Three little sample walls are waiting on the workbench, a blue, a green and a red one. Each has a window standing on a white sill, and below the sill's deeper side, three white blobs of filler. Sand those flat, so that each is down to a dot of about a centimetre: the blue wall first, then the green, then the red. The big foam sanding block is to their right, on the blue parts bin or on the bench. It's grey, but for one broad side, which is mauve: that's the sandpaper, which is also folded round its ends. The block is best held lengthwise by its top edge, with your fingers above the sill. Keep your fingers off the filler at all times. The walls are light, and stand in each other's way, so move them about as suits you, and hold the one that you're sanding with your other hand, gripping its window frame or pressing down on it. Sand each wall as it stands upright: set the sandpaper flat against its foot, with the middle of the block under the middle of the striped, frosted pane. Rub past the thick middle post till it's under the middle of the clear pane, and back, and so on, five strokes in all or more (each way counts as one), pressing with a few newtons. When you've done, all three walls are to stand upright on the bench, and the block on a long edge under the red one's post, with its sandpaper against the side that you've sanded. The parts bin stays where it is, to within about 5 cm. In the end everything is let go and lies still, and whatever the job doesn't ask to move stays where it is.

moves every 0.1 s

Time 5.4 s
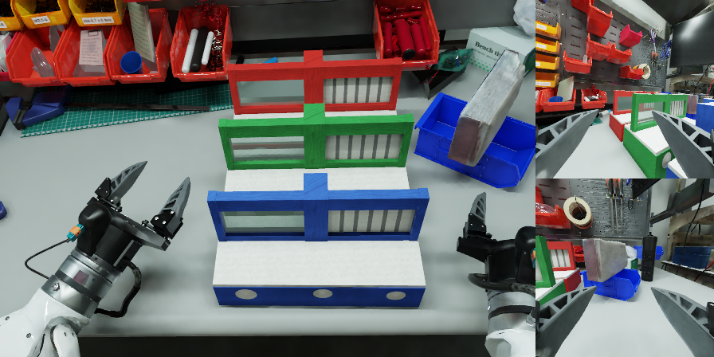C551 R579651361525504597597502475077e623611256 L452638371552481584585496447077e437671237

R499498503498495494500 L507493504494500501500
R498495506495491488500 L514486508488500503500
R502493506494490486500 L520478507487501504500
R502491507495490486500 L520479506487501504500
R503491507496491486500 L521479505487501505500
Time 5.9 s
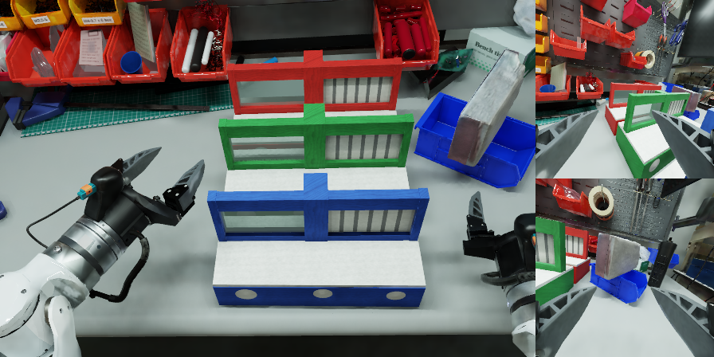C551 R578650364509510599598479493077e623605245 L459633374552506585585488449077e430670244

R502490507496490486500 L522479504486500505500
R502490507495490486500 L524479502486499505500
R504490507495490485500 L525480501487499505500e411450524
R504489508496490485500 L528494498481498507500e412438532
R504489508496490486500 L532499495478496509500e422429549
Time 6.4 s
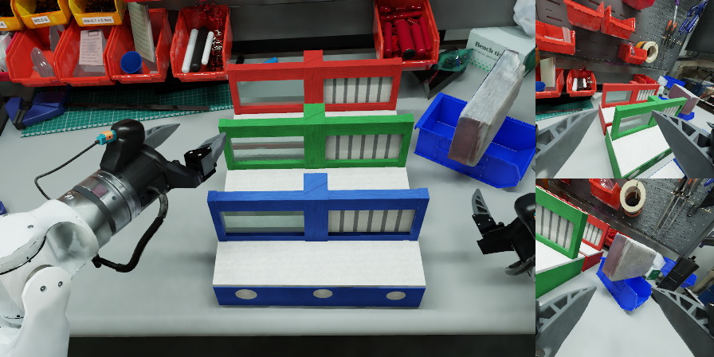C551 R576647367492522597588455517077e622601234 L468623376550523584587482453077e410659260

R503489508496490486500 L534504491476494511500e433421559
R503488509496490485500 L534509487475492513500e442409566
R503488509496490485500 L532516483475490514500e458408570
R503487509496490486500 L526522480476488516500e480418573
R503488508496490486500 L520523479479487516500e502435572
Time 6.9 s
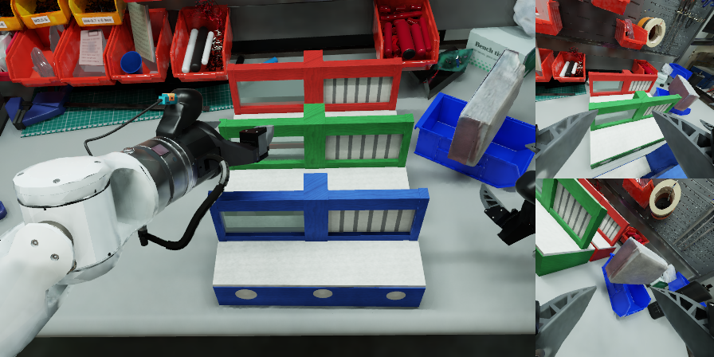C551 R577643370480536591568438539077e622600232 L484622372538548579592481467077e396632285

R502488509496490485500 L520516481483488514500e511434564
R500489509495490485500 L524507485488491511500e510419549
R499488510496489486500 L523503491492492509500
R499488510496489486500 L520502493493492508500
R500489510495490486500 L520502493493493508500e528422518
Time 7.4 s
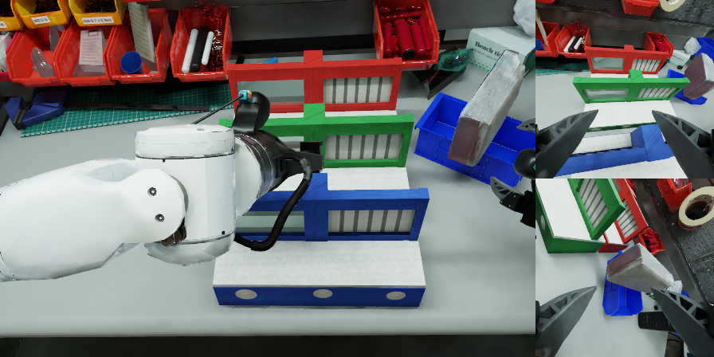C551 R576640373475552581540429558077e623601239 L496626364517568571598491485077e406595307

R499489510496489486500 L520500495493493507500e534431513
R499489510496489486500 L520500496493493506500
R498490509495489487500 L521500496492493506500
R496490510495489487500 L521501495491493505500e543458504
R497491510496489486500 L511498500496496503500
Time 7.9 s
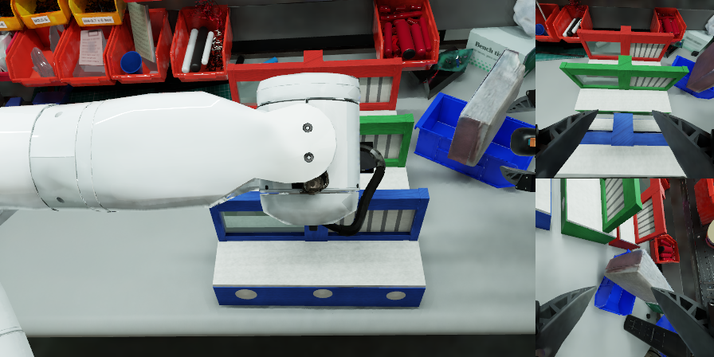C551 R576637377475568569508430571077e623602254 L507627360502579562600500497077e424570311

R496491510496489486500 L502497503
R496492510495489487500
R495492510495489487500 Le501488493
R496493510495489486500 Le501486492
R496494509495488486500 L498499501
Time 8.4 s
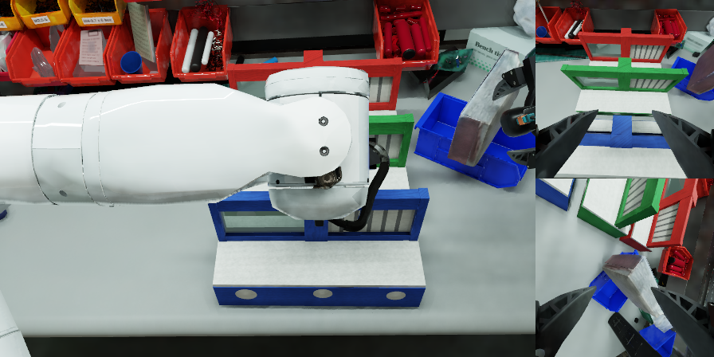C551 R576634381480579558479439577077e620601270 L507627361501579562600500497077e426565309

R496495509494489486500
R497496509494489486500
R496496509495489486500
R497497509494489486500e482478524 Le501491494
R496497508494489486500e480474523 Le501491494
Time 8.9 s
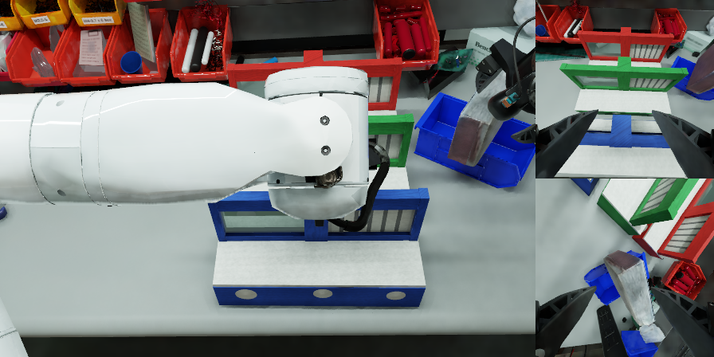C551 R574632385491589545450457575077e612594285 L507627361502579561600500497077e426564308

R499497508494490485500
R498498508494489485500
R497497508494489486500
R499499504497494491500
R501499504497495491500
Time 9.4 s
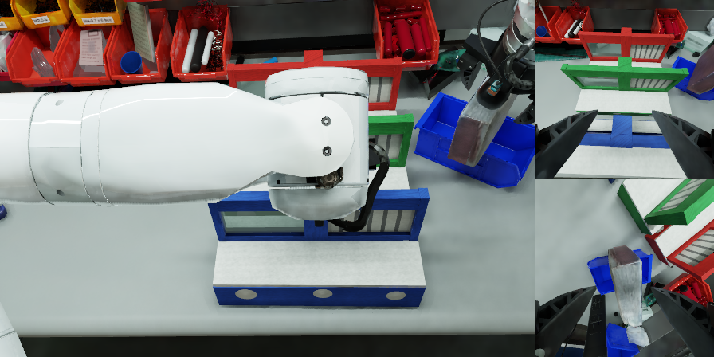C551 R574631388506594535429479567077e602582295 L507627361501579562600500497077e426563308

R501499505495492489500e479477509
R499498505496493491500
R501499506497494490500
R501499506496492488500
R499498504496494491500
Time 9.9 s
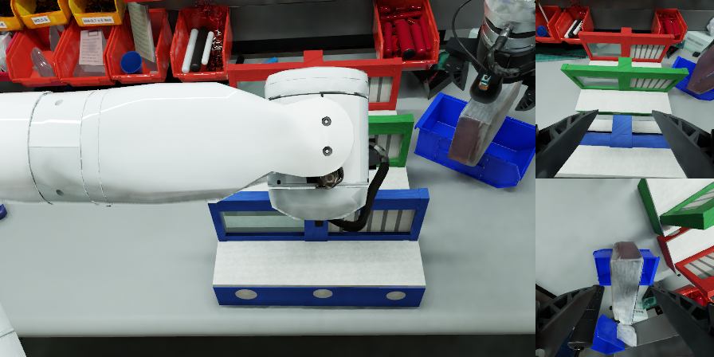C551 R573630391517594530418496558077e593575300 L507627361501579562600500497077e426563307

R501499502498498496500e489488501
hold
hold
hold
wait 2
R500507504500501499500 L500514501
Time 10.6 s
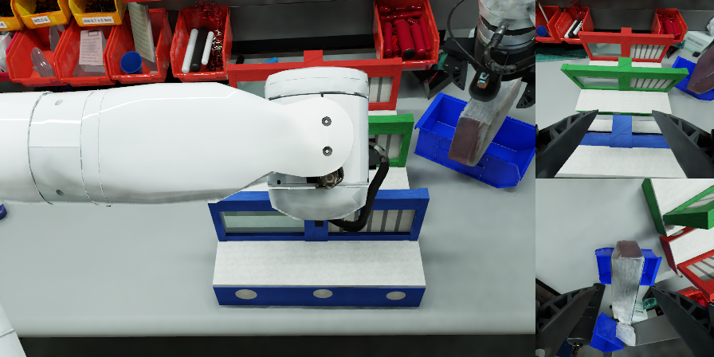C551 R574630392520594528417500556077e590572300 L507628361502579562600500497077e426563308

R501514508500503498500 L499528501
R504522508499503498500 L498530499
R506525508e493496502 L499521499
R506522506e494492499 L500510500499500500460
R509515504 L500504500499500500460
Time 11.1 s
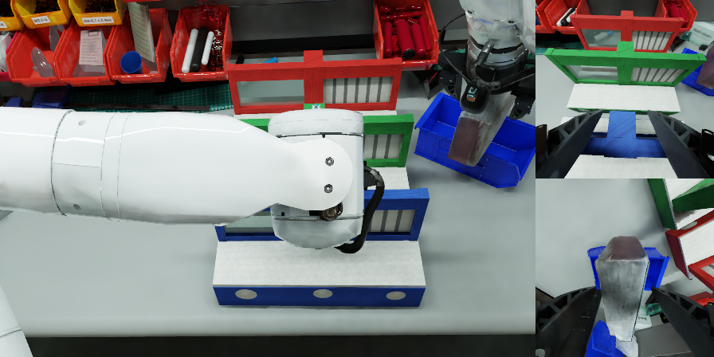C551 R575640395522594527419502559077e587572302 L507637361501579561600500497054e426566310

R504508502500500500460 L500500501500499500460
R502504500500500500460 L500500501500499500477
R501501499500500500473e497492498 L500500500500500500488
R501501499500500500487e496492498 L500500500500500500488
R501490499500500499487 L500500500500500500488
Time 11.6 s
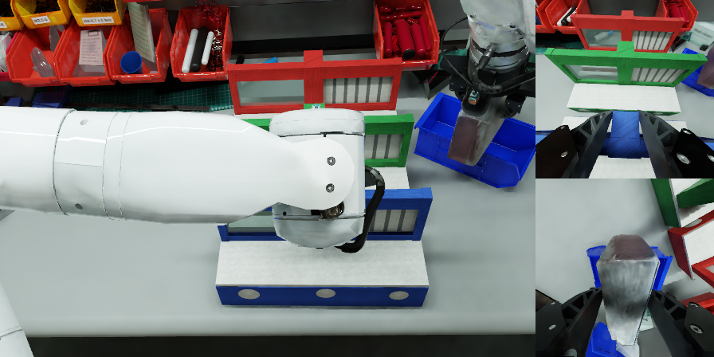C551 R576641395522594527419502559048e586570302 L507637361501579561600500498033e426566310

R500479499500500499487
R498481493501508500490
R498490484501515501490e492480491
R497497479501517500490e491477490
R503497479501518498490
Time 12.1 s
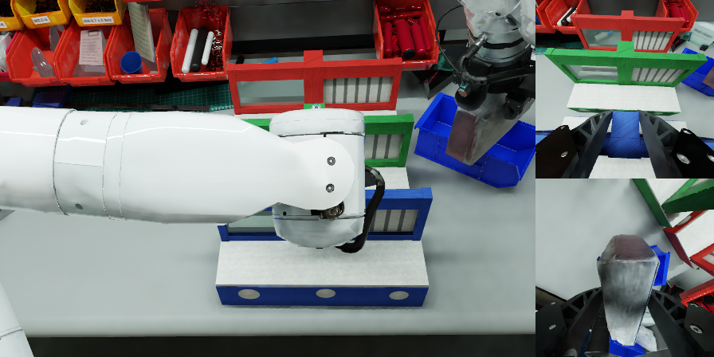C551 R575635389527594523433501575048e583563299 L507637361501579561600500498033e426566310

R501501478500518499490
R500501478500518499490
R500502478500518499490e486481491
R501502479501518499490e483479490
R506502480501518497490
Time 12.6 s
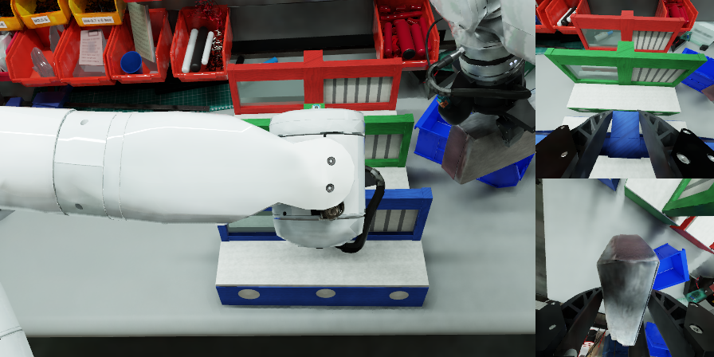C551 R573636377533593513462501592048e579557296 L507637361501579561600500498033e426566310

R504506480500518499490
R502508480500519500490
R502509481501519499490e485487494
R502511482501518499490e482486495
R507511483501518498490 Le500496497
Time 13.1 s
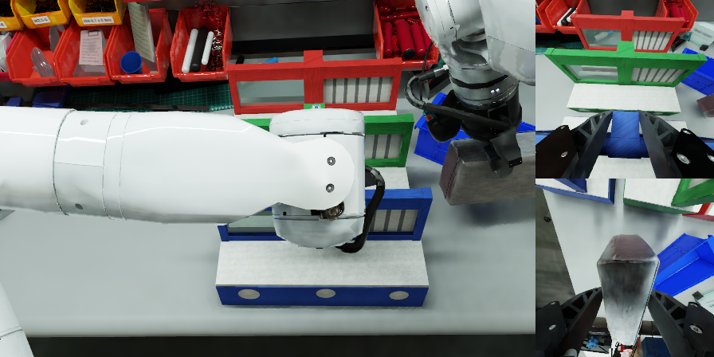C551 R572641367535594501495501600048e574553295 L507637361501579561600500498033e426566310

R506514484500519499490 Le500496497
R503515484500519500490
R503516484501519500490e489496500
R503515484501518499490e488494499
R507507491501511497490
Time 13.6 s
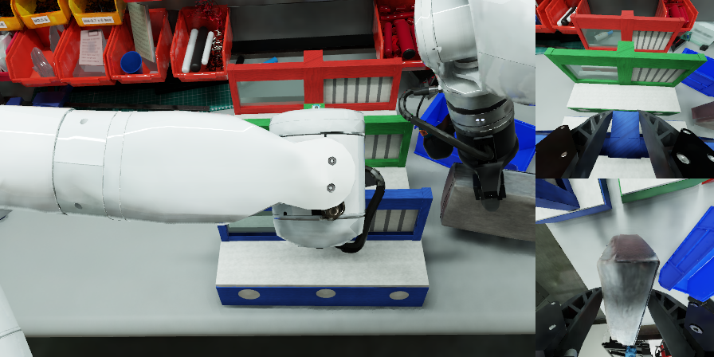C551 R571649359533594491526501597048e571553296 L507637361501579561600500498033e427565309

R505506492501510499490
R504508491501512500490
R505508490500512500490e490496499
R505505494500507499490e486494498
R508501497501506497490
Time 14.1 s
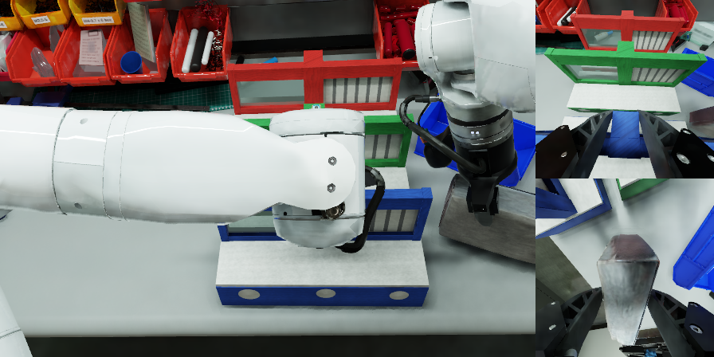C551 R570652355531594485541501591048e568552296 L507637361501579561600500498033e427565309

R505502496501507499490
R505503495501507499490
R505504494501507499490e489495497
R505504494501508499490e485494497
R508501496501507498490
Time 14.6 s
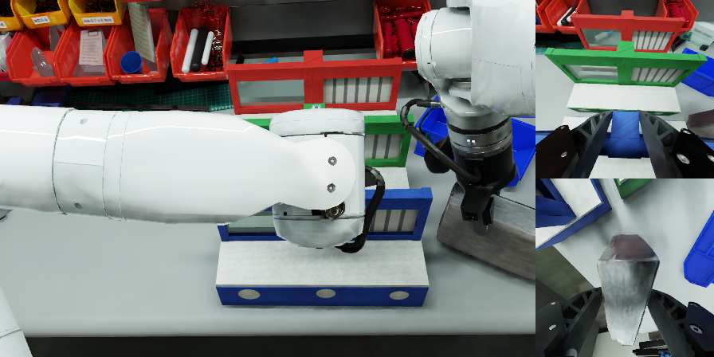C551 R569655352529594482551501586048e566551296 L507637361501579561600500498033e427565309

R507499499501504498490
R506498500
R506498501
R506498501
R506498501
R506498501
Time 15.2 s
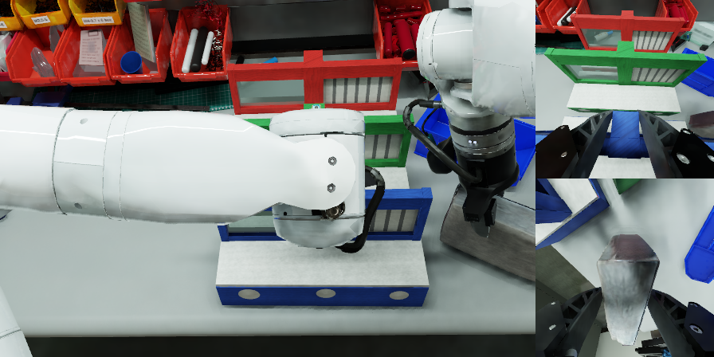C551 R570655352529594482552500585048e565550295 L507637361501579561600500498033e427565309

R504499501
R502500500
hold
hold
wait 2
R500506500501500501490
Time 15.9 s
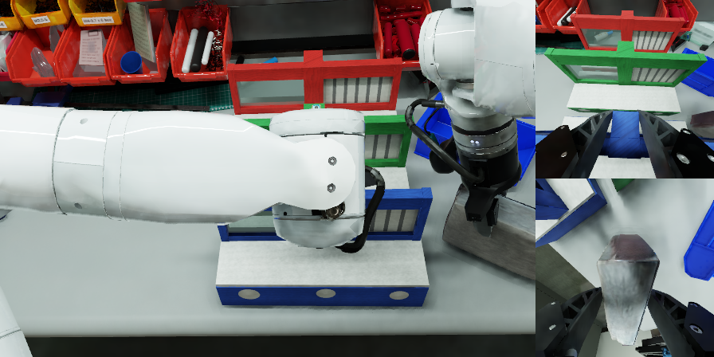C551 R571655352530594483553499585048e565550295 L507637361501579561600500498033e427565309

R500513500502500502490
R498512499
R498508498e490499501
R498503499499500501529e484496500
R500501498499500500529
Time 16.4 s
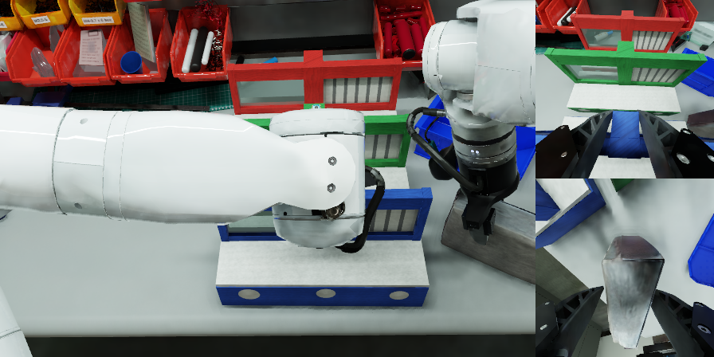C551 R571658352528595484553499585064e565550295 L507637361501579561600500498033e427565309

R501499500500500499520
R500498501
R502499499504499507500
R505500497508500514500e530488477
R506500495509501517500e538489471
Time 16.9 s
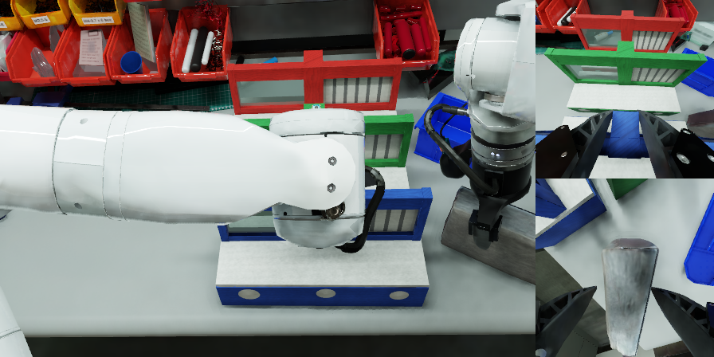C551 R572658352517598492552498585076e571547289 L507637361501579561600500498033e427565309

R508501493508501516500
R506501493508500517500
R505501494509500518500
R506501494509501517500
R506502493508501517500
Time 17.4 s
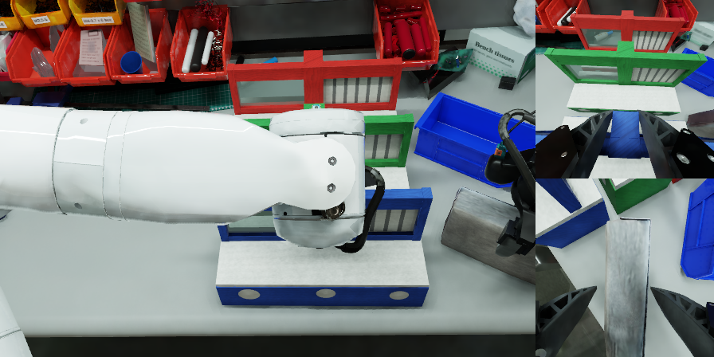C551 R575658349488599510553498585076e592549272 L507637361501579561600500498033e427565309

R506501493508500517500
R506501494509501517500
R505501494509501517500
R505502494509500517500
R505501494509500517500
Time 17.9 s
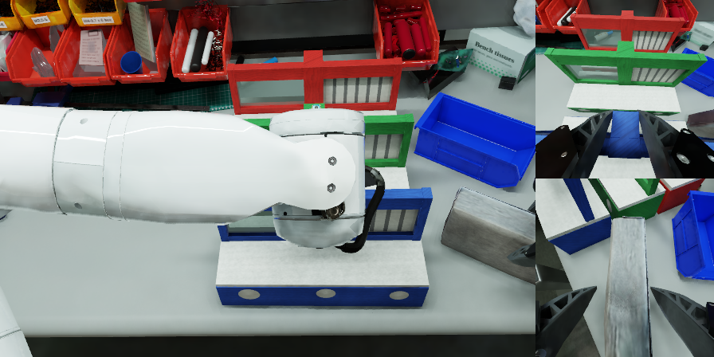C551 R578657347460588527553498585076e608559256 L507637361501579561600500498033e427565309

R505501494508501517500
R506502494508501517500
R508502495509501517500
R508502496508501516500
R507501496507501515500
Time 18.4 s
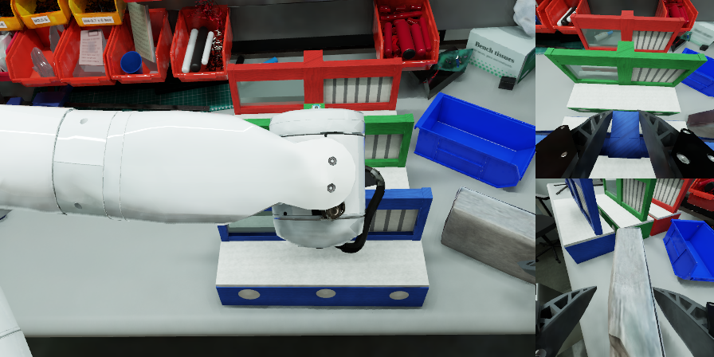C551 R581657344438567541554499584076e616571246 L507637361501579561600500498033e427565309

R506501498505501510500
R506502498505501510500
R505499498507500513500
R506502497505500510500
R504503499502501504500
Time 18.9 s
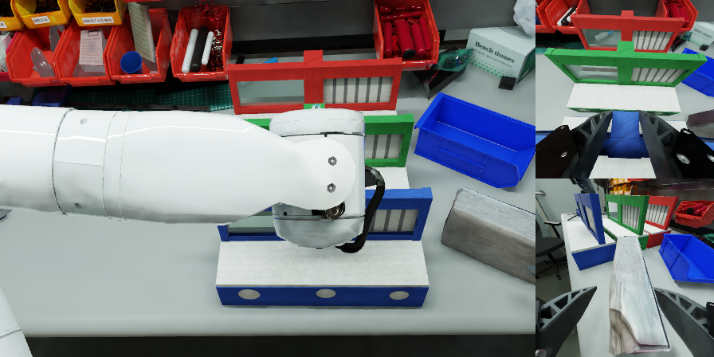C551 R583657343428551547554500584076e619578244 L507637361501579561600500498033e427565309

hold
hold
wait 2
R500499501500499500500
R501499502
R502500502500499500460
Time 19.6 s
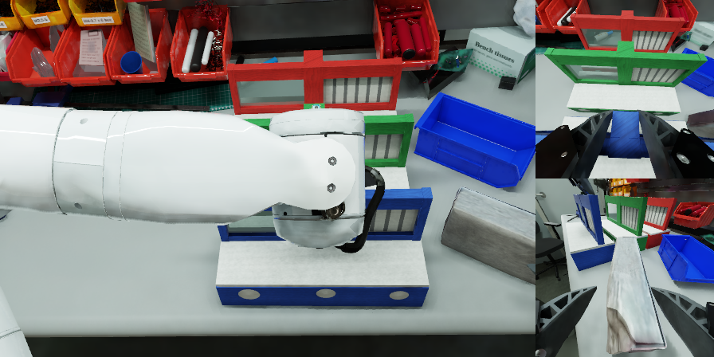C551 R583657344427550547554500584069e620579244 L507637361501579561600500498033e427565309

R501501501500499500460
R501501501500499500473
R500500500500500500487
R500493500500500500487
R500485500500500500487
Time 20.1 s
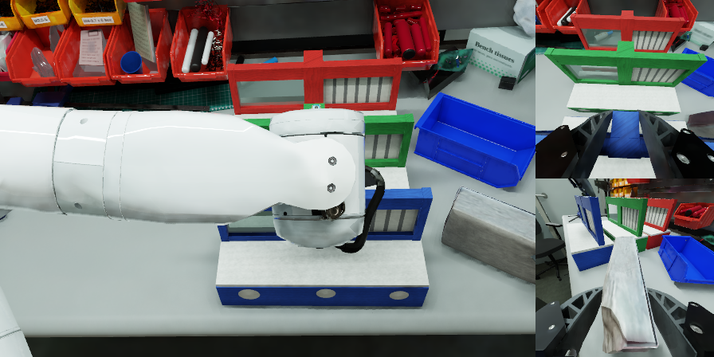C551 R583655344427550547554500584048e619579244 L507637361501579561600500498033e427565309

R498485487499497499490
R494489474499493498490
R494494467498492498490
R495495467498492499490
R497496467498492499490
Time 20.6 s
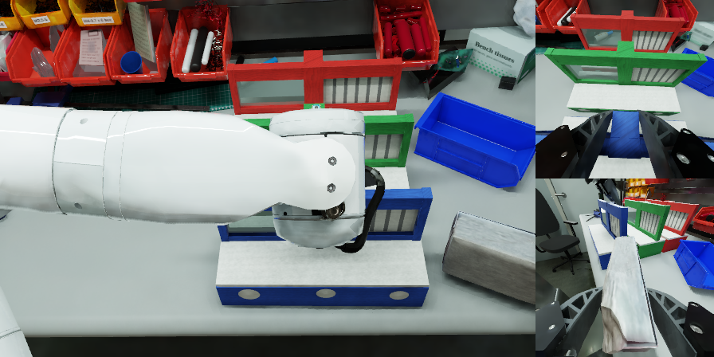C551 R580651330423552536543501590048e616571241 L507637361501579561600500498033e427565309

R498497467499493499490
R495498467499493500490
R491499467498492500490
R486499472498491500490e493489500
R482499476499491500490e494490502
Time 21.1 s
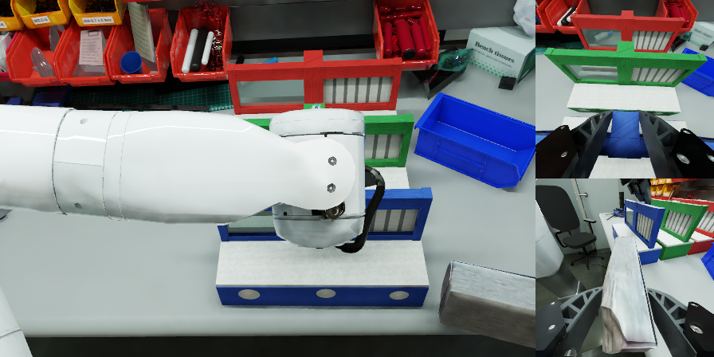C551 R575650315419553524530503595048e613566239 L507637361501579561600500498033e427565309

R474500484499491501490
R469500491500490502490
R466500499500491502490
R466500503500492502490
R465500505501493503490
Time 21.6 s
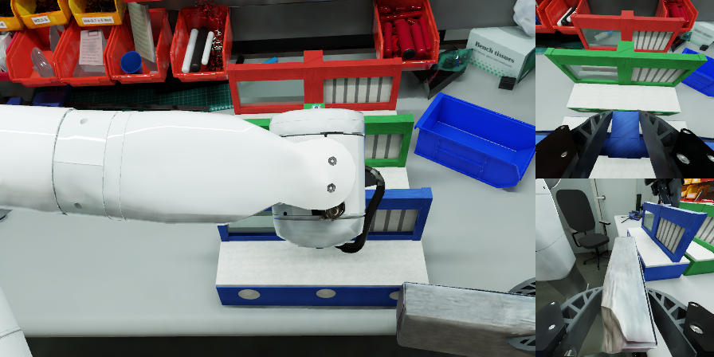C551 R560650313415551512516504599048e614567242 L507637361501579561600500498033e427565309

R466500506501494503490e505508516
R466500506500494503490e504508517
R466500506500494502490
R479500503501497502490
R481499502501498502490
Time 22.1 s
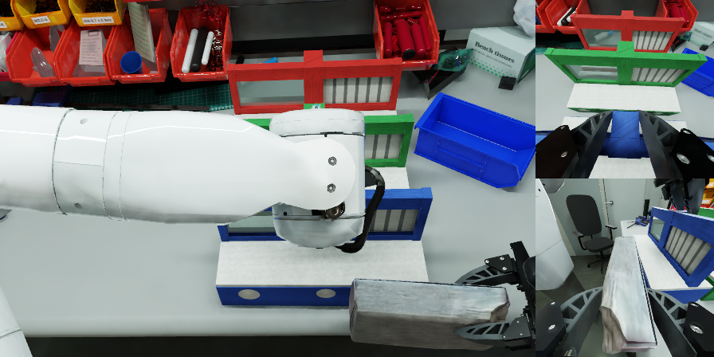C551 R546651317412548506508503600048e617572248 L507637361501579561600500498033e427565309

R480501503501497502490
R479500503501497502490
R488500502
R490499501501498501490
R489500502
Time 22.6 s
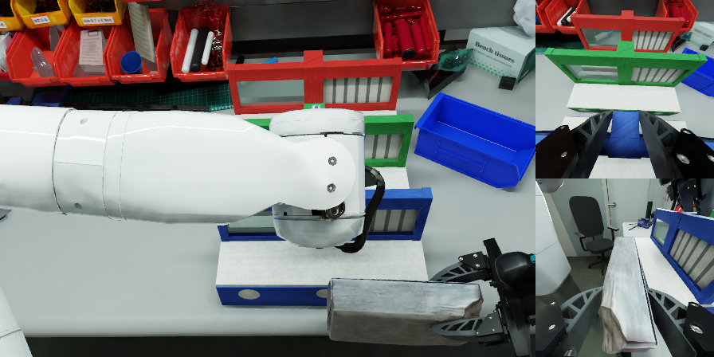C551 R539651318411546504505502600048e619577250 L507637361501579561600500498033e427565309

R489500502500499502490
R490500501
R492500502501499501490
R492499502
R492500501
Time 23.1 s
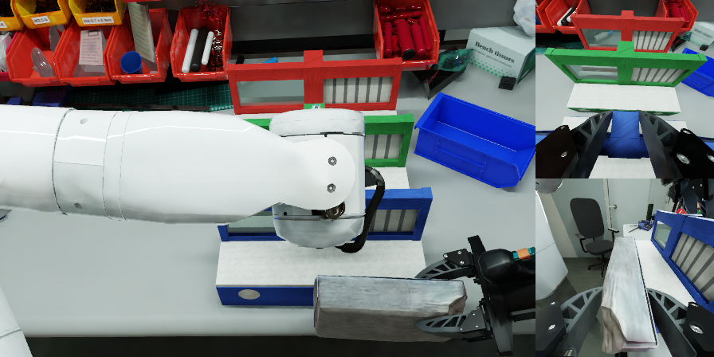C551 R534652320411545503504502600048e620581252 L507637361501579561600500498033e427565309

R493500500500499501490
R496499500
hold
hold
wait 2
R501500506
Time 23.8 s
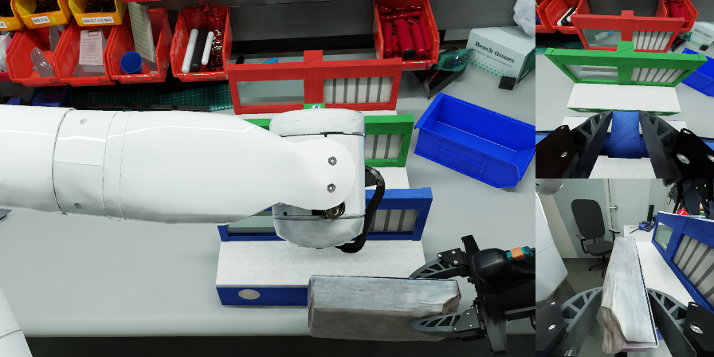C551 R533652320410544502503502600048e621582252 L507637361501579561600500498033e427565309

R501500511 L500501500
R501500511
R500499507
R488499502500499500490
R477498499
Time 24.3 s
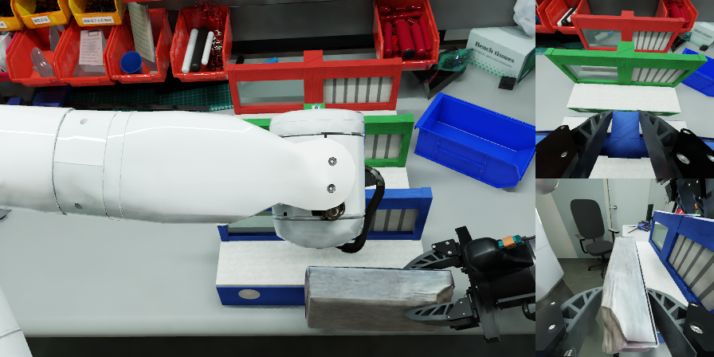C551 R532652323410544502503502600048e621585256 L507637361501579561600500498033e427565309

R468497497500498500490
R466499496
R465500496
R465500495
R464499495500500500490
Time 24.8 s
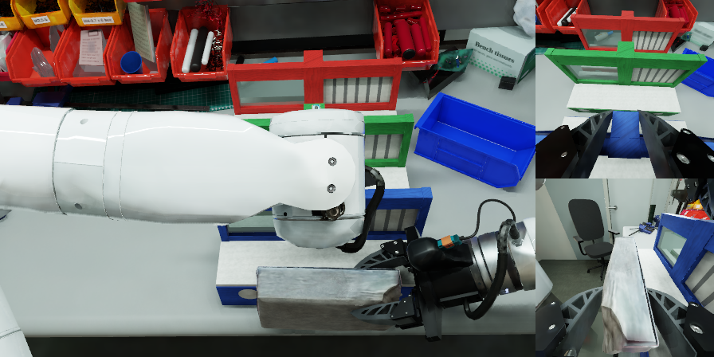C551 R514651324410544502503502600048e617579266 L507637361501579561600500498033e427565309

R464499496
R465500496
R465500497
R466500499500500500490
R468501500e487498522
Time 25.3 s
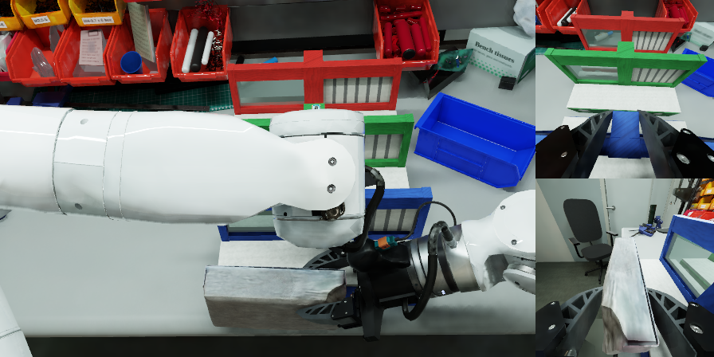C551 R497652325410544503504502600048e611575277 L507637361501579562600500498033e427565309

R493501501500501500490e501505503
R517500502500502501490
R530500503
R533500504
R534500504
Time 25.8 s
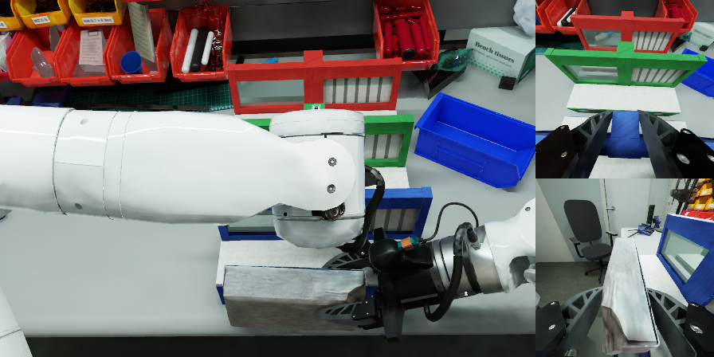C551 R506652325410544503505502600048e616579271 L507637361501579562600500498033e427565309

R535500504
R535500505
R535500505
R535501504e512521473
R536501504501501500490e510522475
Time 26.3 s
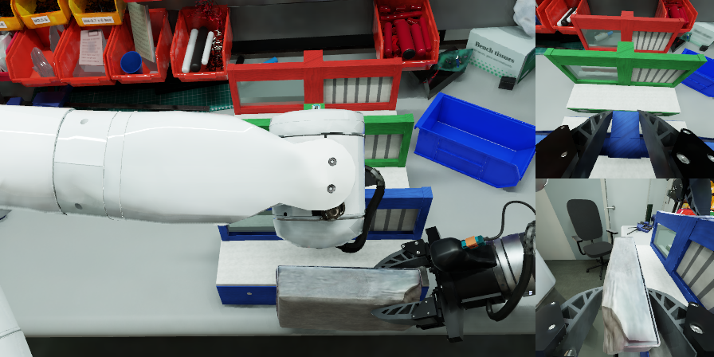C551 R524652324410544503505502600048e621586258 L507637361501579562600500498033e427565309

R533499503501500500490
R531498501500498500490
R506499499
R482499499500499500490
R469498496
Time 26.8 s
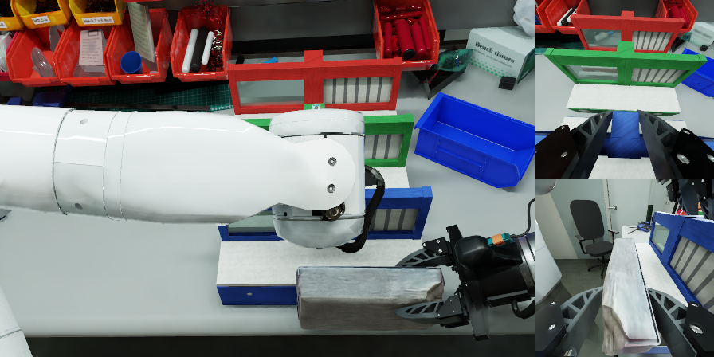C551 R528652324410544502503502600048e622588257 L507637361501579562600500498033e427565309

R466499496
R465499496
R464499495
R464499495
R465500495500500500490
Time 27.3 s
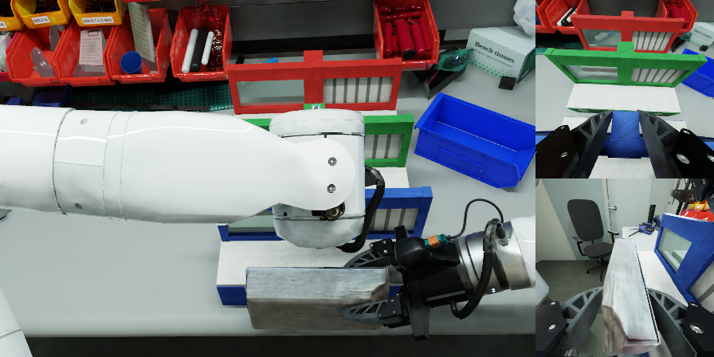C551 R510651325410544502504502600048e617581267 L507638361501579562600500498033e427565309

R479500496
R482500496
R479500500
R478499497
R486499497
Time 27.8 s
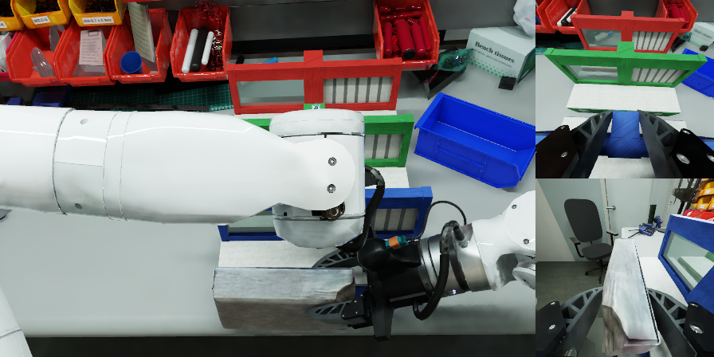C551 R501652325410544502504502600048e614578275 L507638361501579562600500498033e427565309

R489499498
R489500500
R489500499500500500490
R491500499e498501505
R491500499
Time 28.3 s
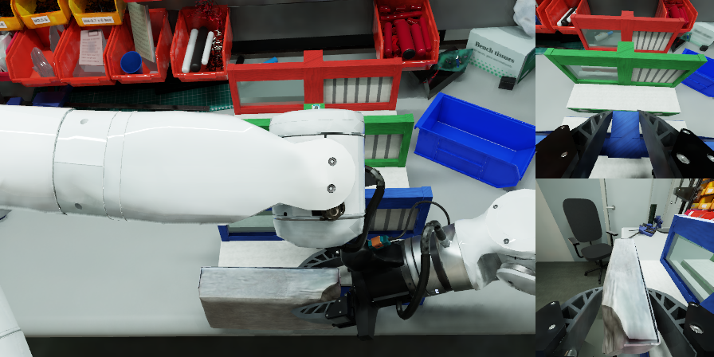C551 R496652325410544503504502600048e612577278 L507638361501579562600500498033e427565309

R491499500
R492500500500501500490
R495500500
R497500500
hold
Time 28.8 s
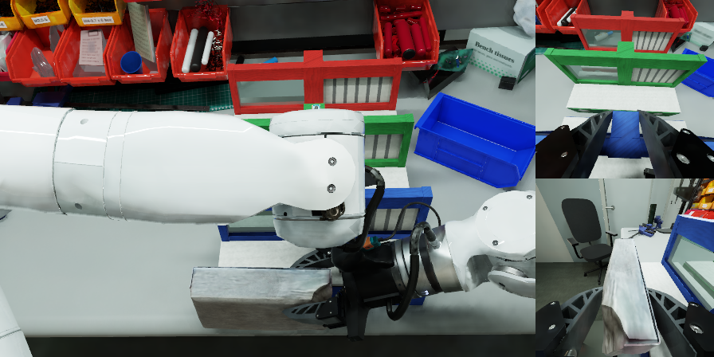C551 R494652325410544503505502600048e611577279 L507638361501579562600500498033e427565309

hold
hold
R511500502501502501490
R523500503501503501490
R532500504501503500490
R534500505
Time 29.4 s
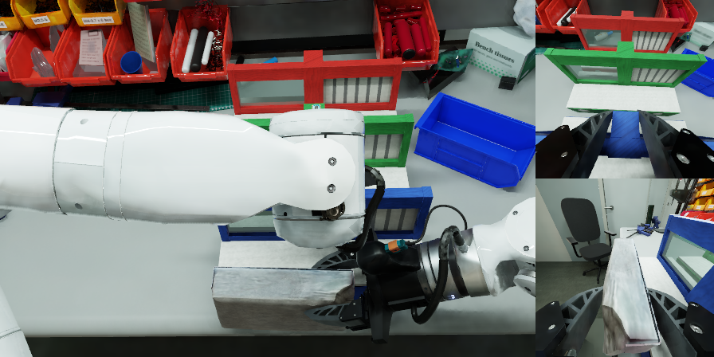C551 R502652325410544505506501600048e616580272 L507638361501579562600500498033e427565309

R535500506
R536500506
R536500505
R536500505e513527470
R536500505e511530471
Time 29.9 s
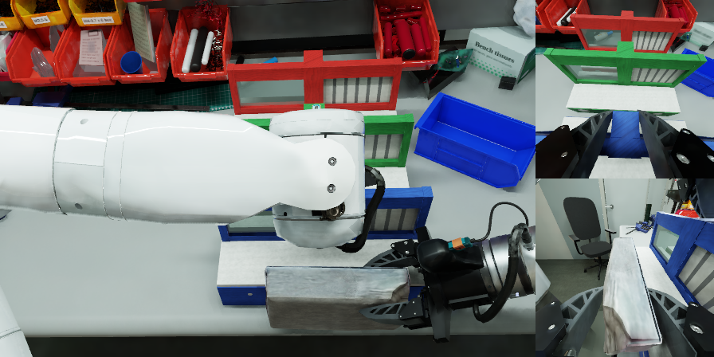C551 R519652325411545505506501600048e621588258 L507638361501579562600500498033e427565309

R535499504
R533500502500500501490
R531499501500499501490e503542481
R506500498499499500490
R482496499500500500490
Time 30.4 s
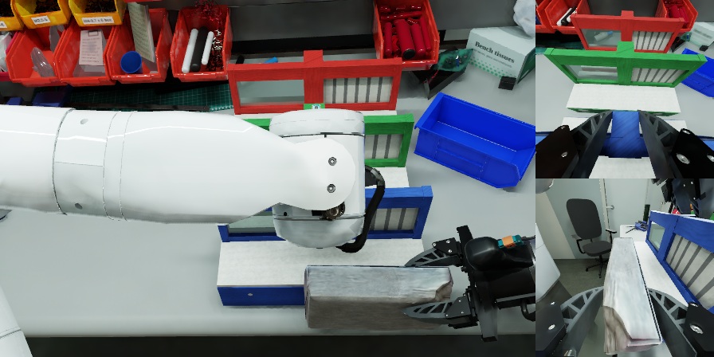C551 R530652324410544505506502600048e623601250 L507638361501579561600500498033e427565309

R469499494e494452526
R467502494e491454530
R468505494499498498490
R466502494
R465500496
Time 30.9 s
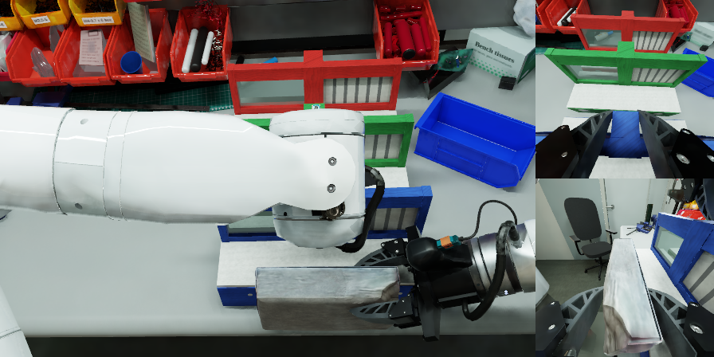C551 R514651325411545504505501600048e619584263 L507638361501579561600500498033e427565309

R465500495
R465500495
R465500496500499500490
R467501498500500500490e487494524
R469501500500501501490e487497524
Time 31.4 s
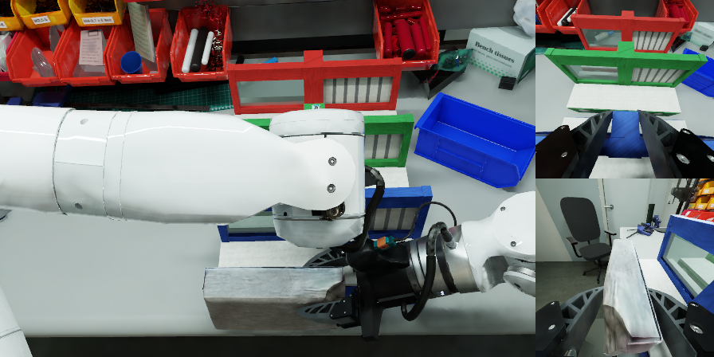C551 R496652325411545505506502600048e614579275 L507638361501579562600500498033e427565309

R494501501
R517501502501501500490
R531501505
R534500504
R535500504
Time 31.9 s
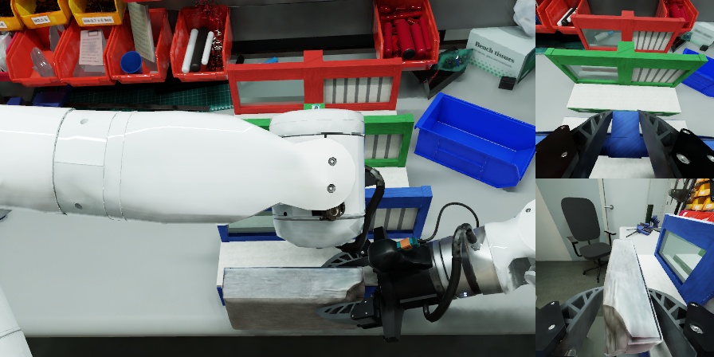C551 R506652325411544505506501600048e618583268 L507638361501579561600500498033e427565309

R535500504
R536500504e515526469
R536500504500502501490e513530469
R534497504
R531498505501501502490
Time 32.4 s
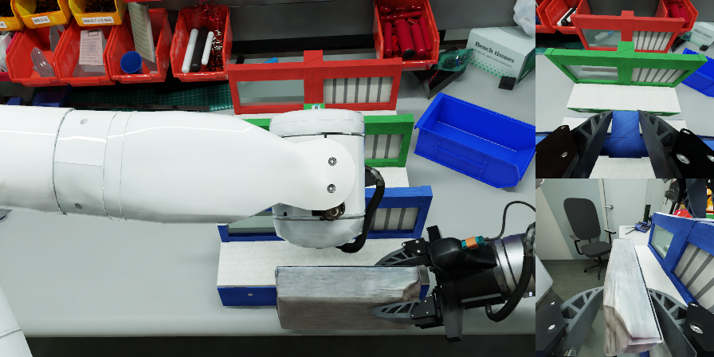C551 R523651325410544506507501600048e623595254 L507638361501579561600500498033e427565309

R520498505
R517500503500500500490
R518501501
R517502500499500499490
R513501500
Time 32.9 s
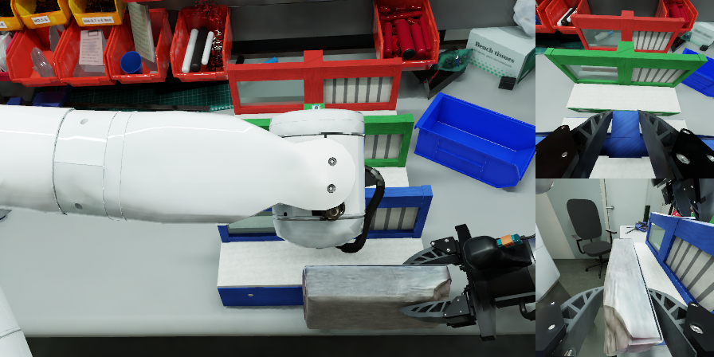C551 R532651324410544505506501600048e624603248 L507638361501579561600500498033e427565309

R509501500
R505499497
R503499494e499519491
R501497493e498517491
R502498493
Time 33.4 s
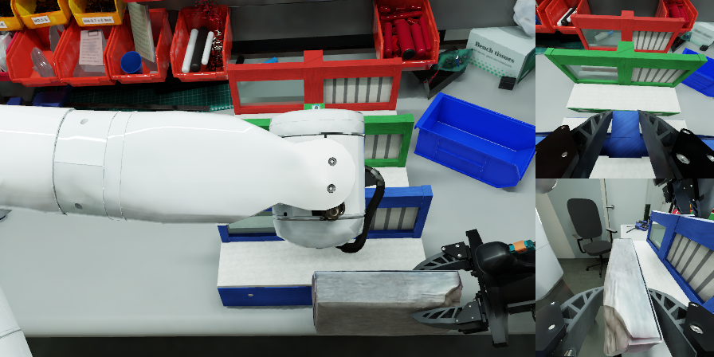C551 R535652322411544505506502600048e623611244 L507638361501579561600500498033e427565309

R502498493
R501499494
R500499497
R500499498
hold
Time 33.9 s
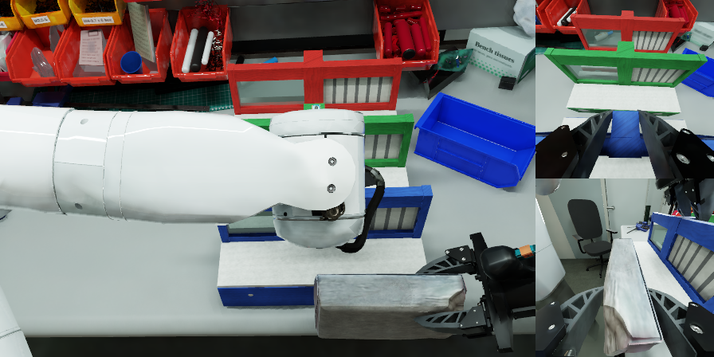C551 R535651321410544505506501600048e622615241 L507638361501579561600500498033e426565309

hold
R499501498
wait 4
L499493500
L498485500
L483486502
L470487506
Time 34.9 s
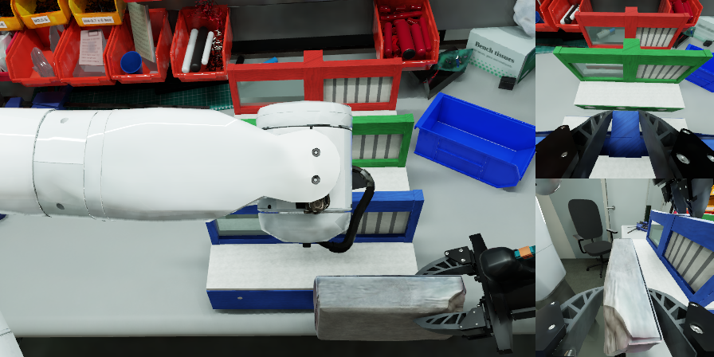C551 R535651320410544505506501600048e622615241 L502637359500581559600502497033e423565307

Re501495503 L480489507503499499490
Re501494503 L481490506503500499490
R500498502 L472490506503500499490
L479490507503499498490
L481490507503500498490
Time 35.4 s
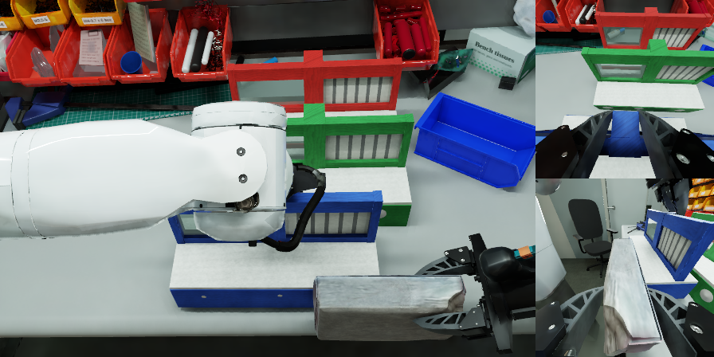C551 R535651320410544505506501600048e623614242 L491637360500581559600502498033e411568302

L472490507503500499490
L479490507503499499490
L480490506503500499490
L471490507504500499490
L478490508504498499490
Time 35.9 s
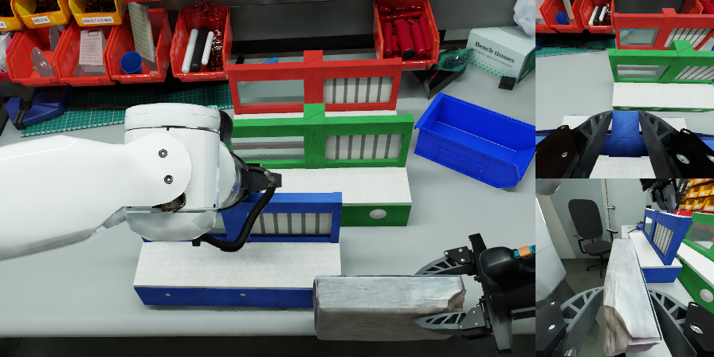C551 R535651321410544505506501600048e623613242 L478636360501581559600502496033e399574293

L479491506503499499490
L470490506503500499490e479511472
L477490507503499499490e486505478
L478490507503499499490
L470490506503500499490
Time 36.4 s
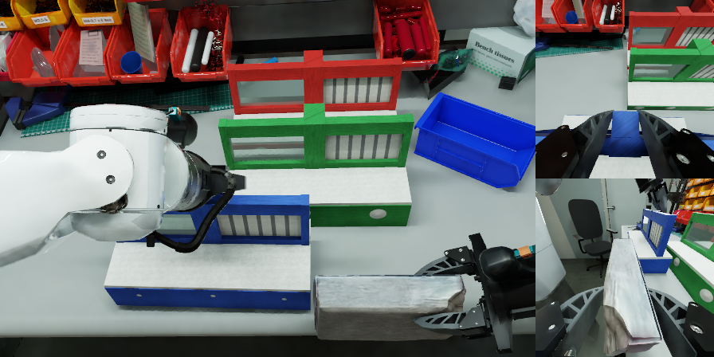C551 R535651321410544505506501600048e623612243 L465637360502581559600502495033e391579283

L476490507504498499490
R499499513 L478490507504499499490
R498499527 L469490506503500499490
R501504519 L476490507503498499490
R502507518499500498490 L476490507503498499490
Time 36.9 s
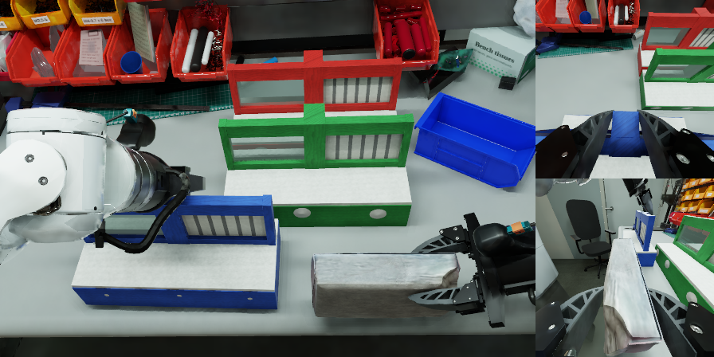C551 R534650329410543505506500600048e623597253 L453637361502581559600501494033e385588273

R498502526 L467490507503499500490
R500504518 L474490508504498499490
R500503519 L475490507504498499490
R498501527501500500490 L467491505
R499502520 L473490507503498499490
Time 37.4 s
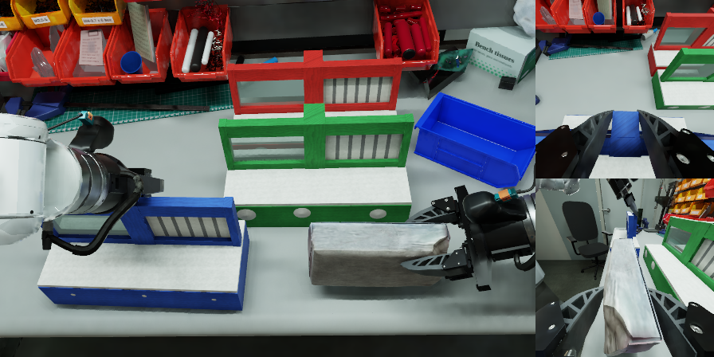C551 R534650341410542506507500600048e619586268 L440637361503581559600501494033e381596264

R499503520500501500490 L474490507503498499490
R498502528 L466490506
R499502520 L472490507503498500490
R499503520501500500490 L473489506503498500490
R498503527 L466489505503499500490
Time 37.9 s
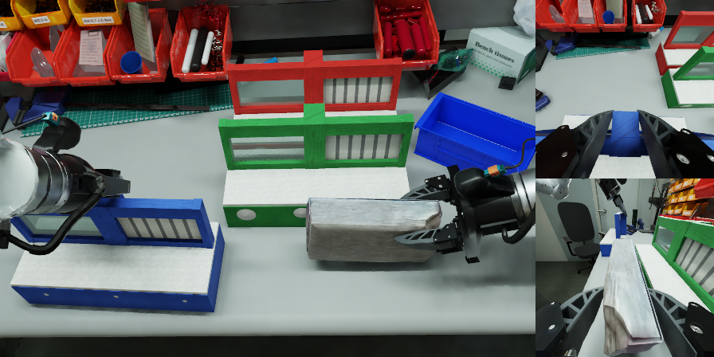C551 R534651352409541507508500600048e614584278 L429637361504581558600501492033e380602258

R499503519 L470489507504497500490
R499501506 L481493506504497499490
L483497505503499500490
L485501504
L490505503
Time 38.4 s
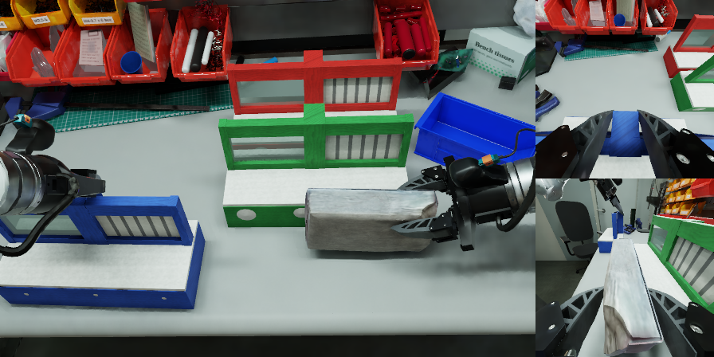C551 R534651356409541508508499600048e612584282 L422637363504580560600500493033e380605254

L493503503501499500540
L493502502500498500540
L495496502501498500532
L496494502501499500513
L497486502
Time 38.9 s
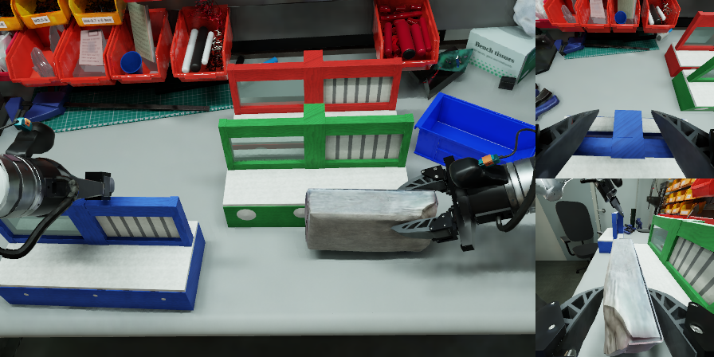C551 R534651356409541507508499600048e612584282 L422638362504580560600500494075e380605254

L496480503
L494478505
L493481504
L493484504
L494486504
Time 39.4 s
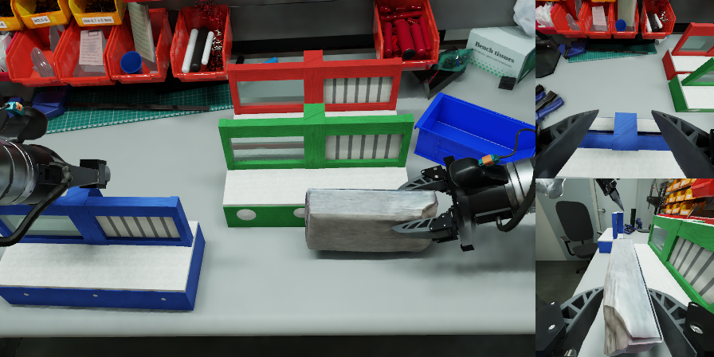C551 R534651356409541507508499600048e612584282 L422632362503580560600500494075e380602255

L494487504
L493486504
L493486503
L494488503
L494491504
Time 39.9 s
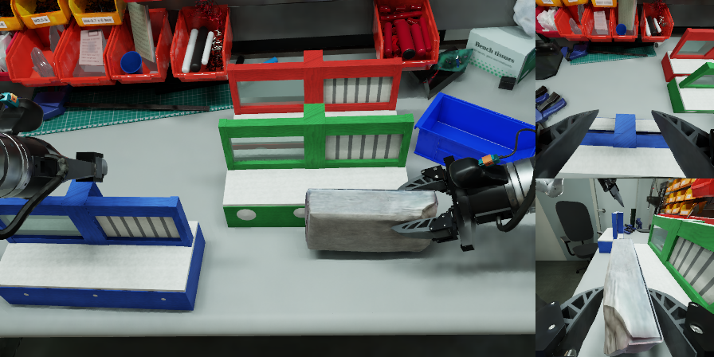C551 R534651356409541507508499600048e612584282 L422629363503580560600501495075e380600256

L494493504
L494493503
L494493503
L494493503
L495496502
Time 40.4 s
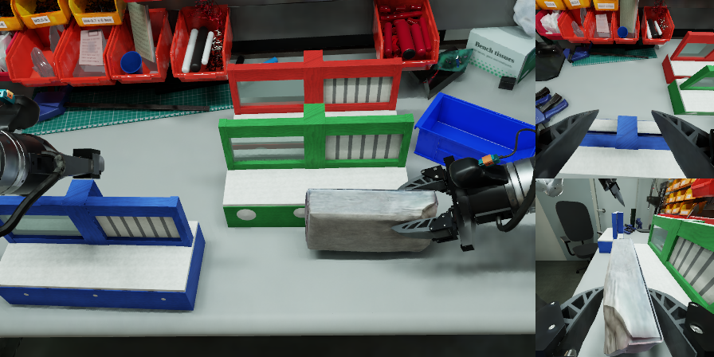C551 R534651356409541507508499600048e612584282 L421628363502579561600501495075e380600256

L497498501
L498498501
hold
hold
hold
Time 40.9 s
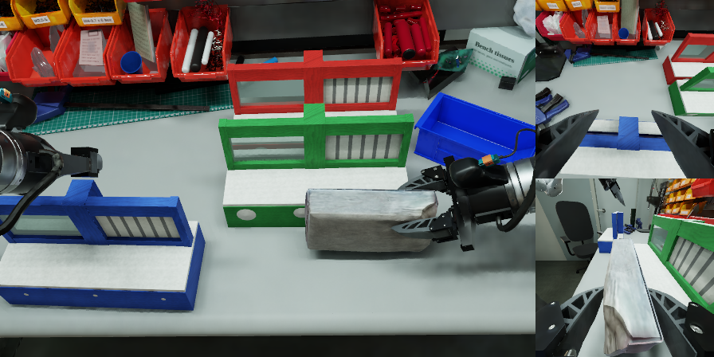C551 R534651356409541507508499600048e612584282 L421627363502579561600501496075e380600256

hold
hold
L513500506500500500500
L526500512
L534500513
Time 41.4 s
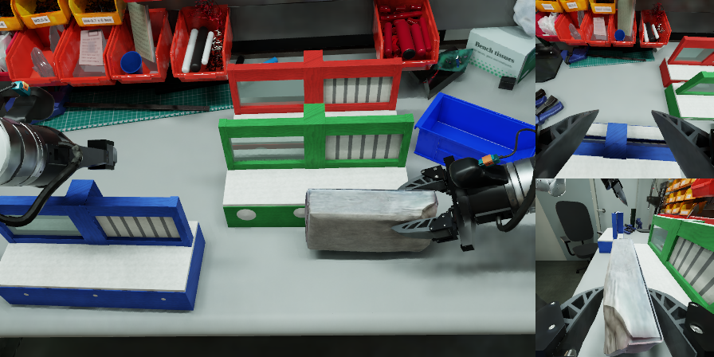C551 R534651356409541507508499600048e612584282 L425627366502579562600500497075e381599261

L534500513
L534500513
L533501513
L532501513
L532501513
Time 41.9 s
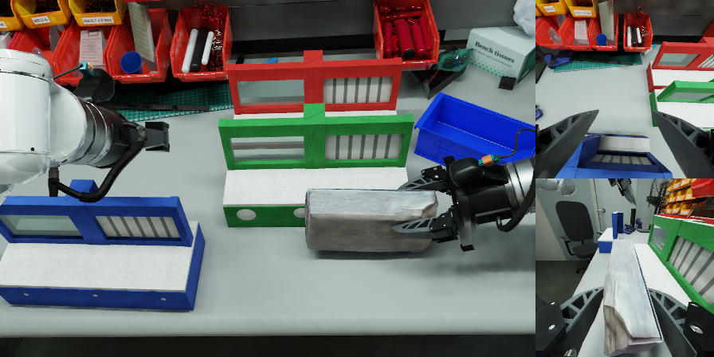C551 R534651356409541507508499600048e612584282 L444627373502579562600500496075e386598280

L531501513
L531501514
L531501514e515485527
L532501514e516482524
L530500513
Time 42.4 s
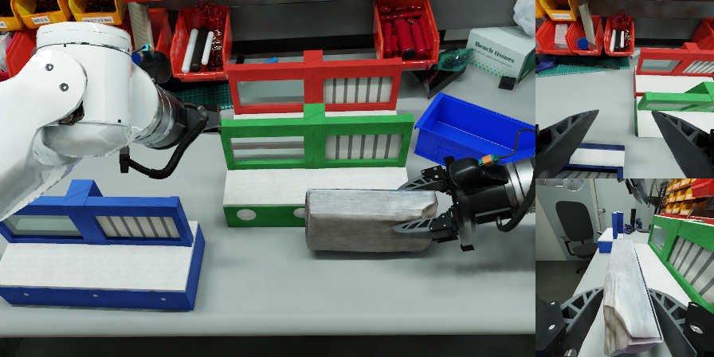C551 R534651356409541507508499600048e612584282 L461627379502579562600500496075e394592294

L531501513
L530501514500499500500
L531501514e522482521
L531501513e523478518
L529500514
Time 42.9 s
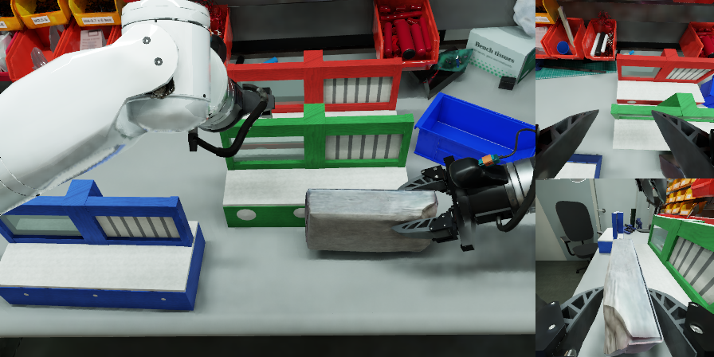C551 R534651356409541507508499600048e612584282 L478626386502579562600500497075e406586306

L530501514
L531501514
L531501514e528480514
L530501514e529478511
L515499509
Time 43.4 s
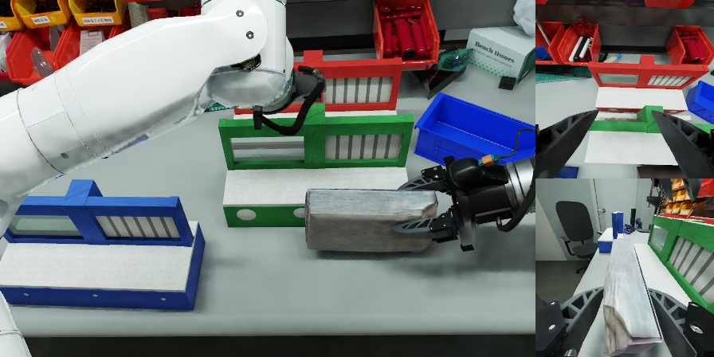C551 R534651356409541507508499600048e612584282 L494626392502579562600500497075e420579313

L514501507
L518501508
L520502508e520487505
L510502505e512486500
L506500504
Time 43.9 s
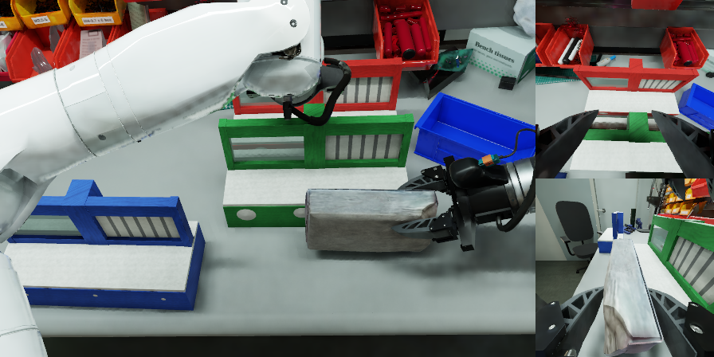C551 R534651356409541507508499600048e612584282 L501626395502579562600500497075e427575315

L508501504
L510501504
L508502504
L507502503e509493500
L506502502e509492500
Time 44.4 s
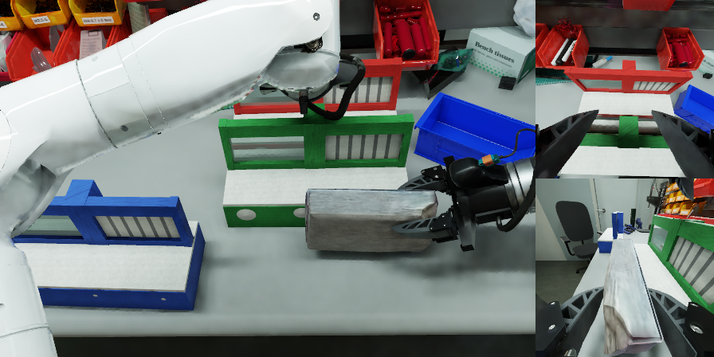C551 R534651356409541507508499600048e612584282 L506626397502579562600500497075e432573316

L505500503
L506501502
L504501501
L501502500
L500502500
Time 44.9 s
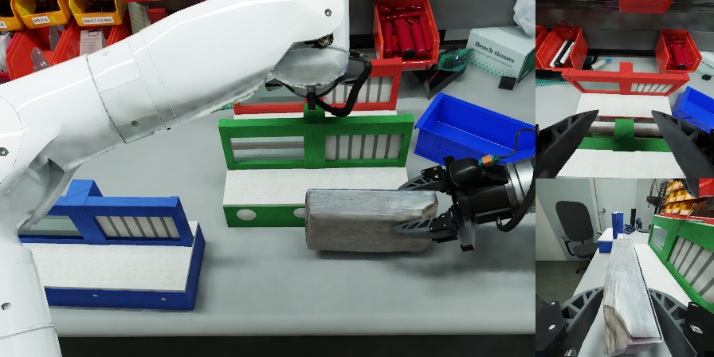C551 R534651356409541507508499600048e612584282 L508626398502579562600500497075e434572316

L500502499
L500502499
L500502499
L501502499
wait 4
L500509500
L500516499
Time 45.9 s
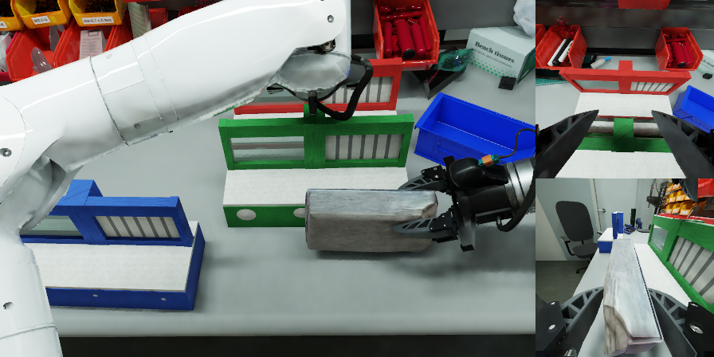C551 R534651356409541507508499600048e612584282 L508628397502579562600500497075e434573316

L500517499
L500513499
L499510500
L499506500
L499505501
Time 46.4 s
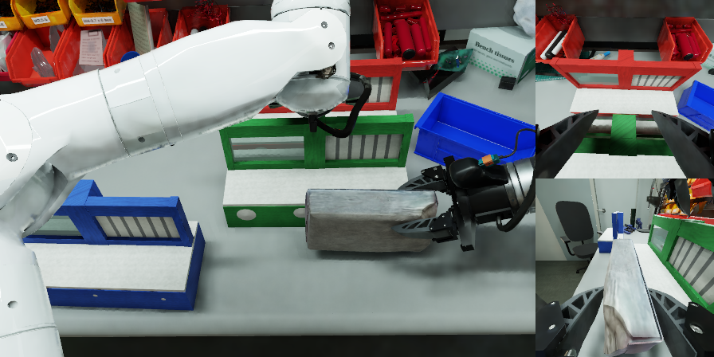C551 R534651356409541507508499600048e612584282 L508634397502579561600500497075e433575317

L500506501
L499507500
L500507500
L499505501
L499502501500500500460
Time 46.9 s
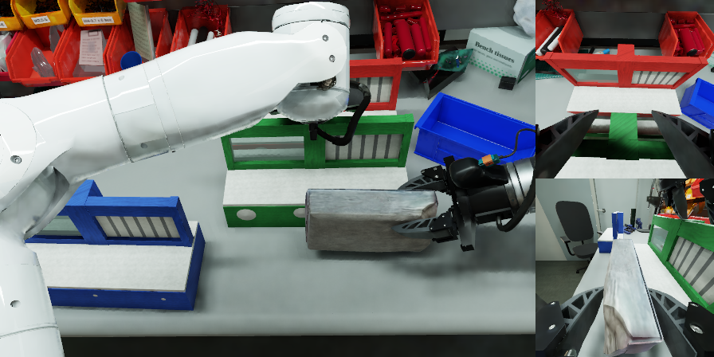C551 R534651356409541507508499600048e612584282 L508637397502579561600500497068e433576317

L500500501500500500460
L500500501500500500460
L500500501500500500478
L500499500500500500488
L500499500500500500488
R501500505500500501490 L500500502500499500488
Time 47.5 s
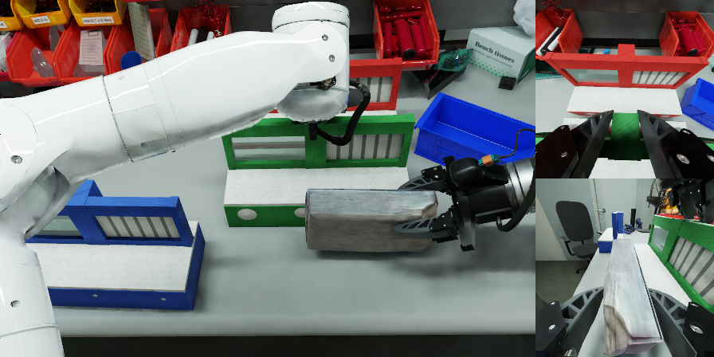C551 R534651356409541507508500600048e612584282 L508637397501579561600500497033e433576318

R501500510500501502490 L499501503
R501500510 L499501502
R500500506 L498501501
R488498502500499500490 L498501501
R475497498 L498501501
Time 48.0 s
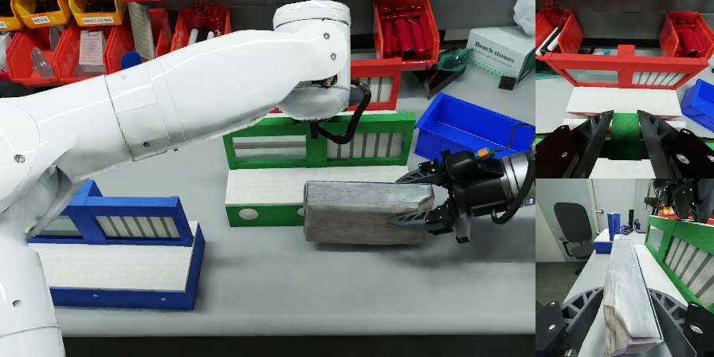C551 R531651359409540508509500600048e610585285 L508637397501579561600500497033e434577318

R466497497 L498501501
R465499496500498501490 L498501501
R465500497
R464500497
R464499497500500500490
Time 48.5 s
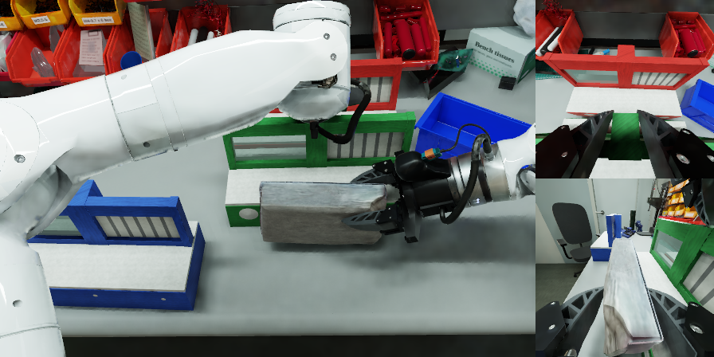C551 R514651360409540508508499600048e606583291 L508637398501579562600500497033e434576318

R464500496 Le501495498
R464500497499501500490 Le501495498
R464500498
R466500499
R468501500500500501490
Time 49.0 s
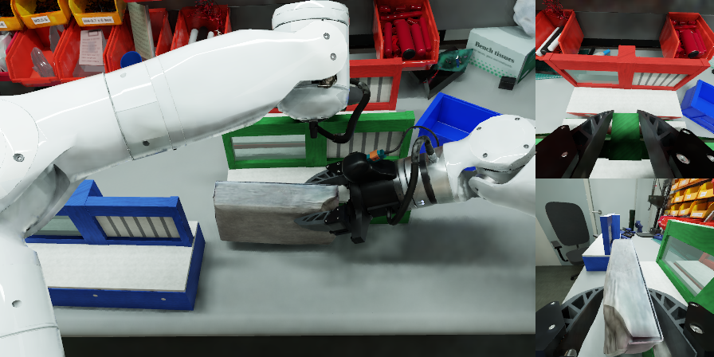C551 R497651361409540509510500600048e601581296 L508637398501579562600500498033e434576317

R493502501500501501490
R517502501
R532502503500502500490
R536501504e519507484
R536500503e518508484
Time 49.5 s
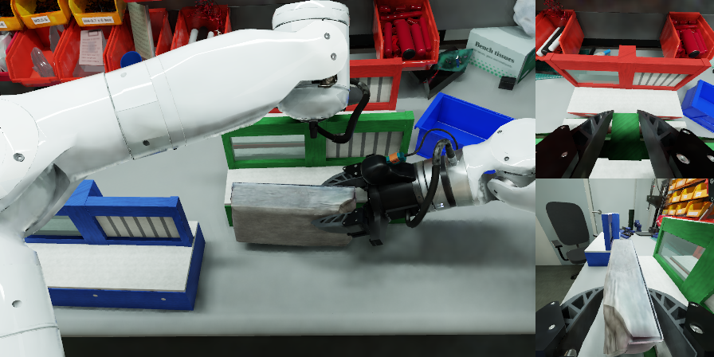C551 R507652360409540509510500599048e604583293 L508637398501579562600500498033e434575317

R536499504
R535499503
R536500503
R536500503
R537501503
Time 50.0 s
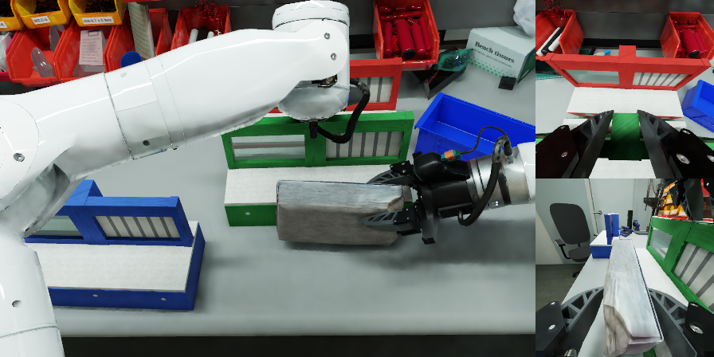C551 R524652360409540509510500599048e610585287 L508637398501579562600500498033e434575317

R535500502501499500490
R532498502500498500490
R506498500
R482497499500499500490
R468498496
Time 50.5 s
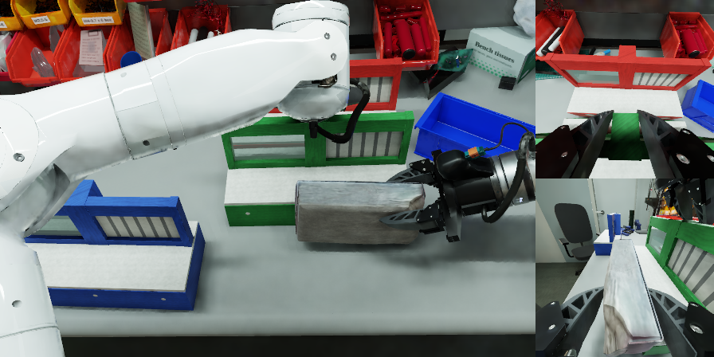C551 R530651359409540507508500600048e611586286 L508637398501579562600500498033e434575317

R465498498
R464499497
R464499496e494500508
R464500496500500500490e494501508
R465499497
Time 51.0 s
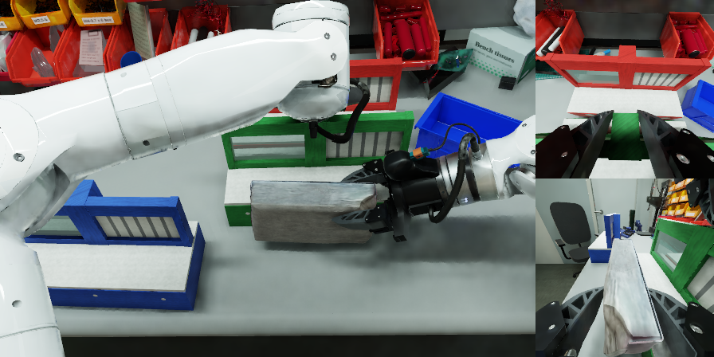C551 R511651360409540508508499600048e607585291 L508637398501579562600500498033e434575317

R478499497
R481500498500500501490
R480501500
R478500497
R485499498
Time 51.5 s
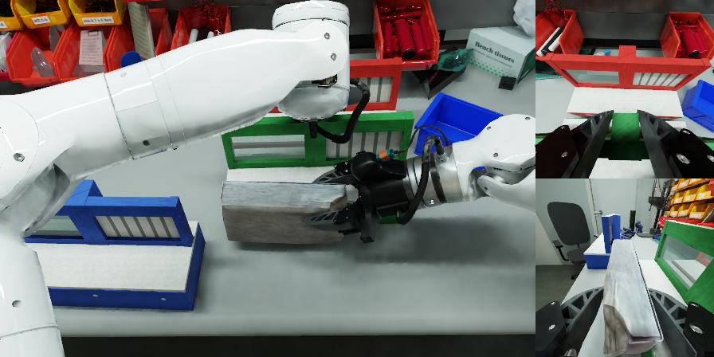C551 R501651360409540508509499600048e603584294 L508637398501579562600501498033e434575317

R488500499499501500490
R490501500
R490500499
R491500500
R491500500
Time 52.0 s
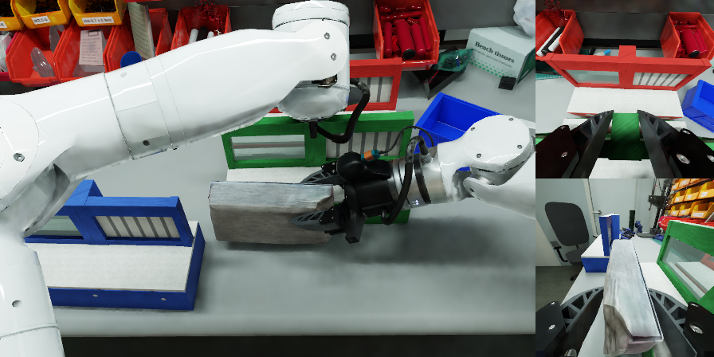C551 R496651361409540509510500600048e601584296 L508637398501579562600501498033e434575317

R492501500
R492501501
R494500501
R498499501
hold
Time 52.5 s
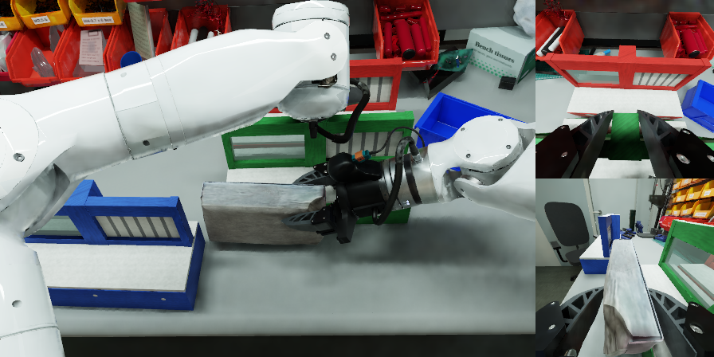C551 R494652361409540509509500600048e600584297 L508637398501579562600501498033e434575317

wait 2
R512500502501501501490
R525501502
R534502503
R535501504
R536500504
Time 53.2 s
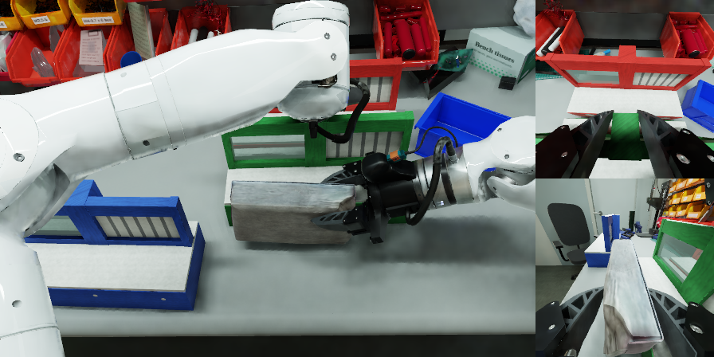C551 R507652361408539509509499600048e605585293 L508637398501579562600501498033e434575317

R537501504
R537501504
R536501504
R536500504
R537500503501500500490
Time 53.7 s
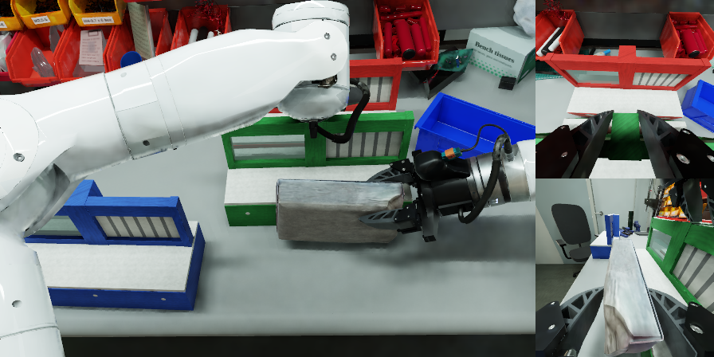C551 R524651360408539508509499600049e610587287 L508637398501579562600500498033e434575317

R535500502501499500490
R532500502500498500490
R507499500
R483498499e499501502
R467497496500498500490
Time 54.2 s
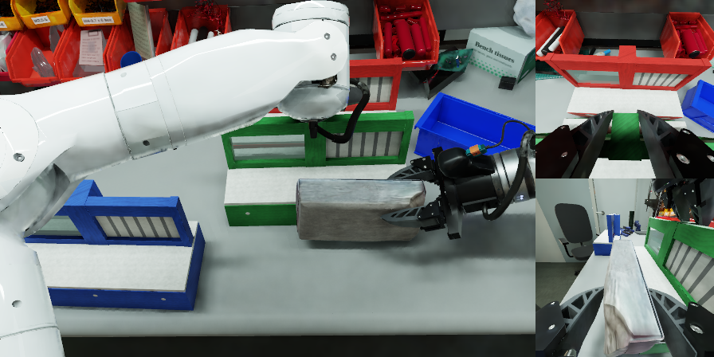C551 R529651361408539507507499600048e611588286 L508637398501579562600500498033e434575317

R464497495
R464500496
R464500496
R463500496500500500490
R463500495
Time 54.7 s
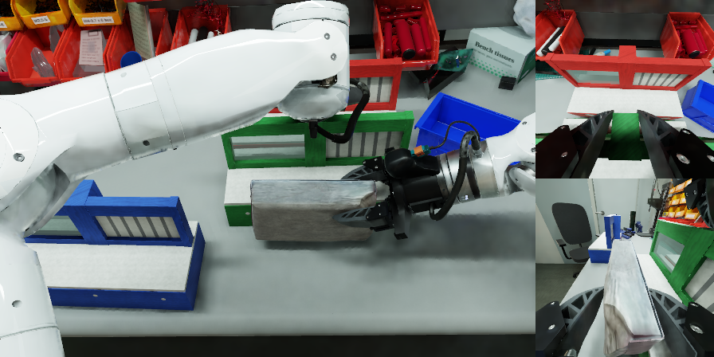C551 R511651361408539507507499600048e606586291 L507637398501579562600501498033e434575317

R464500495500500500490
R464500497e491501510
R466501498500500501490e490503511
R468501500500501501490
R493502500
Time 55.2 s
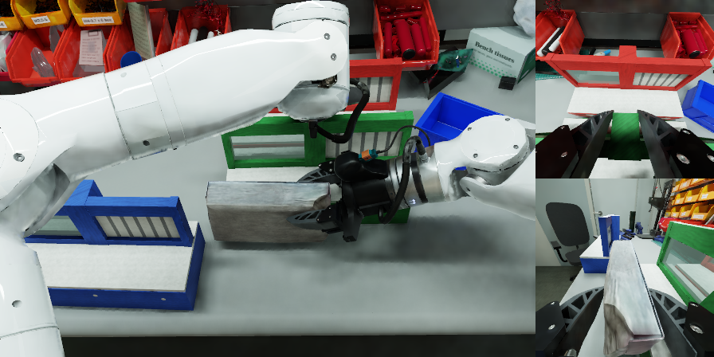C551 R496651361408539509509499600048e602586296 L507637398501579562600501498033e434575317

R517502501
R533502503500502500490
R536501504
R536500503
R536501504
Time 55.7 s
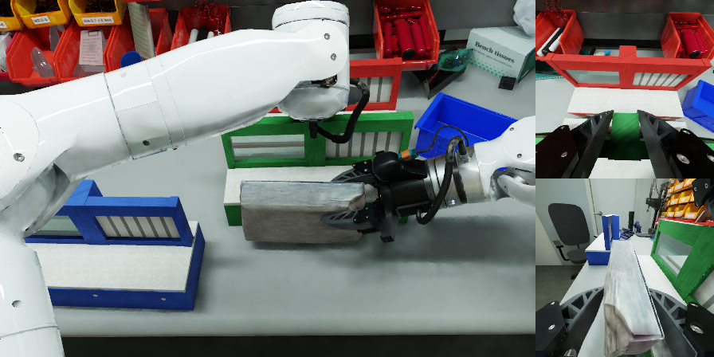C551 R510652361408539509509499600049e607588291 L507637398501579562600501498033e434575317

R536501504
R536501504
R537500504
R537501504501500500490
R535500503501499500490
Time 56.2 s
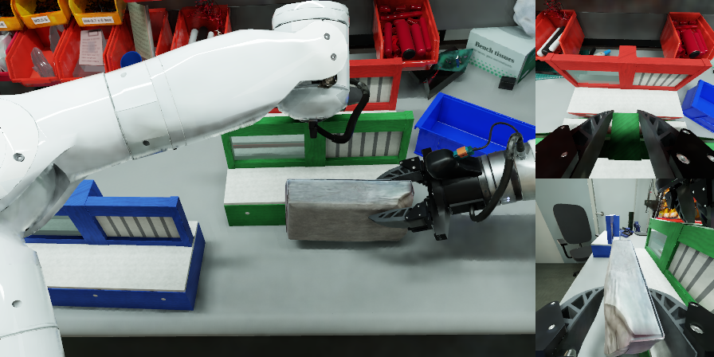C551 R528651361408539508508498600049e611589286 L507637398501579562600501498033e434575317

R532499502500498499490
R507498500
R482498499
R468498497500499501490
R465498497e494501509
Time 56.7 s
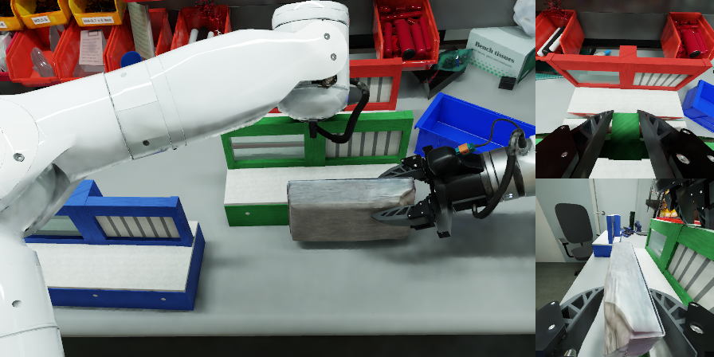C551 R525651361408539507507499600049e610589287 L507637398501579562600501498033e434575317

R464500496
R463499496
R464500496
R465500496500500500490
R478500496
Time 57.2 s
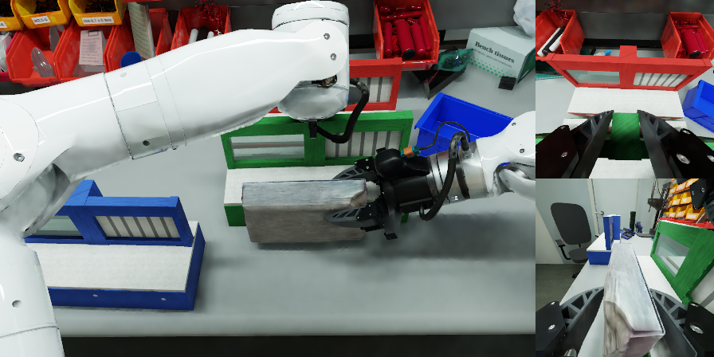C551 R509651361408539508507498600049e607588291 L507637398501579562600501498033e434575317

R481499497
R480500499
R478500497
R485500497 L502500499
R488500498499501500490
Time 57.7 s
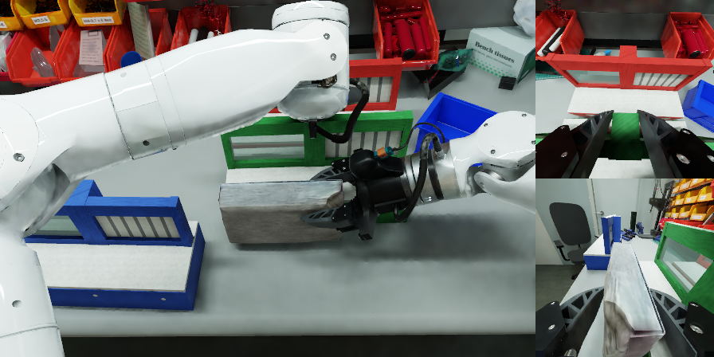C551 R501651361408539507507498600049e604588295 L507637398501579562600501498033e434575317

R489501499
R489500499
R490500500
R491501500
R492501500
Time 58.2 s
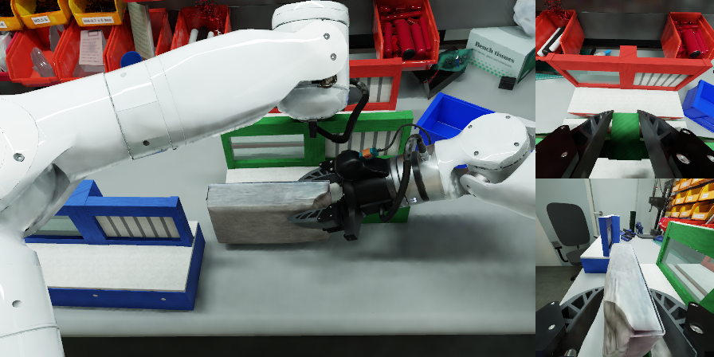C551 R496651362408539508508499600048e602587297 L507637398501579562600501498033e434575317

R493501500
R495500500
R497500500
hold
hold
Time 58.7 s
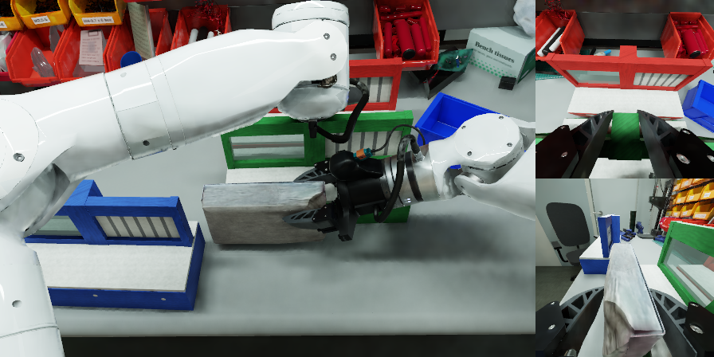C551 R494651362408539508508499600048e601587297 L507637398501579562600501498033e434575317

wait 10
R512501501501501500490
R524502501502502501490
R535502503
R538502504
R538501504500502500490
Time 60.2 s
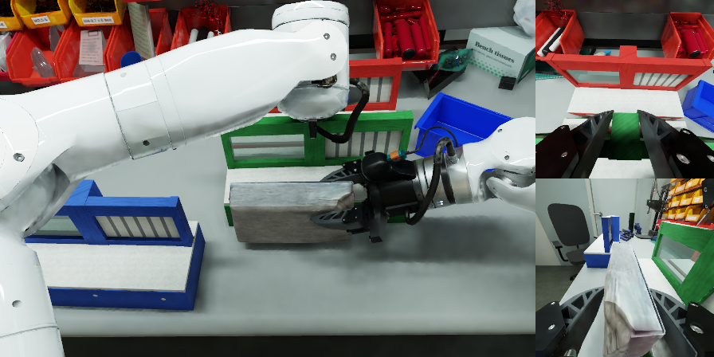C551 R506651361408538509509498600049e607589292 L507637398501579562600501498033e434575317

R538502504
R538502504501501501490
R538501505
R539503504
R539503504
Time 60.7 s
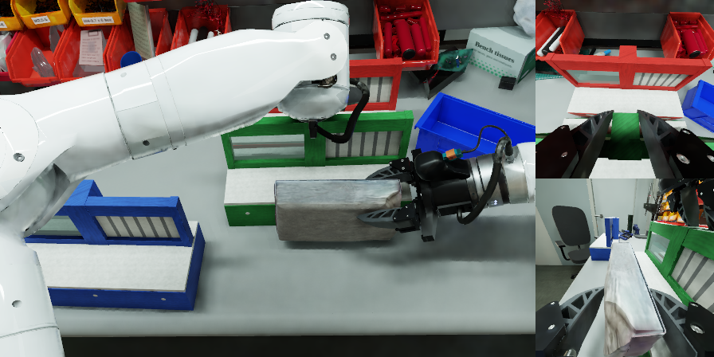C551 R524651361407536510509497600049e611591286 L507637398501579562600501498033e434575317

R537502503500500500490
R534500501499499501490
R509499499
R484499498500499500490
R469499496
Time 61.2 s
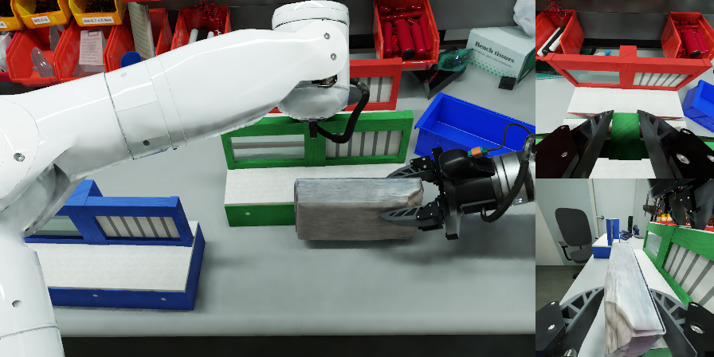C551 R528651361407535509509498600049e612592285 L507637398501579562600501498033e434575317

R466499496
R466500495
R466500496
R466501495
R465501495e493502509
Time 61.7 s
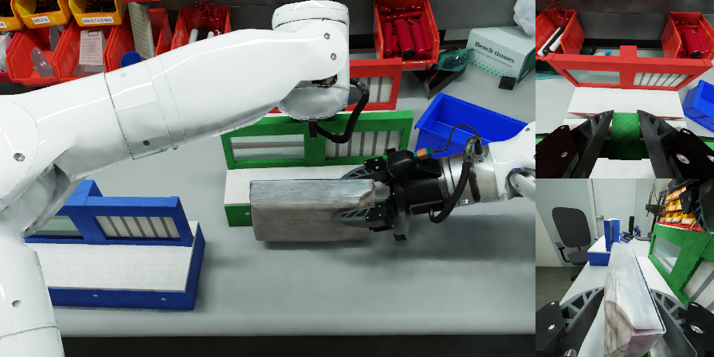C551 R511651361407535509508498600049e608590291 L507637398501579562600501498033e434575317

R465501496e492503510
R465500497500500500490
R467501498
R470503499500500500490
R495503500500501500490
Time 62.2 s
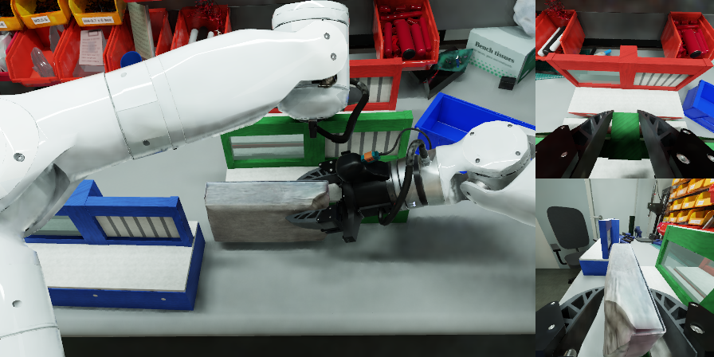C551 R495651362407535510509497600049e604591296 L507637398500579562600501498033e434575317

R519503501 L502500499
R533503502 L502500499
R537503504500502499490 L502500499
R538502503 L502500499
R538502503 L502500499
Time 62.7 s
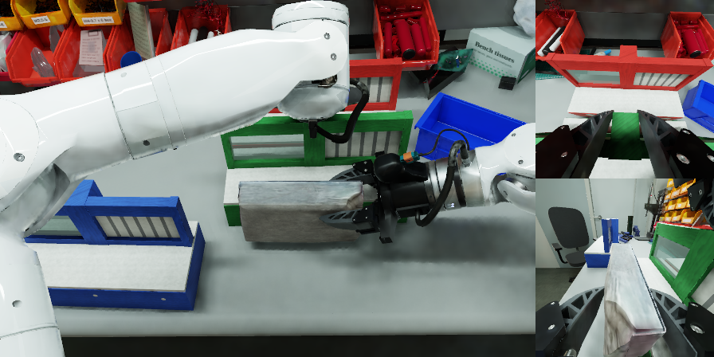C551 R510651361407535510510498599049e609592290 L507637398501579562600501498033e434575317

R538502504
R538502504
R539502504500500499490
R539502504
R536501502500500499490
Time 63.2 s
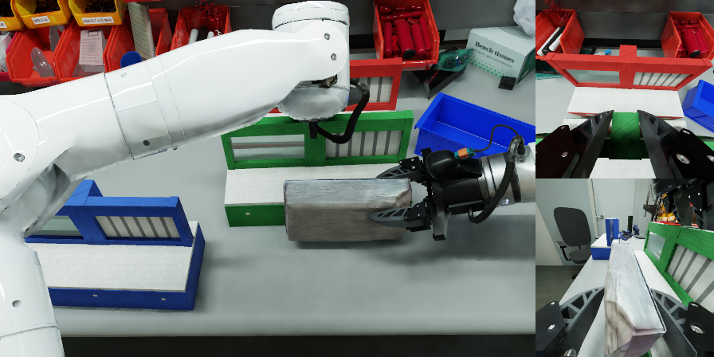C551 R527651361407536509509498600049e613593285 L507637398501579562600501498033e434575317

R534500501500499500490
R524499494
R515500486
R519500482
R525501486
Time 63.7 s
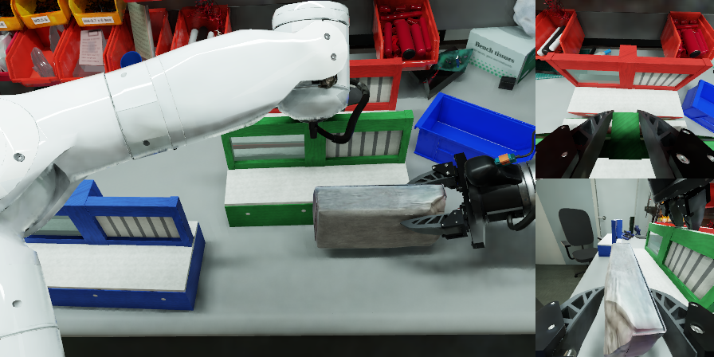C551 R538650356407535508508497600049e616594279 L507637398501579562600501498033e434575317

R525501490
R515501495
R513502495
R513502494
R514502495
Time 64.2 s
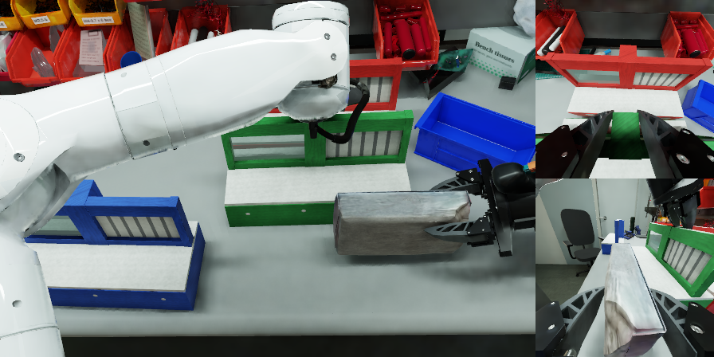C551 R545650353407535509508498600049e618595275 L507637398501579562600501498033e434575317

R512501495
R511502495
R510502496
R509502496
R509502496
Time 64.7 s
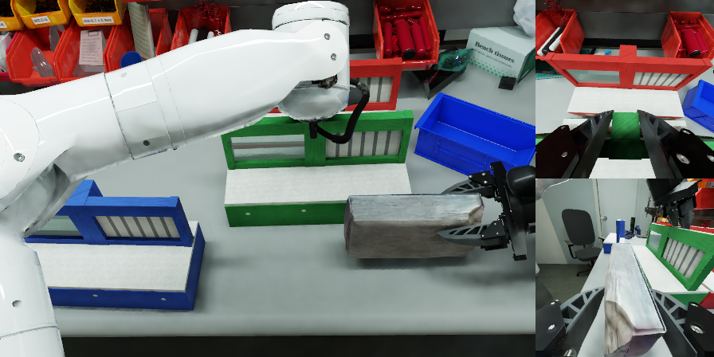C551 R549650351407535509508497600049e619595273 L507637398501579562600501498033e434575317

R508502496
R505502498
R503502499
R503502498
R502502498
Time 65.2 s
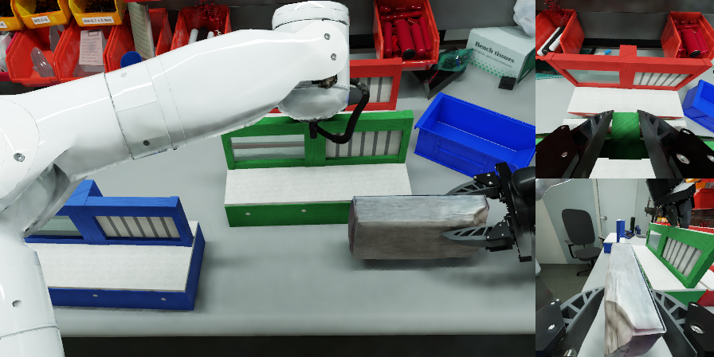C551 R550650351407535509508497600049e619595272 L507637398501579562600501498033e434575317

R502502498
R502502499
hold
hold
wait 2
L500492500
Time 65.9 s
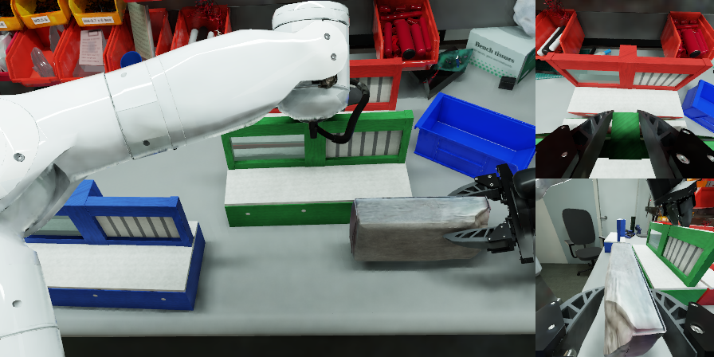C551 R551650351407535509508498600049e619595272 L507638398501579561600501498033e433575317

L499485500
L485485501
L472486504
L466487506503499499490
L468489505503500499490
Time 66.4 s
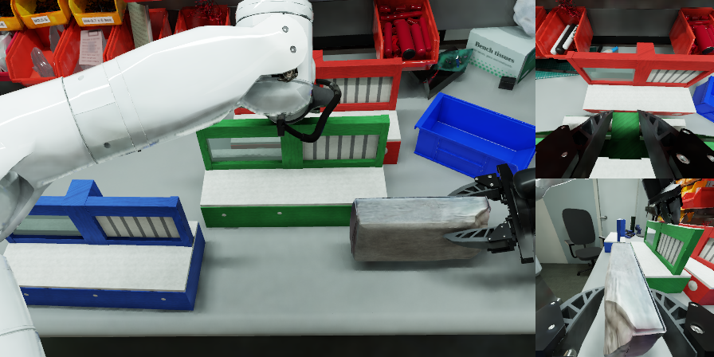C551 R551650351407535509508498600049e619595272 L497637396501581559600501497033e425575314

L467489504503500499490
L466489504503499500490
L467488505503499500490
L467488505503500499490
L466488505504500499490e475509484
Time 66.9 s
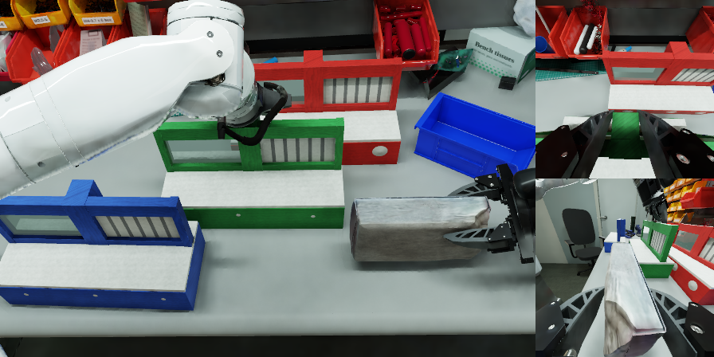C551 R551650351407535509508498600049e619595272 L480637396501581559600501496033e412578307

L466488505504499499490
L468489504503499499490
L467488505
L466488505503499499490
L465488505503499499490
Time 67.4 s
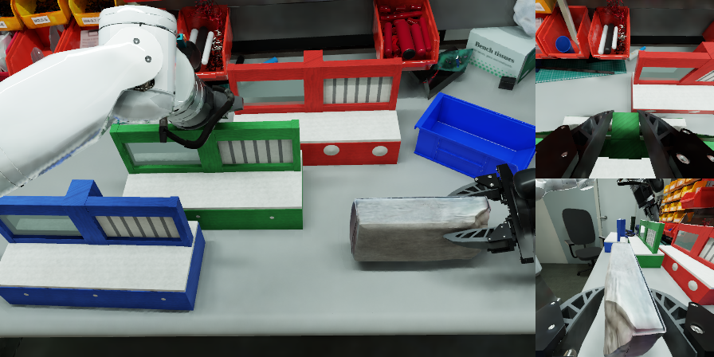C551 R551650351407535509508498600049e619595272 L463637396502581559600501496033e401582299

L465488505503499500490
L465488505503499500490
L465488505503499500490
L464488506504499499490e486511484
L463488507504499499490e487511484
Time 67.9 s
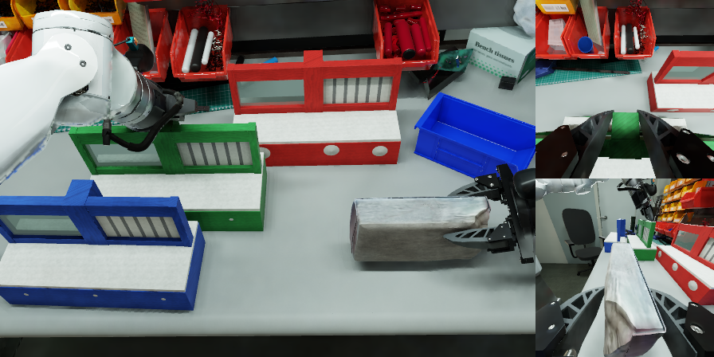C551 R551650351407535509508498600049e619595272 L446637396502580559600501495033e394586292

L463488507503498499490
L466487512503499500490
L468487516503499500490
L471487524503499499490
L474487530504500499490
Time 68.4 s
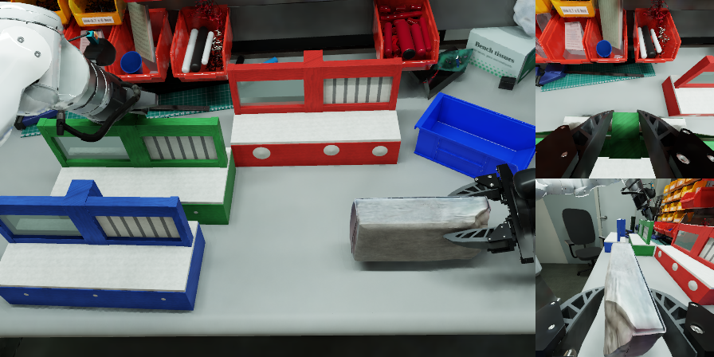C551 R551650351407535509508498600049e619595272 L432637403504581559600501493033e391589289

L483491528504500500490
L491495522
L496498514
L496501507
L495501504501500500540e500493497
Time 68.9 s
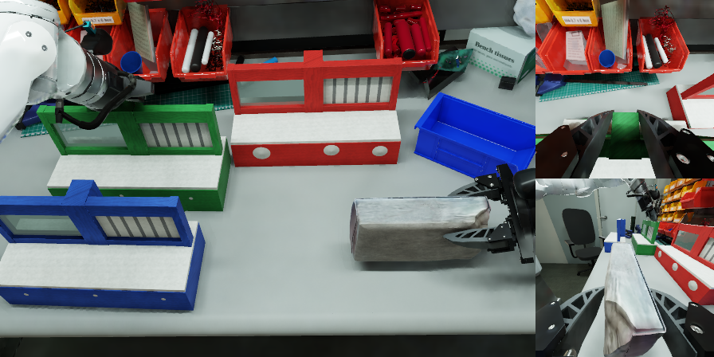C551 R551650351407535509508498600049e619595272 L431638409505579561600501492038e393589292

L495500502500500500540e500491497
L494493503502499500532
L497491503502499500513
L496471504
L496452504
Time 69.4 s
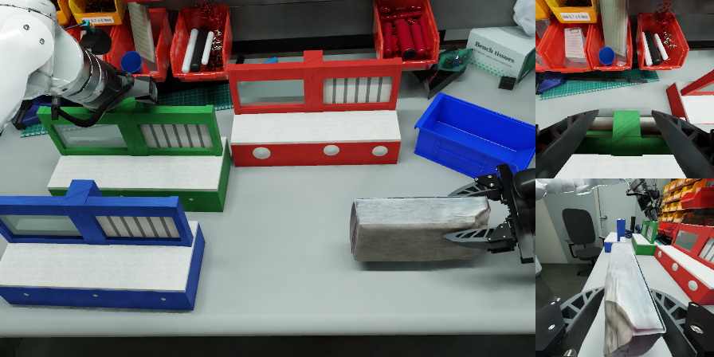C551 R551650351407535509508498600049e619595272 L431635408504581559600501491075e394586292

L496459506504499500500
L496480506503499500500e502491498
L496492504e501494498
L496492504
L496492503
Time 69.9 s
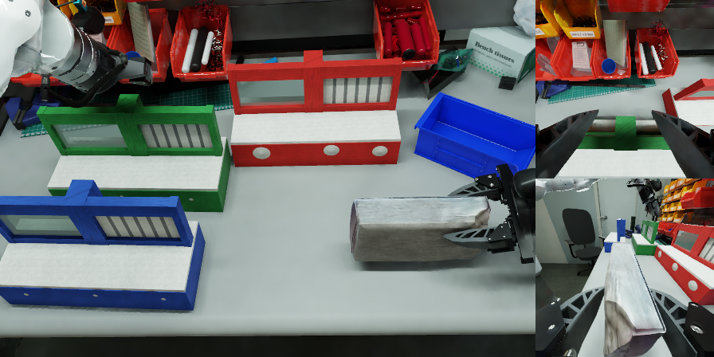C551 R551650351407535509508498600049e619595272 L431629409504580560600501491075e395583293

L496493503
L497493503
L498496502
L500497501
hold
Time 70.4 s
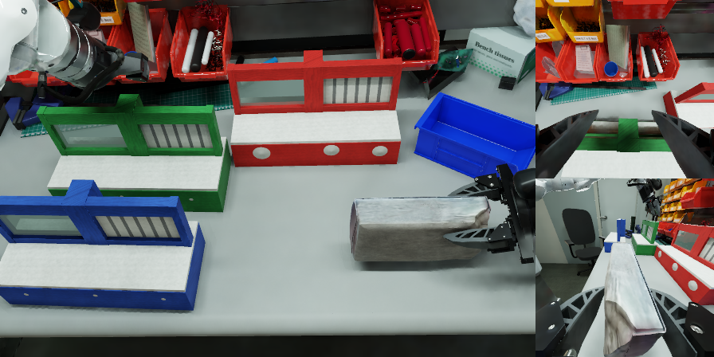C551 R551650351407535509508498600049e619595272 L430627410504579561600501492075e395582293

hold
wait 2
L502499503e501500502
L509495511502499501500e507497509
L520491521503499502500e515494519
L533488529503500503500e524492528
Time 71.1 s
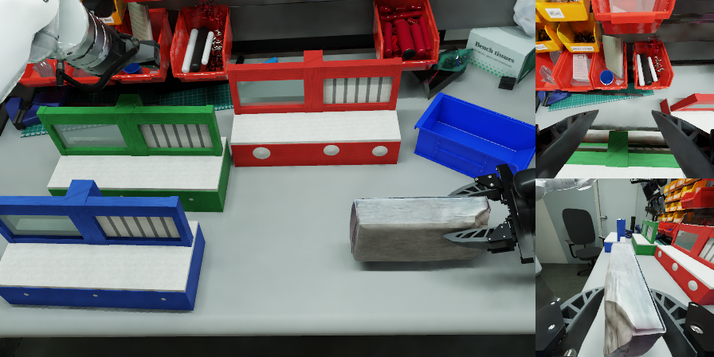C551 R551650351407535509508498600049e619595272 L436624416502577564600503493075e401581298

L544487535504500503500e533493534
L555488536504499502500e540494536
L565492533504499501500e546497537
L573496529503499500500e551500535
L578503522502500499500e555504531
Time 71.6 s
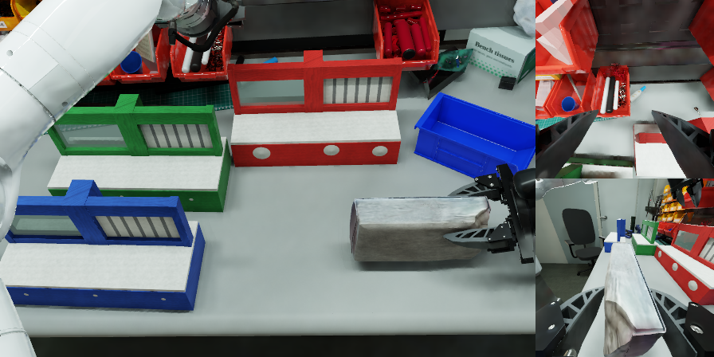C551 R551650351407535509508498600049e619595272 L470619431500572570600506495075e424579314

L579508515501500498500e555507526
L575513507499499497500e553509520
L568515501498499497500e549509515
L556515497498499497500e540509509
L541513495e529508505
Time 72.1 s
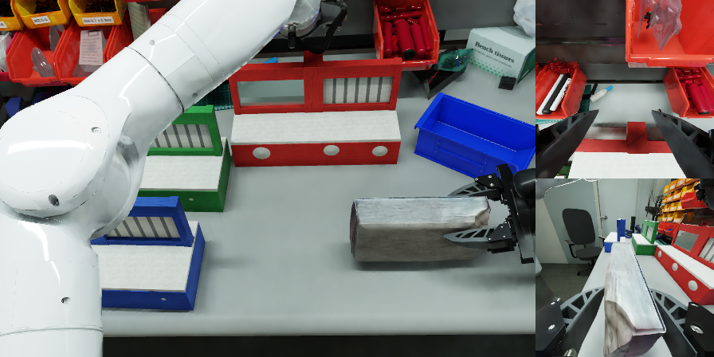C551 R551650351407535509508498600049e619595272 L505624432502573569600501496075e448582322

L524509496e518505503
L509505499e507502501
hold
L498501500
hold
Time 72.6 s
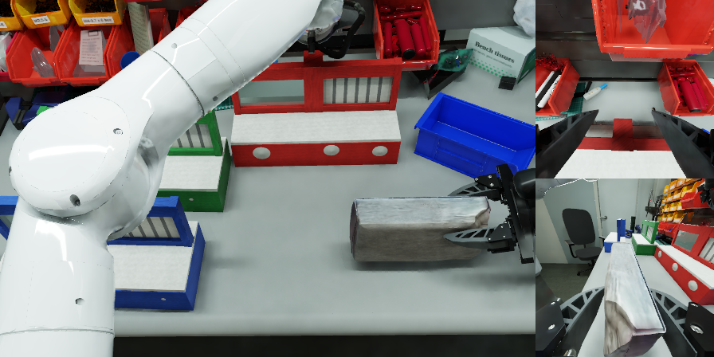C551 R551650351407535509508498600049e619595272 L510625431503573569600500496075e452583323

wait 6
R492500504500502500490 L500516500499499499500
R484501508500503501490 L500531500
R487500503 L500525499
R487501504500501501490 L501515499
R483501508500503502490 L501512501
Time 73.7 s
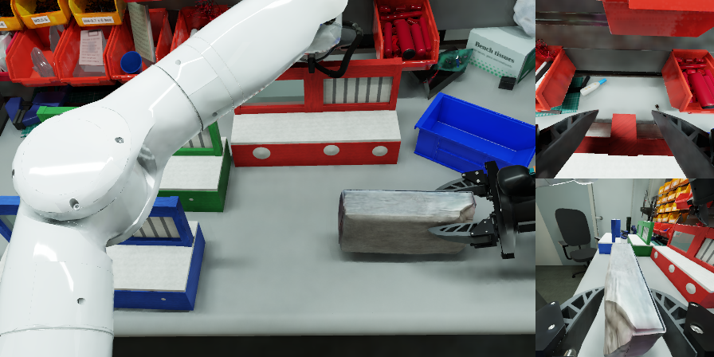C551 R545651355407534513513497599049e619595273 L509635431502573568600500497075e450587323

R478501508499503503490 L501511500500501500460
R478501508499502503490 L501504499500501500460
R486500504 L501500500500500500460
R494499500 L501500500500500500478
R498499500 L502500500500500500488
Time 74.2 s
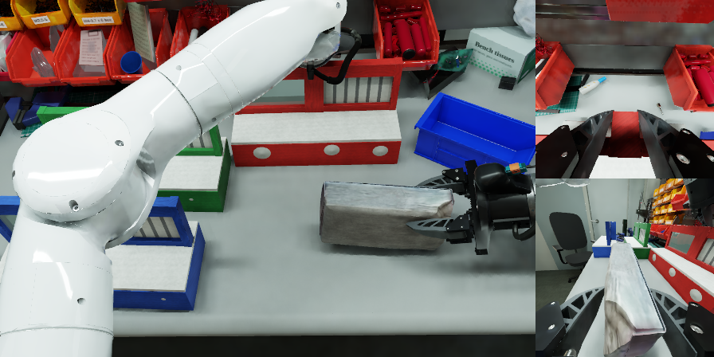C551 R540652357406532515516499599049e618595275 L509637431502573568600500497033e450588324

R498499500 L502499500500500500488
R498499500 L502492499500500500488
R499498500 L501485498
L503486488501501500490
L505489480
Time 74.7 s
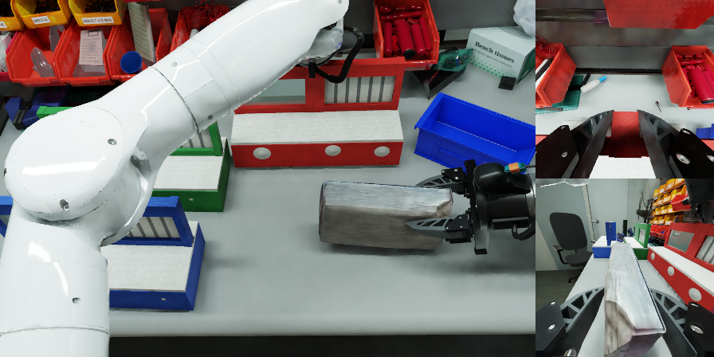C551 R539651357406531515516498599049e618595275 L509635427502574567600500497033e448587323

L508494474501502500490
L509494473
L507493474501502499490
L507493474
L507492474
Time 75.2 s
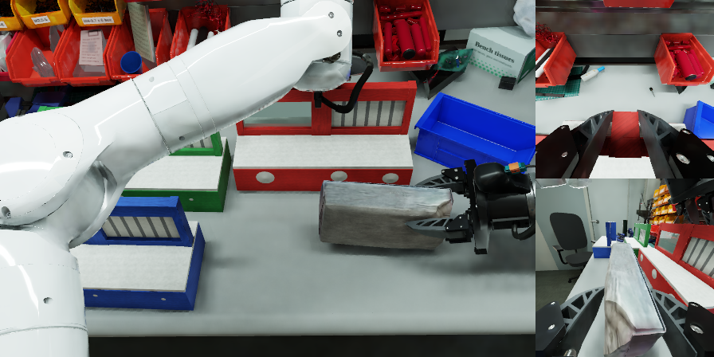C551 R539651357406531515516498599049e618595275 L512635413504574567600500494033e440586322

L508493475501502500490
L505493486
L504493488e495486495
L504492487e495484494
L505493487
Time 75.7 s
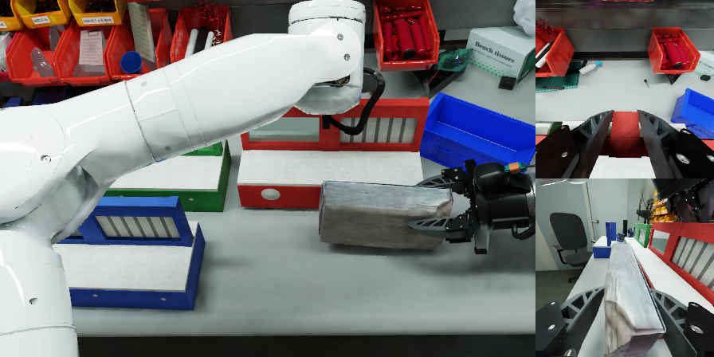C551 R539651357406531515516498599049e618595275 L515634403505574567600500492033e437582320

L501495492
L501498495
L501499496501500499490e497490496
L501500495e497488495
L499497498
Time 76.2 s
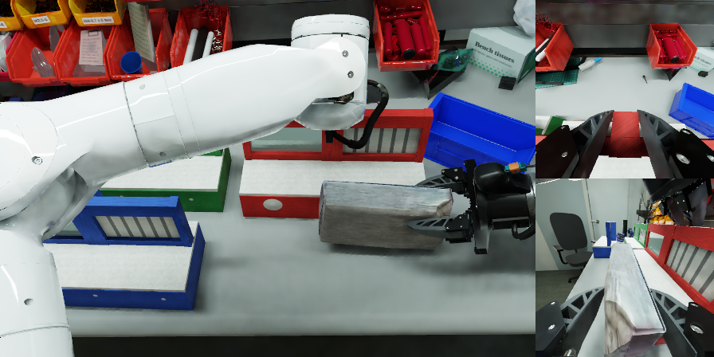C551 R539651357406531515516498599049e618595275 L515636400505574567600500492033e436579319

L500499501
L500501502
L500503502
L500502501e500493498
Le500493497
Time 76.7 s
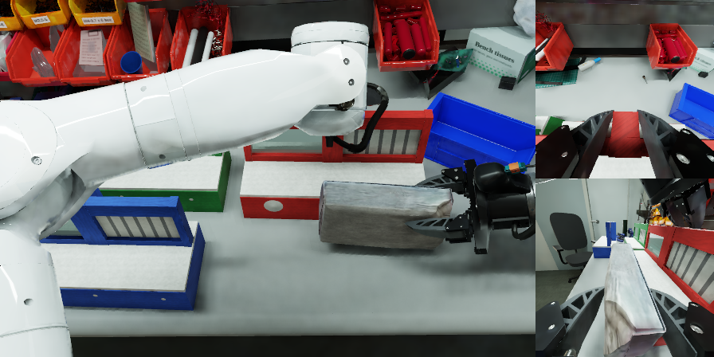C551 R539651357406531515516498599049e618595276 L515637400506573568600499492033e436578319

hold
hold
hold
R502500506
R503500511
R503501511
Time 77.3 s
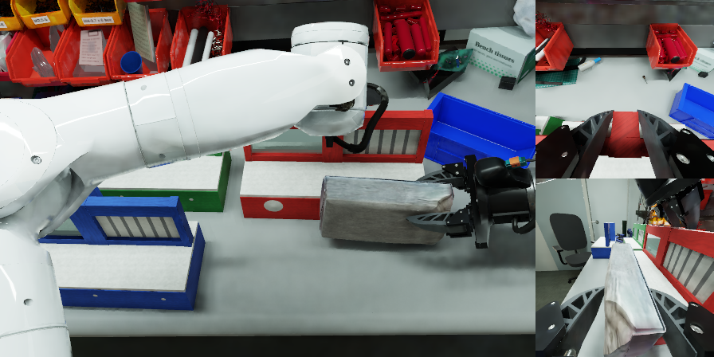C551 R540651359406531515516499599049e617595277 L515637400506573568600499492033e436578319

R502502507
R489500502501499500490
R476499499
R467499498 Le501494498
R466500498 Le501494498
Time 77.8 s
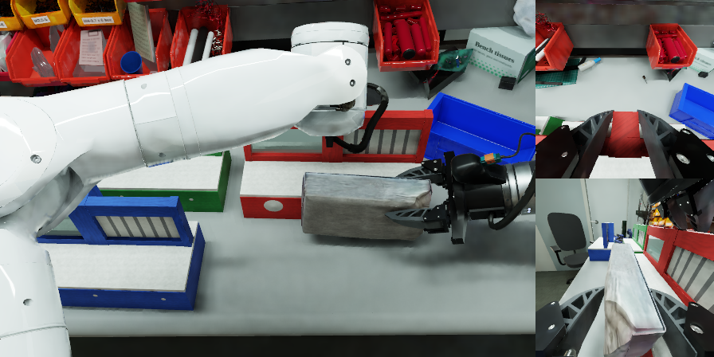C551 R531651361406531515516498599049e615594281 L515637400506573568600500492033e436577318

R465500498
R465500499
R464500499
R464501499
R465502498499500500490
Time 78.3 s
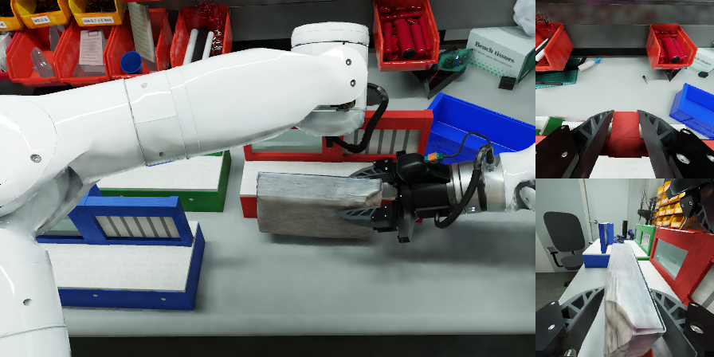C551 R513650363406531516516498599049e611593287 L515637400506573568600500492033e436576318

R465502500
R467502501500501500490
R469503502
R494503501
R518503500500501500490
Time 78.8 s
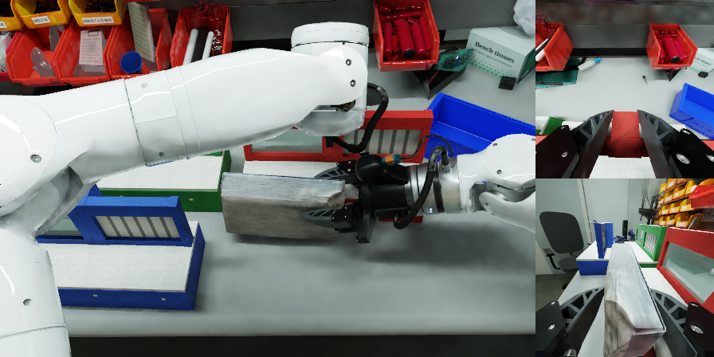C551 R503651363406531516516498599049e608592291 L515637400506573568600500492033e436576318

R533503504
R536503502
R537502503
R538502503
R537502502e511507484
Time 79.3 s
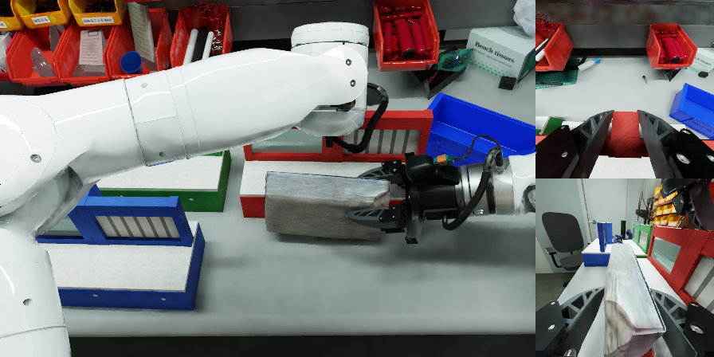C551 R520651363406531517517498599049e613594284 L515637400506573568600500492033e436576318

R537502502e510507485
R537501503
R537501503
R535500502500500499490
R533500501500498499490
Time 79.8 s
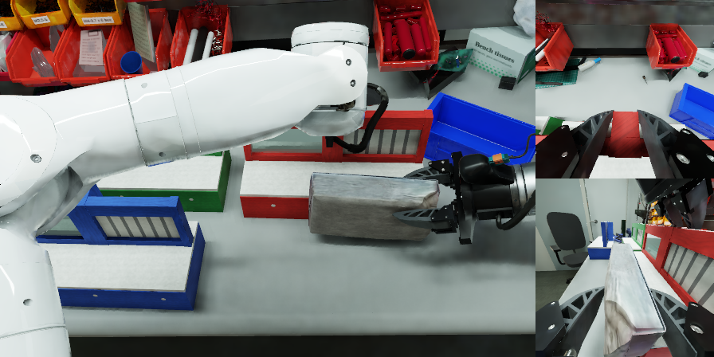C551 R537651361406531515515498599049e616596280 L515637400506573568600500492033e436576318

R508499500
R483499500
R468498498500499500490
R465500498
R465501499
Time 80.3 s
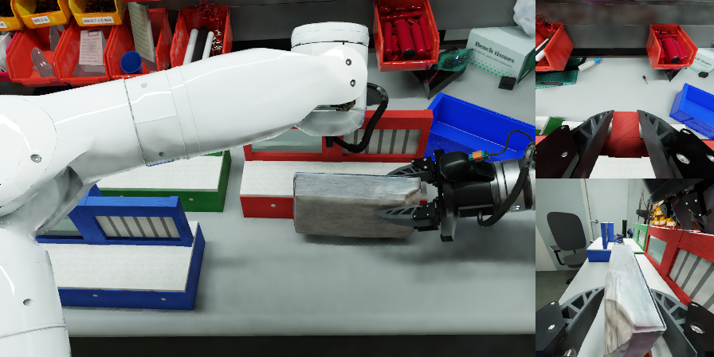C551 R527650362406531515515498599049e614595282 L515637400506573568600500492033e436576318

R465501498
R465501498
R465502498500500500490
R478502498
R482502498
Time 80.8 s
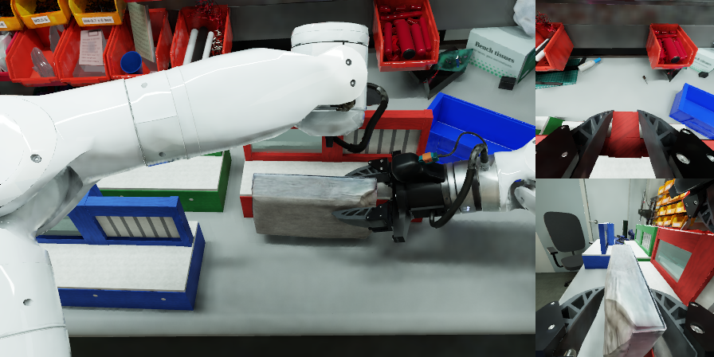C551 R513650363406531515515498599049e611594287 L515637400506573568600500492033e436576318

R481502501
R479501499499500500490
R486501499
R489501500
R490502502
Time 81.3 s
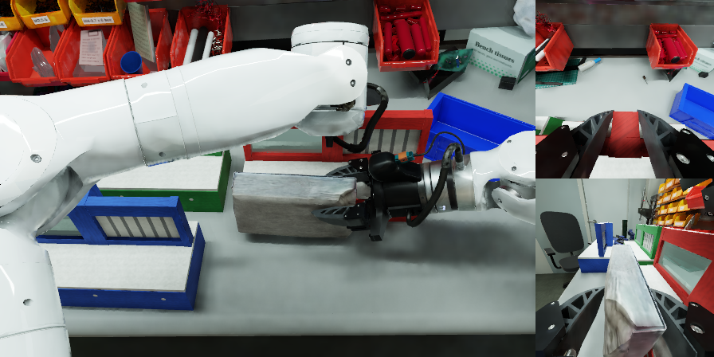C551 R505650363406531515516498599049e609593290 L515637400506573568600500492033e436576318

R491502501500501500490e498505503
R492502502e499505502
R493501501
R493501501
R493502501
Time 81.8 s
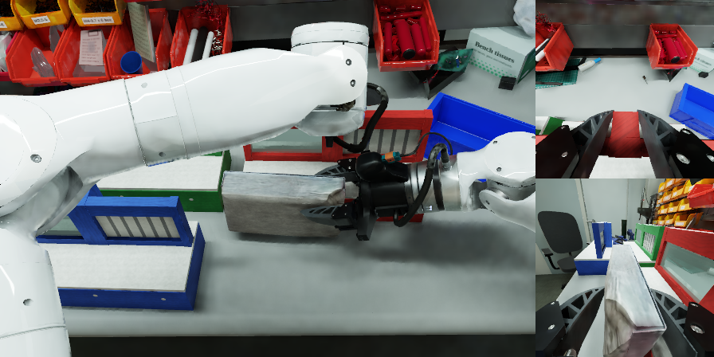C551 R501651364406531516517498599049e608594292 L515637400506573568600500492033e436576318

R495502501
R498501500
hold
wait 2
R512502501501501500490
R523503501
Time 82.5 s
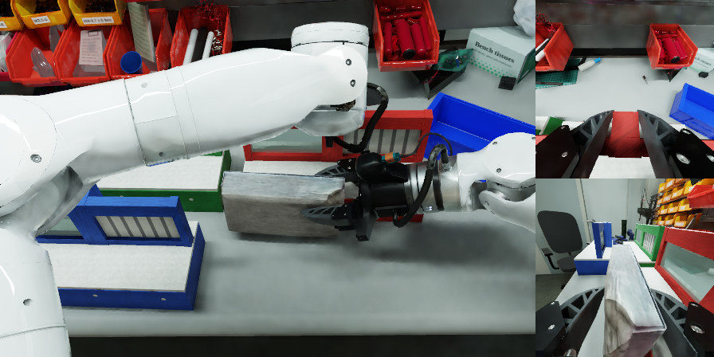C551 R503651364406531517517498599049e609595291 L515637400506573568600500492033e436576318

R532503501
R536502503
R538501503500502499490
R537502502
R537502502
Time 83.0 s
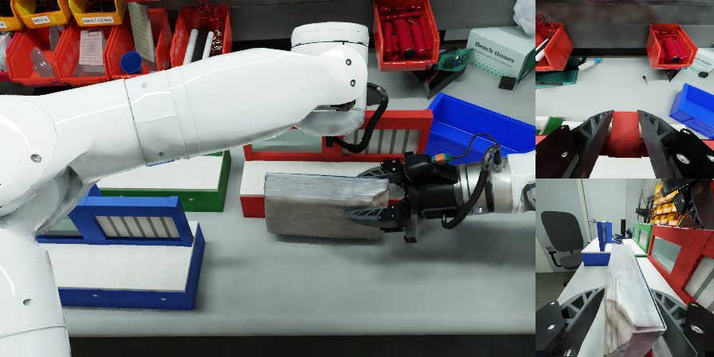C551 R518651363407532517517498599049e613595284 L515637400506573568600500492033e436576318

R538502503
R538502503501501499490
R538502502
R536500501500500499490
R533499501500499499490
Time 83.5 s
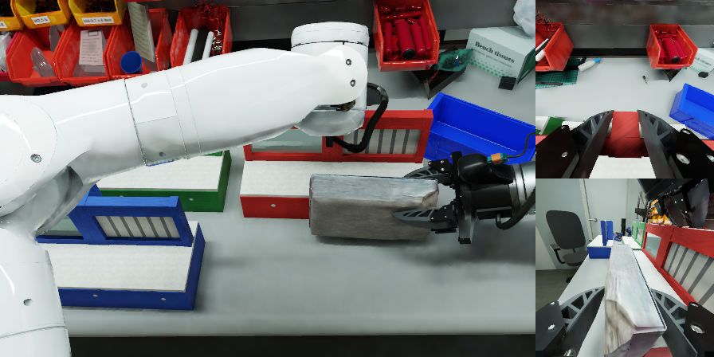C551 R535651362407532516516498599049e616596279 L515637400506573568600500492033e436576318

R507498500
R483498499500500500490
R469498498
R466500498
R465500498
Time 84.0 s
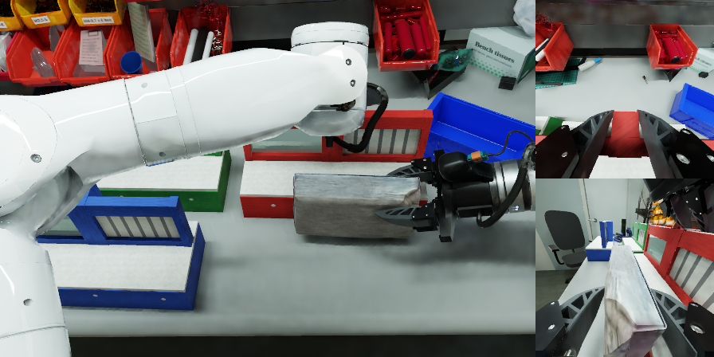C551 R529651362407532516516498599049e615596281 L515637400506573568600500492033e436576318

R464500499
R464500499
R465501498
R465501498
R465501499
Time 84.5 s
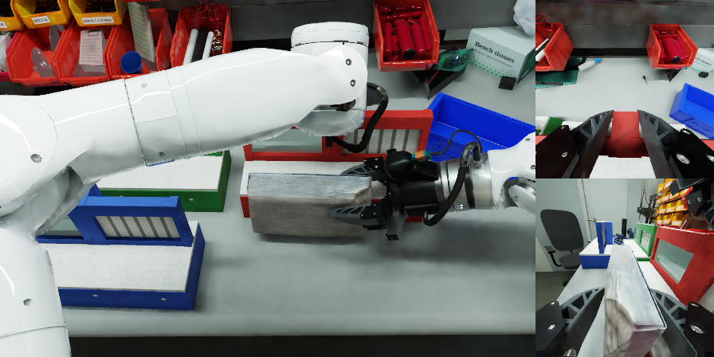C551 R510650364407532516516497599049e611594287 L515637400506573568600500492033e436576318

R467502501500500500490e490504513
R469503502e490505513
R494503501500501500490
R518502501
R533503502
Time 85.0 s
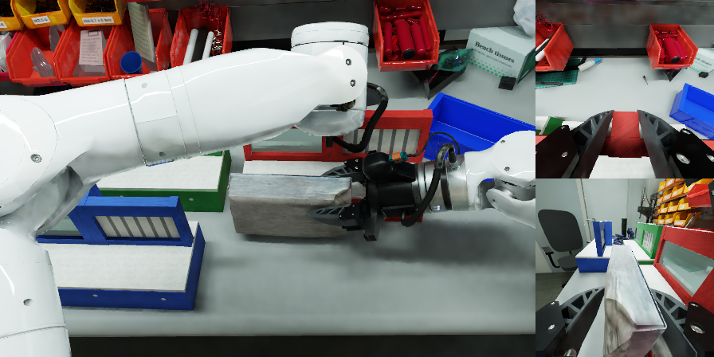C551 R506651364407532516516498599049e610596289 L515637400506573568600500492033e436576318

R536502502500502500490
R537502502
R537502502
R537502502
R537502502
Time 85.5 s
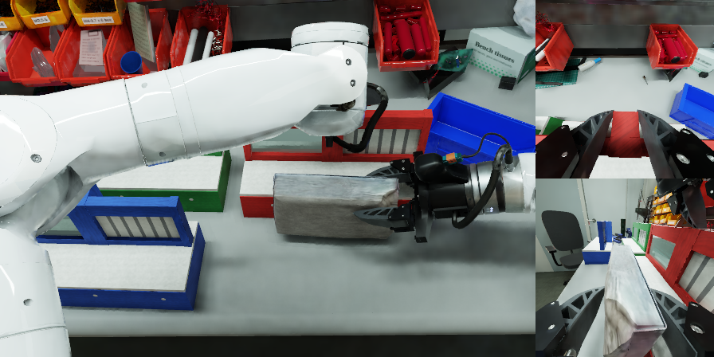C551 R523651363407532517517498599049e615597282 L515637400506573568600500492033e436576318

R535502502
R531502502501500499490
R525502502
R520501502
R517501501
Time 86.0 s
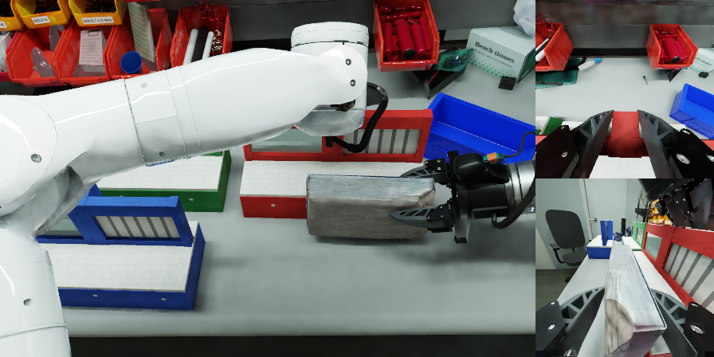C551 R535651362407532516516497599049e616597279 L515637400506573568600500492033e436576318

R515500501500500500490
R512500501
R510501501
R510501501
R507501501
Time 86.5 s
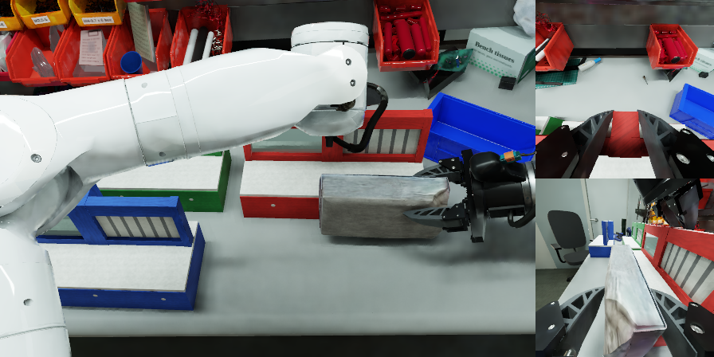C551 R539651362407532516516497599049e617598278 L515637400506573568600500492033e436576318

R504501498500500500490
R503501495499499500490
R502501495
R501501498
R501502499
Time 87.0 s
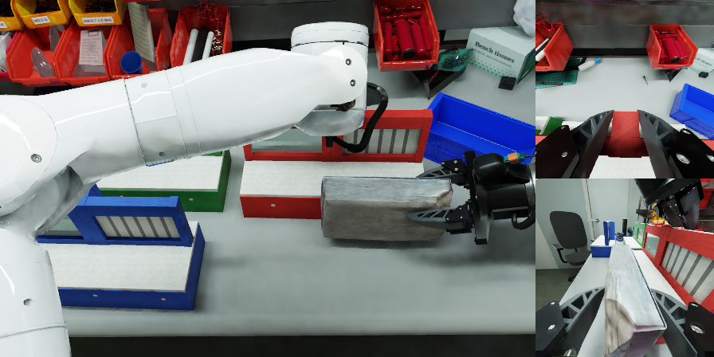C551 R540651360406532515515498599049e617598278 L515637400506573568600500492033e436576318

R501502499
R501502499
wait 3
R489500501
R477500502500501499490
R469500500
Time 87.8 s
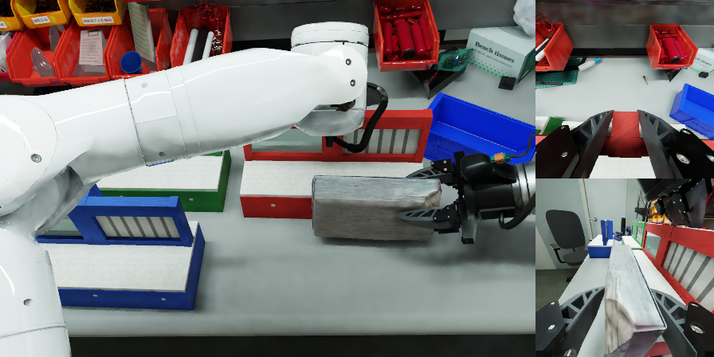C551 R535651361407533516516498599049e617597278 L515637400506573568600500492033e436576318

R467501499
R469503499500499499490
R470505499
R477505499
R484506499500499499490
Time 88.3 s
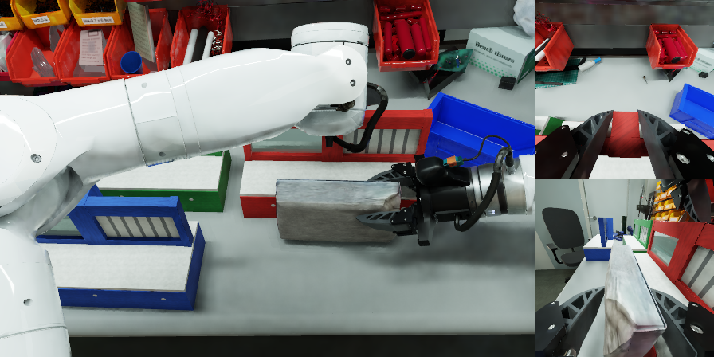C551 R522653362407534516516498599049e614597283 L515637400506573568600500492033e436576318

R492506501
R496507502
R499506503
R500504504
R500502502500500500529
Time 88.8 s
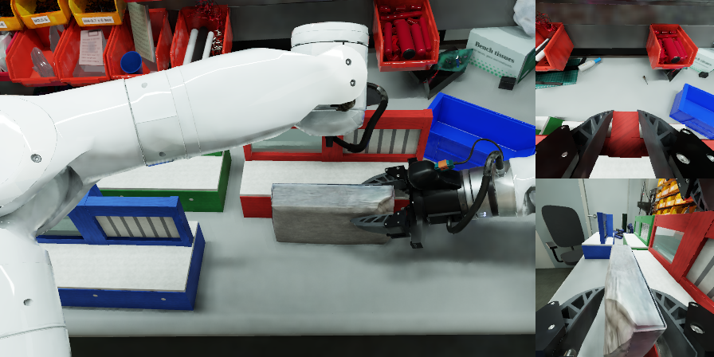C551 R520656363407535515515498599053e613597285 L515637400506573568600500492033e436576318

R500501501500500500529
R500499501500500500520 L500500500500500500540
R500498501 L500500500500500500540
R504487501 L501496501500500499533
R508476501 L502495501500500499514
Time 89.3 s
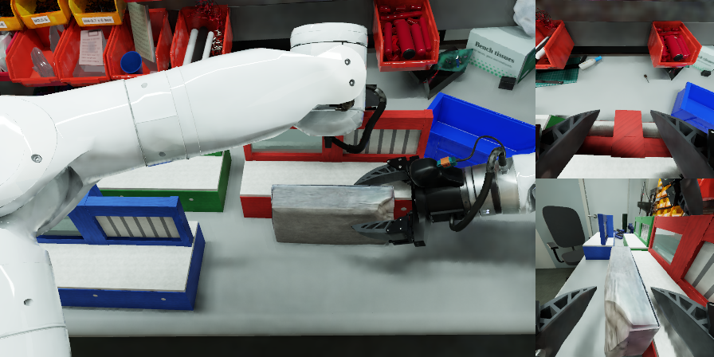C551 R521653363408535515515498599076e614596284 L515638400505574567600500493073e436576318

R516466502 L502480499
R523463500 L502466498
R522473502 L503463498503500499500
R517485503 L502472498503500499500
R512493502 L502480496
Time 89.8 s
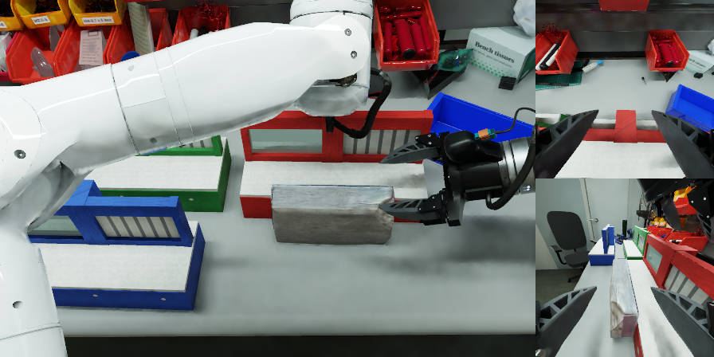C551 R530641362407535515515498599076e616594278 L515629397505575567600500492075e436572316

R510493502 L501481498
R508494502 L501483498
R507494502 L501484499
R507495501 L501485499
R507495502 L502485499
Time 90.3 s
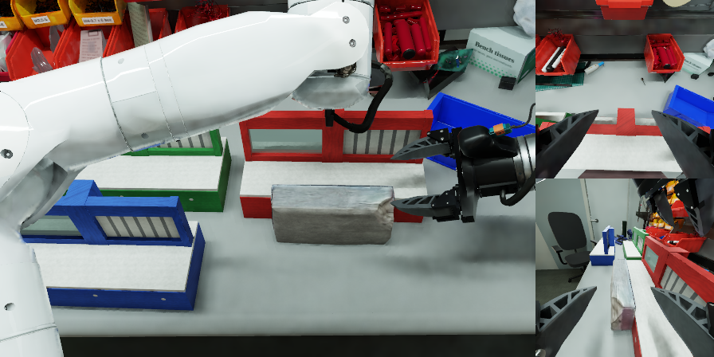C551 R534639362407535515515498599076e617594276 L514624395505574567600500492075e436570315

R507495502 L501485499
R504496502 L501487500
R502497502 L501490502
R501498501 L502492502
R501498501 L502492502
L502492502
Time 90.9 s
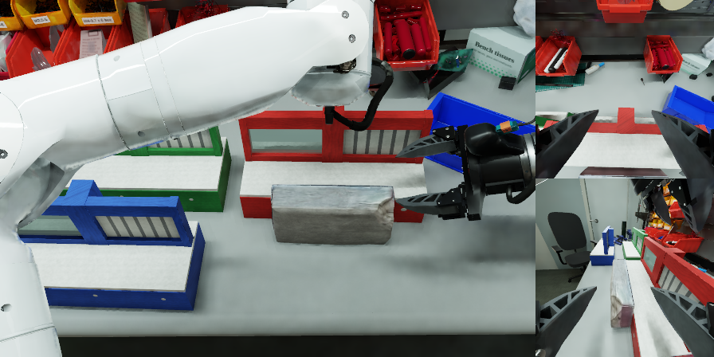C551 R535638362407535515515498599076e617594276 L514623394505574567600500492075e435570315

L502492502
L501494502
L500496502
L500498501
hold
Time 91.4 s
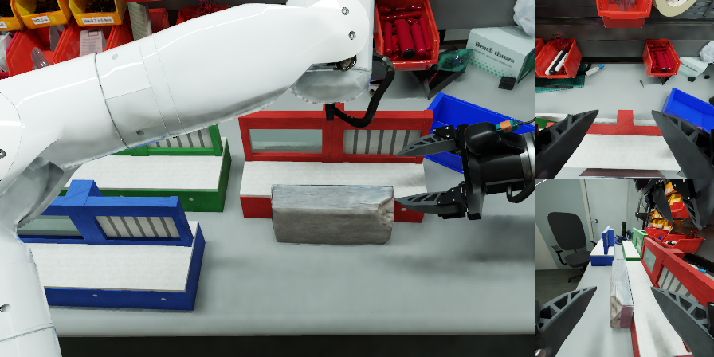C551 R535638362407535515515498599076e617593276 L515621395505573568600500492075e435569315

hold
hold
hold
hold
hold
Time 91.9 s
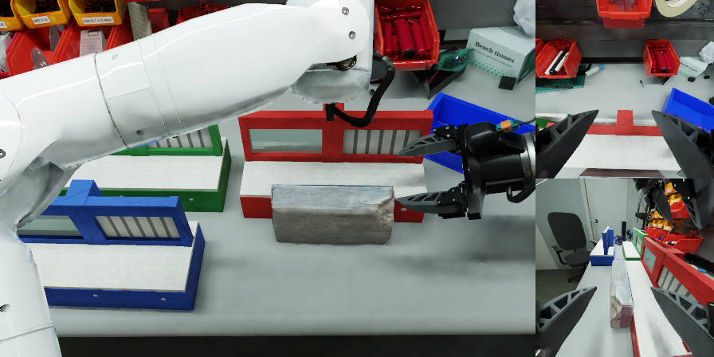C551 R535638362407535515515498599076e617593276 L515621395505573568600500492075e435569315

hold
hold
hold
hold
hold
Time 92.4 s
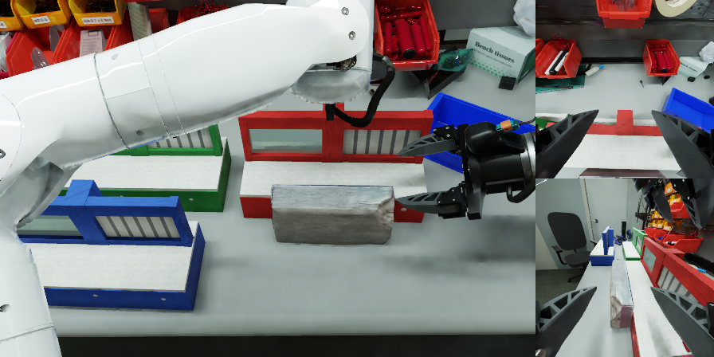C551 R535638362407535515515498599076e617593276 L515621395506573568600500492075e435569315

done
